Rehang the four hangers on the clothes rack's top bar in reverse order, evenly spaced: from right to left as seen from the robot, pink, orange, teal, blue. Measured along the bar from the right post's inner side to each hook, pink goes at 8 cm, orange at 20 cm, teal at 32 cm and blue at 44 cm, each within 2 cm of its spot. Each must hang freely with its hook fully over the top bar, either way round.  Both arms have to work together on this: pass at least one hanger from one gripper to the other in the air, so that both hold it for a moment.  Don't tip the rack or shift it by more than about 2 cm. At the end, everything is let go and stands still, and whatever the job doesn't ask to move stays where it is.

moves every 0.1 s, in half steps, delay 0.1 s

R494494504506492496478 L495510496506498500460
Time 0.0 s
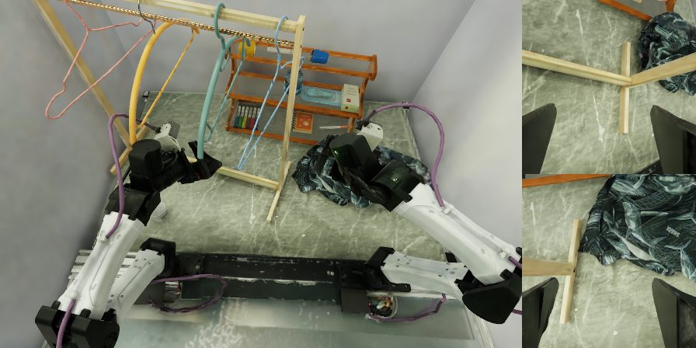C559 R552663359504557582595523479087 L466666361550538578579443477088

R488486508513484494478 L490522494513496499460
R482474512522472489484 L483546484520498499469
R481460514530464484500 L477554478527502498495
R479446515536460480500 L453532498530500501500
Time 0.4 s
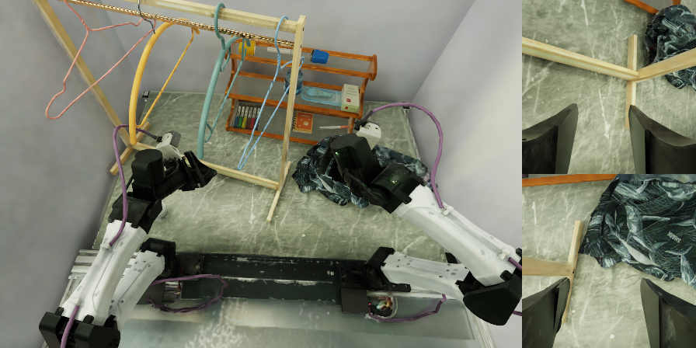C559 R552662359501554584597521486066 L464673358549538579579443477047

R476438516539458477500 L440510515528500505500
R474442516539458477500 L435470528527502509500
R471444512538458476500 L440452526524506510500
R475454509532466480500 L461450517520512510500
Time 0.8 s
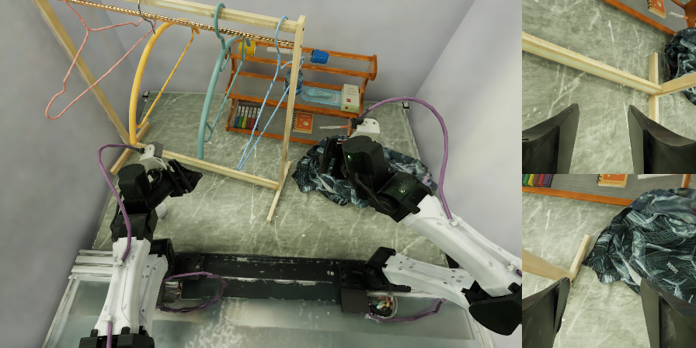C559 R550656362490541591599513505066 L452677360540530586582446481046

R473452508531468482500 L463434517520512510500
R474454507530470484500 L458424518518510509500
R474458505530470484500 L452428517514506508500
R475456503532470485500 L449428520510506508500
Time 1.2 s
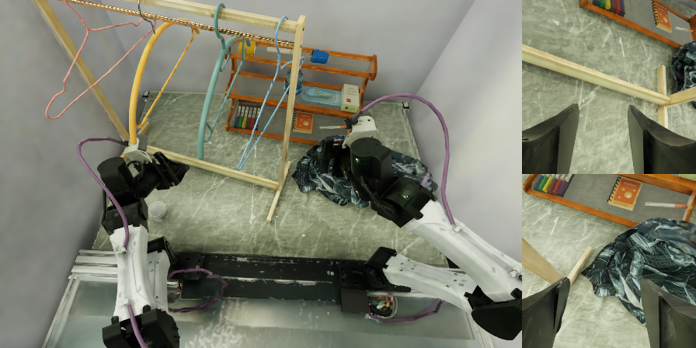C559 R548652363481532593598503519066 L443670364537527589584449481046

R475454503532472485500 L456430519510508508500
R477454504534472486500 L457424521510508508500
R480460503526478489500 L473440513510508508500
R480462501528478490500 L475436514510508508500
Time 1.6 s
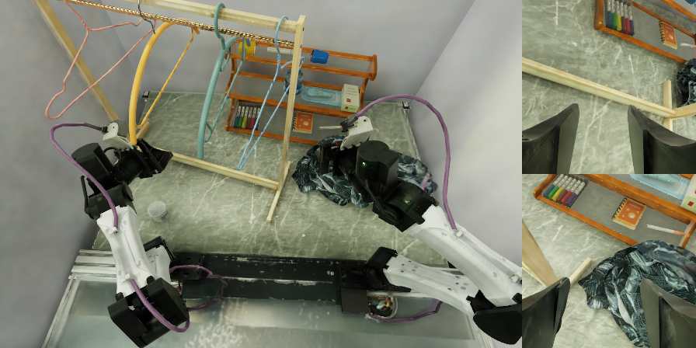C559 R546648364473523593595493530066 L433661369533526591586451483046

R478458500529478488500 L473432513508508507500
R478458500531476487500 L460420518508504507500
R475454497534474486500 L458408520510504508500
R475454497536474486500 L462412515508504507500
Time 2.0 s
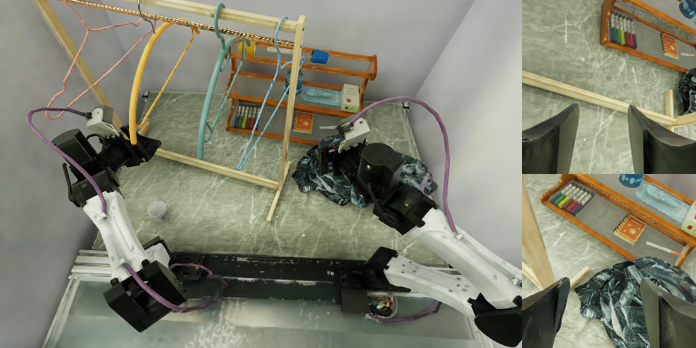C559 R544645364466516592591484537066 L427652372532525592587454482046

R474454496536474486500 L468414511508506507500
R474454496536474486500 L474408505510506508500
R473452493536474486500 L481404499510506508500
R474454494538474487500 L484406496508506507500
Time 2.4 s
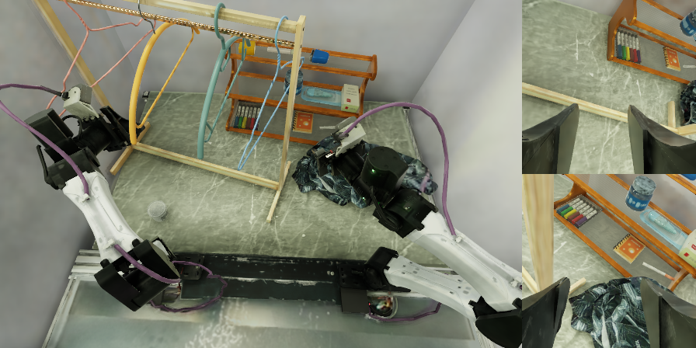C559 R541642363456509590585472544066 L420640375529524593589457483046

R475452492538474485500 L490406492508506507500
R476454490538474485500 L494406487506504507500
R474452490538476485500 L500408483506504507500
R473454487539476488500 L506408479506502507500
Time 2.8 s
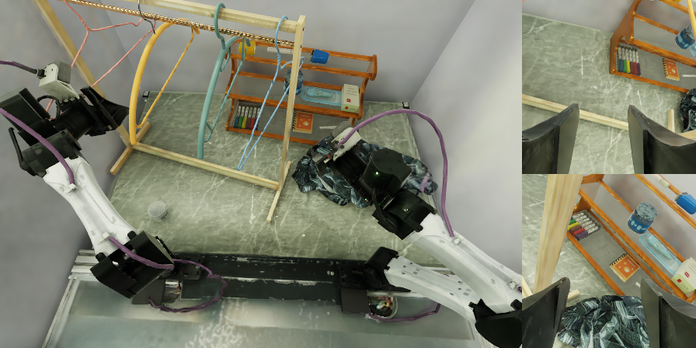C559 R538639363447501585577460549066 L416625376527521594591462483046

R473456487540476486500 L510410474505502509500
R476456486539476488500 L513414473505502509500
R473458487540476486500 L518416471505500509500
R471458486540474486500 L523420468503500510500
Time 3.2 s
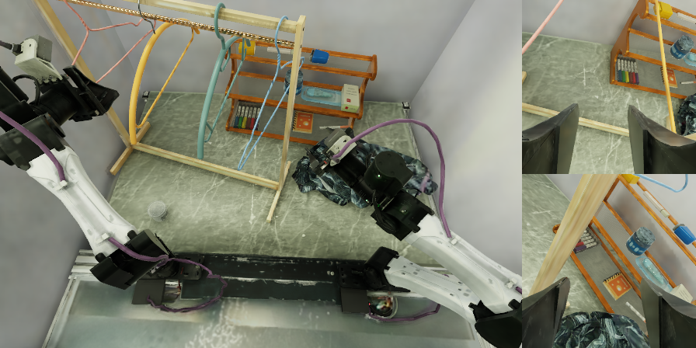C559 R534636362439495579569448550066 L416610373525518595593467482046

R471464486538476485500 L525430469501498509500
R469466485540476486500 L535436467500498511500
R467470485541476484500 L543444463499498513500
R469474485536478484500 L544456466497498512500
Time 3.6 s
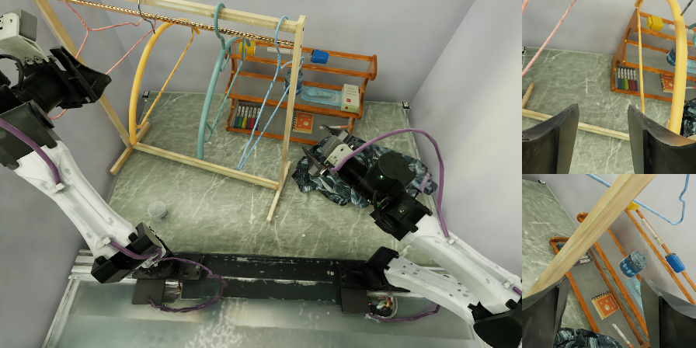C559 R531633361430489571560436549066 L420596369522516596595473482046

R467470485541476484500 L557472467496500520500
R469466481543474483500 L567490469495502524500
R474472483538478487500 L552504478492502520500
R471472480540476486500 L531518508494498519500
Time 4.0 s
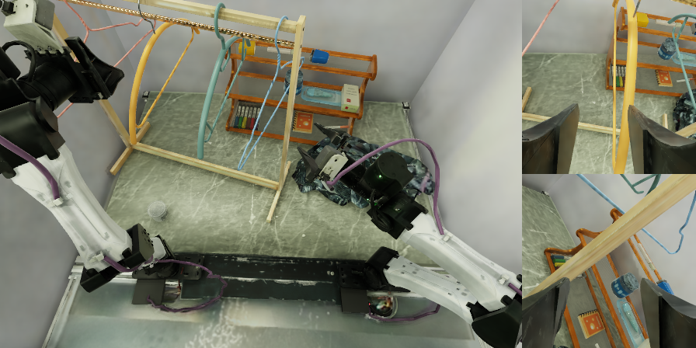C559 R527630359423485562549425544066 L432591365527517595595481477046

R468474478543476485500 L512526539496496516500
R473476482537480489500 L505528545497496514500
R473476482539478488500 L502522564499496508500
R471470480544476487500 L503512572504496506500
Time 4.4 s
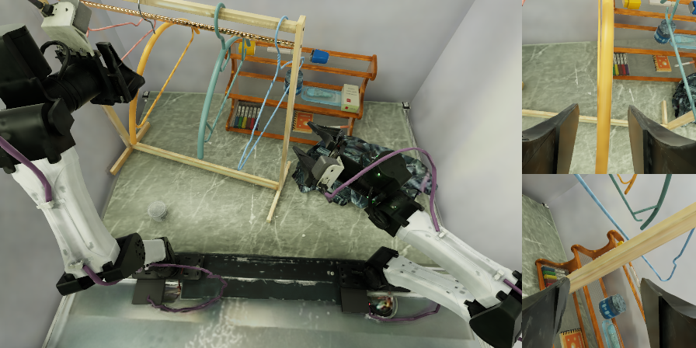C559 R523628357416483551540416537066 L438596367529524593595485474046

R470458479551474486500 L510512571505500504500
R465448475557474486500 L517512565503502503500
R462446476559472487500 L509496536
R461440478563472489500 L504480510508500501500
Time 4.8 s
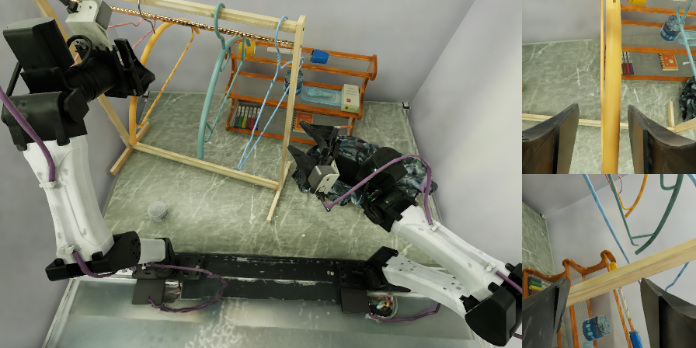C559 R518627356409482539529408526066 L440601376530528591595486473046

R458444485563472489500 L499474497511498500500
R455452493563472489500 L498474495511498500500
R449458499556476488500 L500474496511500500500
R442462505549478490500 L500474496511500500500
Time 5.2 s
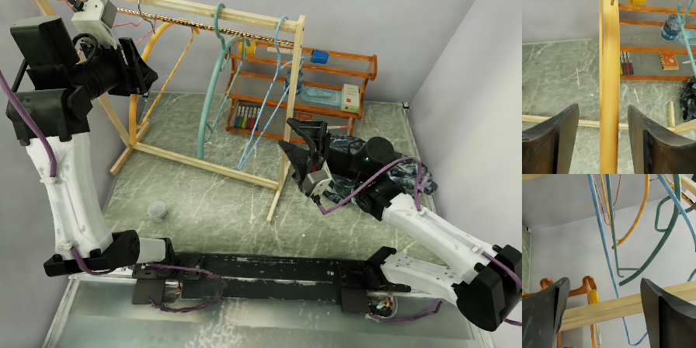C559 R511625357404483523519402508066 L440601377530529591595487473046

R460464499538486496500 L501474496511500500500
R461466500526494500500 L501474496511500500500
R463472496514498502500 L500474496511500500500
R460470499509500504500 L500474496511500500500
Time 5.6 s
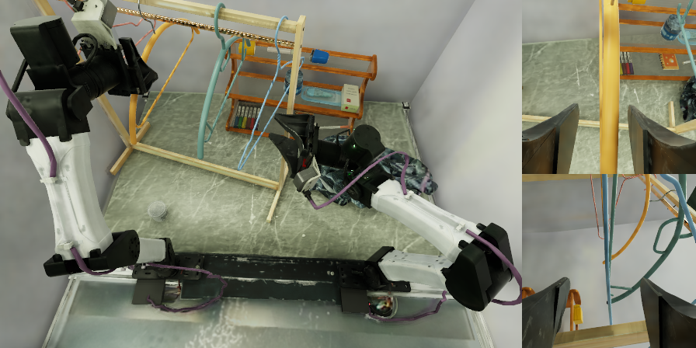C559 R505624359402485515514401497066 L440601377530529591595487473046

R469474507506504502500 L501474496511500500500
R477480510504506501500 L501474496511500500500
R478478506506504502500 L500474496511500500500
R478480502 L500474496511500500500
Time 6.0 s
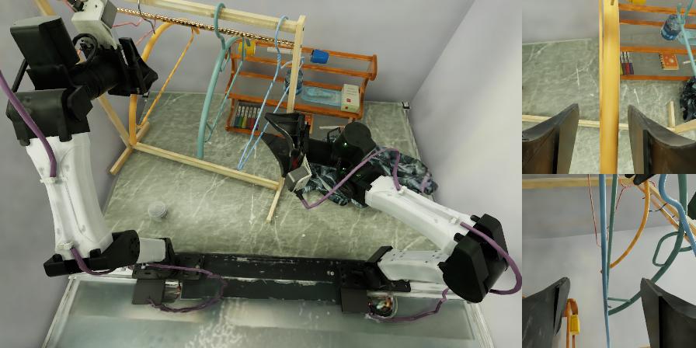C559 R500623359402485514514401496066 L440601377530529591595487473046

R476484501504500501500 L500474496511500500500
R478482502 L500474496511500500500
R486484498 L500474496511500500500
R493486495504500501500 L501476496511500500500
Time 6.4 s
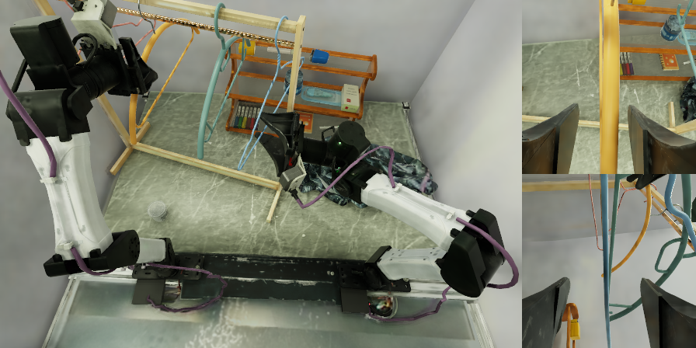C559 R497623359402486513514401496066 L440601377530528591595487473046

R498488495 L501478496509500499500
R499488497 L501484496
R497488497 L501490498
R497488497 L500494500
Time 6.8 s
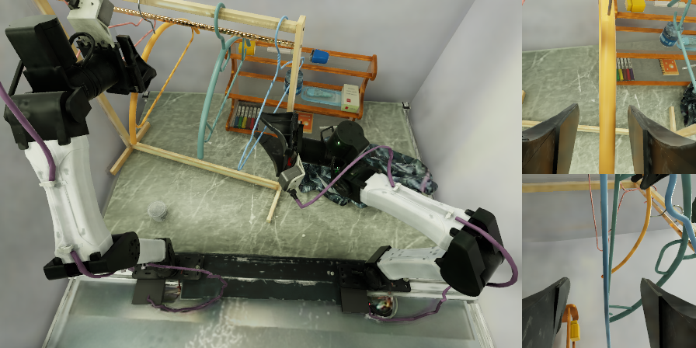C559 R497623359402485513514401496066 L441599377529525592595488473046

R497488497 L501496498
R497488497 L500496500
R497486497 L500496500
R499488497 L501496498
R499488497
R499488497
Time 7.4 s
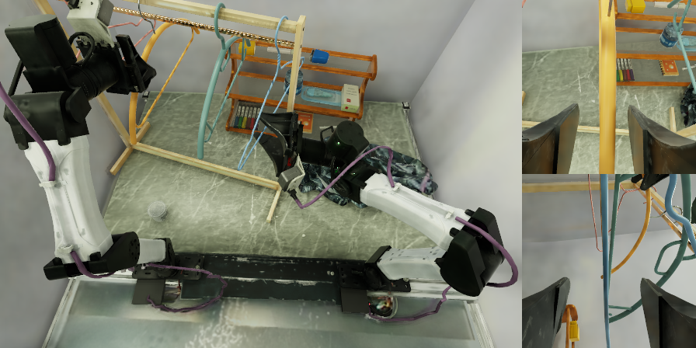C559 R497623359402485513514401496066 L441598377529525592596488473046

R499488497
R499488497
R499488497
R499488497
R499488497
R500492500
R502496501
hold
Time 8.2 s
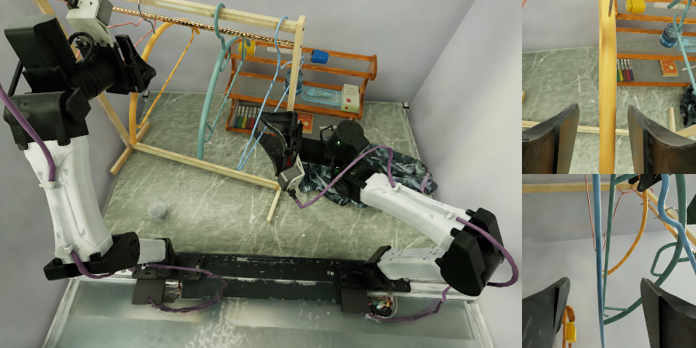C559 R497621358402485512515401495066 L440598377529524592596488473046

hold
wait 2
L500500500500500500460
L500500500500500500460
L499500502500500500467
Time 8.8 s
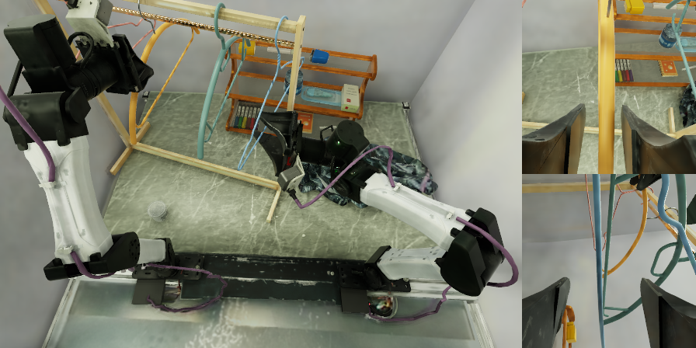C559 R497621358402485512515401495066 L441598377530524592595488473022

L499500502499500502491
L499500502499500502491
L499500502500500500491
L499506502
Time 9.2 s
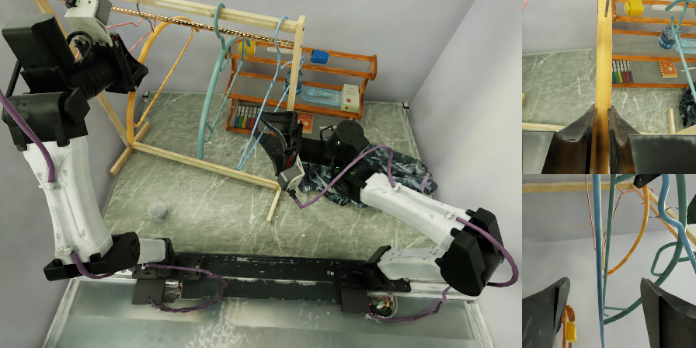C559 R497621358402485513515401495066 L441597376530523593595488473010

L499508504
L500508504
L500508504
L500508504
L501508503
L501508503
L500508504
L500508504
L500508504
L500508504
L500508504
L500508504
L501508503
L501508503
L500508504
L501506503
L501506503
L501506503
L501506503
L501506503
L501506503
L501506503
L501504503
hold
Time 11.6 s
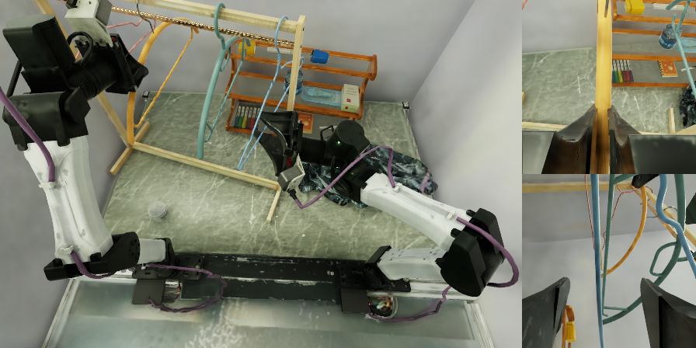C559 R497621358402485513515401495066 L440598377529524593595488473010

hold
hold
R500500500500500500460 L495502496493490501491
R500500500500500500460 L490502492487480501491
R500500500500500500460 L494490487484472502491
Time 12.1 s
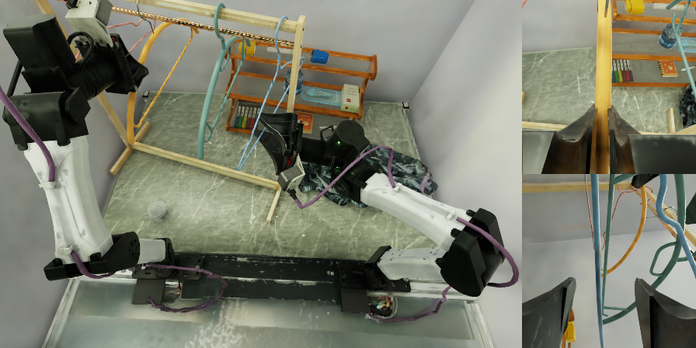C559 R497621358402485513515401495041 L441598377529524593596488474010

R500500500500500500473 L500482483486468503491
R500500500500500500478 L517482479488474502491
R500500500500500500492 L531480476497482501491
L538482474502492501491
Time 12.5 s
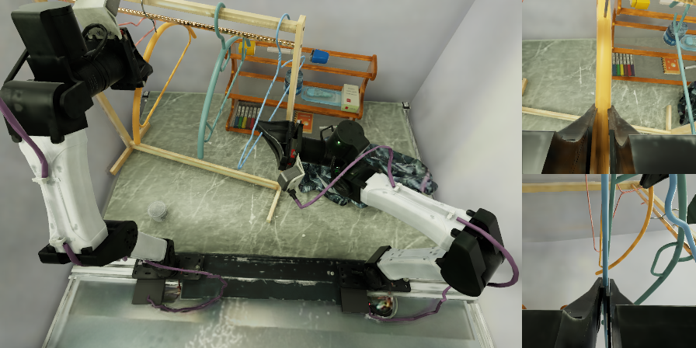C559 R497621358402485513514401495003 L445595374522530593597487481010

L540484475504500500491
L533484477506502500491
L530482478507504499491
L534480486507500499491
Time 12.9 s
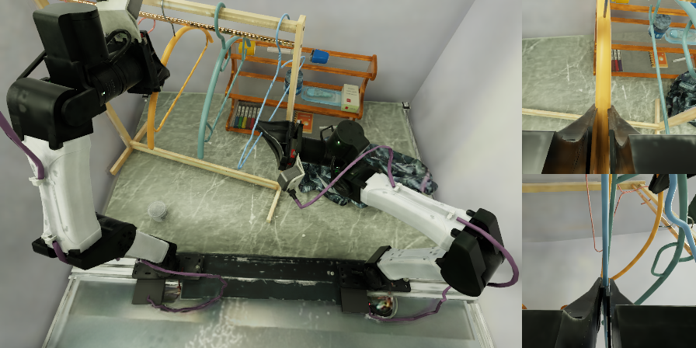C559 R497621358402485513514401495003 L455595370527531591596488475010

L537480493508498497491
L539482499513492494491
L535486505516488493491
L523488512516484491491
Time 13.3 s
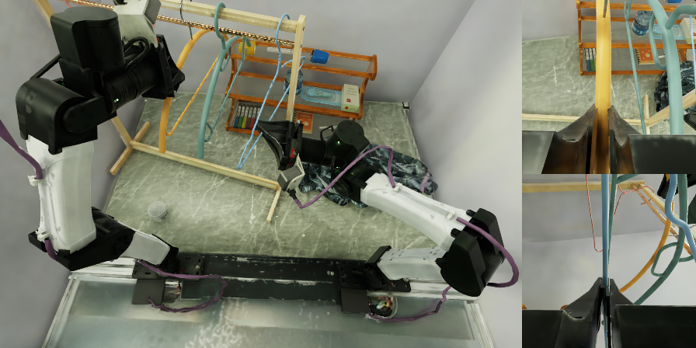C559 R497621358402485513514401495003 L463595367533530590594488470010

L506486511518484492491
L494486510517486494491
L491490507515490495492
L491488507512492496491
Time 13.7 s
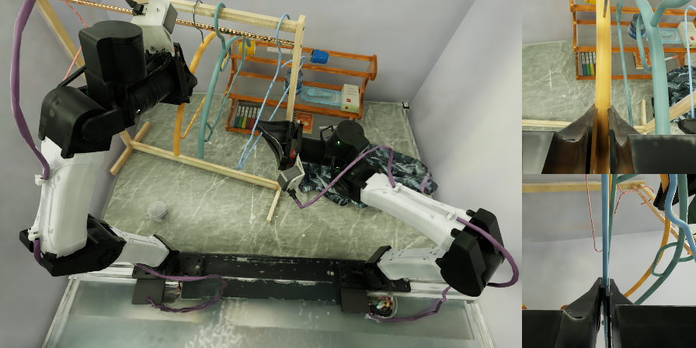C559 R497621358402485513514401495003 L467597368531527591595488471010

L493492506510494497491
L494498504507496499491
L492504503
L493502501504498501491
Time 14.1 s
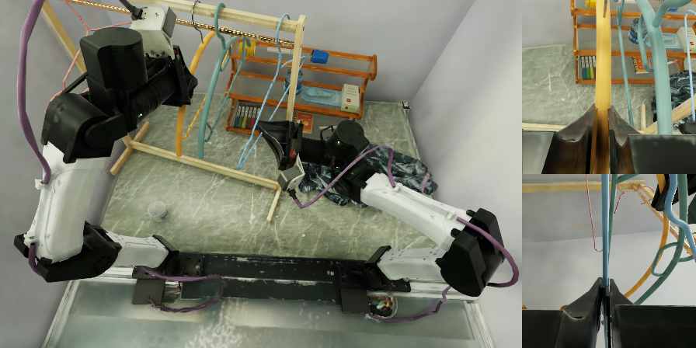C559 R497621358402485513514401495003 L468598368531524592595487471010

L491500501
L493500501500496504492
L493500501
L493500501
L493500501
L490500503
L490500503
L491500501
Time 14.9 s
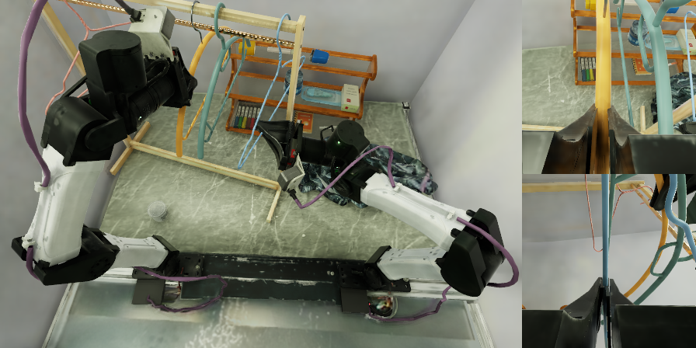C559 R497621358402485513515401495003 L467598368531523592595487471010

L493500501
L493500501
L493500501
L493500501
L493500501
L493500501
L493500501
L493500501
L493500501
L496500500
L496500499
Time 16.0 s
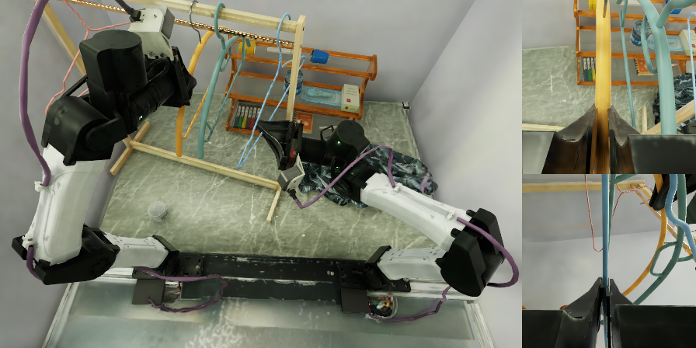C559 R497621358402485513515401495003 L467598368530523593595488472010

hold
hold
hold
hold
R495490496494502500499 L498500499499502502536
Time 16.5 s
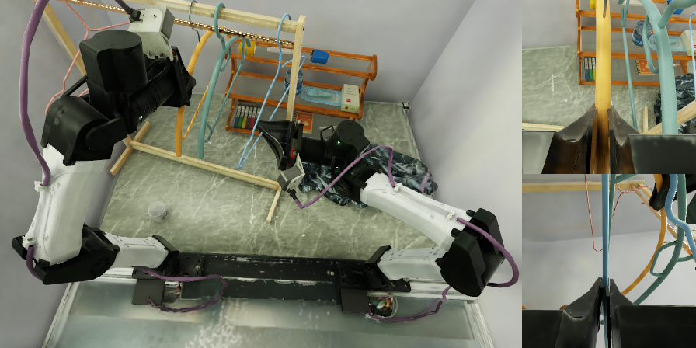C559 R497621358402485513515401495003 L466598368529523593596488473010

R490480492489506500499 L500500500500502500536
R486464481485506500499 L486498481499498502532
R483450474481504503499 L476498462497496503500
R485448472479504504499 L475490445499500504500
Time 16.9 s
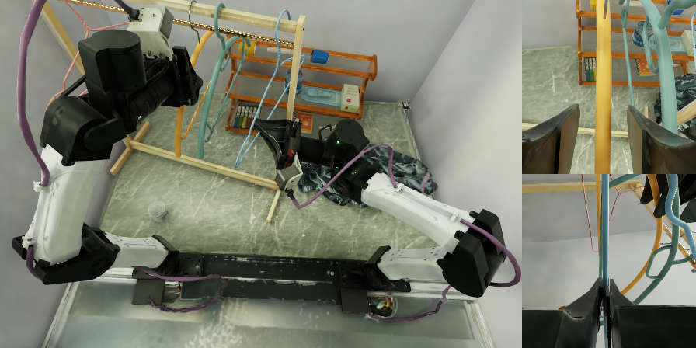C559 R495617356402484514515401496003 L466598368529523593596488473044

R486452477477504504499 L475480434501502503500
R487464480475504503499 L483458457511508500500
R486470481476504501499 L491438485518510499500
R489478485476506501499 L497434512522510500500
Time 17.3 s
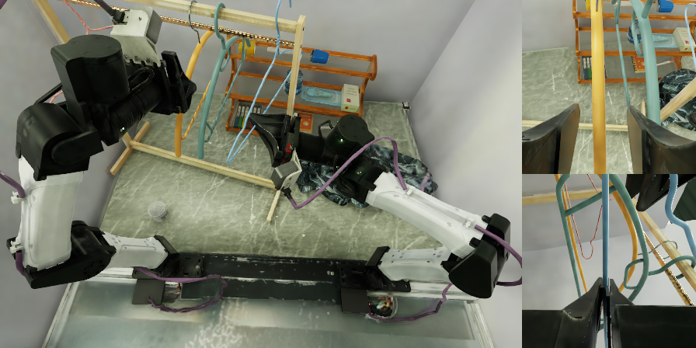C559 R493608352403481514519402500003 L464592360532519593595489470044

R488474482480506501499 L488454534520512510500
R487468478484506502499 L476476549519512518500
R485470472489506500499 L459496555516510524500
R485474468493506501499 L455498549516512526500
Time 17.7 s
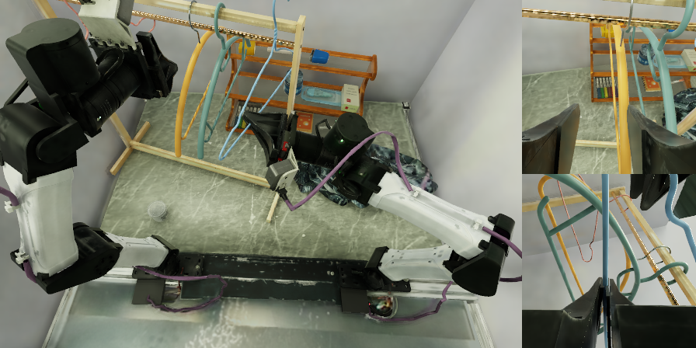C559 R491602348403480516521402505003 L456584364528511595596495473044

R490488481494506500499 L482504534511518520500
R491494479494506498499 L479498526514520519500
R491494479496506499499 L472502527514520519500
R492490477 L468502526513514516500
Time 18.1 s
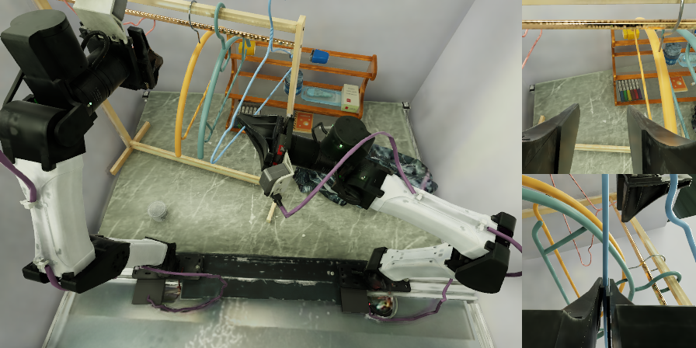C559 R488600344404480518522403507003 L447586371526511596596506473044

R491496475501504503499 L463504528514514519500
R492506477503504503499 L465504529514518519500
R490510477503504503499 L456506530514514519500
R488522476503504503499 L449510531512514518500
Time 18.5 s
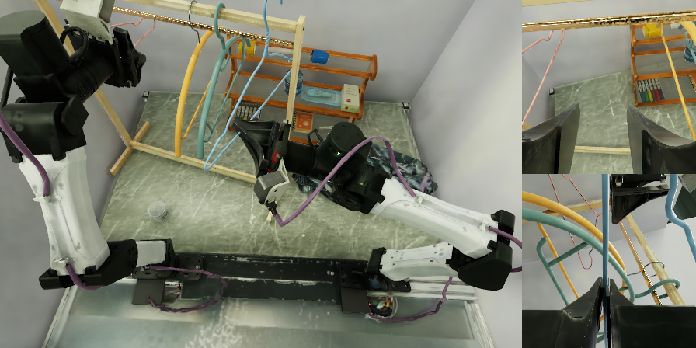C559 R486600339404479518523403507003 L437588376523510597596514476044

R487530480501506503499 L452514533512516518500
R486534481501506503499 L443518533510516519500
R490526487501506503499 L465514529507516514500
R491532494501506503499 L462516526507516514500
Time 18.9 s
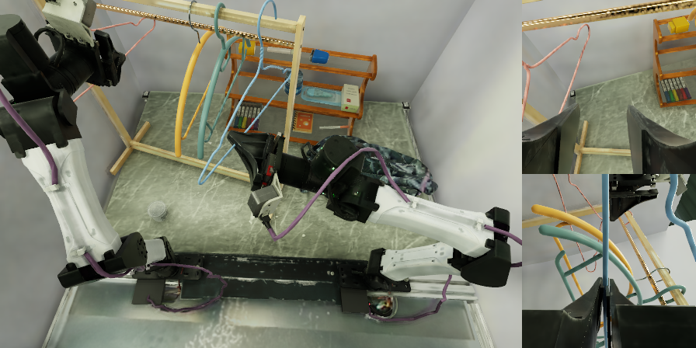C559 R484604335404479518523403507003 L425590380521508597595522477044

R489542500499508502499 L454520524509516515500
R485560500497506501499 L430526524509512516500
R485550500 L449520520507512514500
R485556505497506503499 L452522522507514514500
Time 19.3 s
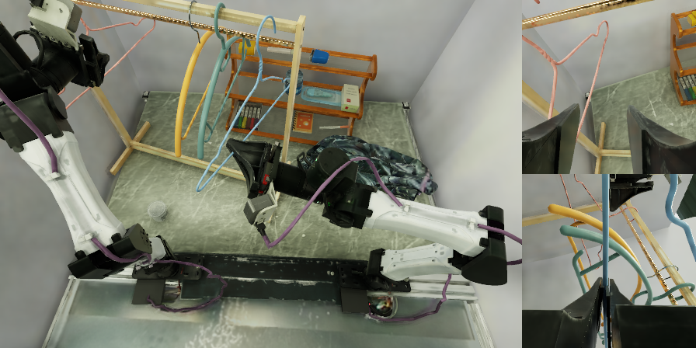C559 R483609335405479521523403507003 L415593384521507598593529478044

R485566509495506502499 L451526521507514514500
R483586510493506501499 L432532520507510514500
R484578509492506499499 L442530520504510510500
R485578516491508501499 L450536527501510507500
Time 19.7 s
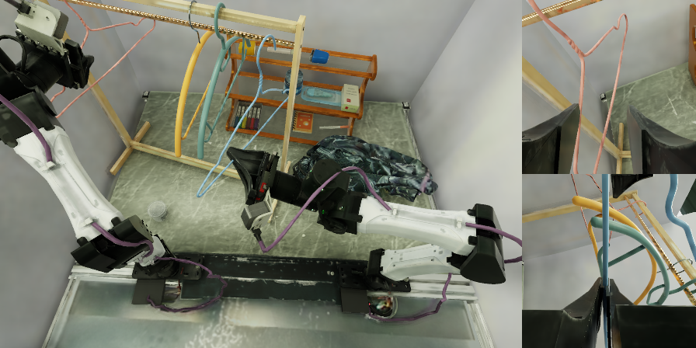C559 R482618336405479524523403507003 L405596386521505598591535478044

R490576520490508504499 L457540532501510507500
R491588527490510504499 L450546538500508506500
R487602532487510501499 L463536543501504503500
R488600536487510501499 L481520548502502501500
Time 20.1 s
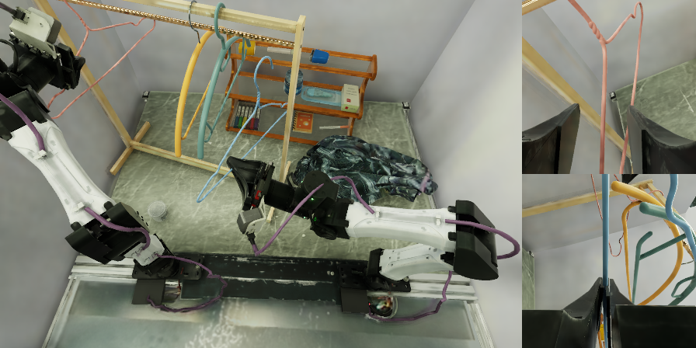C559 R481630338406480528523403508003 L397600391522505597589539478044

R490594537486510503499 L498504547503500499500
R496564531489510506499 L506498533
R497564533489510506499 L506498528
R495566533489510506499 L506498524501500498500
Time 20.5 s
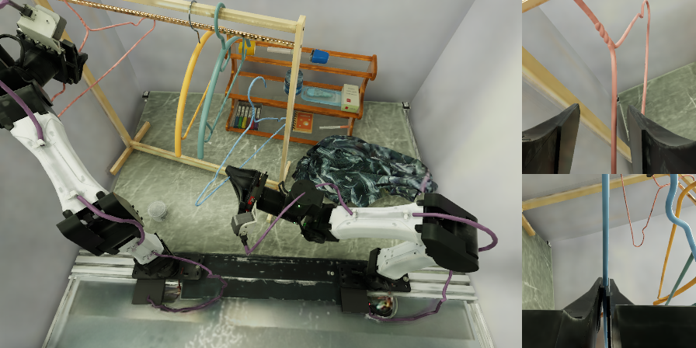C559 R478643342407484532521403512003 L396602398523505597589540477044

R493584540488510504499 L509500525501502498500
R495576533489510500499 L511502522
R490572537489510500499 L506508511498504495500
R484562539491510505499 L502512501496502494500
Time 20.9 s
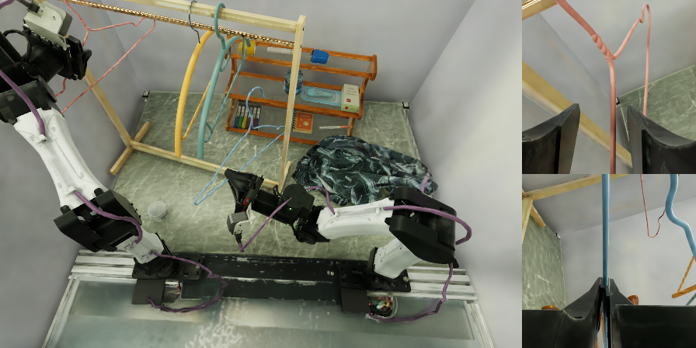C559 R477654347408486537520403514003 L397602401523505597588541477044

R480562544491510507499 L503512497496502494500
R472572549491508501499 L504512495496502494500
R466560547493508501499 L504512495496504494500
R461548544497506503499 L503512497496504494500
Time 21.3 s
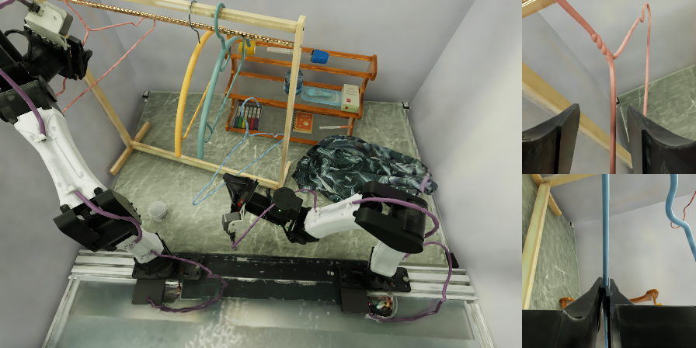C559 R473667352409491541517403517003 L397602401523505597588541477044

R467538534497504503499 L505512498496502494500
R464548531496502499499 L505512498496502494500
R459550533496500494499 L505512498496502494500
R446558537497498490499 L503512497496502494500
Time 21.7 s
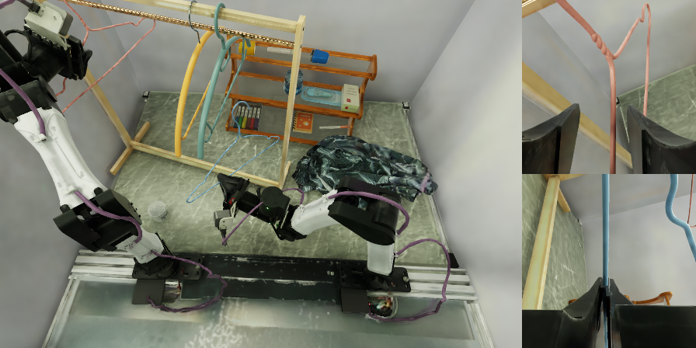C559 R468674357410494542515403518003 L397602401523505597588541477044

R458554529496498490499 L503512497496502494500
R453560531497498486499 L503512497496502494500
R446562532499496487499 L504512495496502494500
R435564539501496487499 L503512497496502494500
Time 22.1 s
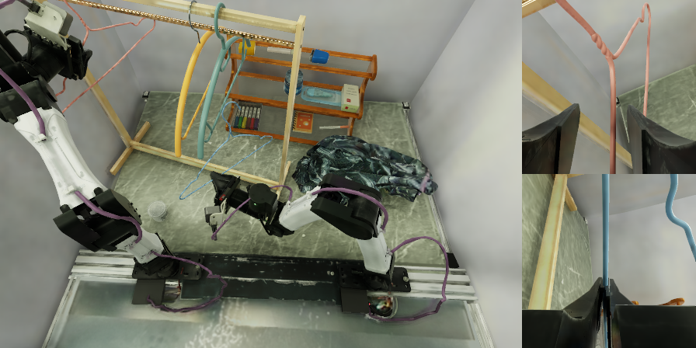C559 R461680362410496543513403519003 L397602401523505597588541477044

R453560531499496487499 L505512498496502494500
R462560526500496485499 L505512498496502494500
R463546522501496487499 L505512498496502494500
R458538524501496492499 L505512498496502494500
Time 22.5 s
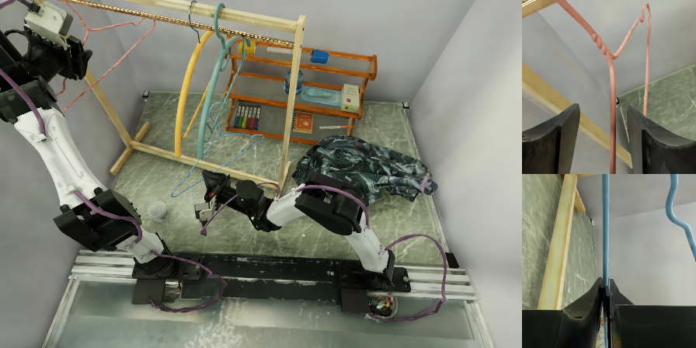C559 R453686367410499543510402518003 L397602401523505597588541477044

R464544520500496489499 L505512498496502494500
R477544514500496489499 L505512498496502494500
R480540513499496491499 L503512497496502494500
R482534512499496493499 L505512498496502494500
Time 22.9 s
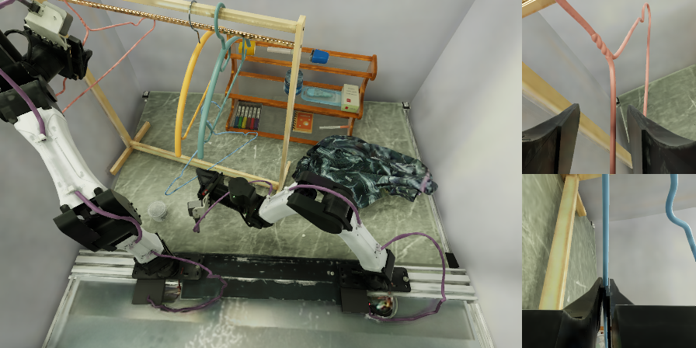C559 R448688370410500543508402517003 L397602401523505597588541477044

R480532513500496494499 L505512498496502494500
R482532512500496494499 L505510498496502494500
R483532510500496494499 L505510498496502494500
R491528505498496495499 L505510498496502494500
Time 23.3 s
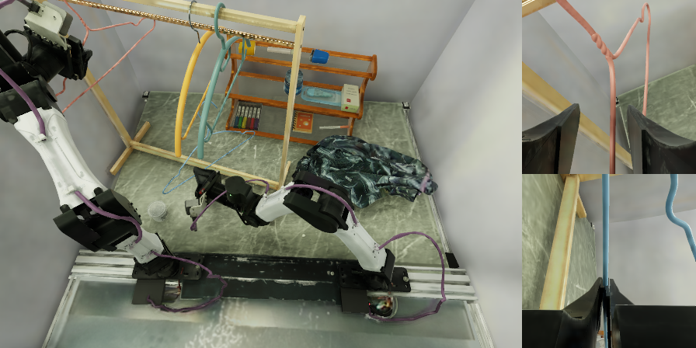C559 R446689372410500543508402516003 L397602401523505597589540477044

R498524499497498497499 L505510498497502497500
R501520498 L505508498
R501520498 L505510498
R501520498 L505510498
R501520498 L503510497
R501520498 L503508497
R501520498 L503508497
R501520498 L505508498
R501518498 L505508498
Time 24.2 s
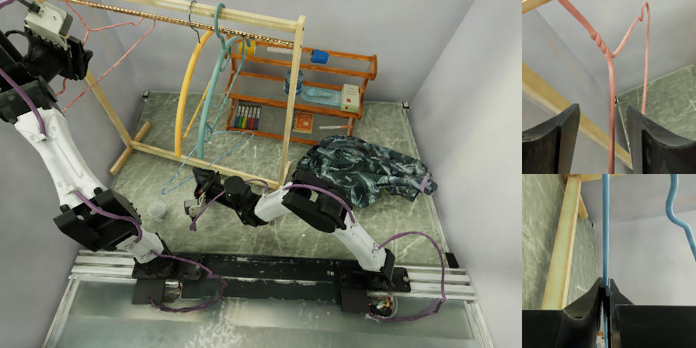C559 R445690372410500543508402516003 L397603401523505597589540477044

R501512498 L505508498
R502506501 L505508498
R502502501 L505508498
L505506498
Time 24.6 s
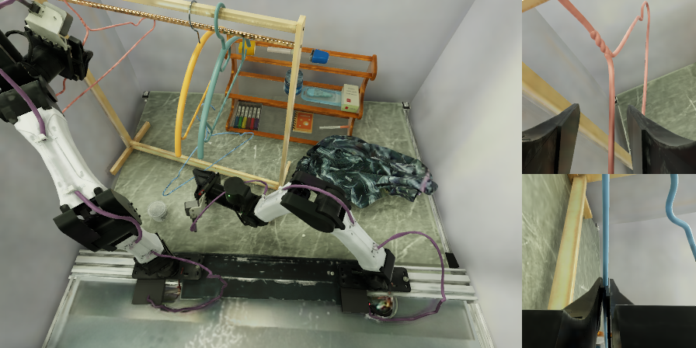C559 R445692372409501542506402517003 L397603401523506597589539476044

L503504497
L503502497
L505502498
L505502498
L505502498
L503502497
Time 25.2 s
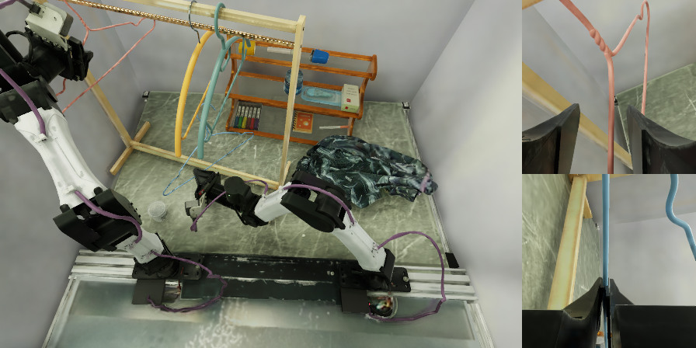C559 R445692372409501542506402517003 L397603401523506597589539476044

L505502498
L505502498
L505502498
L503502497
L503502497
L505502498
L505502498
L505502498499502497460
L505502498499502497460
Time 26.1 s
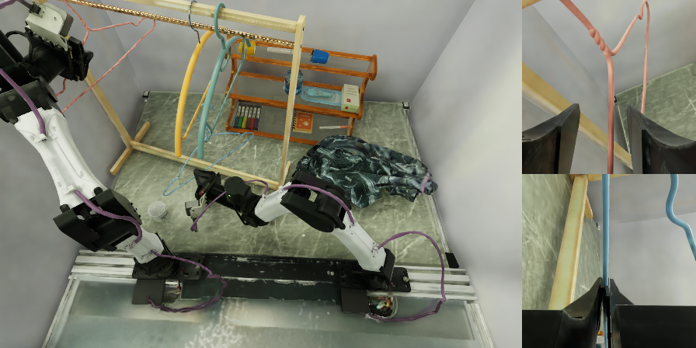C559 R445692372409502542506402517003 L397603401523506597589539476039

L505502498499502497467
L505502498
L505502498
L505502498
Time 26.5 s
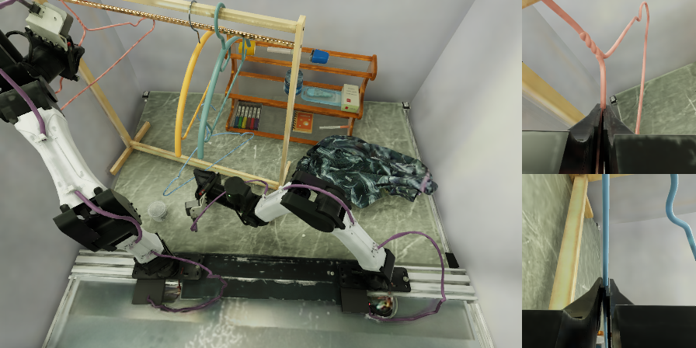C559 R445692372409502542506402517003 L397603401523506597589539476004

L505502498
L503502497
L503502497
L503502497
L503502497
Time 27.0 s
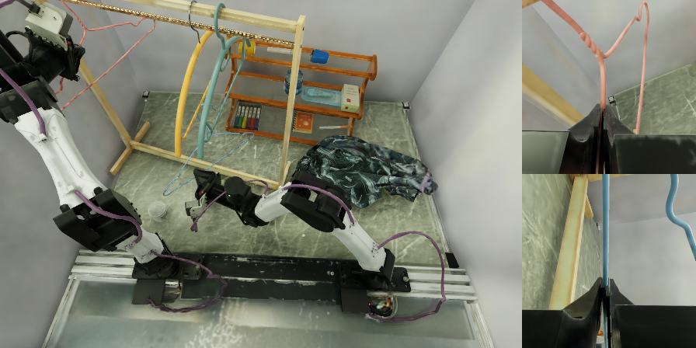C559 R446692372409502542506402517003 L397603401524506597589538476004

hold
hold
hold
hold
hold
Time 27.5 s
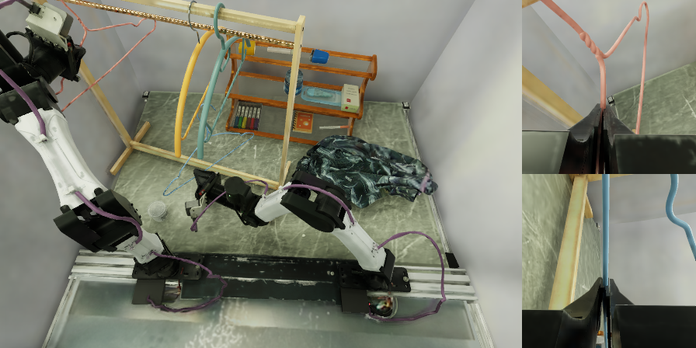C559 R445692372409502542506402517003 L398603401524506597589538475004

hold
L498496499496496499498
L494490498494490500498
L505474487496488500498
L513458479499486504498
L525470482500486504498
L535482482499488504498
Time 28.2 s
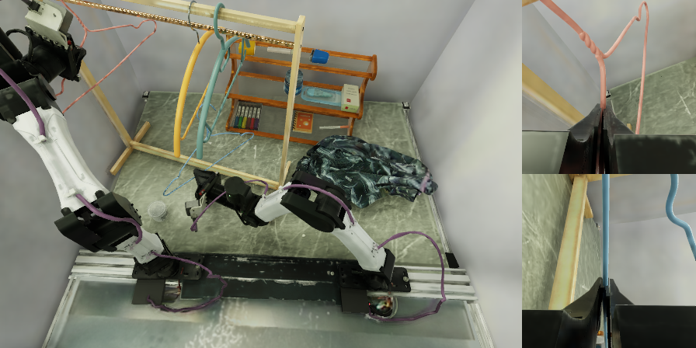C559 R445692372409501542506402517003 L400603399522510597591535476004

L550486477502488505498
L557488476502490505498
L559492476502490505498
L556488477504490506498
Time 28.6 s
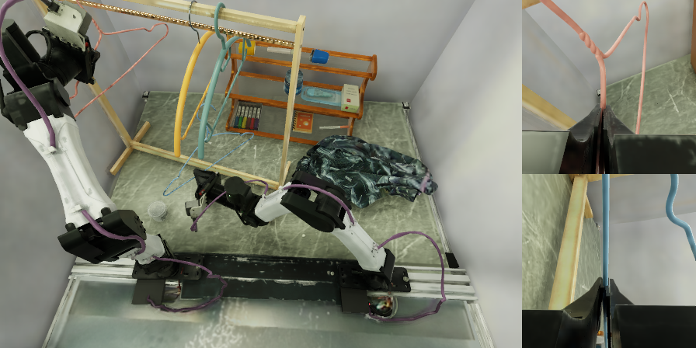C559 R446692372409501542506402517003 L410602395522511597590536476004

L551490480505488504498
L551490480505488504498
L549486481507488505498
L550482483507490505498
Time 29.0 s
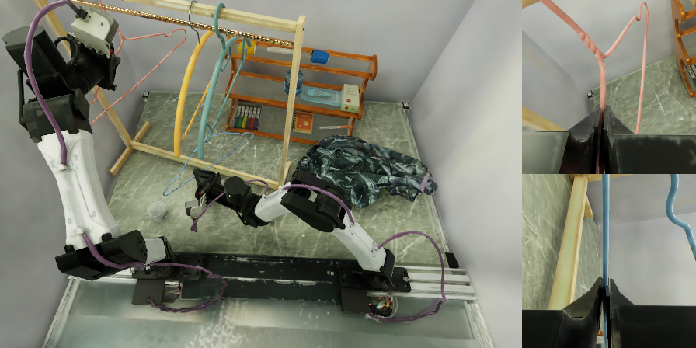C559 R445692372409501542506402517003 L423602391523512596589538474004

L544476487511490504498
L535470493516490504498
L520470499516488502498
L510474506519488501498
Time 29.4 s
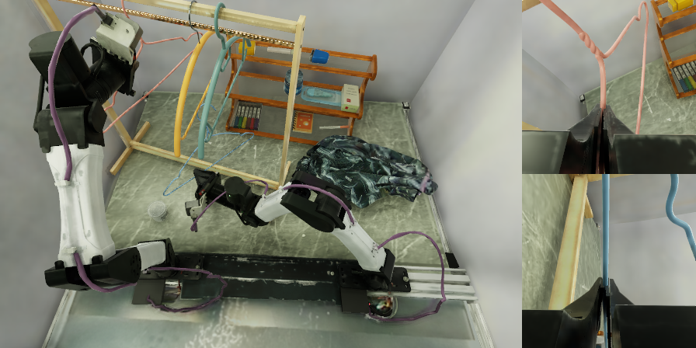C559 R445692372409501542506402517003 L434602387526512596587540472004

L506478513522488500498
L504480517522488498498
L500482515518490499498
L497486514514490497498
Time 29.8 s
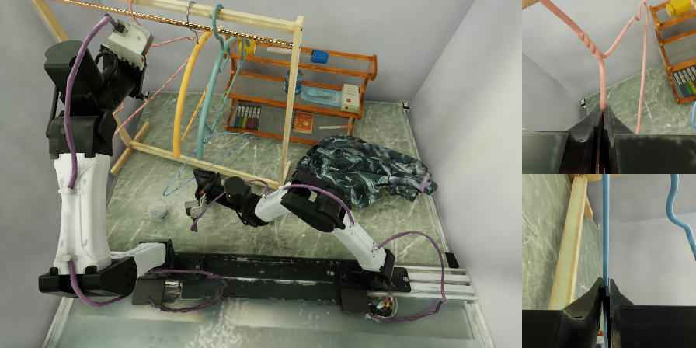C559 R446692372409501542506402517003 L437603387524507597588541475004

L494490515512492498498
L495496513510492497498
L495500513505494498498
L497500512503494499498
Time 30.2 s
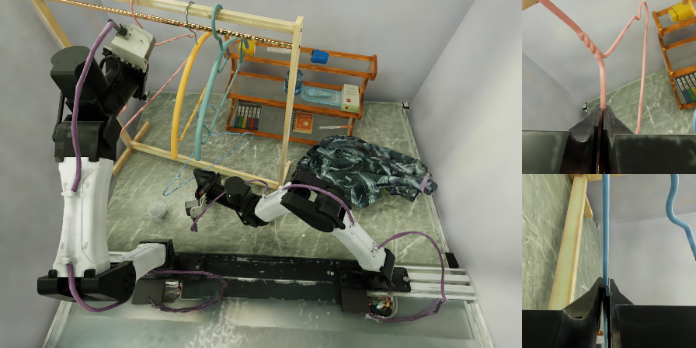C559 R445692372409501542506402517003 L437604387523504597588542477004

L497498512
L495498513
L495498513
L493498512
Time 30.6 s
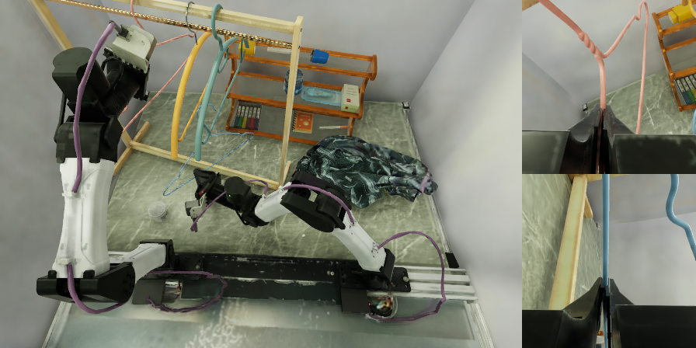C559 R446692372409501542506402517003 L438604387523503597588542478004

L493498512
L493498512
L493498512
L493498512
L493498512
L494498510
L494498509
L497498503
hold
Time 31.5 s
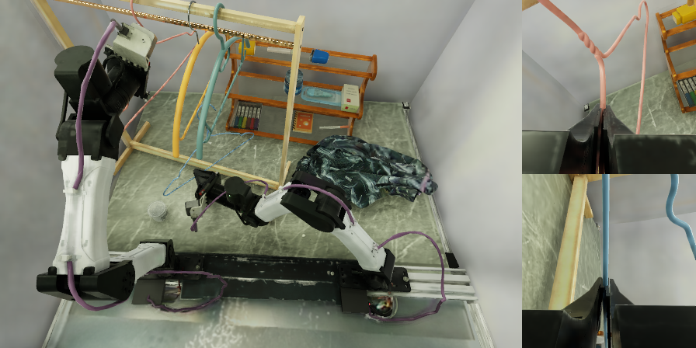C559 R446692372409501542506402517003 L437604389521503598588542479004

hold
hold
hold
L500498500500500500540
L500498500500502500540
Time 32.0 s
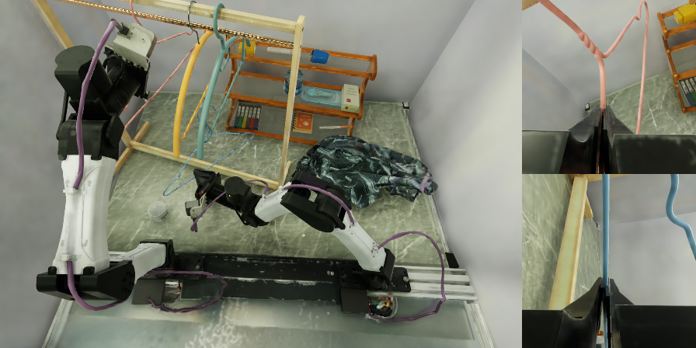C559 R446692372409501542506402517003 L437604389521503598589542480006

L501498498500502500536
L501492496502502501506
L504490495
L502488494
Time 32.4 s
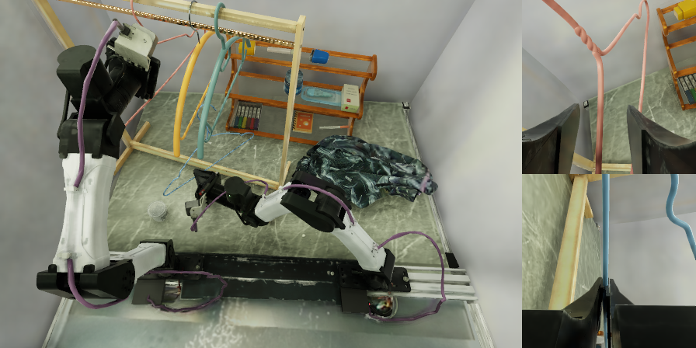C559 R446692372409501542506402517003 L437605390521505598589541479044

L502486494
L502486494
L503500475500506500500
L503512456494508500500
L505502429497512497500
L505486407500516494500
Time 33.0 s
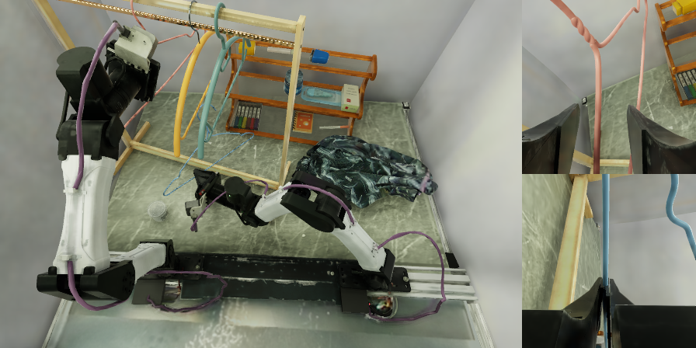C559 R446692372409501542506402517003 L437607387521507598589541478044

L509480419504516495500
L521466422506524490500
L531454424507534488500
L534454425507540483500
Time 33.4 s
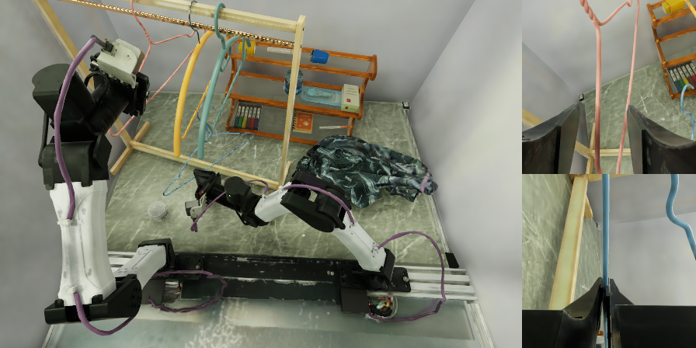C559 R446692372409501542506402517003 L435604375524505597589538476044

L543452425507546481500
L554484435499554480500
L556504441494556478500
L557514434495556481500
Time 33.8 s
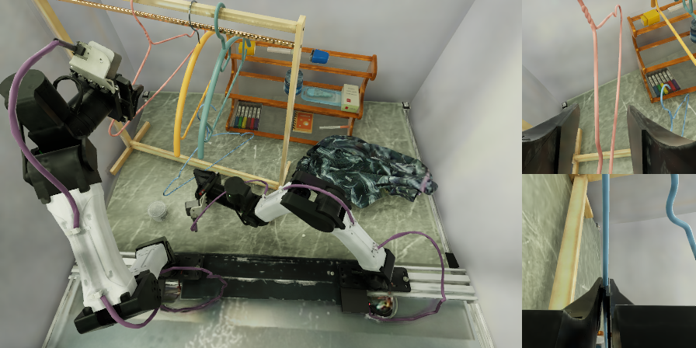C559 R446692372409501542506402517003 L435600368536501593589530465044

L557522428496556483500
L556540425496546488500
L558550426501536492500
L555562432500528496500
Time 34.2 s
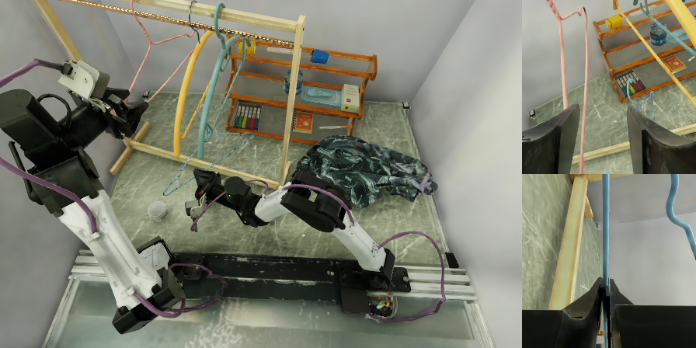C559 R446692372409501542506402517003 L440604359551500586584520450044

L545570447501520498500
L533574461503514503500
L523582475503510503500
L517586485503508503500
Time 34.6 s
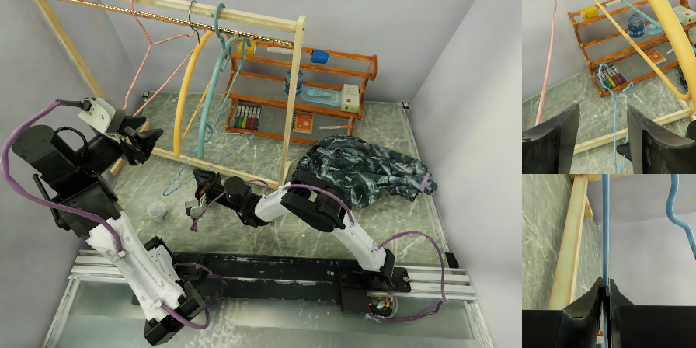C559 R446692372409501542506402517003 L445617352556500583582517445044

L513584490504508506500
L510584496505510509500
L506584500505508509500
L504584506506508511500
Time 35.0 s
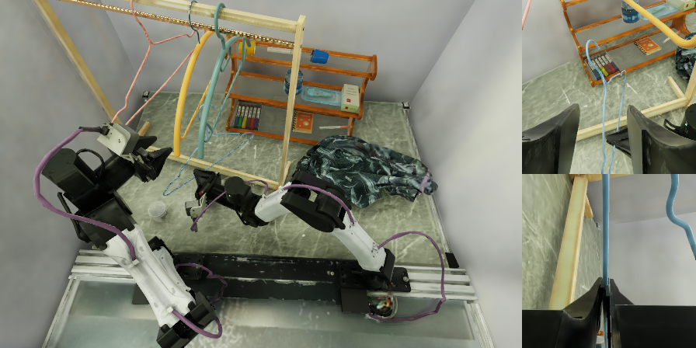C559 R446692372409501542506402517003 L446631352557501582581514444044

L501584507506508511500
L501556507508506512500
L497556514508504512500
L495560517506502511500
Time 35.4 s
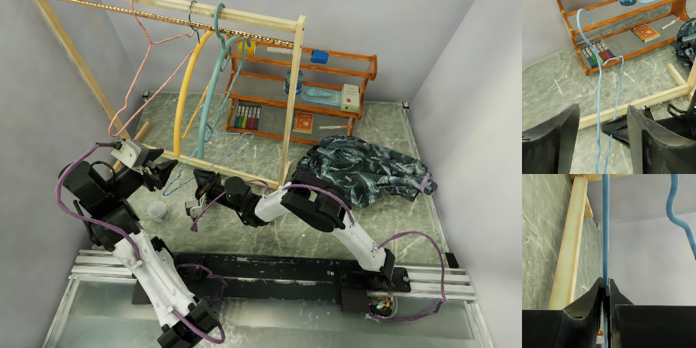C559 R446692372409501542506402517003 L446644353558502581580513442044

L492576525504502510500
L491558518504500510500
L490554526503496510500
L489554532503492510500
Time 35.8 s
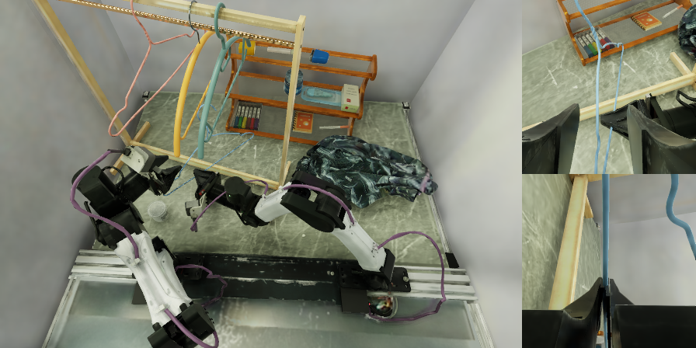C559 R446692372409501542506402517003 L445655356558505581580512441044

L490574541498490506500
L489556532498492506500
L490546546497486503500
L495538556497486501500
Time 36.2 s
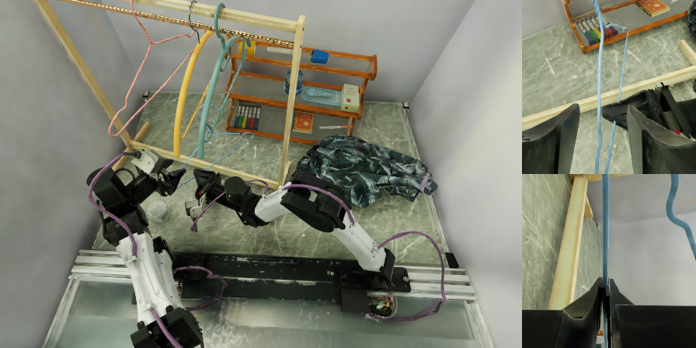C559 R446692372409501542506402517003 L444666360556508582581511443044

L500544558496486500500
L505532556498488499500
L506510550504490501500
L513494544510494502500
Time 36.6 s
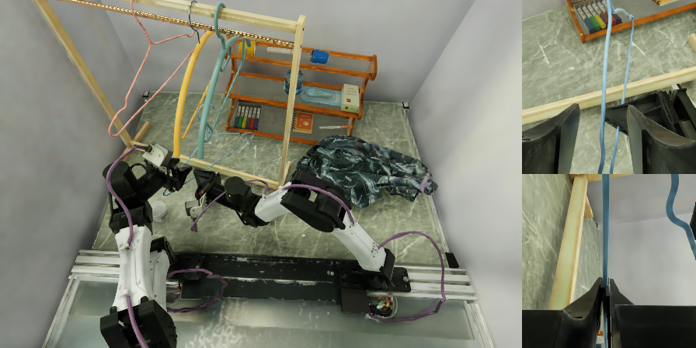C559 R446692372409501542506402517003 L447674367554514583583506445044

L514490536510496502500
L508490527510496502500
L507492520508498501500
L509492515508500501500
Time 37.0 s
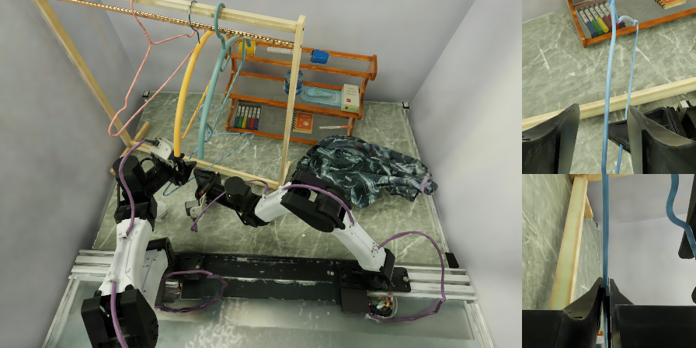C559 R446692372409501542506402517003 L449674372553514584584506446044

L513494512506504500500
L515496510504506500500
L515496510504506500500
L512492507506506500500
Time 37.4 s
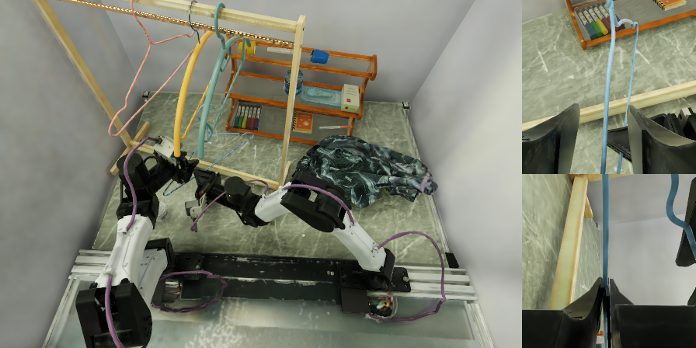C559 R446692372409501542506402517003 L451675374554514583583505445044

L508484501508504501500
L504480500508504501500
L503482499508504501500
L504484500508504501500
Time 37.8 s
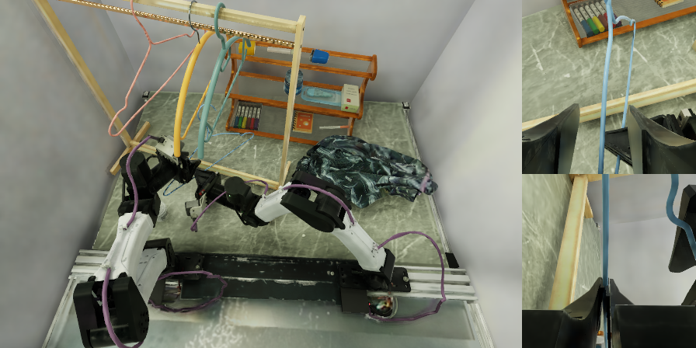C559 R446692372409501542506402517003 L452677375555515582583504444044

L504484500508504501500
L504484500508504501500
L504484500508504501500
L504484500508504501500
L504484500508504501500
L504484500508504501500
L504484500508504501500
L504484500506504502500
L504486500506504502500
L503488499506504502500
L503490499
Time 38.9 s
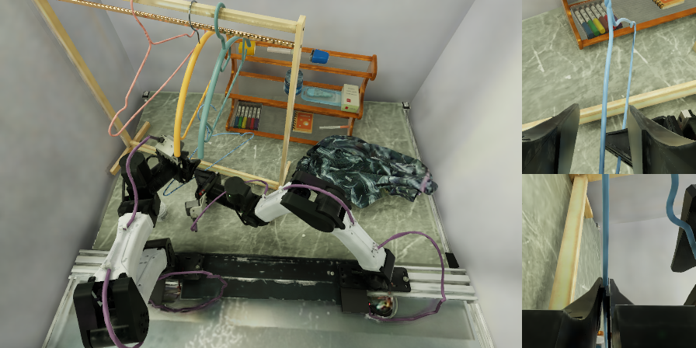C559 R446692372409501542506402517003 L452676375555514582583505444044

L504488500
L504488500
L504490500
L503490499
L503490499
L503490499
L504490500
L504490500
L504490500
L502490501
L502490501
L502490501504502501460
L502490501504502501460
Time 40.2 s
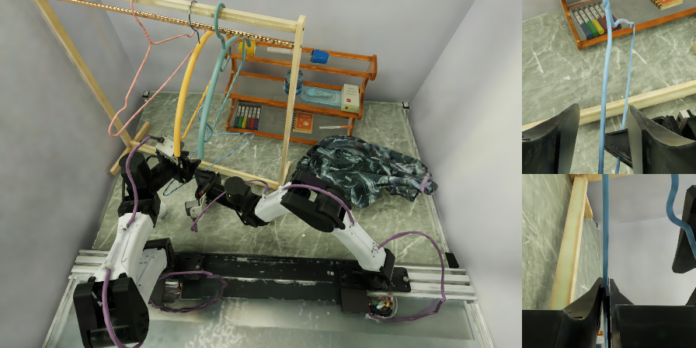C559 R446692372409501542506402517003 L452676375555514582582505444039

L502490501504502501467
L502490501
L502490501
L502490501
L502490501
L502490501
L502492501
L502492501
L500492500
L500492500
L502492501
L502494501
L500494500
L500494500
L502494501
L502494501
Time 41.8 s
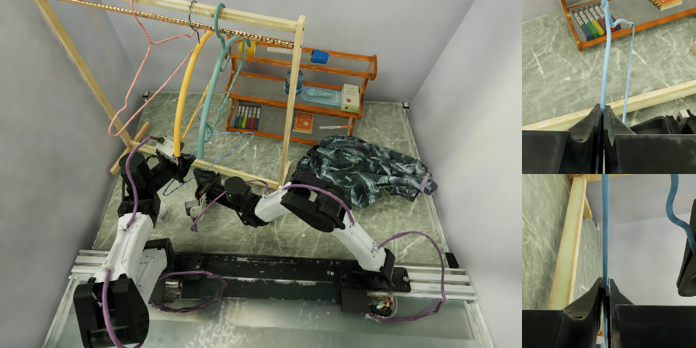C559 R446692372409501542507402517003 L452675374556514582582505443004

L499494502
L499494502
L502494501
L500494500
L499494502
L499494502
L502494501
L502494501
L499494502
L499494502
L499494502
L502494501
L502494501
R500502500500500500540 L500494500
R500502500501500498540 L499494502
R500502500500500500537 L499494502
R498500499500500500506 L499494502
R500498500 L499494502
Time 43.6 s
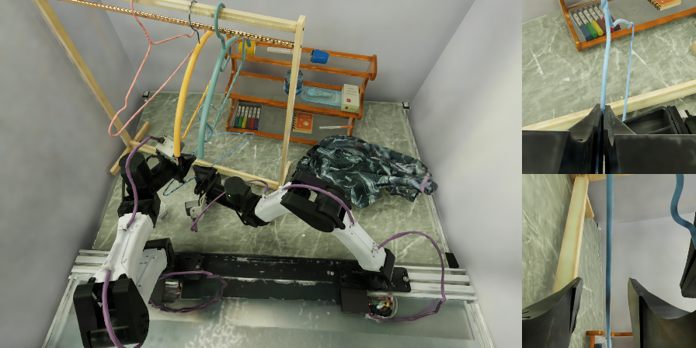C559 R446692372409502542506402517043 L452675374556514582582505443004

L499494502
L499496502
L499496502
R516488491503500503500 L485492509502502501497
R532480485506498507500 L470488516504504501497
R545482479504498506500 L446500521498500499497
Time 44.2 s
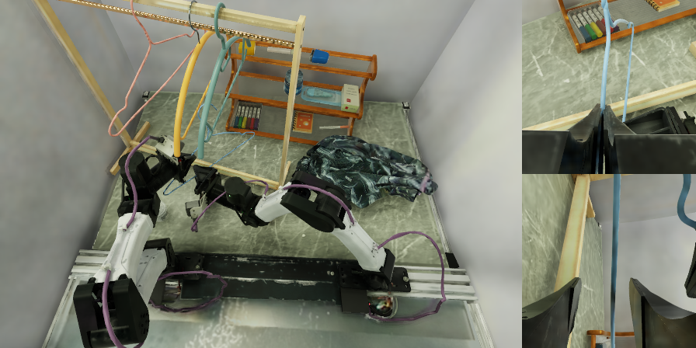C559 R446694372409503542505402518045 L452674374557513581581506442004

R545466479505498509500 L426516524493496497497
R540464482505498509500 L419518524493494497498
R542452480505496504500 L420510517489494496498
R549442479504492500500 L422500512488494493498
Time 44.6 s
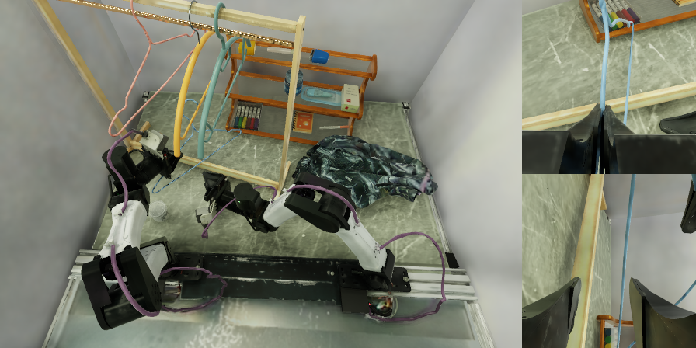C559 R454698368409507542501402519045 L440677379552516584585500447004

R549434479505492498500 L428492508488494493498
R553406480508488497500 L426470502488492493498
R556394479510486496500 L424454495488490493498
R559382476512484492500 L425422489491488496498
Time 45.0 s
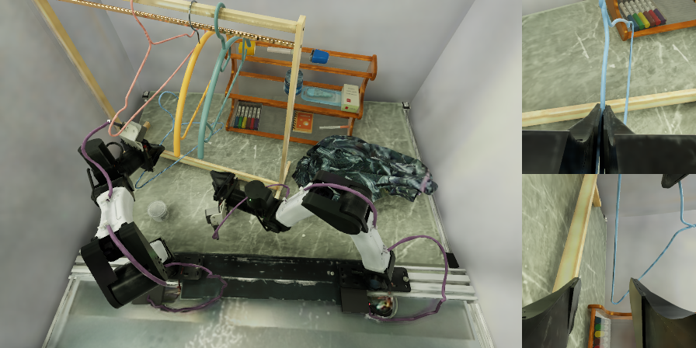C559 R462689365408508539499402519045 L426672382546518587588499453004

R559372476514482493500 L429408482493488497498
R550370477513482494500 L446406474491488496498
R546380477513482494500 L454410469490488494498
R541390480514482493520 L463412464488486493498
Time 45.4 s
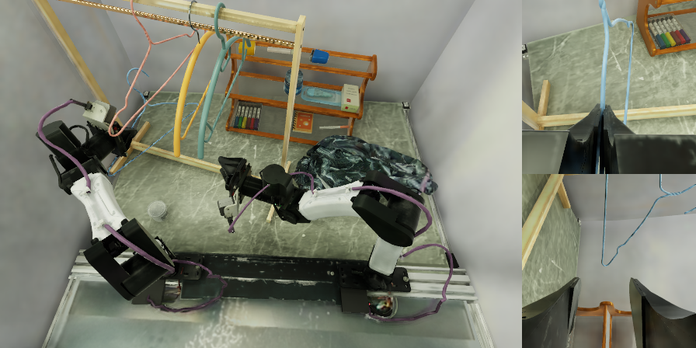C559 R471665362406504534500401511045 L412652382537516592592505462004

R536394480514482493520 L466412461488484493497
R537386478516482493515 L470410456488482493497
R538370476517482496500 L471410454489478496497
R541362473520482497500 L479410451490476494497
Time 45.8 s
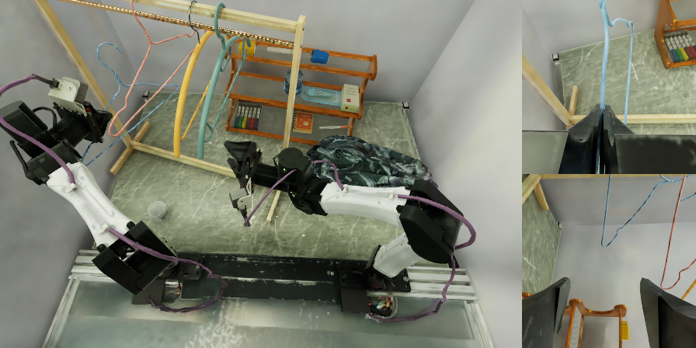C559 R477648360404503529498400504065 L405630378527515595595511471004

R542362471520480497500 L485410451490476494497
R535368473521480496500 L492410451490474494497
R526376474522480494500 L493410454490472492497
R510386480521480491500 L497414464492474493497
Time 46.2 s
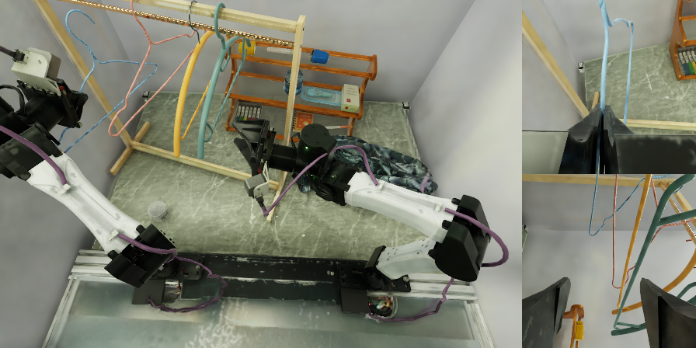C559 R484624357403497522501400493065 L404608371517512598596518481004

R499394487521480491500 L499418476494474493497
R494392504523482492500 L499434493495478491497
R488396523522482494500 L496446505495480491497
R472430547518488492500 L495472517494488489497
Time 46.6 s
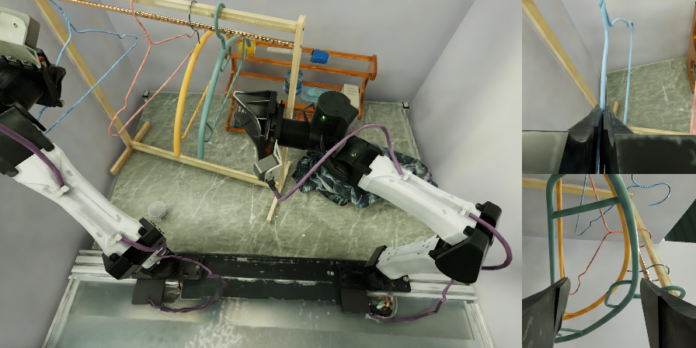C559 R486601356401493514504402480065 L406589367508507599596527490004

R463464554512492492500 L490492524494490489497
R462494545506494490500 L488510523492492488497
R457508532501496492500 L487522516492492488497
R459506522500500494500 L485522509492492488497
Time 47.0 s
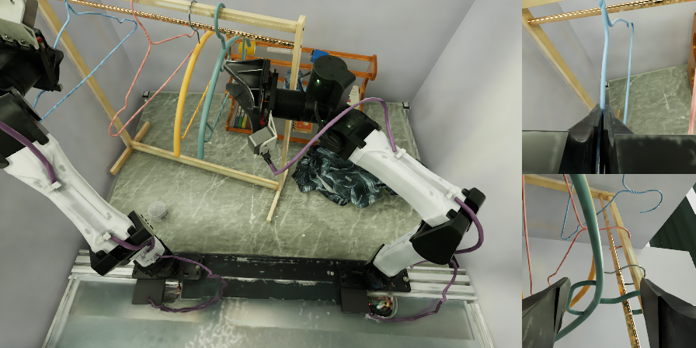C559 R481592363401493511504404473065 L408583370509506599595528490004

R460502514 L486524503492492488497
R465500512 L488524504492494488497
R465504506 L488524504492494488497
R469504507 L488524504492494488497
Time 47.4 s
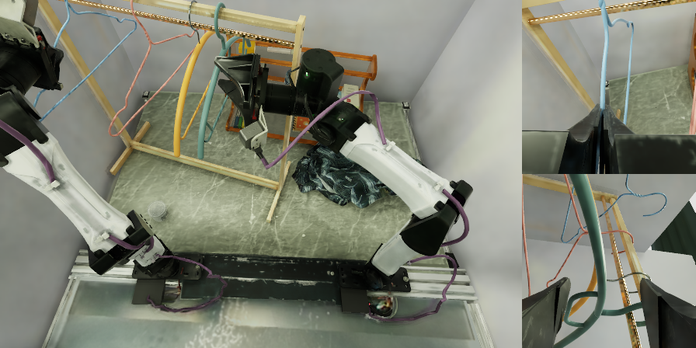C559 R477591365401494510503404473065 L408583370508506599596528491004

R469504507 L488524504492494488497
R469504507 L488524504492494488497
R470504505501502498500 L488522504493494491497
R478506506502500501500 L490522504493494491497
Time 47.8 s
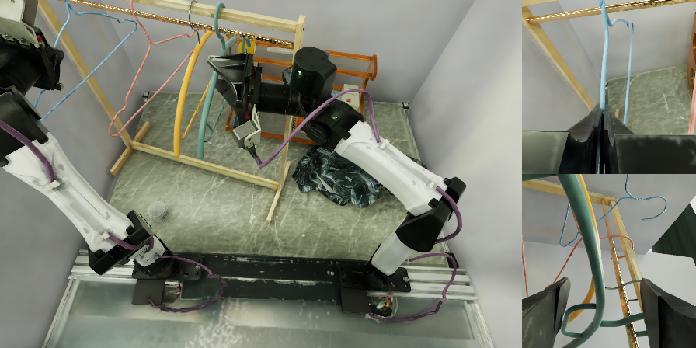C559 R474591365401494510503404473065 L408583370508506599596527491004

R485504505 L490522504493496491497
R490504504 L490520503495496491497
R490502504 L490518503495496491497
R490504504 L492518503494496493497
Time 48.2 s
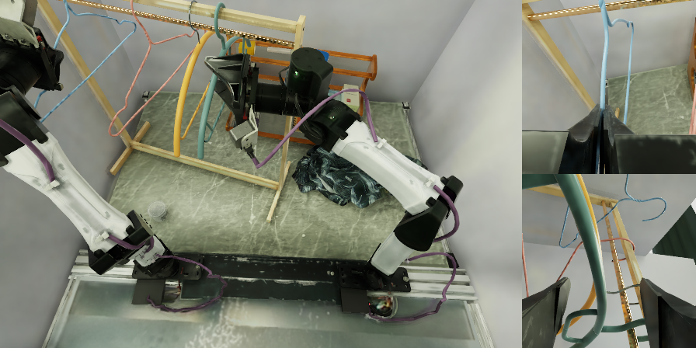C559 R473591365401494510503404473065 L407584370507507599596526491004

R490504504 L493514501496496494497
R490504504 L493512501496496494497
R490504504 L493514501496496494497
R490504504 L493512501496496494497
R490504504 L493512501496496494497
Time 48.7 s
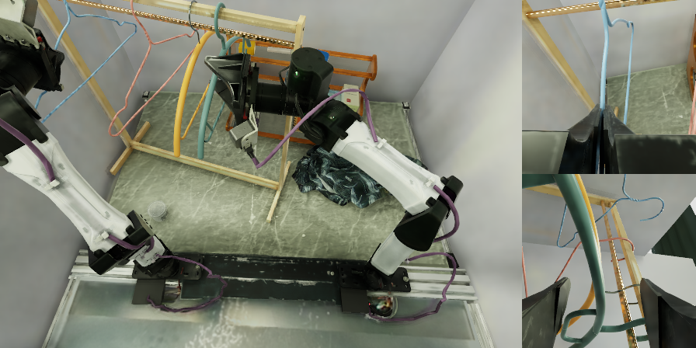C559 R473591365401494510503404473065 L407584370507508599596526491004

R491506505 L493512501496496494497
R494506504 L493512501496496494497
R497502501 L493512501496496494497
L493512501496496494497
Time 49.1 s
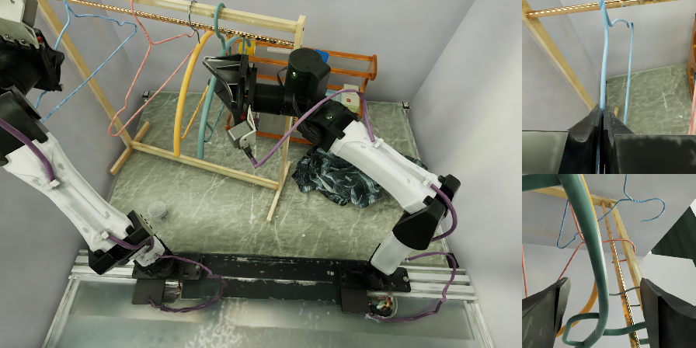C559 R472592365401494509503404472065 L407584370507508599596526491004

L495512502496498494497
L497510503
L497508501
L497508501
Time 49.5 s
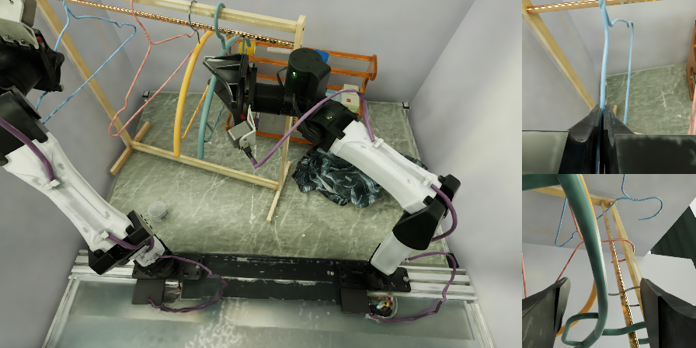C559 R472591365401494509503404472065 L407585370506508599597524492004

L497506503
L497506503
L497506501
L497504501
L497506501
L497506501
L497504501
L497504501
L497504501
R499502502500500500460 L496506511497498501497
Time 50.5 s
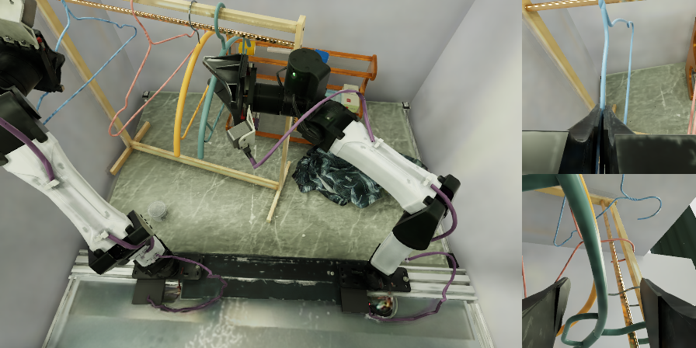C559 R472591365401494510503404472065 L407586370506509599597523492004

R499502502500500500460 L496508522495496502497
R499502502500500500460 L498508532494498504497
R499502502498500499474 L499506540493500506497
R499504502498500499478 L495500543497500507497
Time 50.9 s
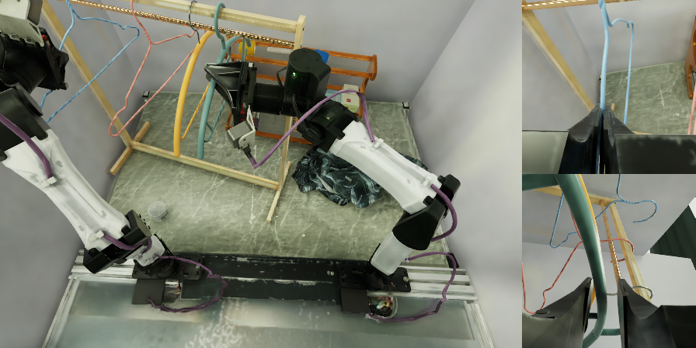C559 R472591365401493510504404472016 L407587373506511599597523491004

R499502502498500499492 L495498543501500509497
R500500500500500500494 L500496537507502509497
R501498498500500500494 L503492529513502510497
R501498498500500500494 L504502532518506509497
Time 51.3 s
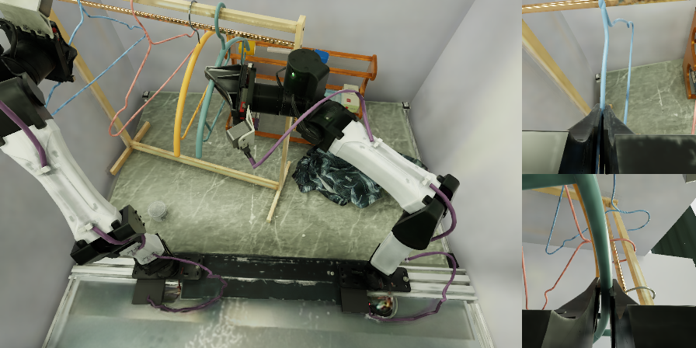C559 R472592365401494510503404472008 L408589379508514599597522489004

L508504529522510509497
L505504526527510507497
L503504525532510506497
L507506525532510506497
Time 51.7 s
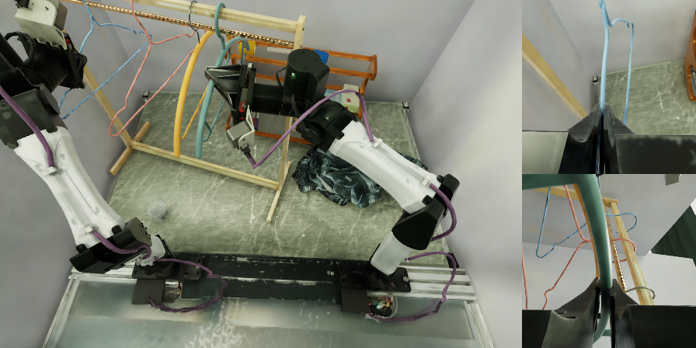C559 R472592365401494510503404472008 L408597384510511599597522488004

L509506525532512506497
L508500523530510506497
L510496519528510505497
L509494515524510505497
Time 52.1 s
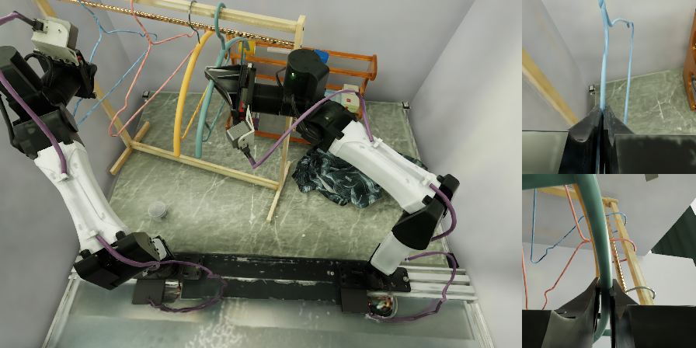C559 R472592365401494510503404472008 L408604387513503599597521487004

L510482508521508506497
L510486506515508506497
L511490504511506504497
L509498504507506503497
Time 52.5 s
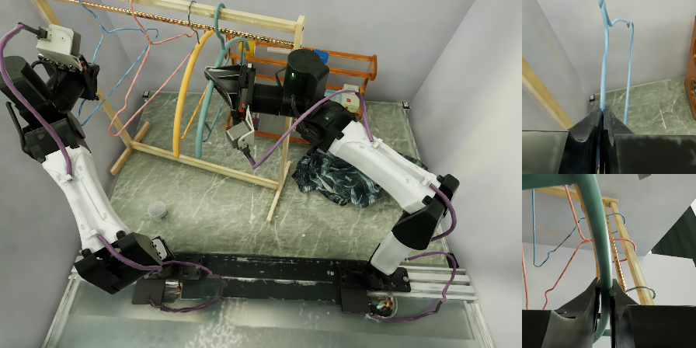C559 R472592365401494510503404472008 L408606389514498599597522487004

L509502504506506502497
L511504504504506501497
L507502503
L503502503502502501497
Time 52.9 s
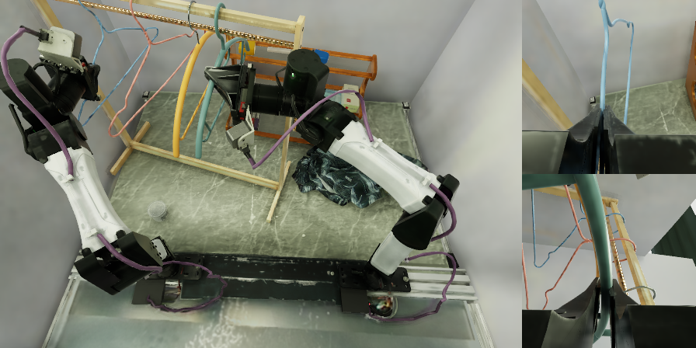C559 R472592365401494510503404472008 L408606390514496599597523487004

L504502501
L504500501
hold
hold
hold
L504502501
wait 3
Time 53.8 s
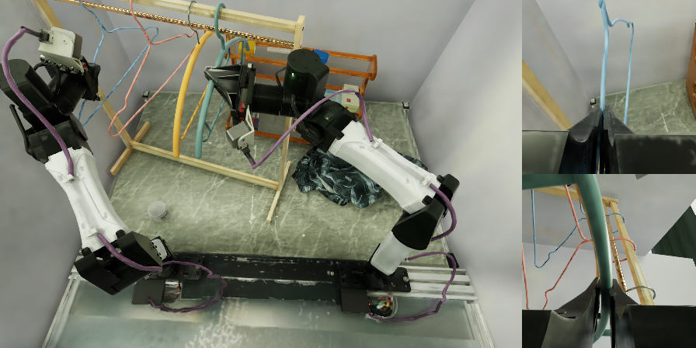C559 R472592365401494510503404472008 L408606390514496599596523487004

hold
hold
hold
hold
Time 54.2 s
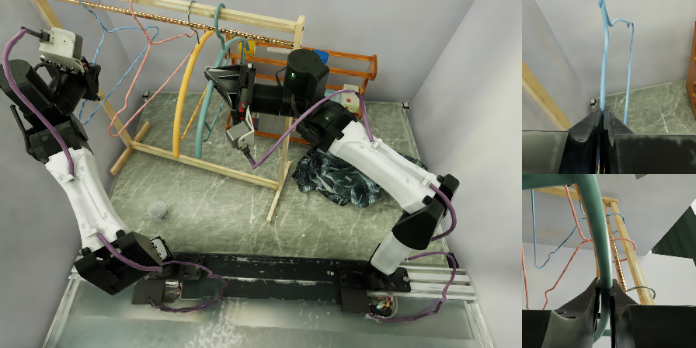C559 R472592365401494510503404472008 L408606390515495599596523487004

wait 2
R498498488491496496494 L500500500497502501540
R494496478481490494494 L502500501497502501540
R499482471472490495494 L506512481494504498536
R503470467466490499494 L507522462491508494505
R506466470462490502494 L502510436494504498500
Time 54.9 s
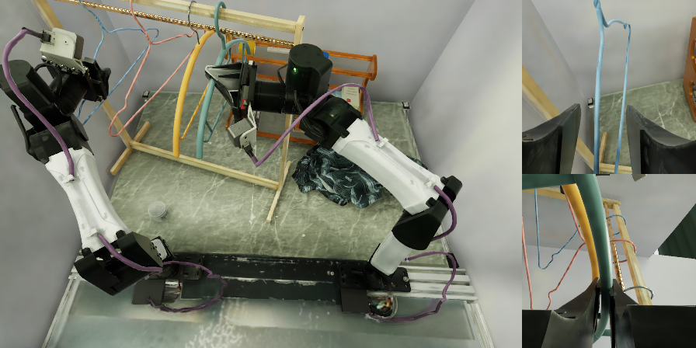C559 R473589363400496509502402478008 L409607390517496599596522485043

R510470474461490501494 L493494420498500499500
R514472482462492502494 L497460428503492508500
R514474486466494504494 L506440442507486514500
R512482492471496501494 L510438463505486515500
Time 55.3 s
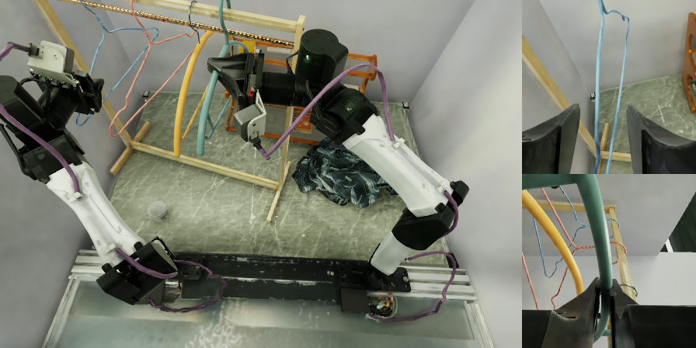C559 R476582359400495507505400492008 L408605379515495599596524487044

R513482494473496502494 L526438472508484523500
R516476491475496503494 L544446477508482527500
R514478493479496504494 L543462483507482526500
R519472490479496504494 L543466479508480529500
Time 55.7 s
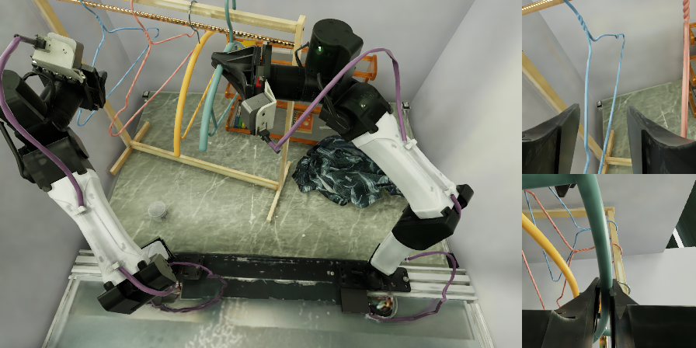C559 R478577356400493506507400502008 L417596375516492598594533488044

R524468488481496505494 L536470480509476532500
R538454476484496507494 L536496491506476535500
R545448469491496507494 L532514500502476538500
R539456462493496506494 L514526502504472538500
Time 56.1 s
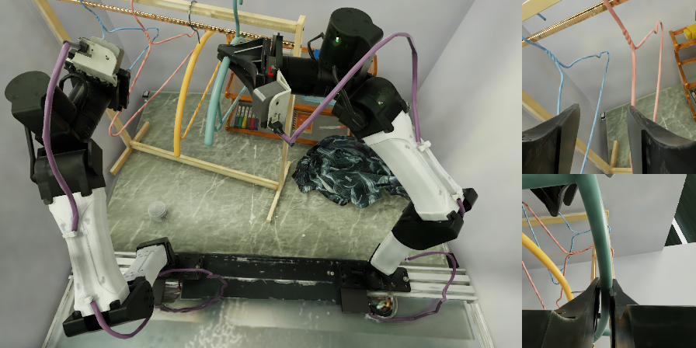C559 R482571353400491505509401508008 L432593372520488597588546487044

R539456456496496505494 L505536504505468541500
R538456453499496508494 L484546524502466538500
R536452452501498509494 L468552543499466534500
R529458460503500510494 L454532540501468524500
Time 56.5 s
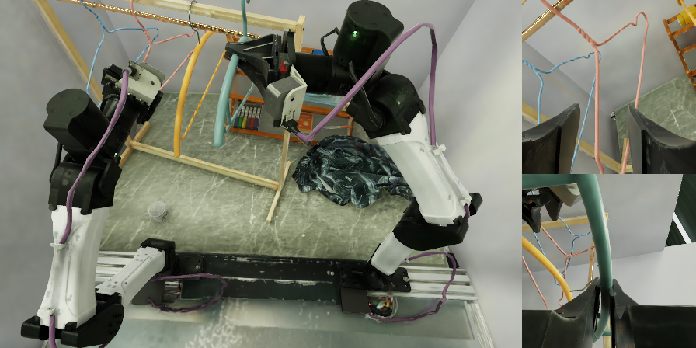C559 R486568349400492504509401511008 L439601372520491598579560489044

R516472459501498509494 L467494545507478514500
R506492464498498506494 L483458547513488505500
R502502458498496506494 L487452555514492503500
R500502452501494509494 L486458557510492502500
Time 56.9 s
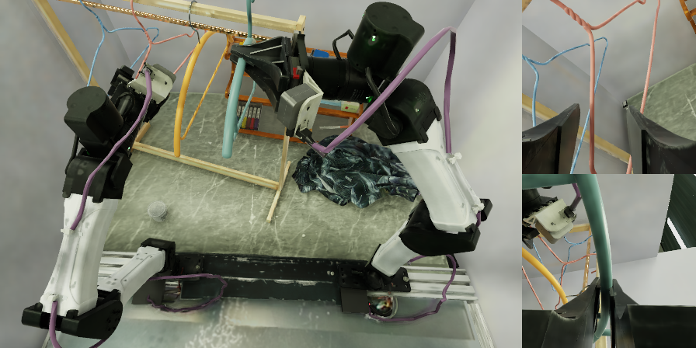C559 R488565342400490501510401511008 L437606378514495599576565493044

R499516459503494510494 L482470534507490503500
R501528466505494509494 L484480513506492502500
R503544482507496509494 L485480500507492503500
R501552492509496510494 L485472494509494504500
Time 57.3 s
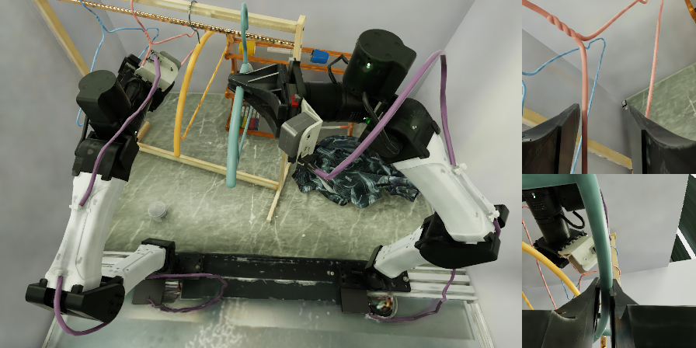C559 R487573335400493496507401513008 L437607386512498599576565492044

R499538497511498511494 L485474494507494503500
R501536503513498512494 L486478498507494503500
R506536507514498512494 L486478498507494503500
R510542508514498512494 L486480498507494503500
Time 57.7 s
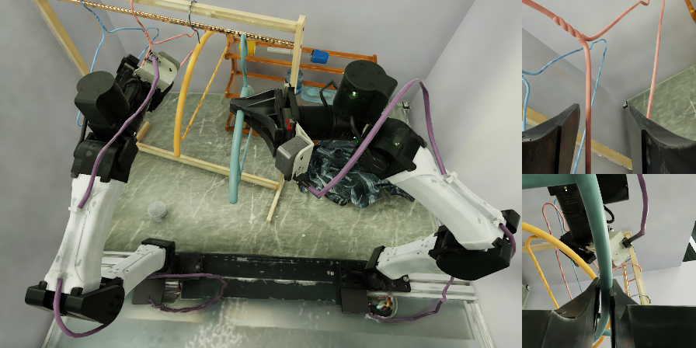C559 R487586336400495496505401514008 L437607385512497599576565493044

R513548512514500512494 L486480498506492502500
R515546517516502515494 L485480500506492502500
R517552517516502513494 L485480500506492502500
R514526512514500512494 L485480500506494502500
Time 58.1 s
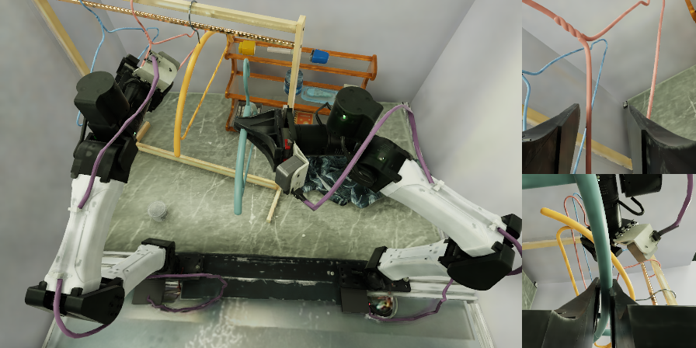C559 R487599337400496496504401513008 L437606385512497599576565493044

R516524513514500514494 L487480501506494502500
R518530514516500515494 L487480501506494502500
R521554517514502512494 L485480500506494502500
R516538513513500510494 L485480500506494502500
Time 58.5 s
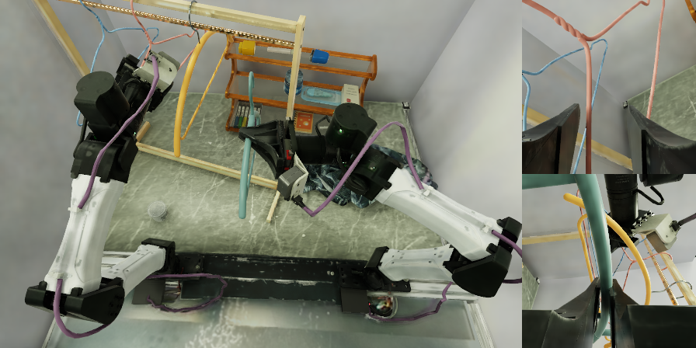C559 R489609340400495497505401512008 L437606385512497599576565493044

R516536513513500512494 L485480500506494502500
R520536510514500512494 L485480500506492502500
R524556514514502512494 L485480500506492502500
R520542510513502510494 L487480499506494502500
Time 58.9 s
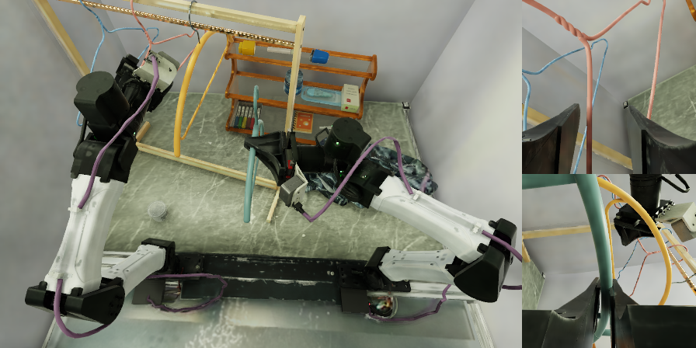C559 R491620342400495498505401511008 L437606385512497599576565493044

R520538510513502510494 L489480500506494502500
R522536509515502510494 L487480499506494502500
R527556513513502510494 L487480499506494502500
R522546511512502507494 L489480500506494502500
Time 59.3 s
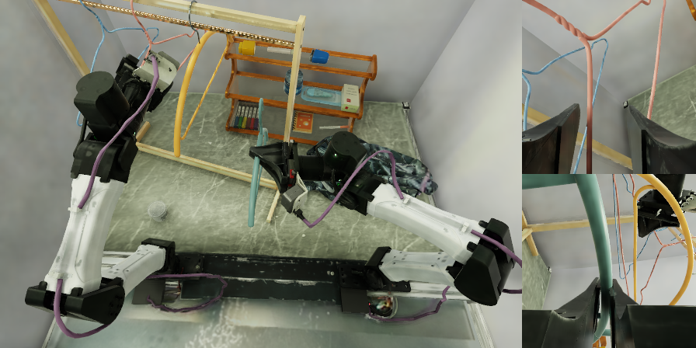C559 R494630345400495500505401510008 L437606385512497599576565493044

R520542510510502506494 L489480500506494502500
R515534506510500506494 L489480500506494502500
R516544509509500506494 L489480500506494502500
R513544510506500502494 L489480500506494502500
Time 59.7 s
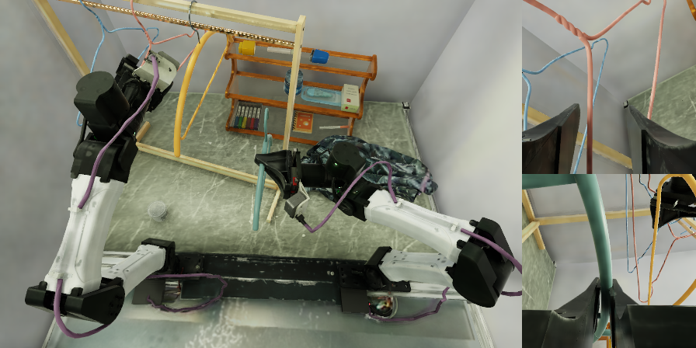C559 R497639346400495502505401509008 L436606385511497599576565494044

R510536508506500502494 L489480500506496502500
R509530506 L494482500506496502500
R509528506504500501494 L496488500
R509528506 L496494500
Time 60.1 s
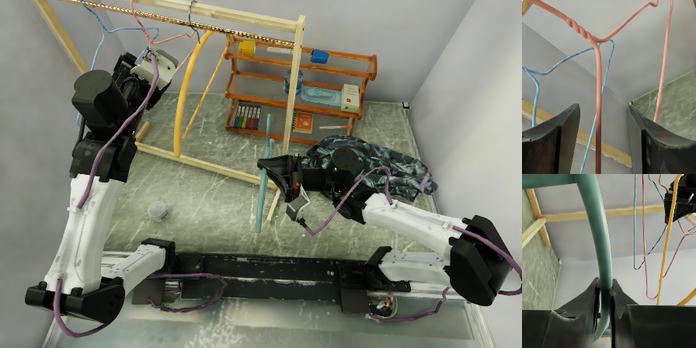C559 R498644347400496502505400509008 L435605385510495599575566496044

R509526506 L497496501
R507524505502502501494
R505512504
R502500505
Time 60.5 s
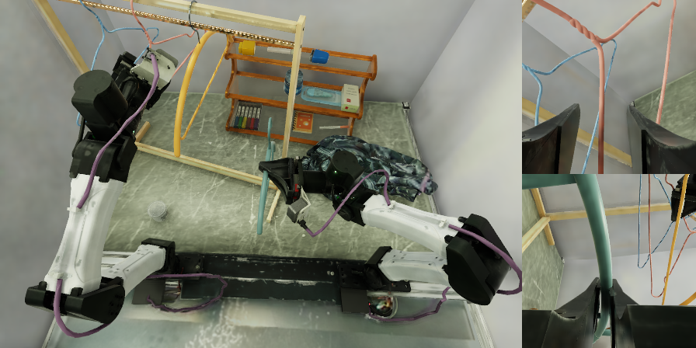C559 R499647347400496502504401509008 L435604385509494599575566497044

R502496505
R502496505
R502496505
R502496505
R502496505
R502496505
R502496505
R502496505
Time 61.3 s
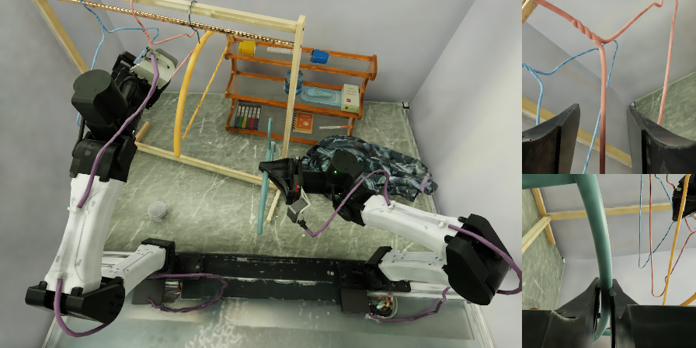C559 R499647347400496502504400509008 L435604385509494599575566497044

R501496503
R499496502
R500496500
R500496500
R500496500
R500496500
R500496500
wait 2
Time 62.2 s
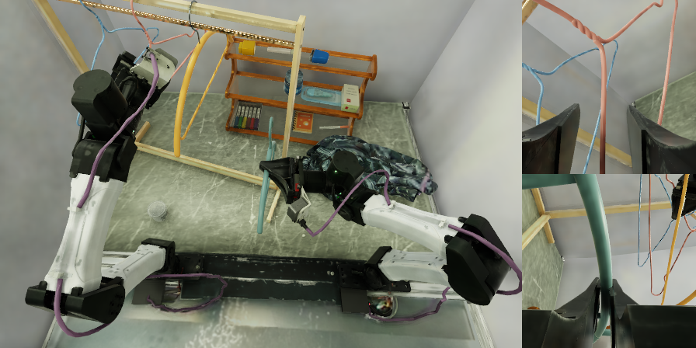C559 R499647347400496503504400509008 L435604385509494599575566497044

hold
hold
hold
hold
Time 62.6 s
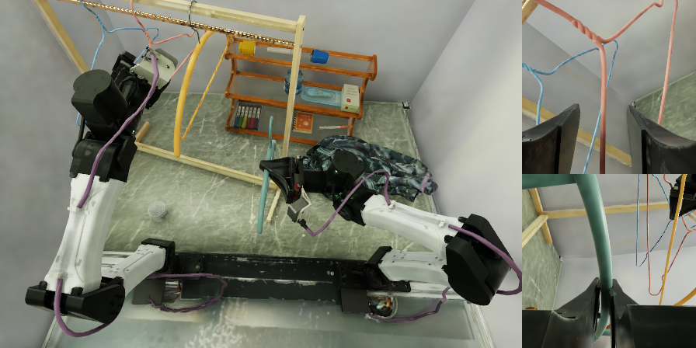C559 R499647347400495503505400508008 L435604385509494599575566497044

hold
L500500500500500500460
L500500500500500500460
L500500500500500500468
hold
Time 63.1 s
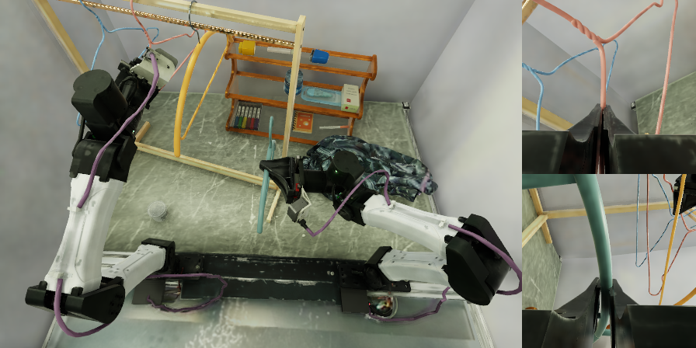C559 R499647347400495503505400508008 L435604385509494599575566497004

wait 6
L490498494493496501497
L479496487488490504497
L473484481484488507497
L471478475482486508497
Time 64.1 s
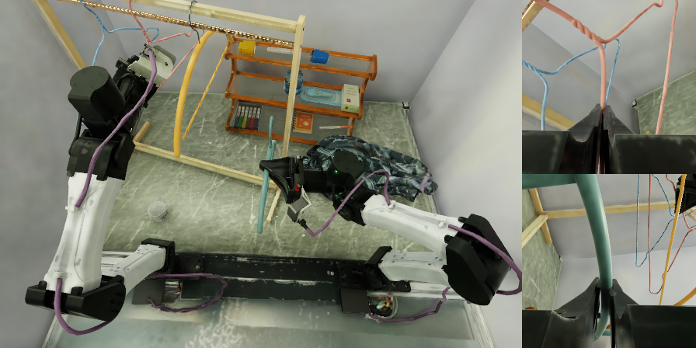C559 R499647347400495503505400508008 L434602384507495600575567498004

L472476478478486511497
L471476480476486512497
L473480482473486513497
L473482482473486513497
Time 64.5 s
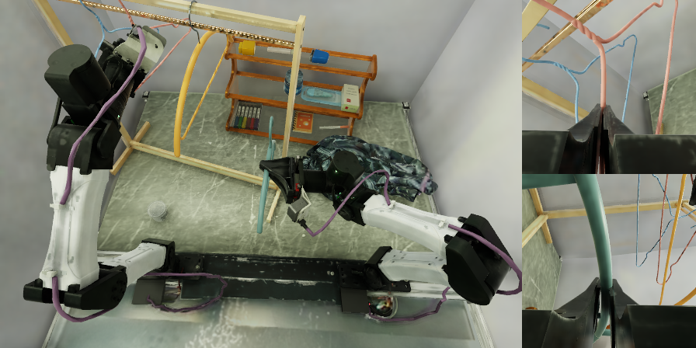C559 R499647347400495503505400508008 L430593382502499600572569499004

L473484482476486512497
L471484480478484511497
L471488475483484506497
L472492474487484501497
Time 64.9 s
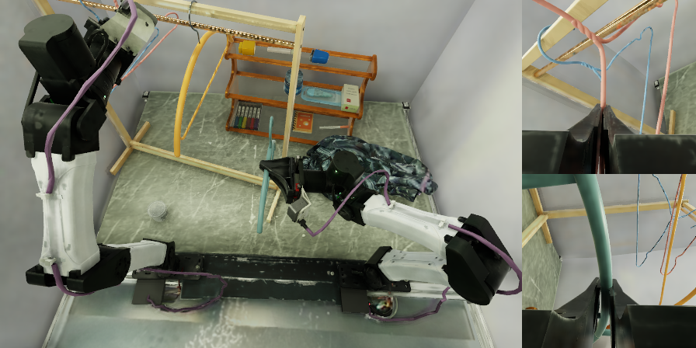C559 R499647347400495503505400508008 L427585380496505600569572499004

L473492461492484499497
L473490450497486497498
L471500449497486497498
L472510452498486495498
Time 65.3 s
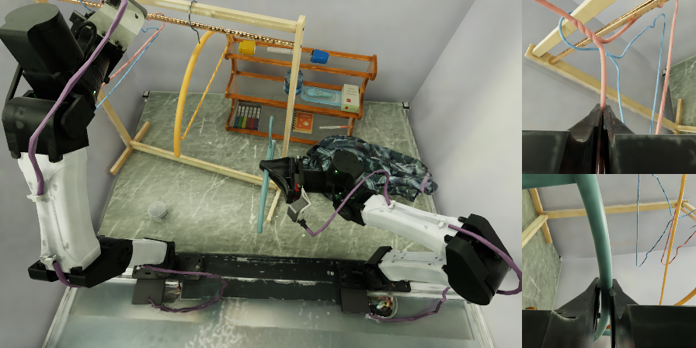C559 R499647347400495503505400508008 L423581375489507599569573502004

L470522456499484493498
L473530461500482489498
L476554473496482488498
L478566485498482484498
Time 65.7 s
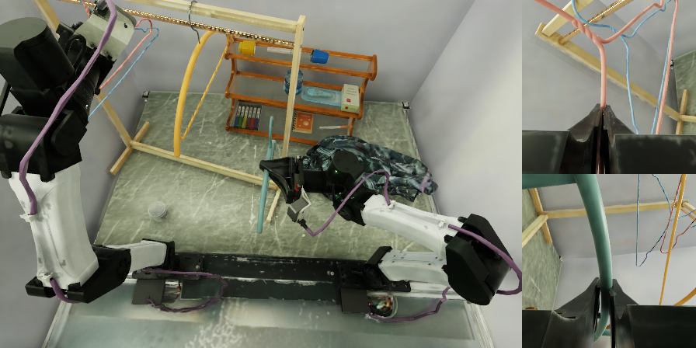C559 R499647347400495503505400508008 L419583368483507598569572507004

L486580498497486486498
L492588503497488486498
L496576505501492487498
L497576507503492488498
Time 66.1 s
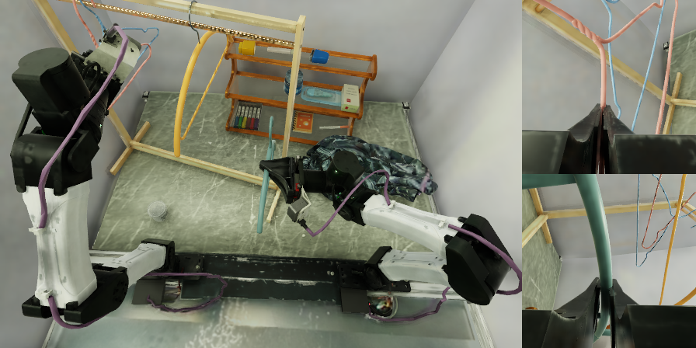C559 R499647347400495503505400508008 L417596366478513597571570507004

L499576508503492488498
L497586507502492490498
L497558507502494490498
L500560506504494491498
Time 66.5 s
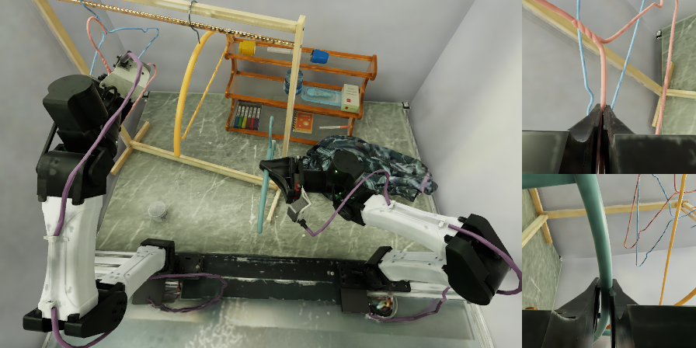C559 R499647347400495503505400508008 L417609366476516596572569506004

L499562504504494491498
L499586504501492492498
L500570506499494493498
L499564504503494493498
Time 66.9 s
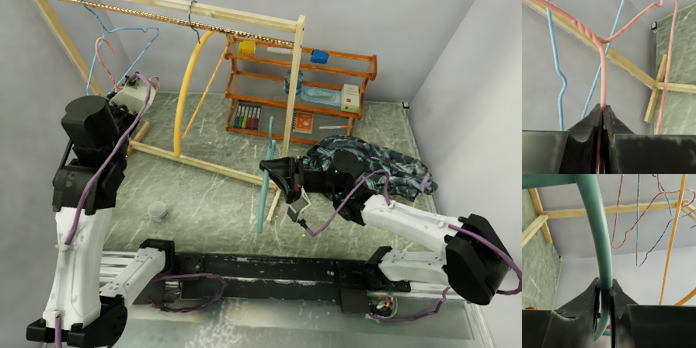C559 R499647347400495503505400508008 L416620365474517595573568507004

L500568504503494493498
L502590501502494494498
L503570503500494494498
L504564501502494494498
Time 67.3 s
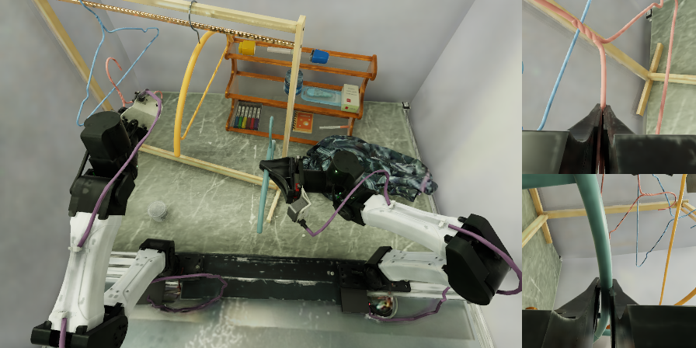C559 R499647347400495503505400508008 L416632366473520594573568507004

L504562500507494494498
L506590500502494494498
L504574500500494496498
L507568499501494496498
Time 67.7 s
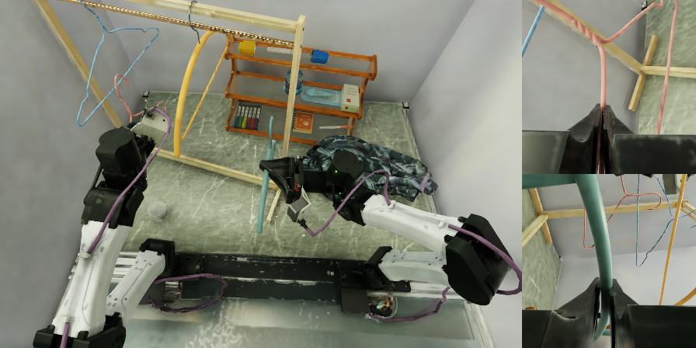C559 R499647347400495503505400508008 L417642365471521594573568507004

L512568498506494496498
L516588493503494497498
L528592490501498498498
L537584489503500499498
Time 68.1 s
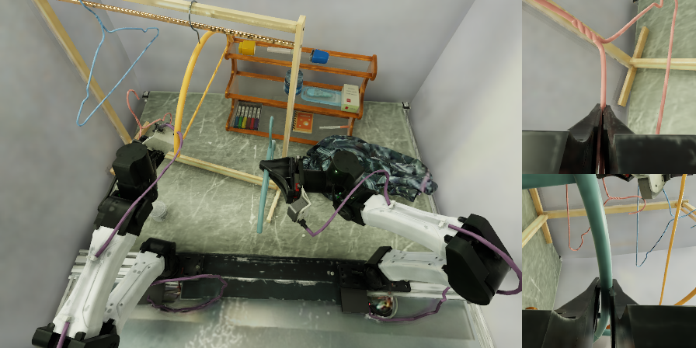C559 R499647347400495503505400508008 L419653364472521594572569506004

L544574487504502500498
L555562487504504501498
L564548487503506503498
L559534487501506503498
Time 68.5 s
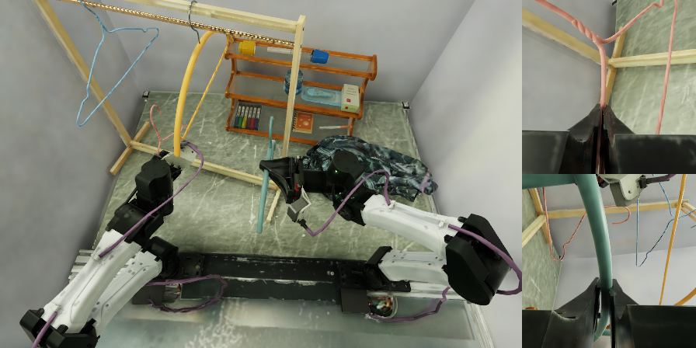C559 R499647347400495503505400508008 L429664363480521596571571499004

L557516486500504504498
L558500485500504506498
L561488483500506506498
L565470483502508505498
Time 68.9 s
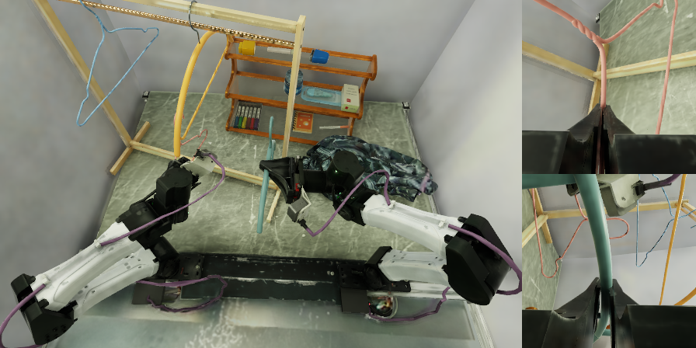C559 R499647347400495503505400508008 L442666362489521597567574491004

L559460483505504504498
L559460481505504504498
L538474485
L547462480504502506498
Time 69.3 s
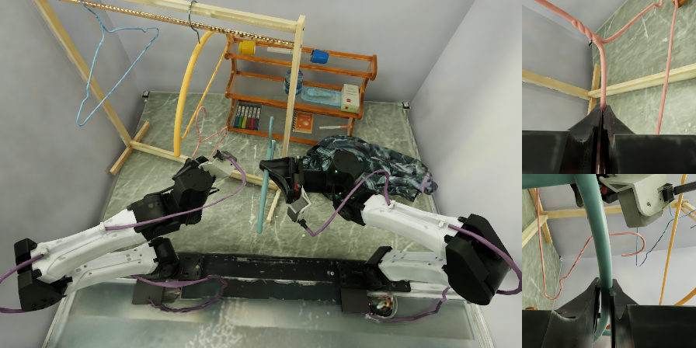C559 R499647347400495503505400508008 L455659360499519598565575486004

L559446476505504509498
L574416472507506509498
L578402471507508509498
L554394472507504509498
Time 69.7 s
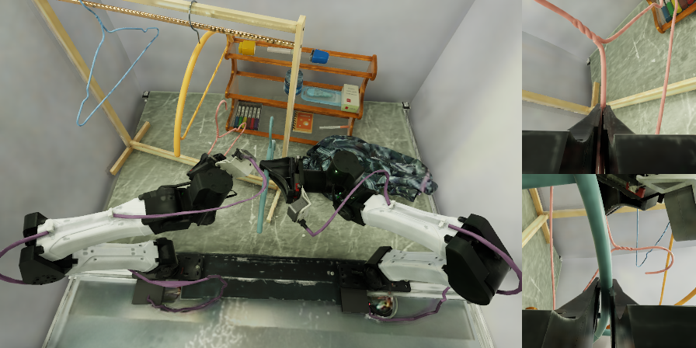C559 R499647347400495503505400508008 L468649357507517598562576482004

L537390472506502511498
L516376472507500509498
L507374473509500510498
L494378476507502514498
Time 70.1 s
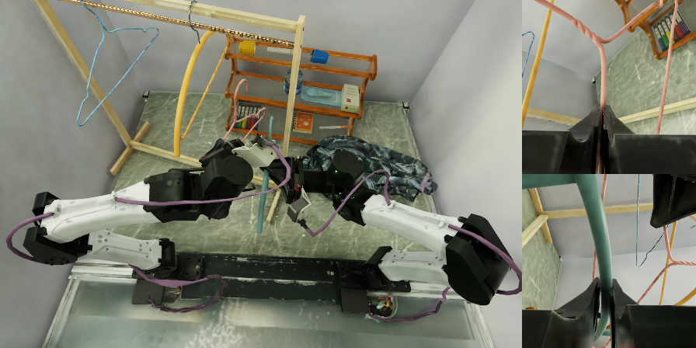C559 R499647347400495503505400508008 L479629354513514598562576481004

L487380478507502514498
L481378482505506515498
L481378484504508517498
L475384492503508519498
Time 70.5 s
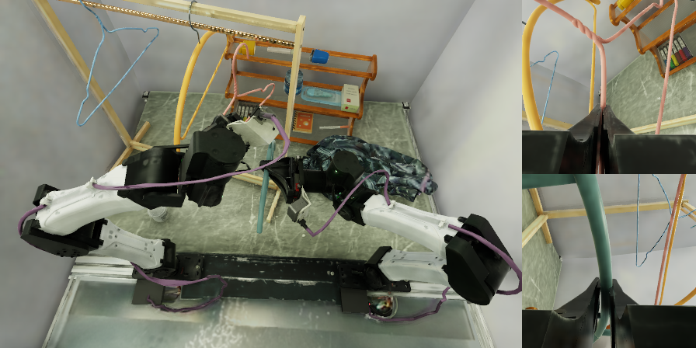C559 R499647347400495503505400508008 L480606351517510598566573481004

L472392500503508519498
L479414509503506519498
L490430513504508517498
L501460520503504514498
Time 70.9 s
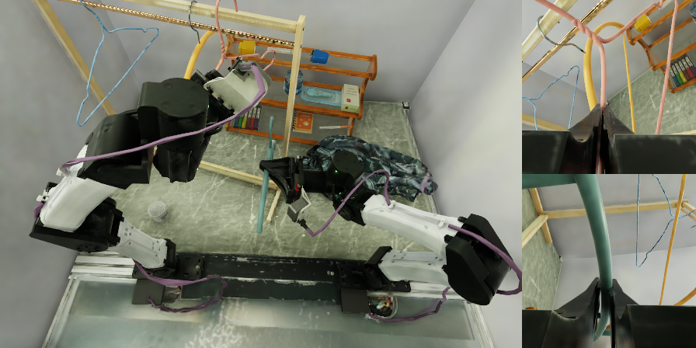C559 R499647347400495503505400508008 L477585351520506598569570481004

L510478523503502510498
L511500515499502513498
L509512506498502514498
L506512500498502510498
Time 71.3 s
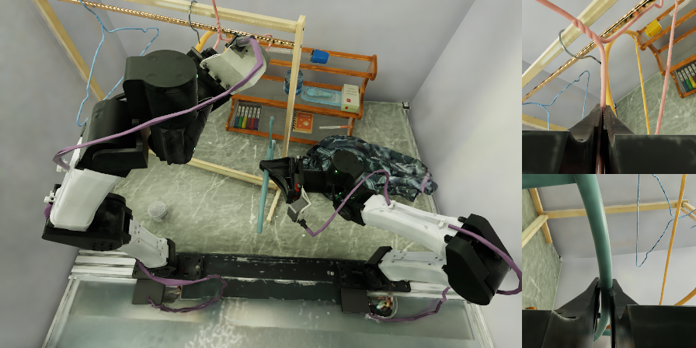C559 R499647347400495503505400508008 L476580354519505598568571483004

L501512498498502510498
L501512498498502510498
L501512498498502510498
L501512498498502510498
L501512498498502510498
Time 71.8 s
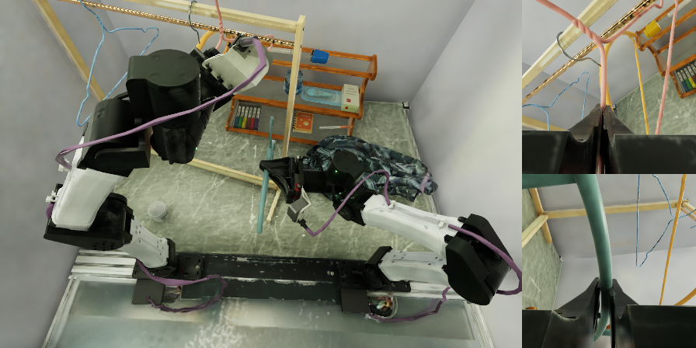C559 R499647347400495503505400508008 L477580355519505598568572483004

L501510498499502508498
L503508499500502506498
L503506499
L501506498
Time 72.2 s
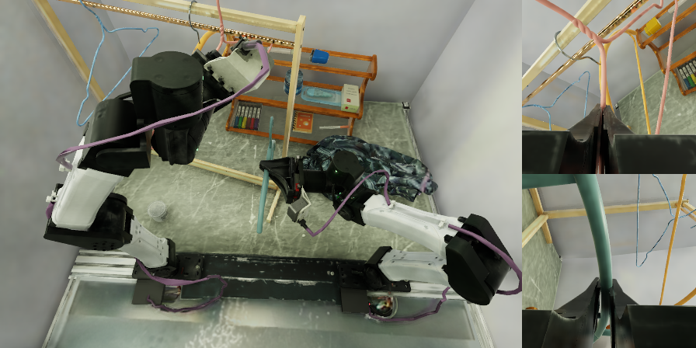C559 R499647347400495503505400508008 L477581355520506598565574482004

hold
hold
hold
hold
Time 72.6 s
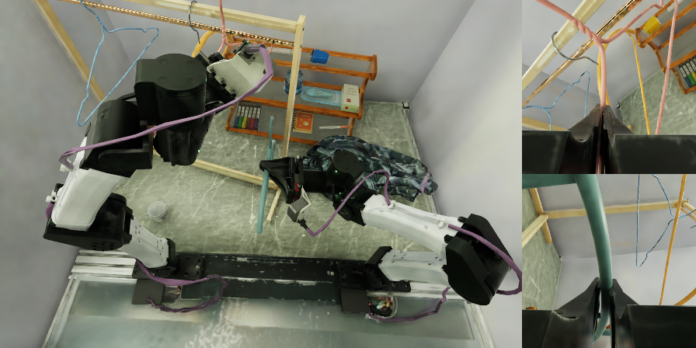C559 R499647347400495503505400508008 L477582355520506598564575482004

hold
hold
hold
hold
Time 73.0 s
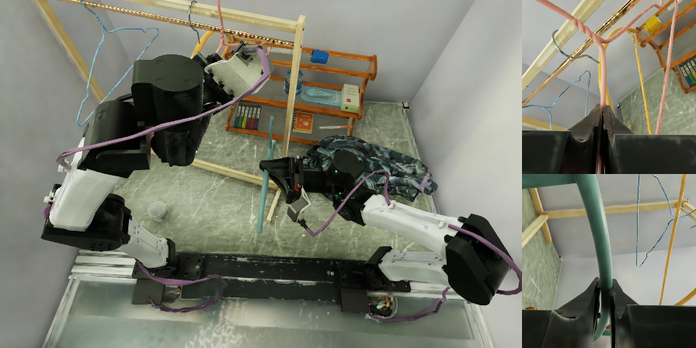C559 R499647347400495503505400508008 L477582354520506598564574482004

hold
hold
hold
hold
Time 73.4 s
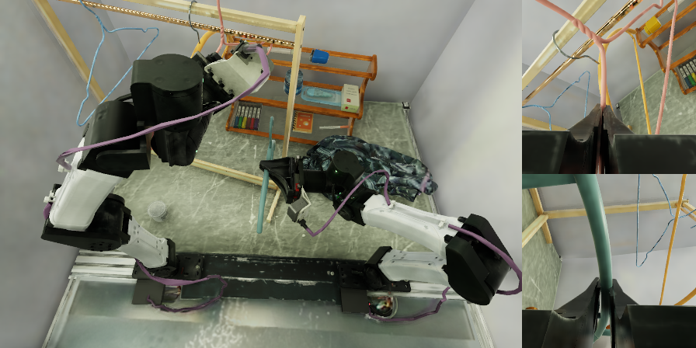C559 R499647347400495503505400508008 L477582354520506598565574482004

L518506509497502497498
L534512518497504492498
L538514528496506490498
L539514537494504489498
L531512536496502490498
L521508532498500488498
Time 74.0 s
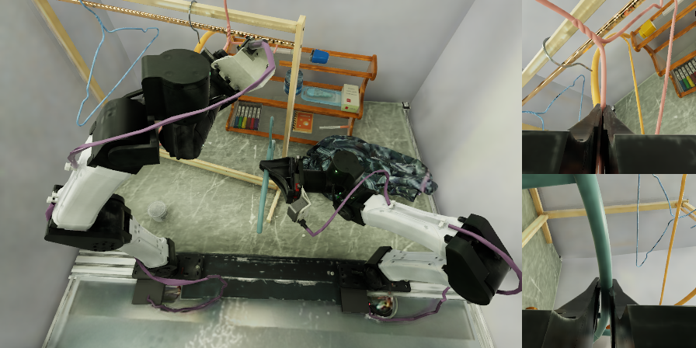C559 R499647347400495503505400508008 L480583358521507597565573480004

L517510522504496484498
L516516519507492483498
L517524511510490480498
L516522509513488477498
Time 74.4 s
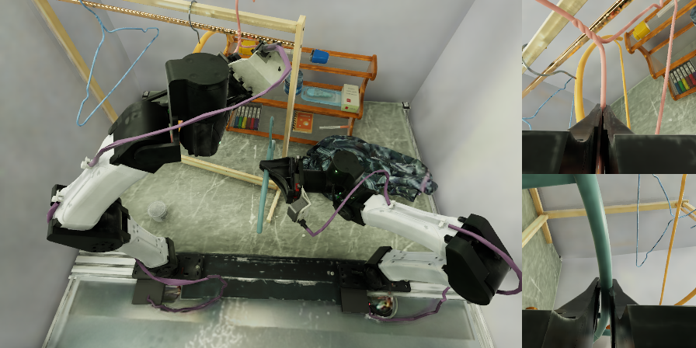C559 R499647347400495503505400508008 L484588362521507598567572480004

L512524507516486476498
L512522507516486476498
L510520506516486476498
L512520507517488479498
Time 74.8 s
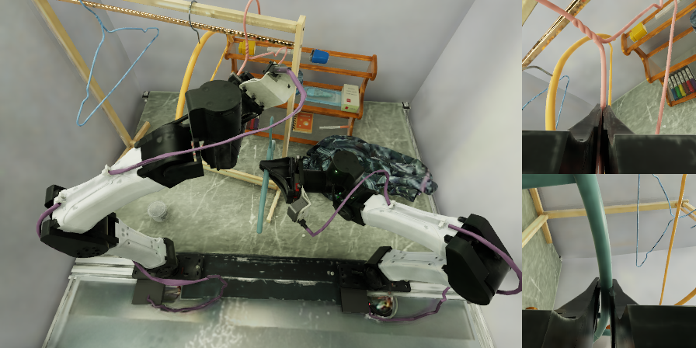C559 R499647347400495503505400508008 L488597363517502599570570487004

L512522507514488482498
L510518508512488486498
L508510507510490487498
L506508507506492491498
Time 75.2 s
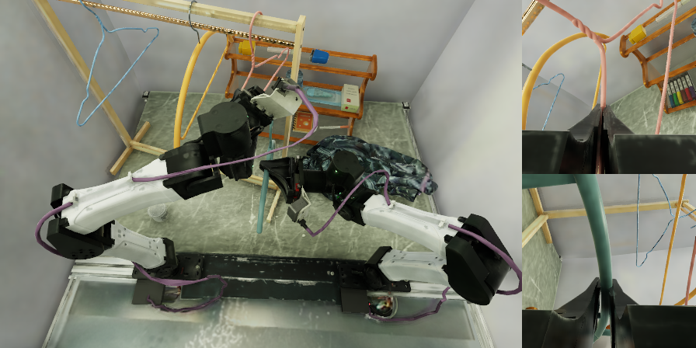C559 R499647347400495503505400508008 L491603365512496599573568494004

L506508507504492495498
L505512509501494498498
L511518509501494503498
L513520510498496506498
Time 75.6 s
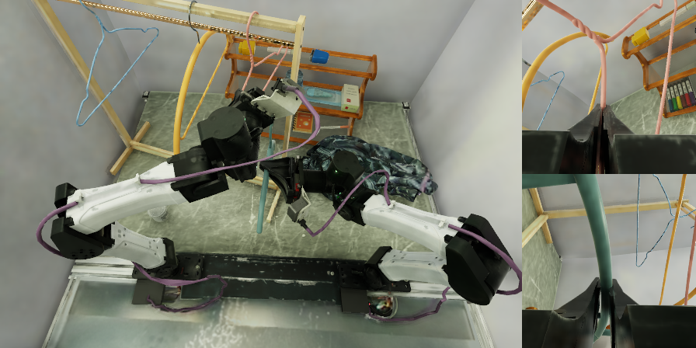C559 R499647347400495503505400508008 L491604365510493599576565497004

L511510504499498504498
L506502500
L504500500
L504500501
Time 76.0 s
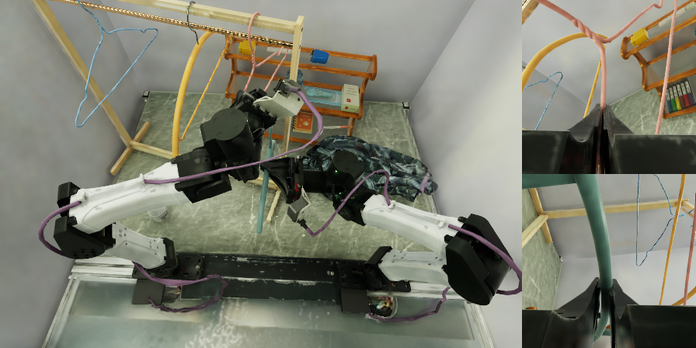C559 R499647347400495503505400508008 L492604366509492599576565498004

hold
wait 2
L504502501
hold
hold
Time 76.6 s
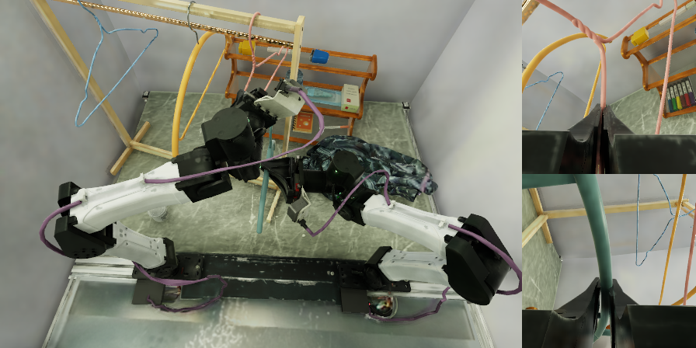C559 R499647347400495503505400508008 L492604366509493599576565498004

hold
hold
hold
hold
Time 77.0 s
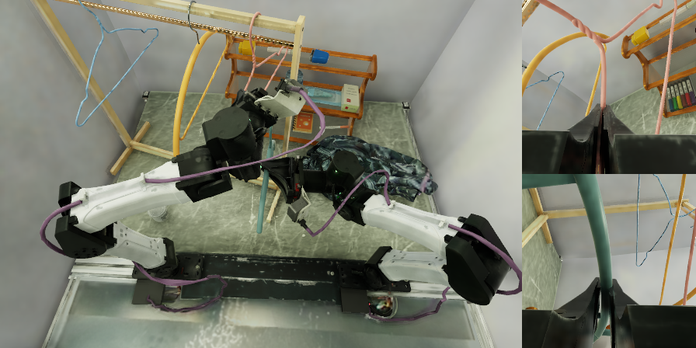C559 R499647347400495503505400508008 L492604366509493599575566498004

hold
hold
R485486516501506507494 L500502500500502500540
R473472530501510513494 L502502501500502500540
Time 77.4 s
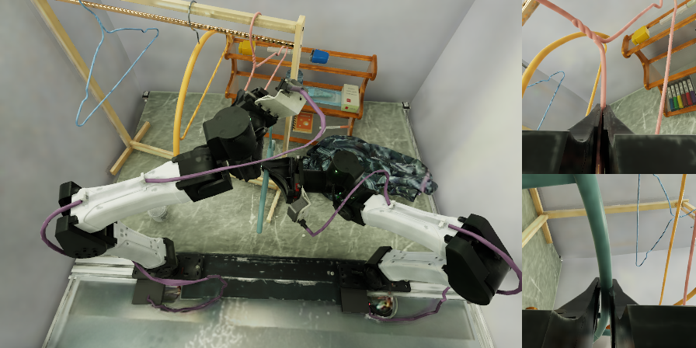C559 R499647347400495503505400508008 L492604366508493599575566498006

R451468547498512516494 L496502488501500498536
R436456556496514522494 L491500475501498496505
R433448553495514524494 L485500468502496494500
R432448552494516526494 L484496459503498493500
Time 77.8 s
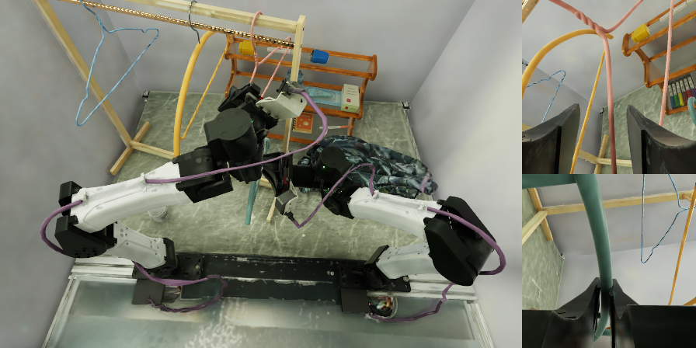C559 R492649354400494507507401511008 L492605364508494599574567498044

R430448551493516527494 L480490453503500493500
R428448551493516527494 L480482449502502490500
R427450553493514527494 L477464461505508487500
R427452553493514529494 L477448476509512484500
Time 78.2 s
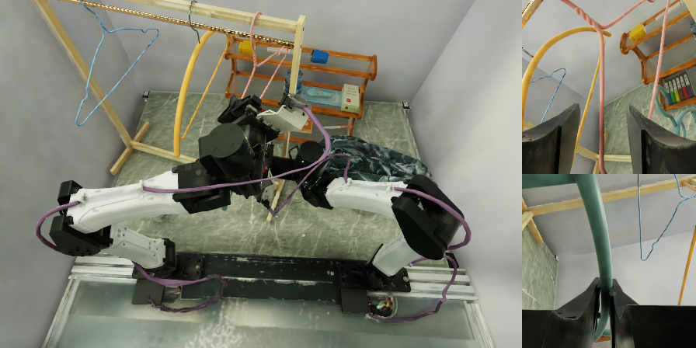C559 R480647362401488512514402515008 L493604357511493599574567497044

R428450551493514529494 L479438487511516483500
R427452548492514531494 L473430498512522481500
R427454546492514531494 L468422504515526478500
R427454546492516531494 L461422510517528479500
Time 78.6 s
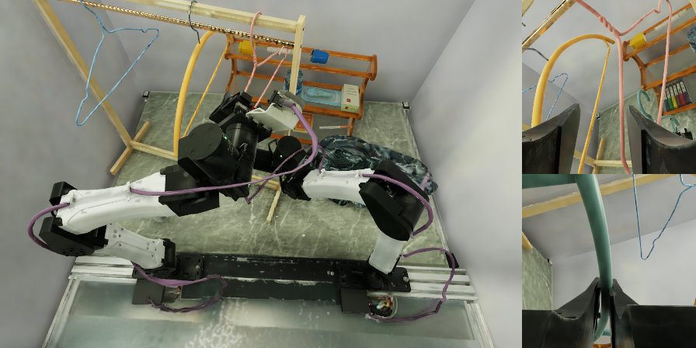C559 R468646371403481517522404518008 L490598355515490598577564495044

R427458546491516533494 L451430519519528475500
R427462546489516532494 L451438526519530475500
R430464545489514532494 L455446525520532476500
R430470545487514527494 L458456524520532476500
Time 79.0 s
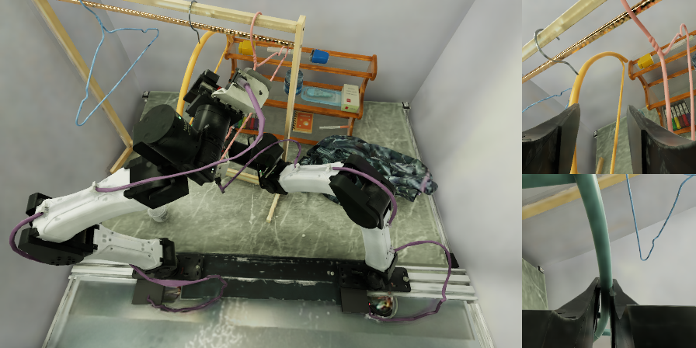C559 R456645378407473523532407520008 L481588359521481596582557493044

R431474543483514526494 L461464521519532475500
R438478537485512522494 L474476517517532479500
R438476536483512521494 L472480517517532479500
R436474537483512521494 L468480515517532479500
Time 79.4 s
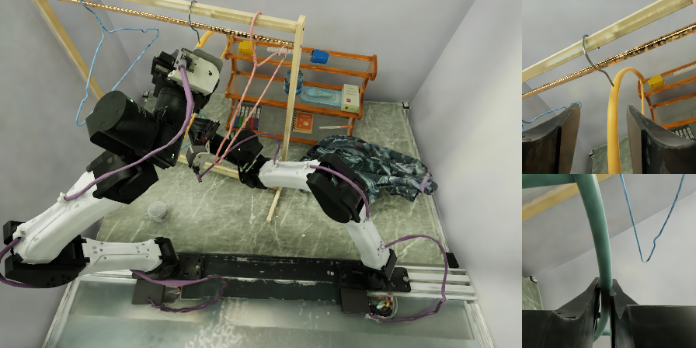C559 R445643386411465529542412521008 L469581364524470592588548493044

R450476527484512517494 L482484508514528482500
R454470523484510519494 L478478500517530479500
R455468521482510519494 L475474497520532476500
R453460520485510522494 L458478503520528476500
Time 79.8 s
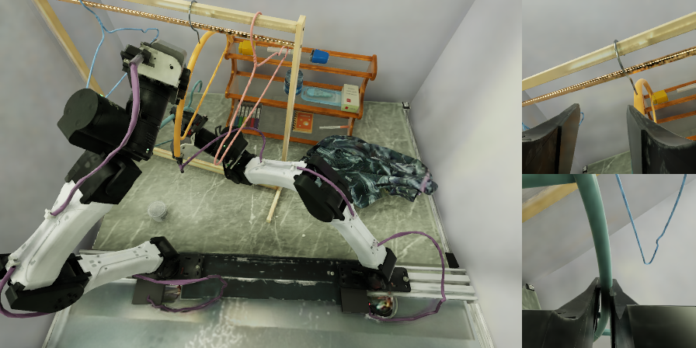C559 R437641391415460535549416523008 L460578367526461589591541491044

R459462516485508520494 L455476499523526475500
R469476507488506514494 L466484493522532477500
R478482502488504513494 L470490488522534478500
R490484498492502510494 L470496484518532481500
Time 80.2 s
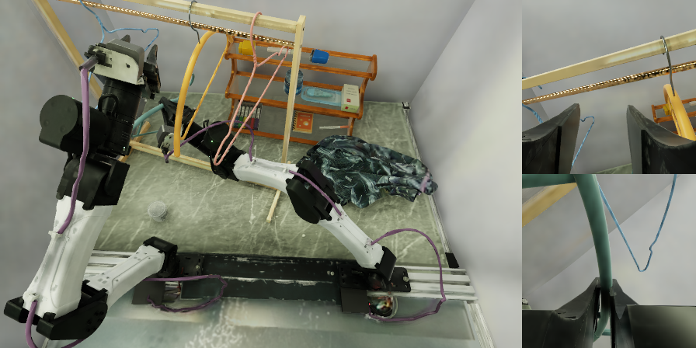C559 R431635394420454538556421523008 L447577369521453585595532494044

R498484495494502509494 L474502483517534485500
R499486491497500507494 L476508475513532488500
R499486491497500507494 L472510467513530490500
R500484489497500507494 L476516458509530493500
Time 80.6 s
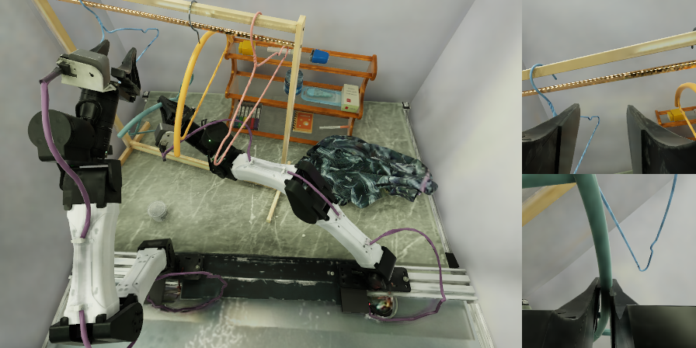C559 R431635395420454539557421524008 L436580369520448583597524491044

R499484491496500509494 L478520452507528494500
R499486491497500507494 L482532449500526496500
R499484491497500507494 L487542447497524497500
R499484491497500507494 L493556448492520499500
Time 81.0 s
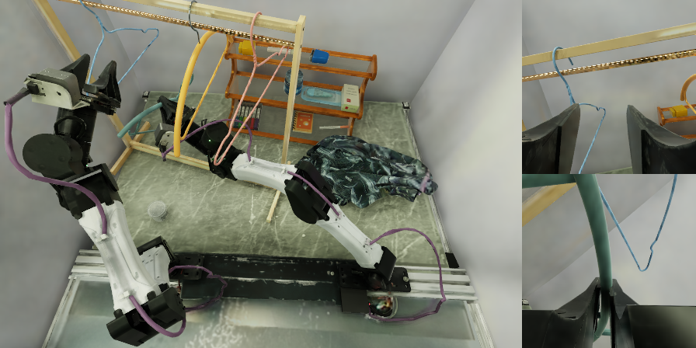C559 R431635395420454539557421524008 L427584365520447582597520489044

R499484491497500507494 L499568450487516499500
R499484491497500507494 L510560459487516501500
R499484491497500507494 L517566464487512501500
R499484491497500507494 L517576468486508503500
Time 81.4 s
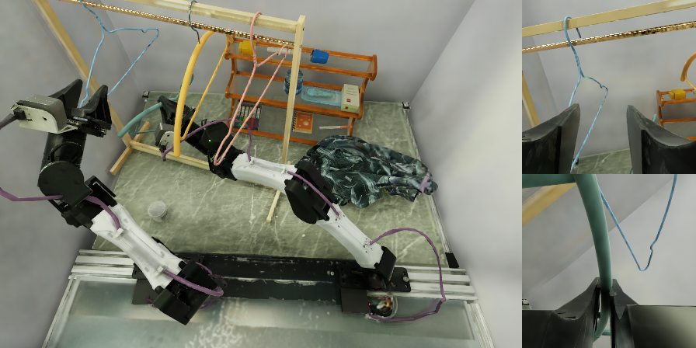C559 R431635395421454540557422524008 L421593359520451585598517487044

R499486491497500507494 L511592468485500500500
R499490491 L512570477488500502500
R500494496 L510572485489500500500
R503494499 L508578490491500501500
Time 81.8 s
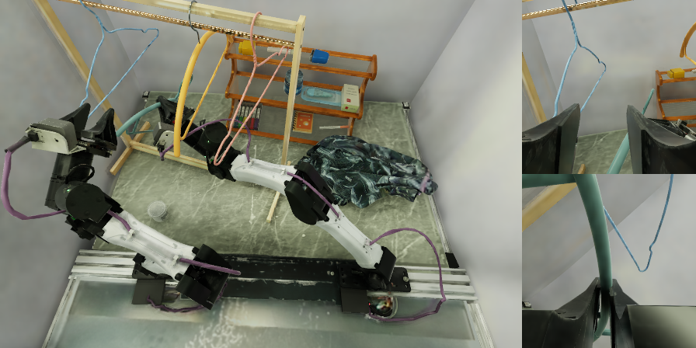C559 R430634394422453540559423525008 L421604355518457588598516488044

R504494501 L499590493490496498500
R504494500 L493594495490494498500
R503494499 L494590498493496501500
R503494499 L496590500493496501500
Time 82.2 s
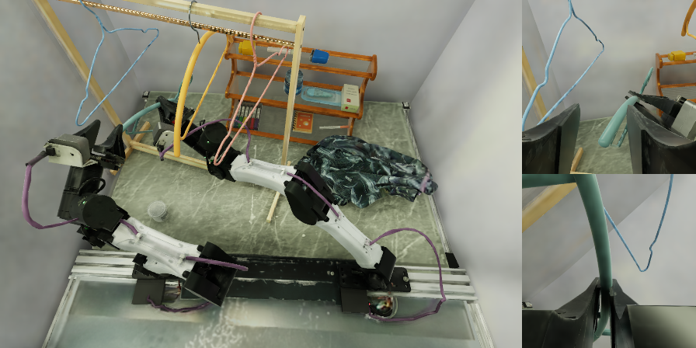C559 R430634394422453541559424526008 L421616354516461591598515489044

R503494499 L495592502495498502500
R503494499 L494592504496496505500
R503494499 L493596506497496507500
R503494499 L494572504498496510500
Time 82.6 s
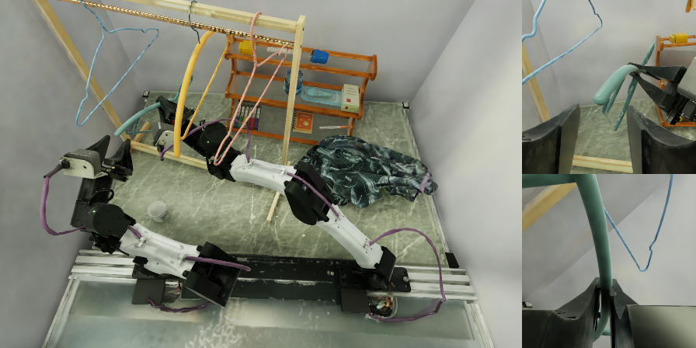C559 R430634394422453541559424526008 L419630355515464592599512489044

R503494499 L491566518503498510500
R503496499 L485564533505500509500
R503496499 L481566537505500504500
L473548556507498499500
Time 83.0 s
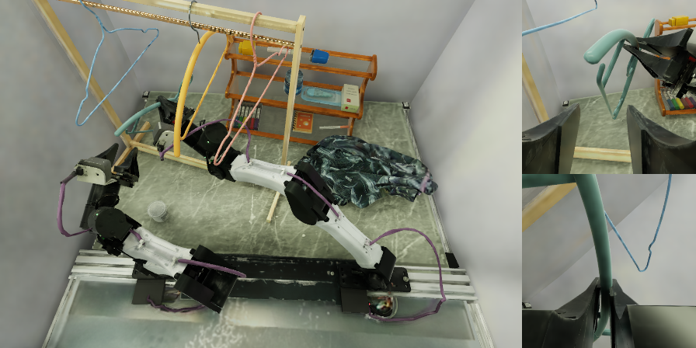C559 R430634394422452541560424525008 L419640358519466592598513485044

L478522566510496502500
L487504566511496504500
L489492560509492504500
L488476547509486506500
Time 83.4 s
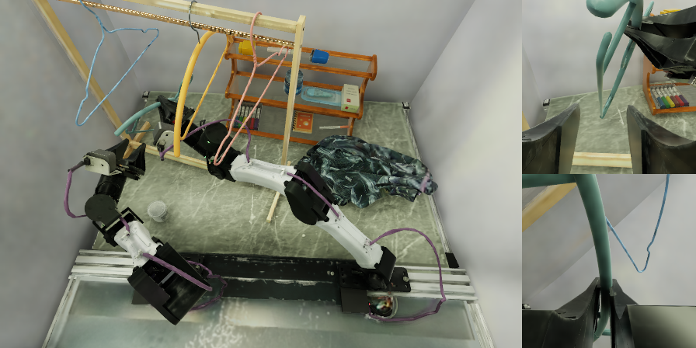C559 R431633394422452541560424525008 L419648368524467591597508477044

L493470538508486507500
L491478529507488505500
L491484522505490504500
L493484517505492504500
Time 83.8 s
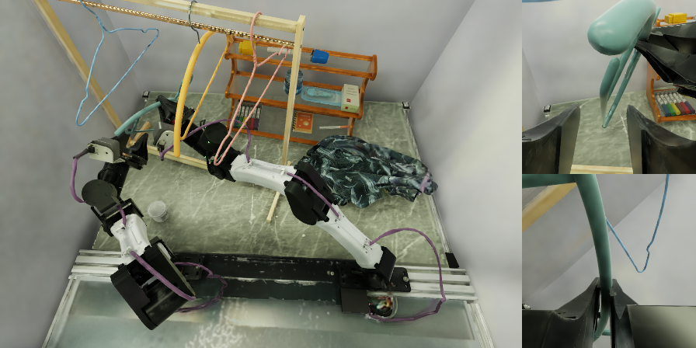C559 R431633394422452540560424525008 L420645374523466591597509479044

L498480514505494504500
L501478513507496505500
L502478512507496503500
L502486505507496503500
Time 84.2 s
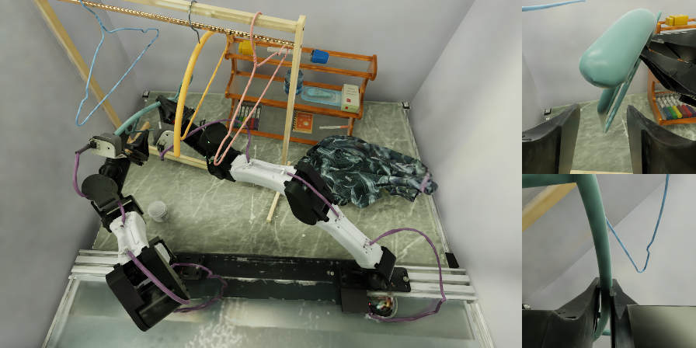C559 R431633394422452540560424525008 L421644376524466591597510478044

L501490498507496505500
L498490495507496505500
L495492496507496505500
L497494497507496505500
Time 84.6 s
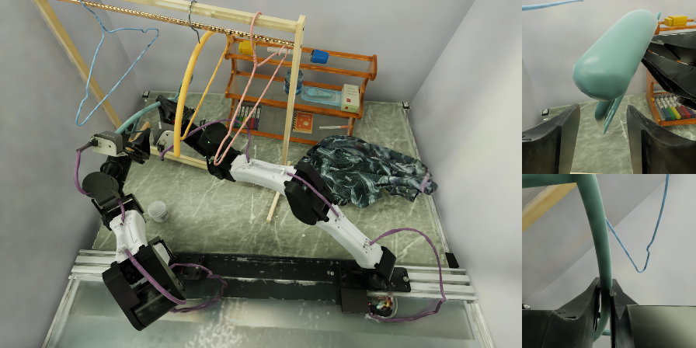C559 R431633394422452541560424525008 L421644377524466591597509478044

L500492496507496505500
L500490494507496505500
L498490495507496505500
L495494496505496504500
L497494497505496504500
L499492497507496505500
L499494497507496505500
L497494497505496504500
L495492496507496505500
L498492495507496505500
L497494497506496502500
L500490496507498505500
L498492495507496505500
L498492495507496505500
L500490494507498505500
L500492496507498505500
L500492496506498502500
L500490496507498505500
L500490494507498505500
L500492496507498505500
L500490494507498505500
L500490494507498505500
L500488494507498505460
L500490496507498505460
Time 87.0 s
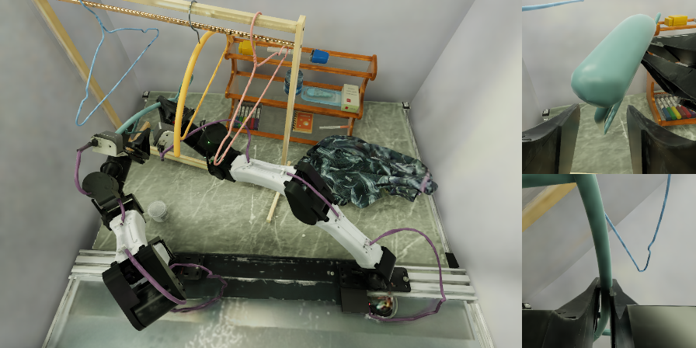C559 R431634394422452541560424525008 L421644377524466591597510478038

L500492496507498505468
L502490494506498502495
L502490494507498503495
L502490494507498503495
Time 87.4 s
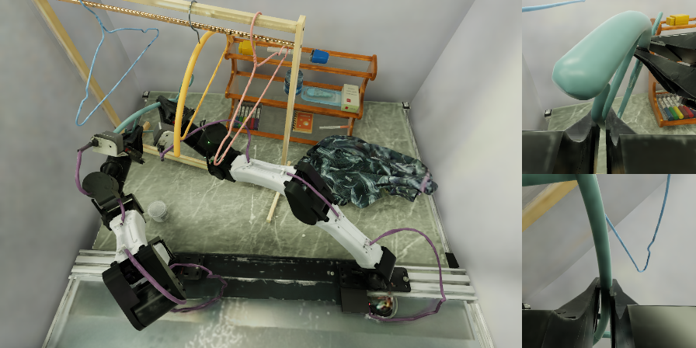C559 R431634394422452541560424525008 L421644378524466591597511478006

L500494496
L500492494506498502495
L500490494506498502495
L500492496506498502495
L500494496
L500494496
L500492496506498502495
L500492496506498502495
L500492496506498502495
L500492494506498502495
L502492494506498502495
L502492494506498502495
L501494496
L500494496
L498494495
L498494495
L500494496
L500494496
L500494496
L500494496
L500494496
L500494496
L498494495
L500494496
L500494496
R500500500500500500539 L501494496
R499500502500500500539 L500494496
R500500500500500500533 L500494496
L500492496506498502495
L500492496506498502495
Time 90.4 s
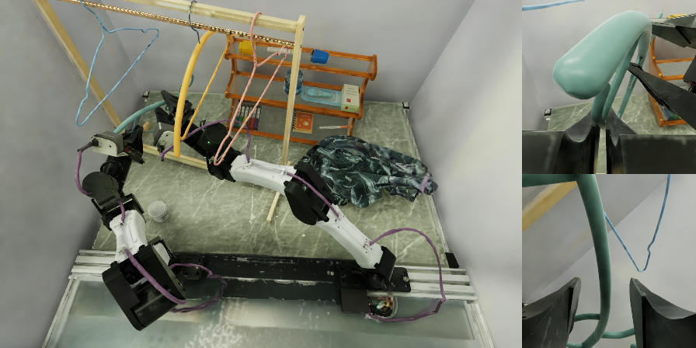C559 R431634394422452541560424525046 L421644378524466591597511478006

L500492496506498502495
L500492496506498502495
R509496493503500503500 L500492496506498502495
R519492484506500507500 L500492496506498502495
R533498481504498506500 L500472485508500497495
R547492480505498509500 L498454473510502491495
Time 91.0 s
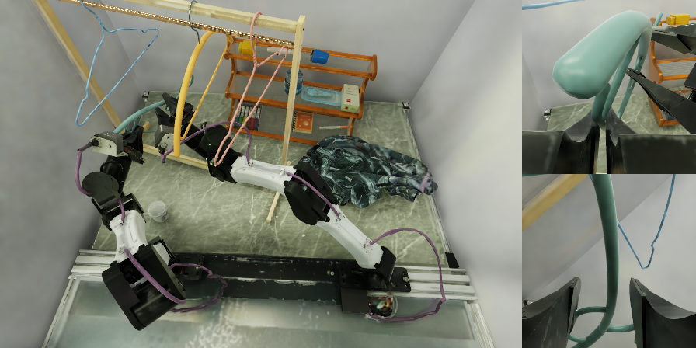C559 R431637393422453541559423526046 L421644378524466591597510478006

R548478478507498509500 L487432456513500484495
R539468477506498511500 L479414444515498480495
R532470480506498511500 L482412443515500480495
R532476496503494510500 L485412440513500477495
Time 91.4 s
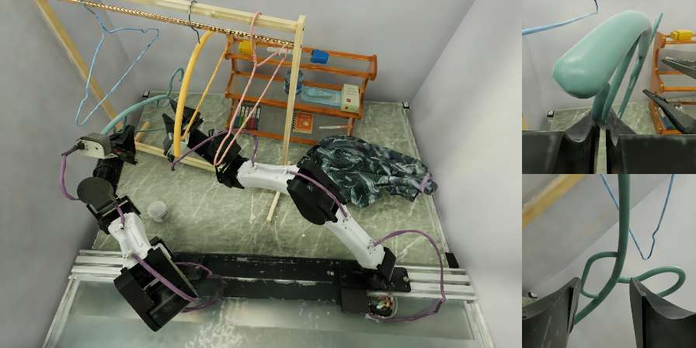C559 R436639390421453541559423526046 L417637373518461591598504482006

R534482507501492509500 L487416441512500475495
R535484514498490510500 L489420442512498477495
R547480528495490513500 L489418442512498475495
R554478532491490516500 L489418442511496472495
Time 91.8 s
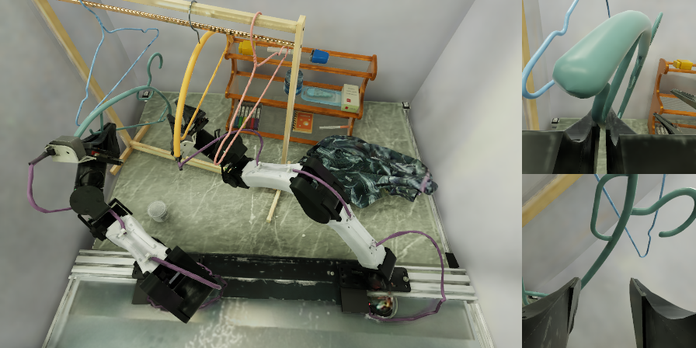C559 R440640391421452539559424528046 L412626364508455589599493487006

R549476528491492516500 L491426447510498474495
R532482517487494521500 L487426452508496469495
R512492503483496526500 L484424455508498464495
R500500496483498526500 L485428462507496466495
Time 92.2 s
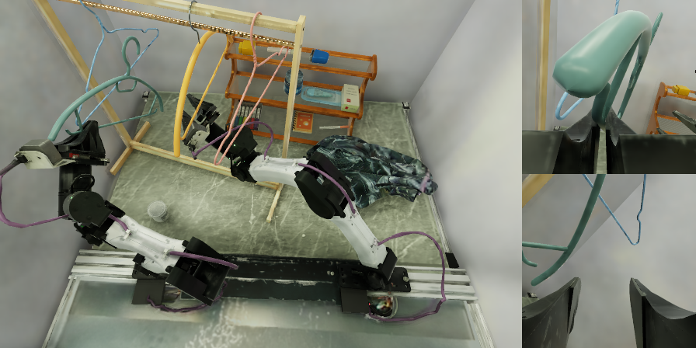C559 R446639396423450540563430533046 L408615357498451587598483493006

R503528503480500524500 L484422470508498469495
R505556509478498523500 L480424479510500470495
R507580516476498523500 L475420481509498471495
R506604522475498518500 L480416492510500474495
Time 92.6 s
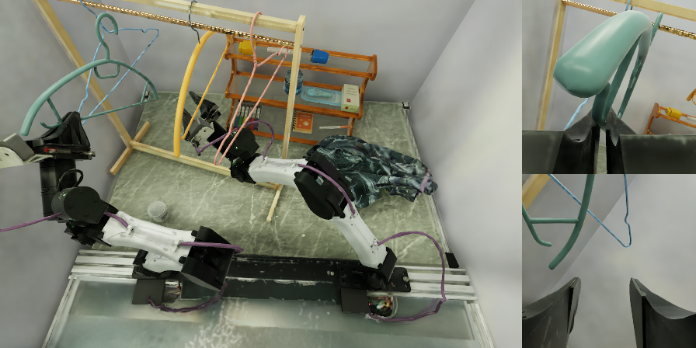C559 R448636395430442541571440537046 L407602352491448585596474494006

R505616526475498514500 L487412501510502476495
R505608526476498512500 L495414507510504480495
R506582522481500510500 L491440505509502482495
R504570517484500507500 L491454507509500484495
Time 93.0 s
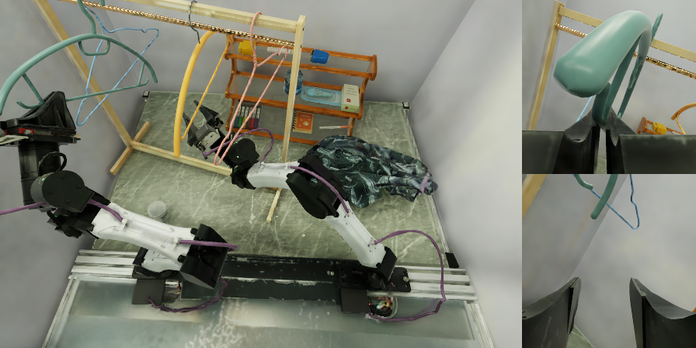C559 R449645397433440545574449543046 L408589352491447584594468491006

R502566516488502504500 L492466510510500487495
R500572517487502499500 L499462513510500491495
R497580518488502497500 L503460510510498496495
R497578518487502495500 L496468505510494497495
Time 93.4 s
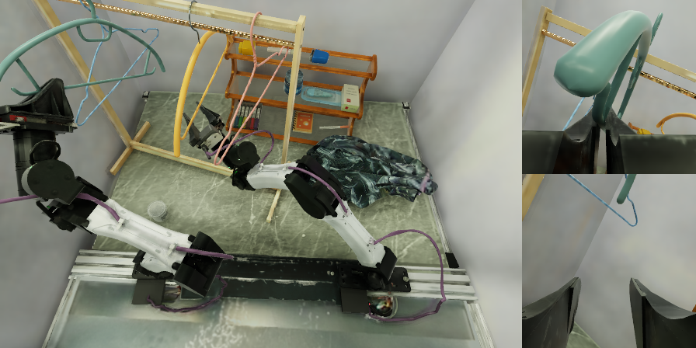C559 R450646397436438545576453545046 L410584354492446584592464485006

R493568517489502496500 L494474504510494497495
R492558514491502494500 L494482504507496499495
R490548513493502495500 L498484506507498499495
R489544511493502495500 L502482505508498501495
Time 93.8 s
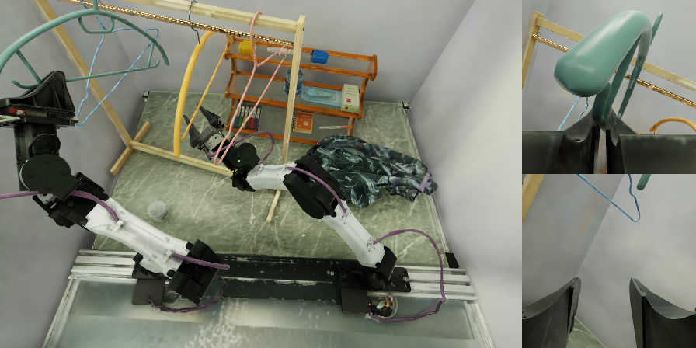C559 R450647397435439546576454546046 L411582355494445583591463483006

R489544511493502495500 L502482501508496501495
R489544511493502495500 L499486497507494503495
R492544514493502495500 L496490494507494505495
R492544514493502495500 L497492492505494504495
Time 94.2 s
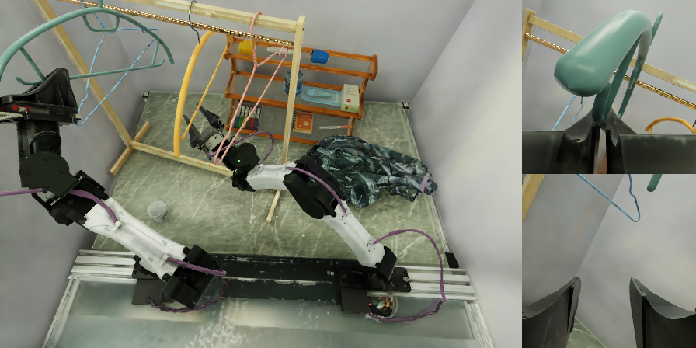C559 R450648397435439546576454546046 L413581356496444583591463480006

R492542514493502495500 L497492492505494504495
R491536511495502496500 L497492492506494502495
R494532510495502496500 L499492493506494502495
R493532512495502496500 L499492493506494502495
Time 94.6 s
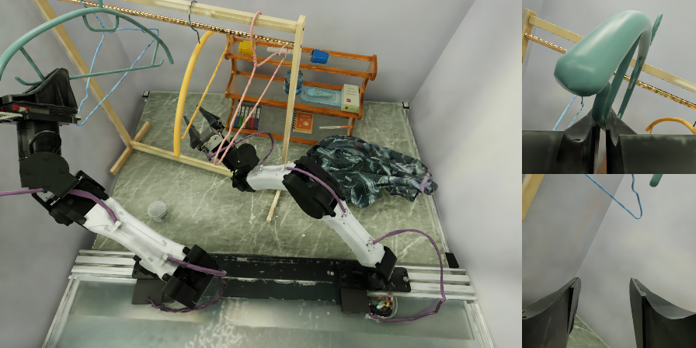C559 R450649397435440546576454546046 L413581356495444583591463480006

R494532510495502496500 L499492493506494502495
R494532510495502496500 L499492493506494502495
R492532510495502496500 L497492492506494502495
R494532510495502496500 L498492495506494502495
R494532510495502496500 L497494497506496502495
R494532510495502496500 L495496496
R492532510495502496500 L497496497
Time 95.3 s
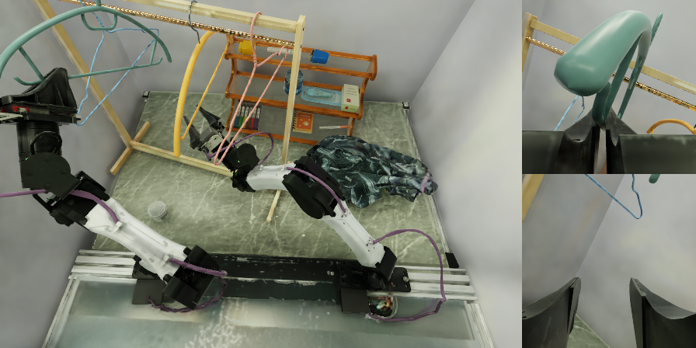C559 R450649397435440546576454546046 L413581356495443582591464481006

R494532510495502496500 L497498497
R494530510 L497498497
R494522509 L496498499
R494518509 L496498499
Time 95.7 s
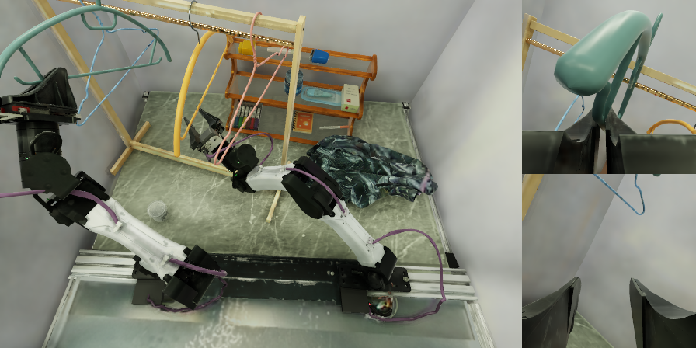C559 R449651398435440547575453546046 L413581356495443582592465481006

R494520509 L496498499
R496518509 L496498499
R494520509 L496498499
R495520507
R495520507
R494520509
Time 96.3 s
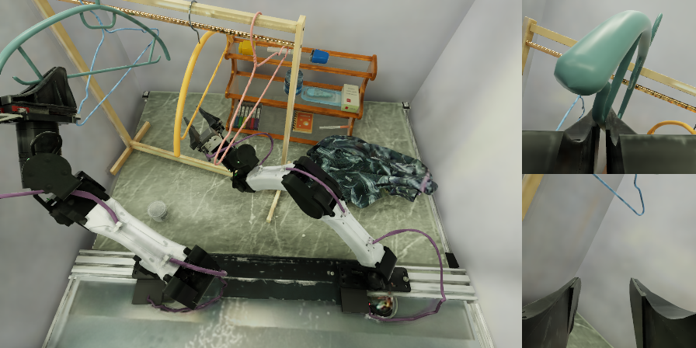C559 R449650398435440547576454546046 L413580355495442581592465481006

R494520509 L497504501
R494520509 L497506501
R494520509 L497504501
R496520509
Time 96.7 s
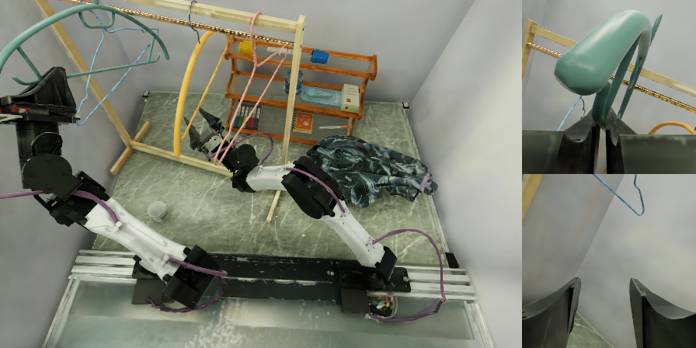C559 R449650398435440547576454546046 L412580355494441581592466481006

R495520507
R496514505
R497506501
hold
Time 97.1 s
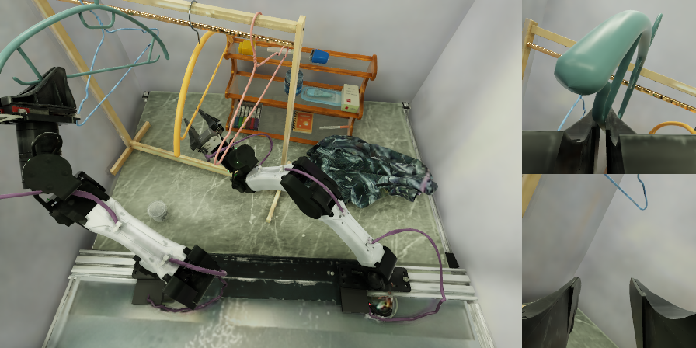C559 R449653398434441548575453546046 L412580355495441581592466481006

hold
L488516513498498495495
L477528525497496492495
L482536538495498491495
L492538546496500494495
L508532540498500499495
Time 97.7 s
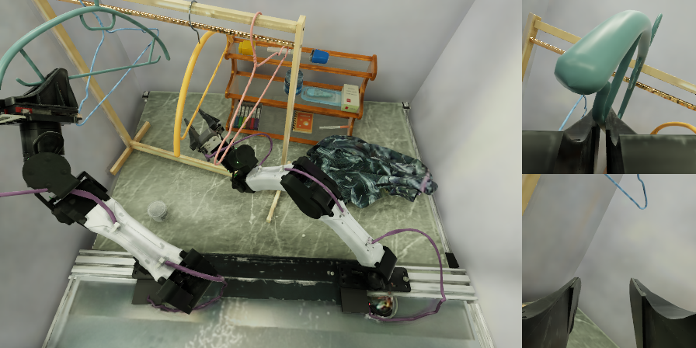C559 R449653398435442548575453546046 L412583358494442581591463481006

L520528532500498504495
L527520518508496507495
L535514505516494509495
L532524502522492504495
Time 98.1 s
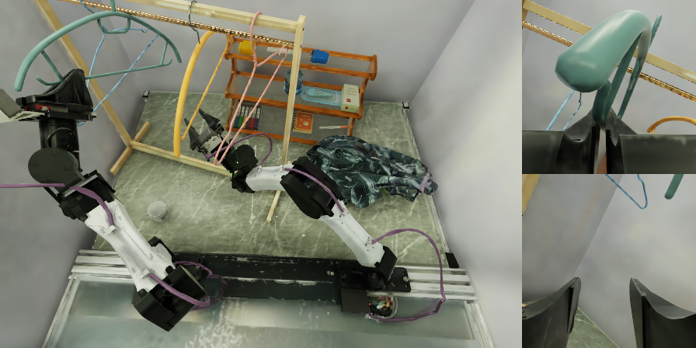C559 R449653399435442548575453546046 L415588364495442581590462478006

L529530499527492502495
L524534499532490500495
L519536501534490496495
L520532499536490495495
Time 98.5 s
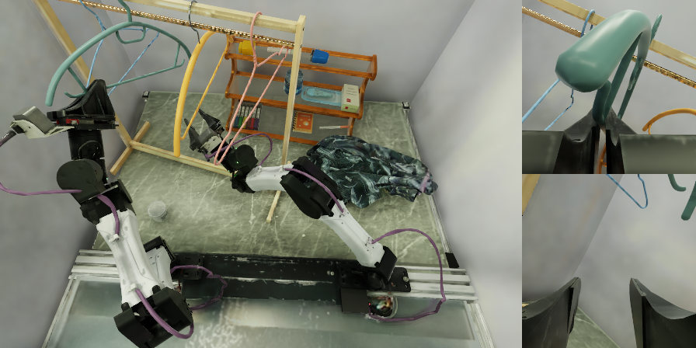C559 R449653399434442548575453546046 L420597366494436576588461474006

L522524494539490494495
L522522494540488492495
L524522494538488492495
L515502484532488496496
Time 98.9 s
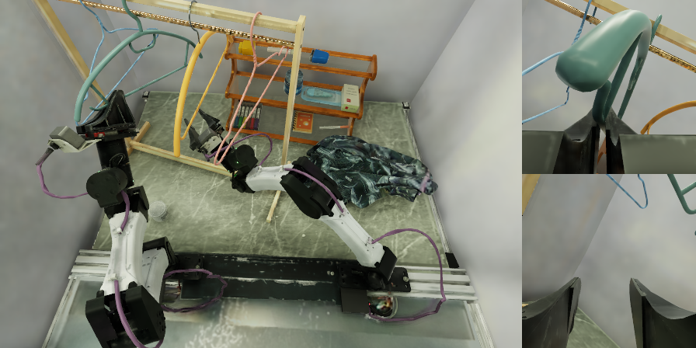C559 R449653399434442548575453546046 L424607370488429569585457470006

L512498481524486499496
L513500484514488502495
L519510490508490501496
L523510496506494502496
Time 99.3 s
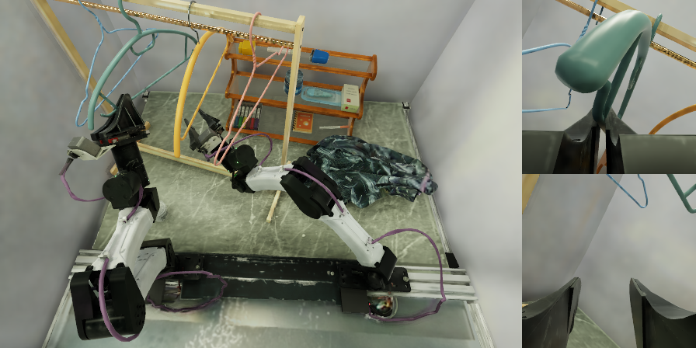C559 R449653399434442548575453546046 L425610371481425563584455471006

L520508497502496505496
L519508501497498507496
L519508501494502509496
L519502501496502511496
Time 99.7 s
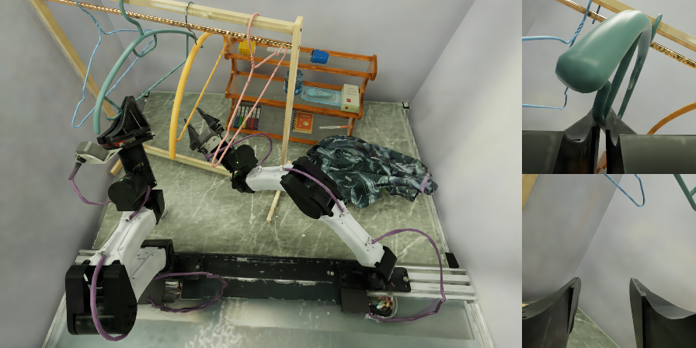C559 R449653399434442548575453546046 L427611370478424561584454472006

L518496503497504512496
L519496506498504510496
L519496506496504509496
L520496504496506509496
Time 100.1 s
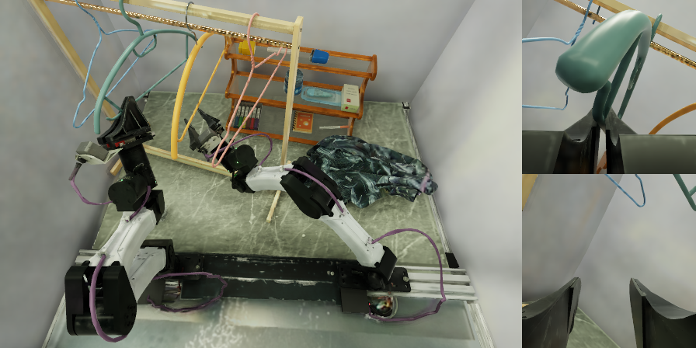C559 R449653399434442548575453546046 L427611370478424561584454472006

L518496503498504510496
L519498506498504510496
L519498506498506510496
L517496505498504510496
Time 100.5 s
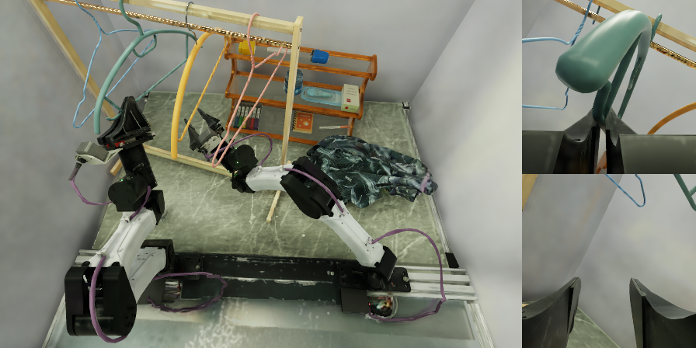C559 R449653399434442548575453546046 L427611370478424561584454472006

L519494501498504510496
L520494504498506510496
L520496504498506510496
L519498506498504510496
L519498506498506510496
L519496506498504510496
L518494503498504510496
L520494504498506510496
L518494503498504510496
L519496506498504510496
L519498506498506510496
L519496506498504510496
L518494503498506510496
L518494503498506510496
L518496503498506510496
L521498506498506510496
L521498506496506509496
L521498506498506510496
L519482501503510508496
L520472499509512506496
L520464497511516504496
L522456498514518503496
L523454490514516503496
L525454482516512504496
L532474480510508508496
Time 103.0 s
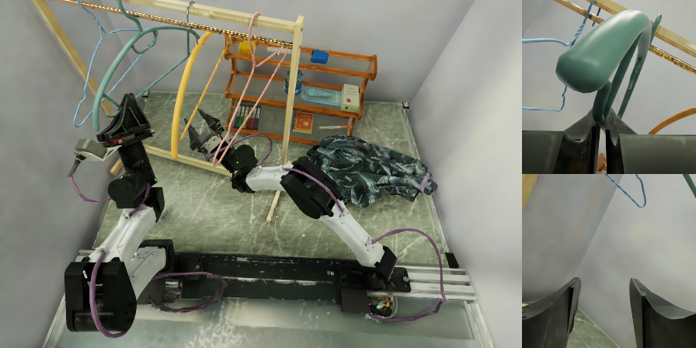C559 R449653399434442548575453546046 L427610372478424561583452470006

L535490482505506509496
L531490482505506509496
L522504487498502510496
L517514494494498510496
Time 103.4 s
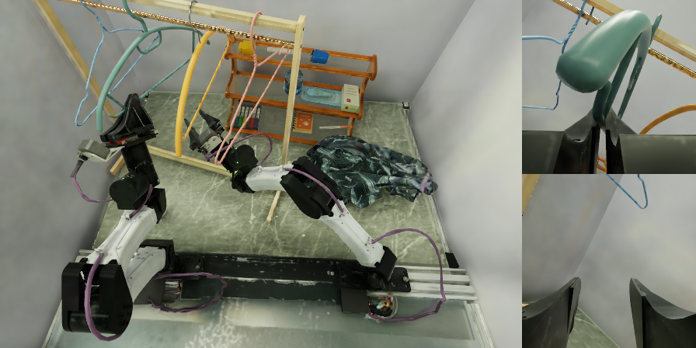C559 R449653399434442548575453546046 L429610370479423561582453468006

L520522499491498511496
L520520499491500511496
L520520499490500513496
L519506497495500513496
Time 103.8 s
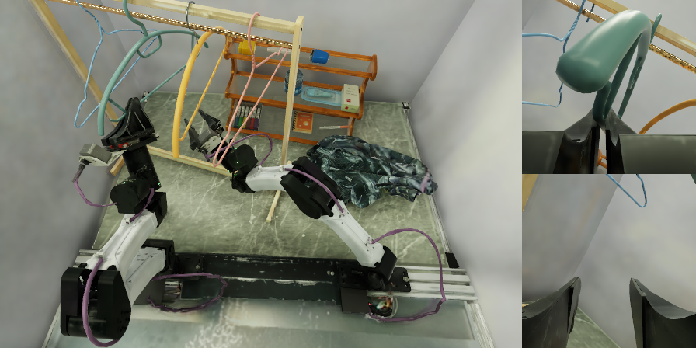C559 R449653399434442548575453546046 L430611369478424561583453470006

L520498499497502514496
L520500504497504512496
L519500506497504512496
L519500506497504512496
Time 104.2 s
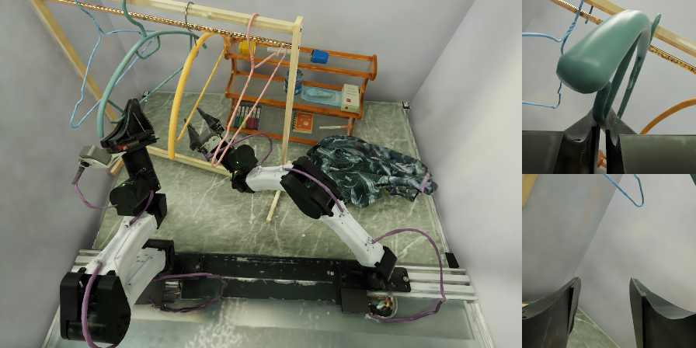C559 R449653399434442548575453546046 L430611368478423560584454471006

L520498504497504512496
L521496502498504510496
L521498502498506510496
L518498503497504512496
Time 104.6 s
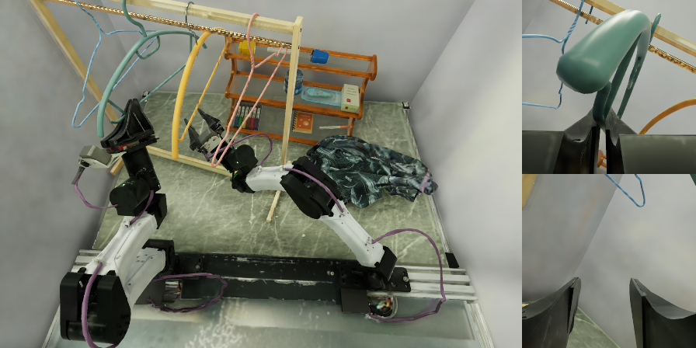C559 R449653399434442548575453546046 L430611368478423560584454471006

L518498503498504510496
L519500506498504510496
L519500506497506512496
L518498503498504510496
L518496499500504511496
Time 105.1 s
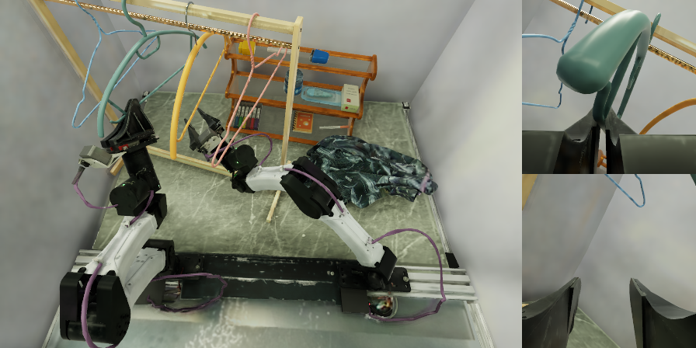C559 R449653399434442548575453546046 L430611368478423560584454471006

L521498502498506510496
L518498503498504510496
L519498501498504510496
L520498504498504510496
L518498503498504510496
L517498505498504510496
L516498502498504510496
L518498503498504510496
L519496501498504510496
L518498503498506510496
L518498503498504510496
L517498505498504510496
L520498504498506510496
L518498503498504510540
L519496501498504510540
L520498504498506510534
L516498502498504510500
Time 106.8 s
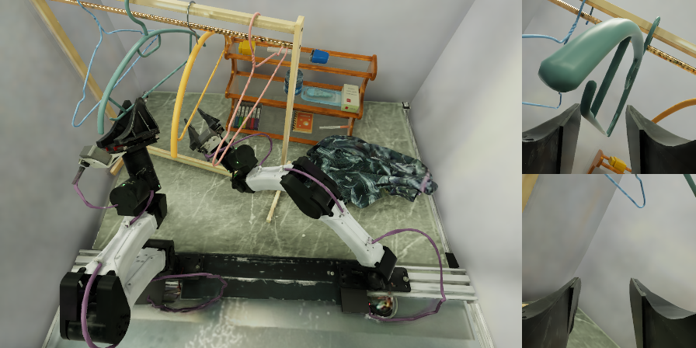C559 R449653399434442548575453546046 L430611368478423560584454471043

L518498503498504510500
L518498503498506510500
L520498504498506510500
L517510490500502511500
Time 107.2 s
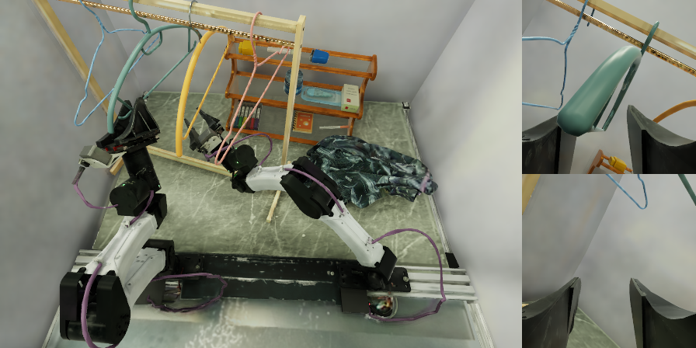C559 R449653399434442548575453546046 L430611368478423560584454471044

L518520477501502509500
L522540468499502508500
L524546462499502508500
L523534475498502510500
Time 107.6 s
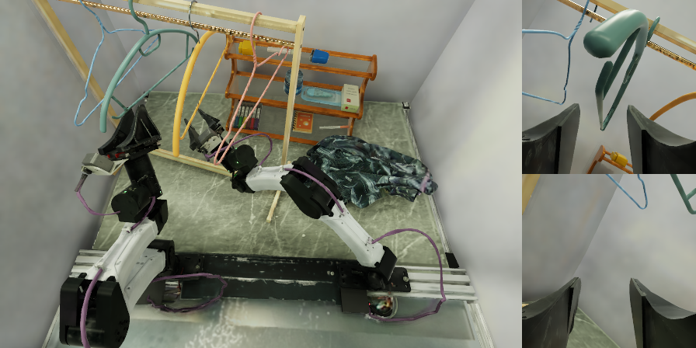C559 R449653399434442548575453546046 L430615364478423561584453471044

L516534491494500510500
L514534508487500512500
L514538512484500513500
L515534506487502512500
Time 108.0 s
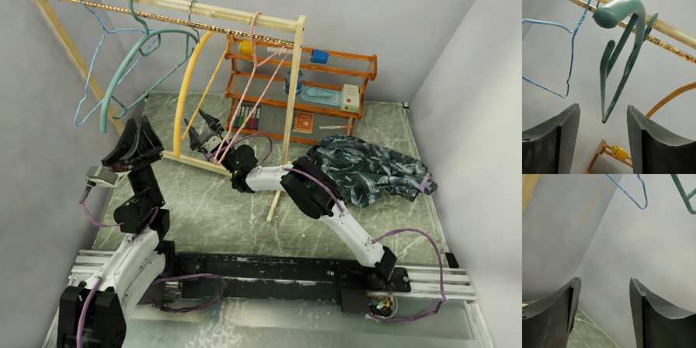C559 R449653399434442548575453546046 L431619361478424561584453472044

L517534507489504511500
L517534505489504511500
L518528503492506510500
L518508499498506510500
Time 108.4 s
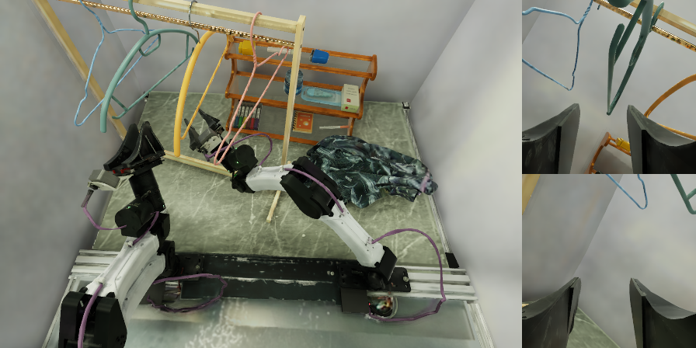C559 R449653399434442548575453546046 L430623361478425563584453474044

L517494500502506512500
L520494504500506511500
L520494504500506511500
L522494504500506511500
L522494504500506511500
L520494504500506511500
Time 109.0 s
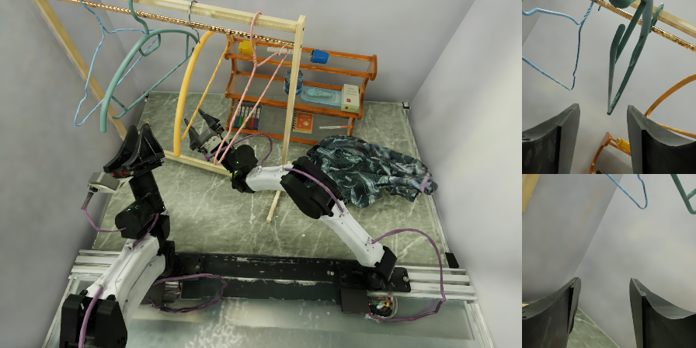C559 R449653399434442548575453546046 L430623360478425562584453474044

L520494504500506511500
L520494504500506511500
L520494504500506511500
L520494504500506511500
L520494504500506511500
L520494504500506511500
L520494504500506511500
L520494504500506511500
L522494504500506511500
L522494504500506511500
L520494504500506511500
L519492501500506511500
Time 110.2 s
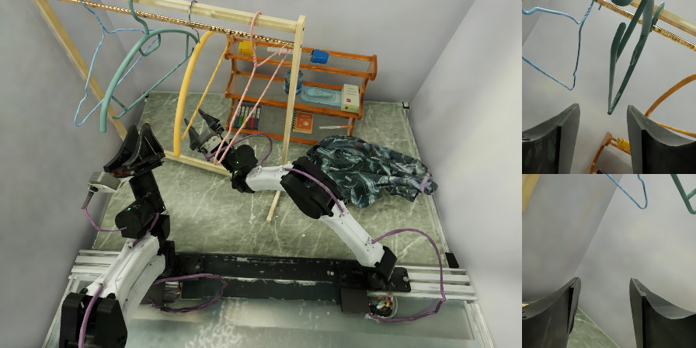C559 R449653399434442548575453546046 L430623360478425563585453474044

L519492501501506509500
L519492501501506509500
L519492501501506509500
L519494501501506509500
L517492500501506509500
L517492500501506509500
L517492500501506509500
L519492501501506509500
L519492501501506509500
L517494500501506509500
L514494502501504509500
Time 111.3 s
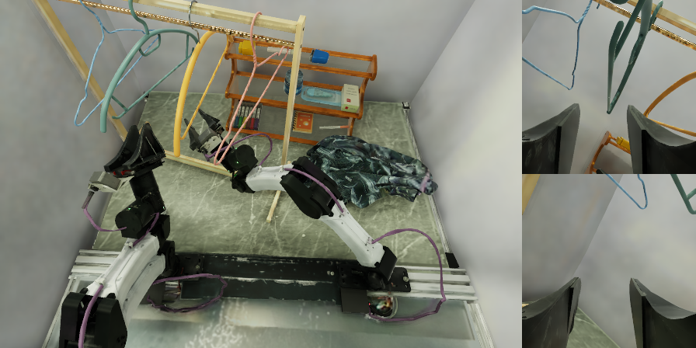C559 R449653399434442548575453546046 L431623360479425563585454474044

L514494502501504509500
L513494501500504506500
L513494501500504506500
L513494501500504506500
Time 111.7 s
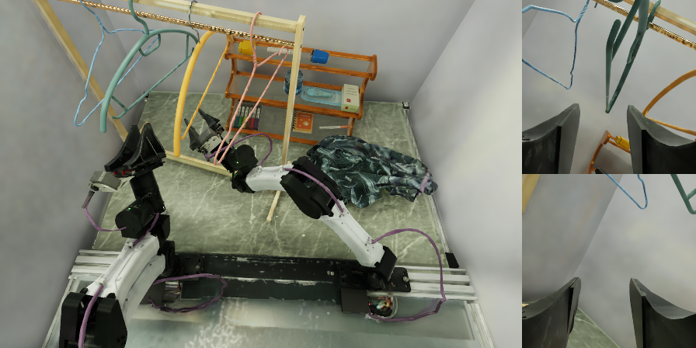C559 R449653399434442548575453546046 L431623360480425563585455473044

L510494502500502506500
L512494503500502506500
L512494503500502506500
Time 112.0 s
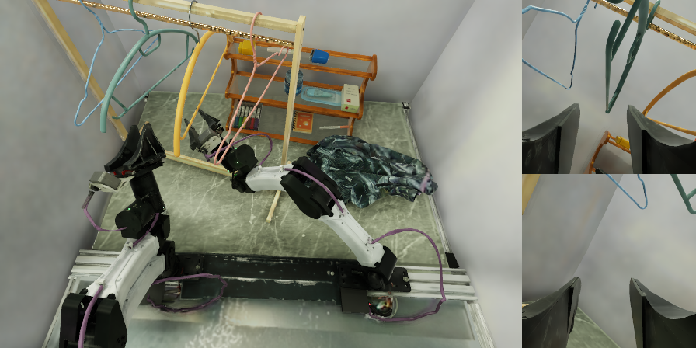C559 R449653399434442548575453546046 L431623360480425563585455473044

done
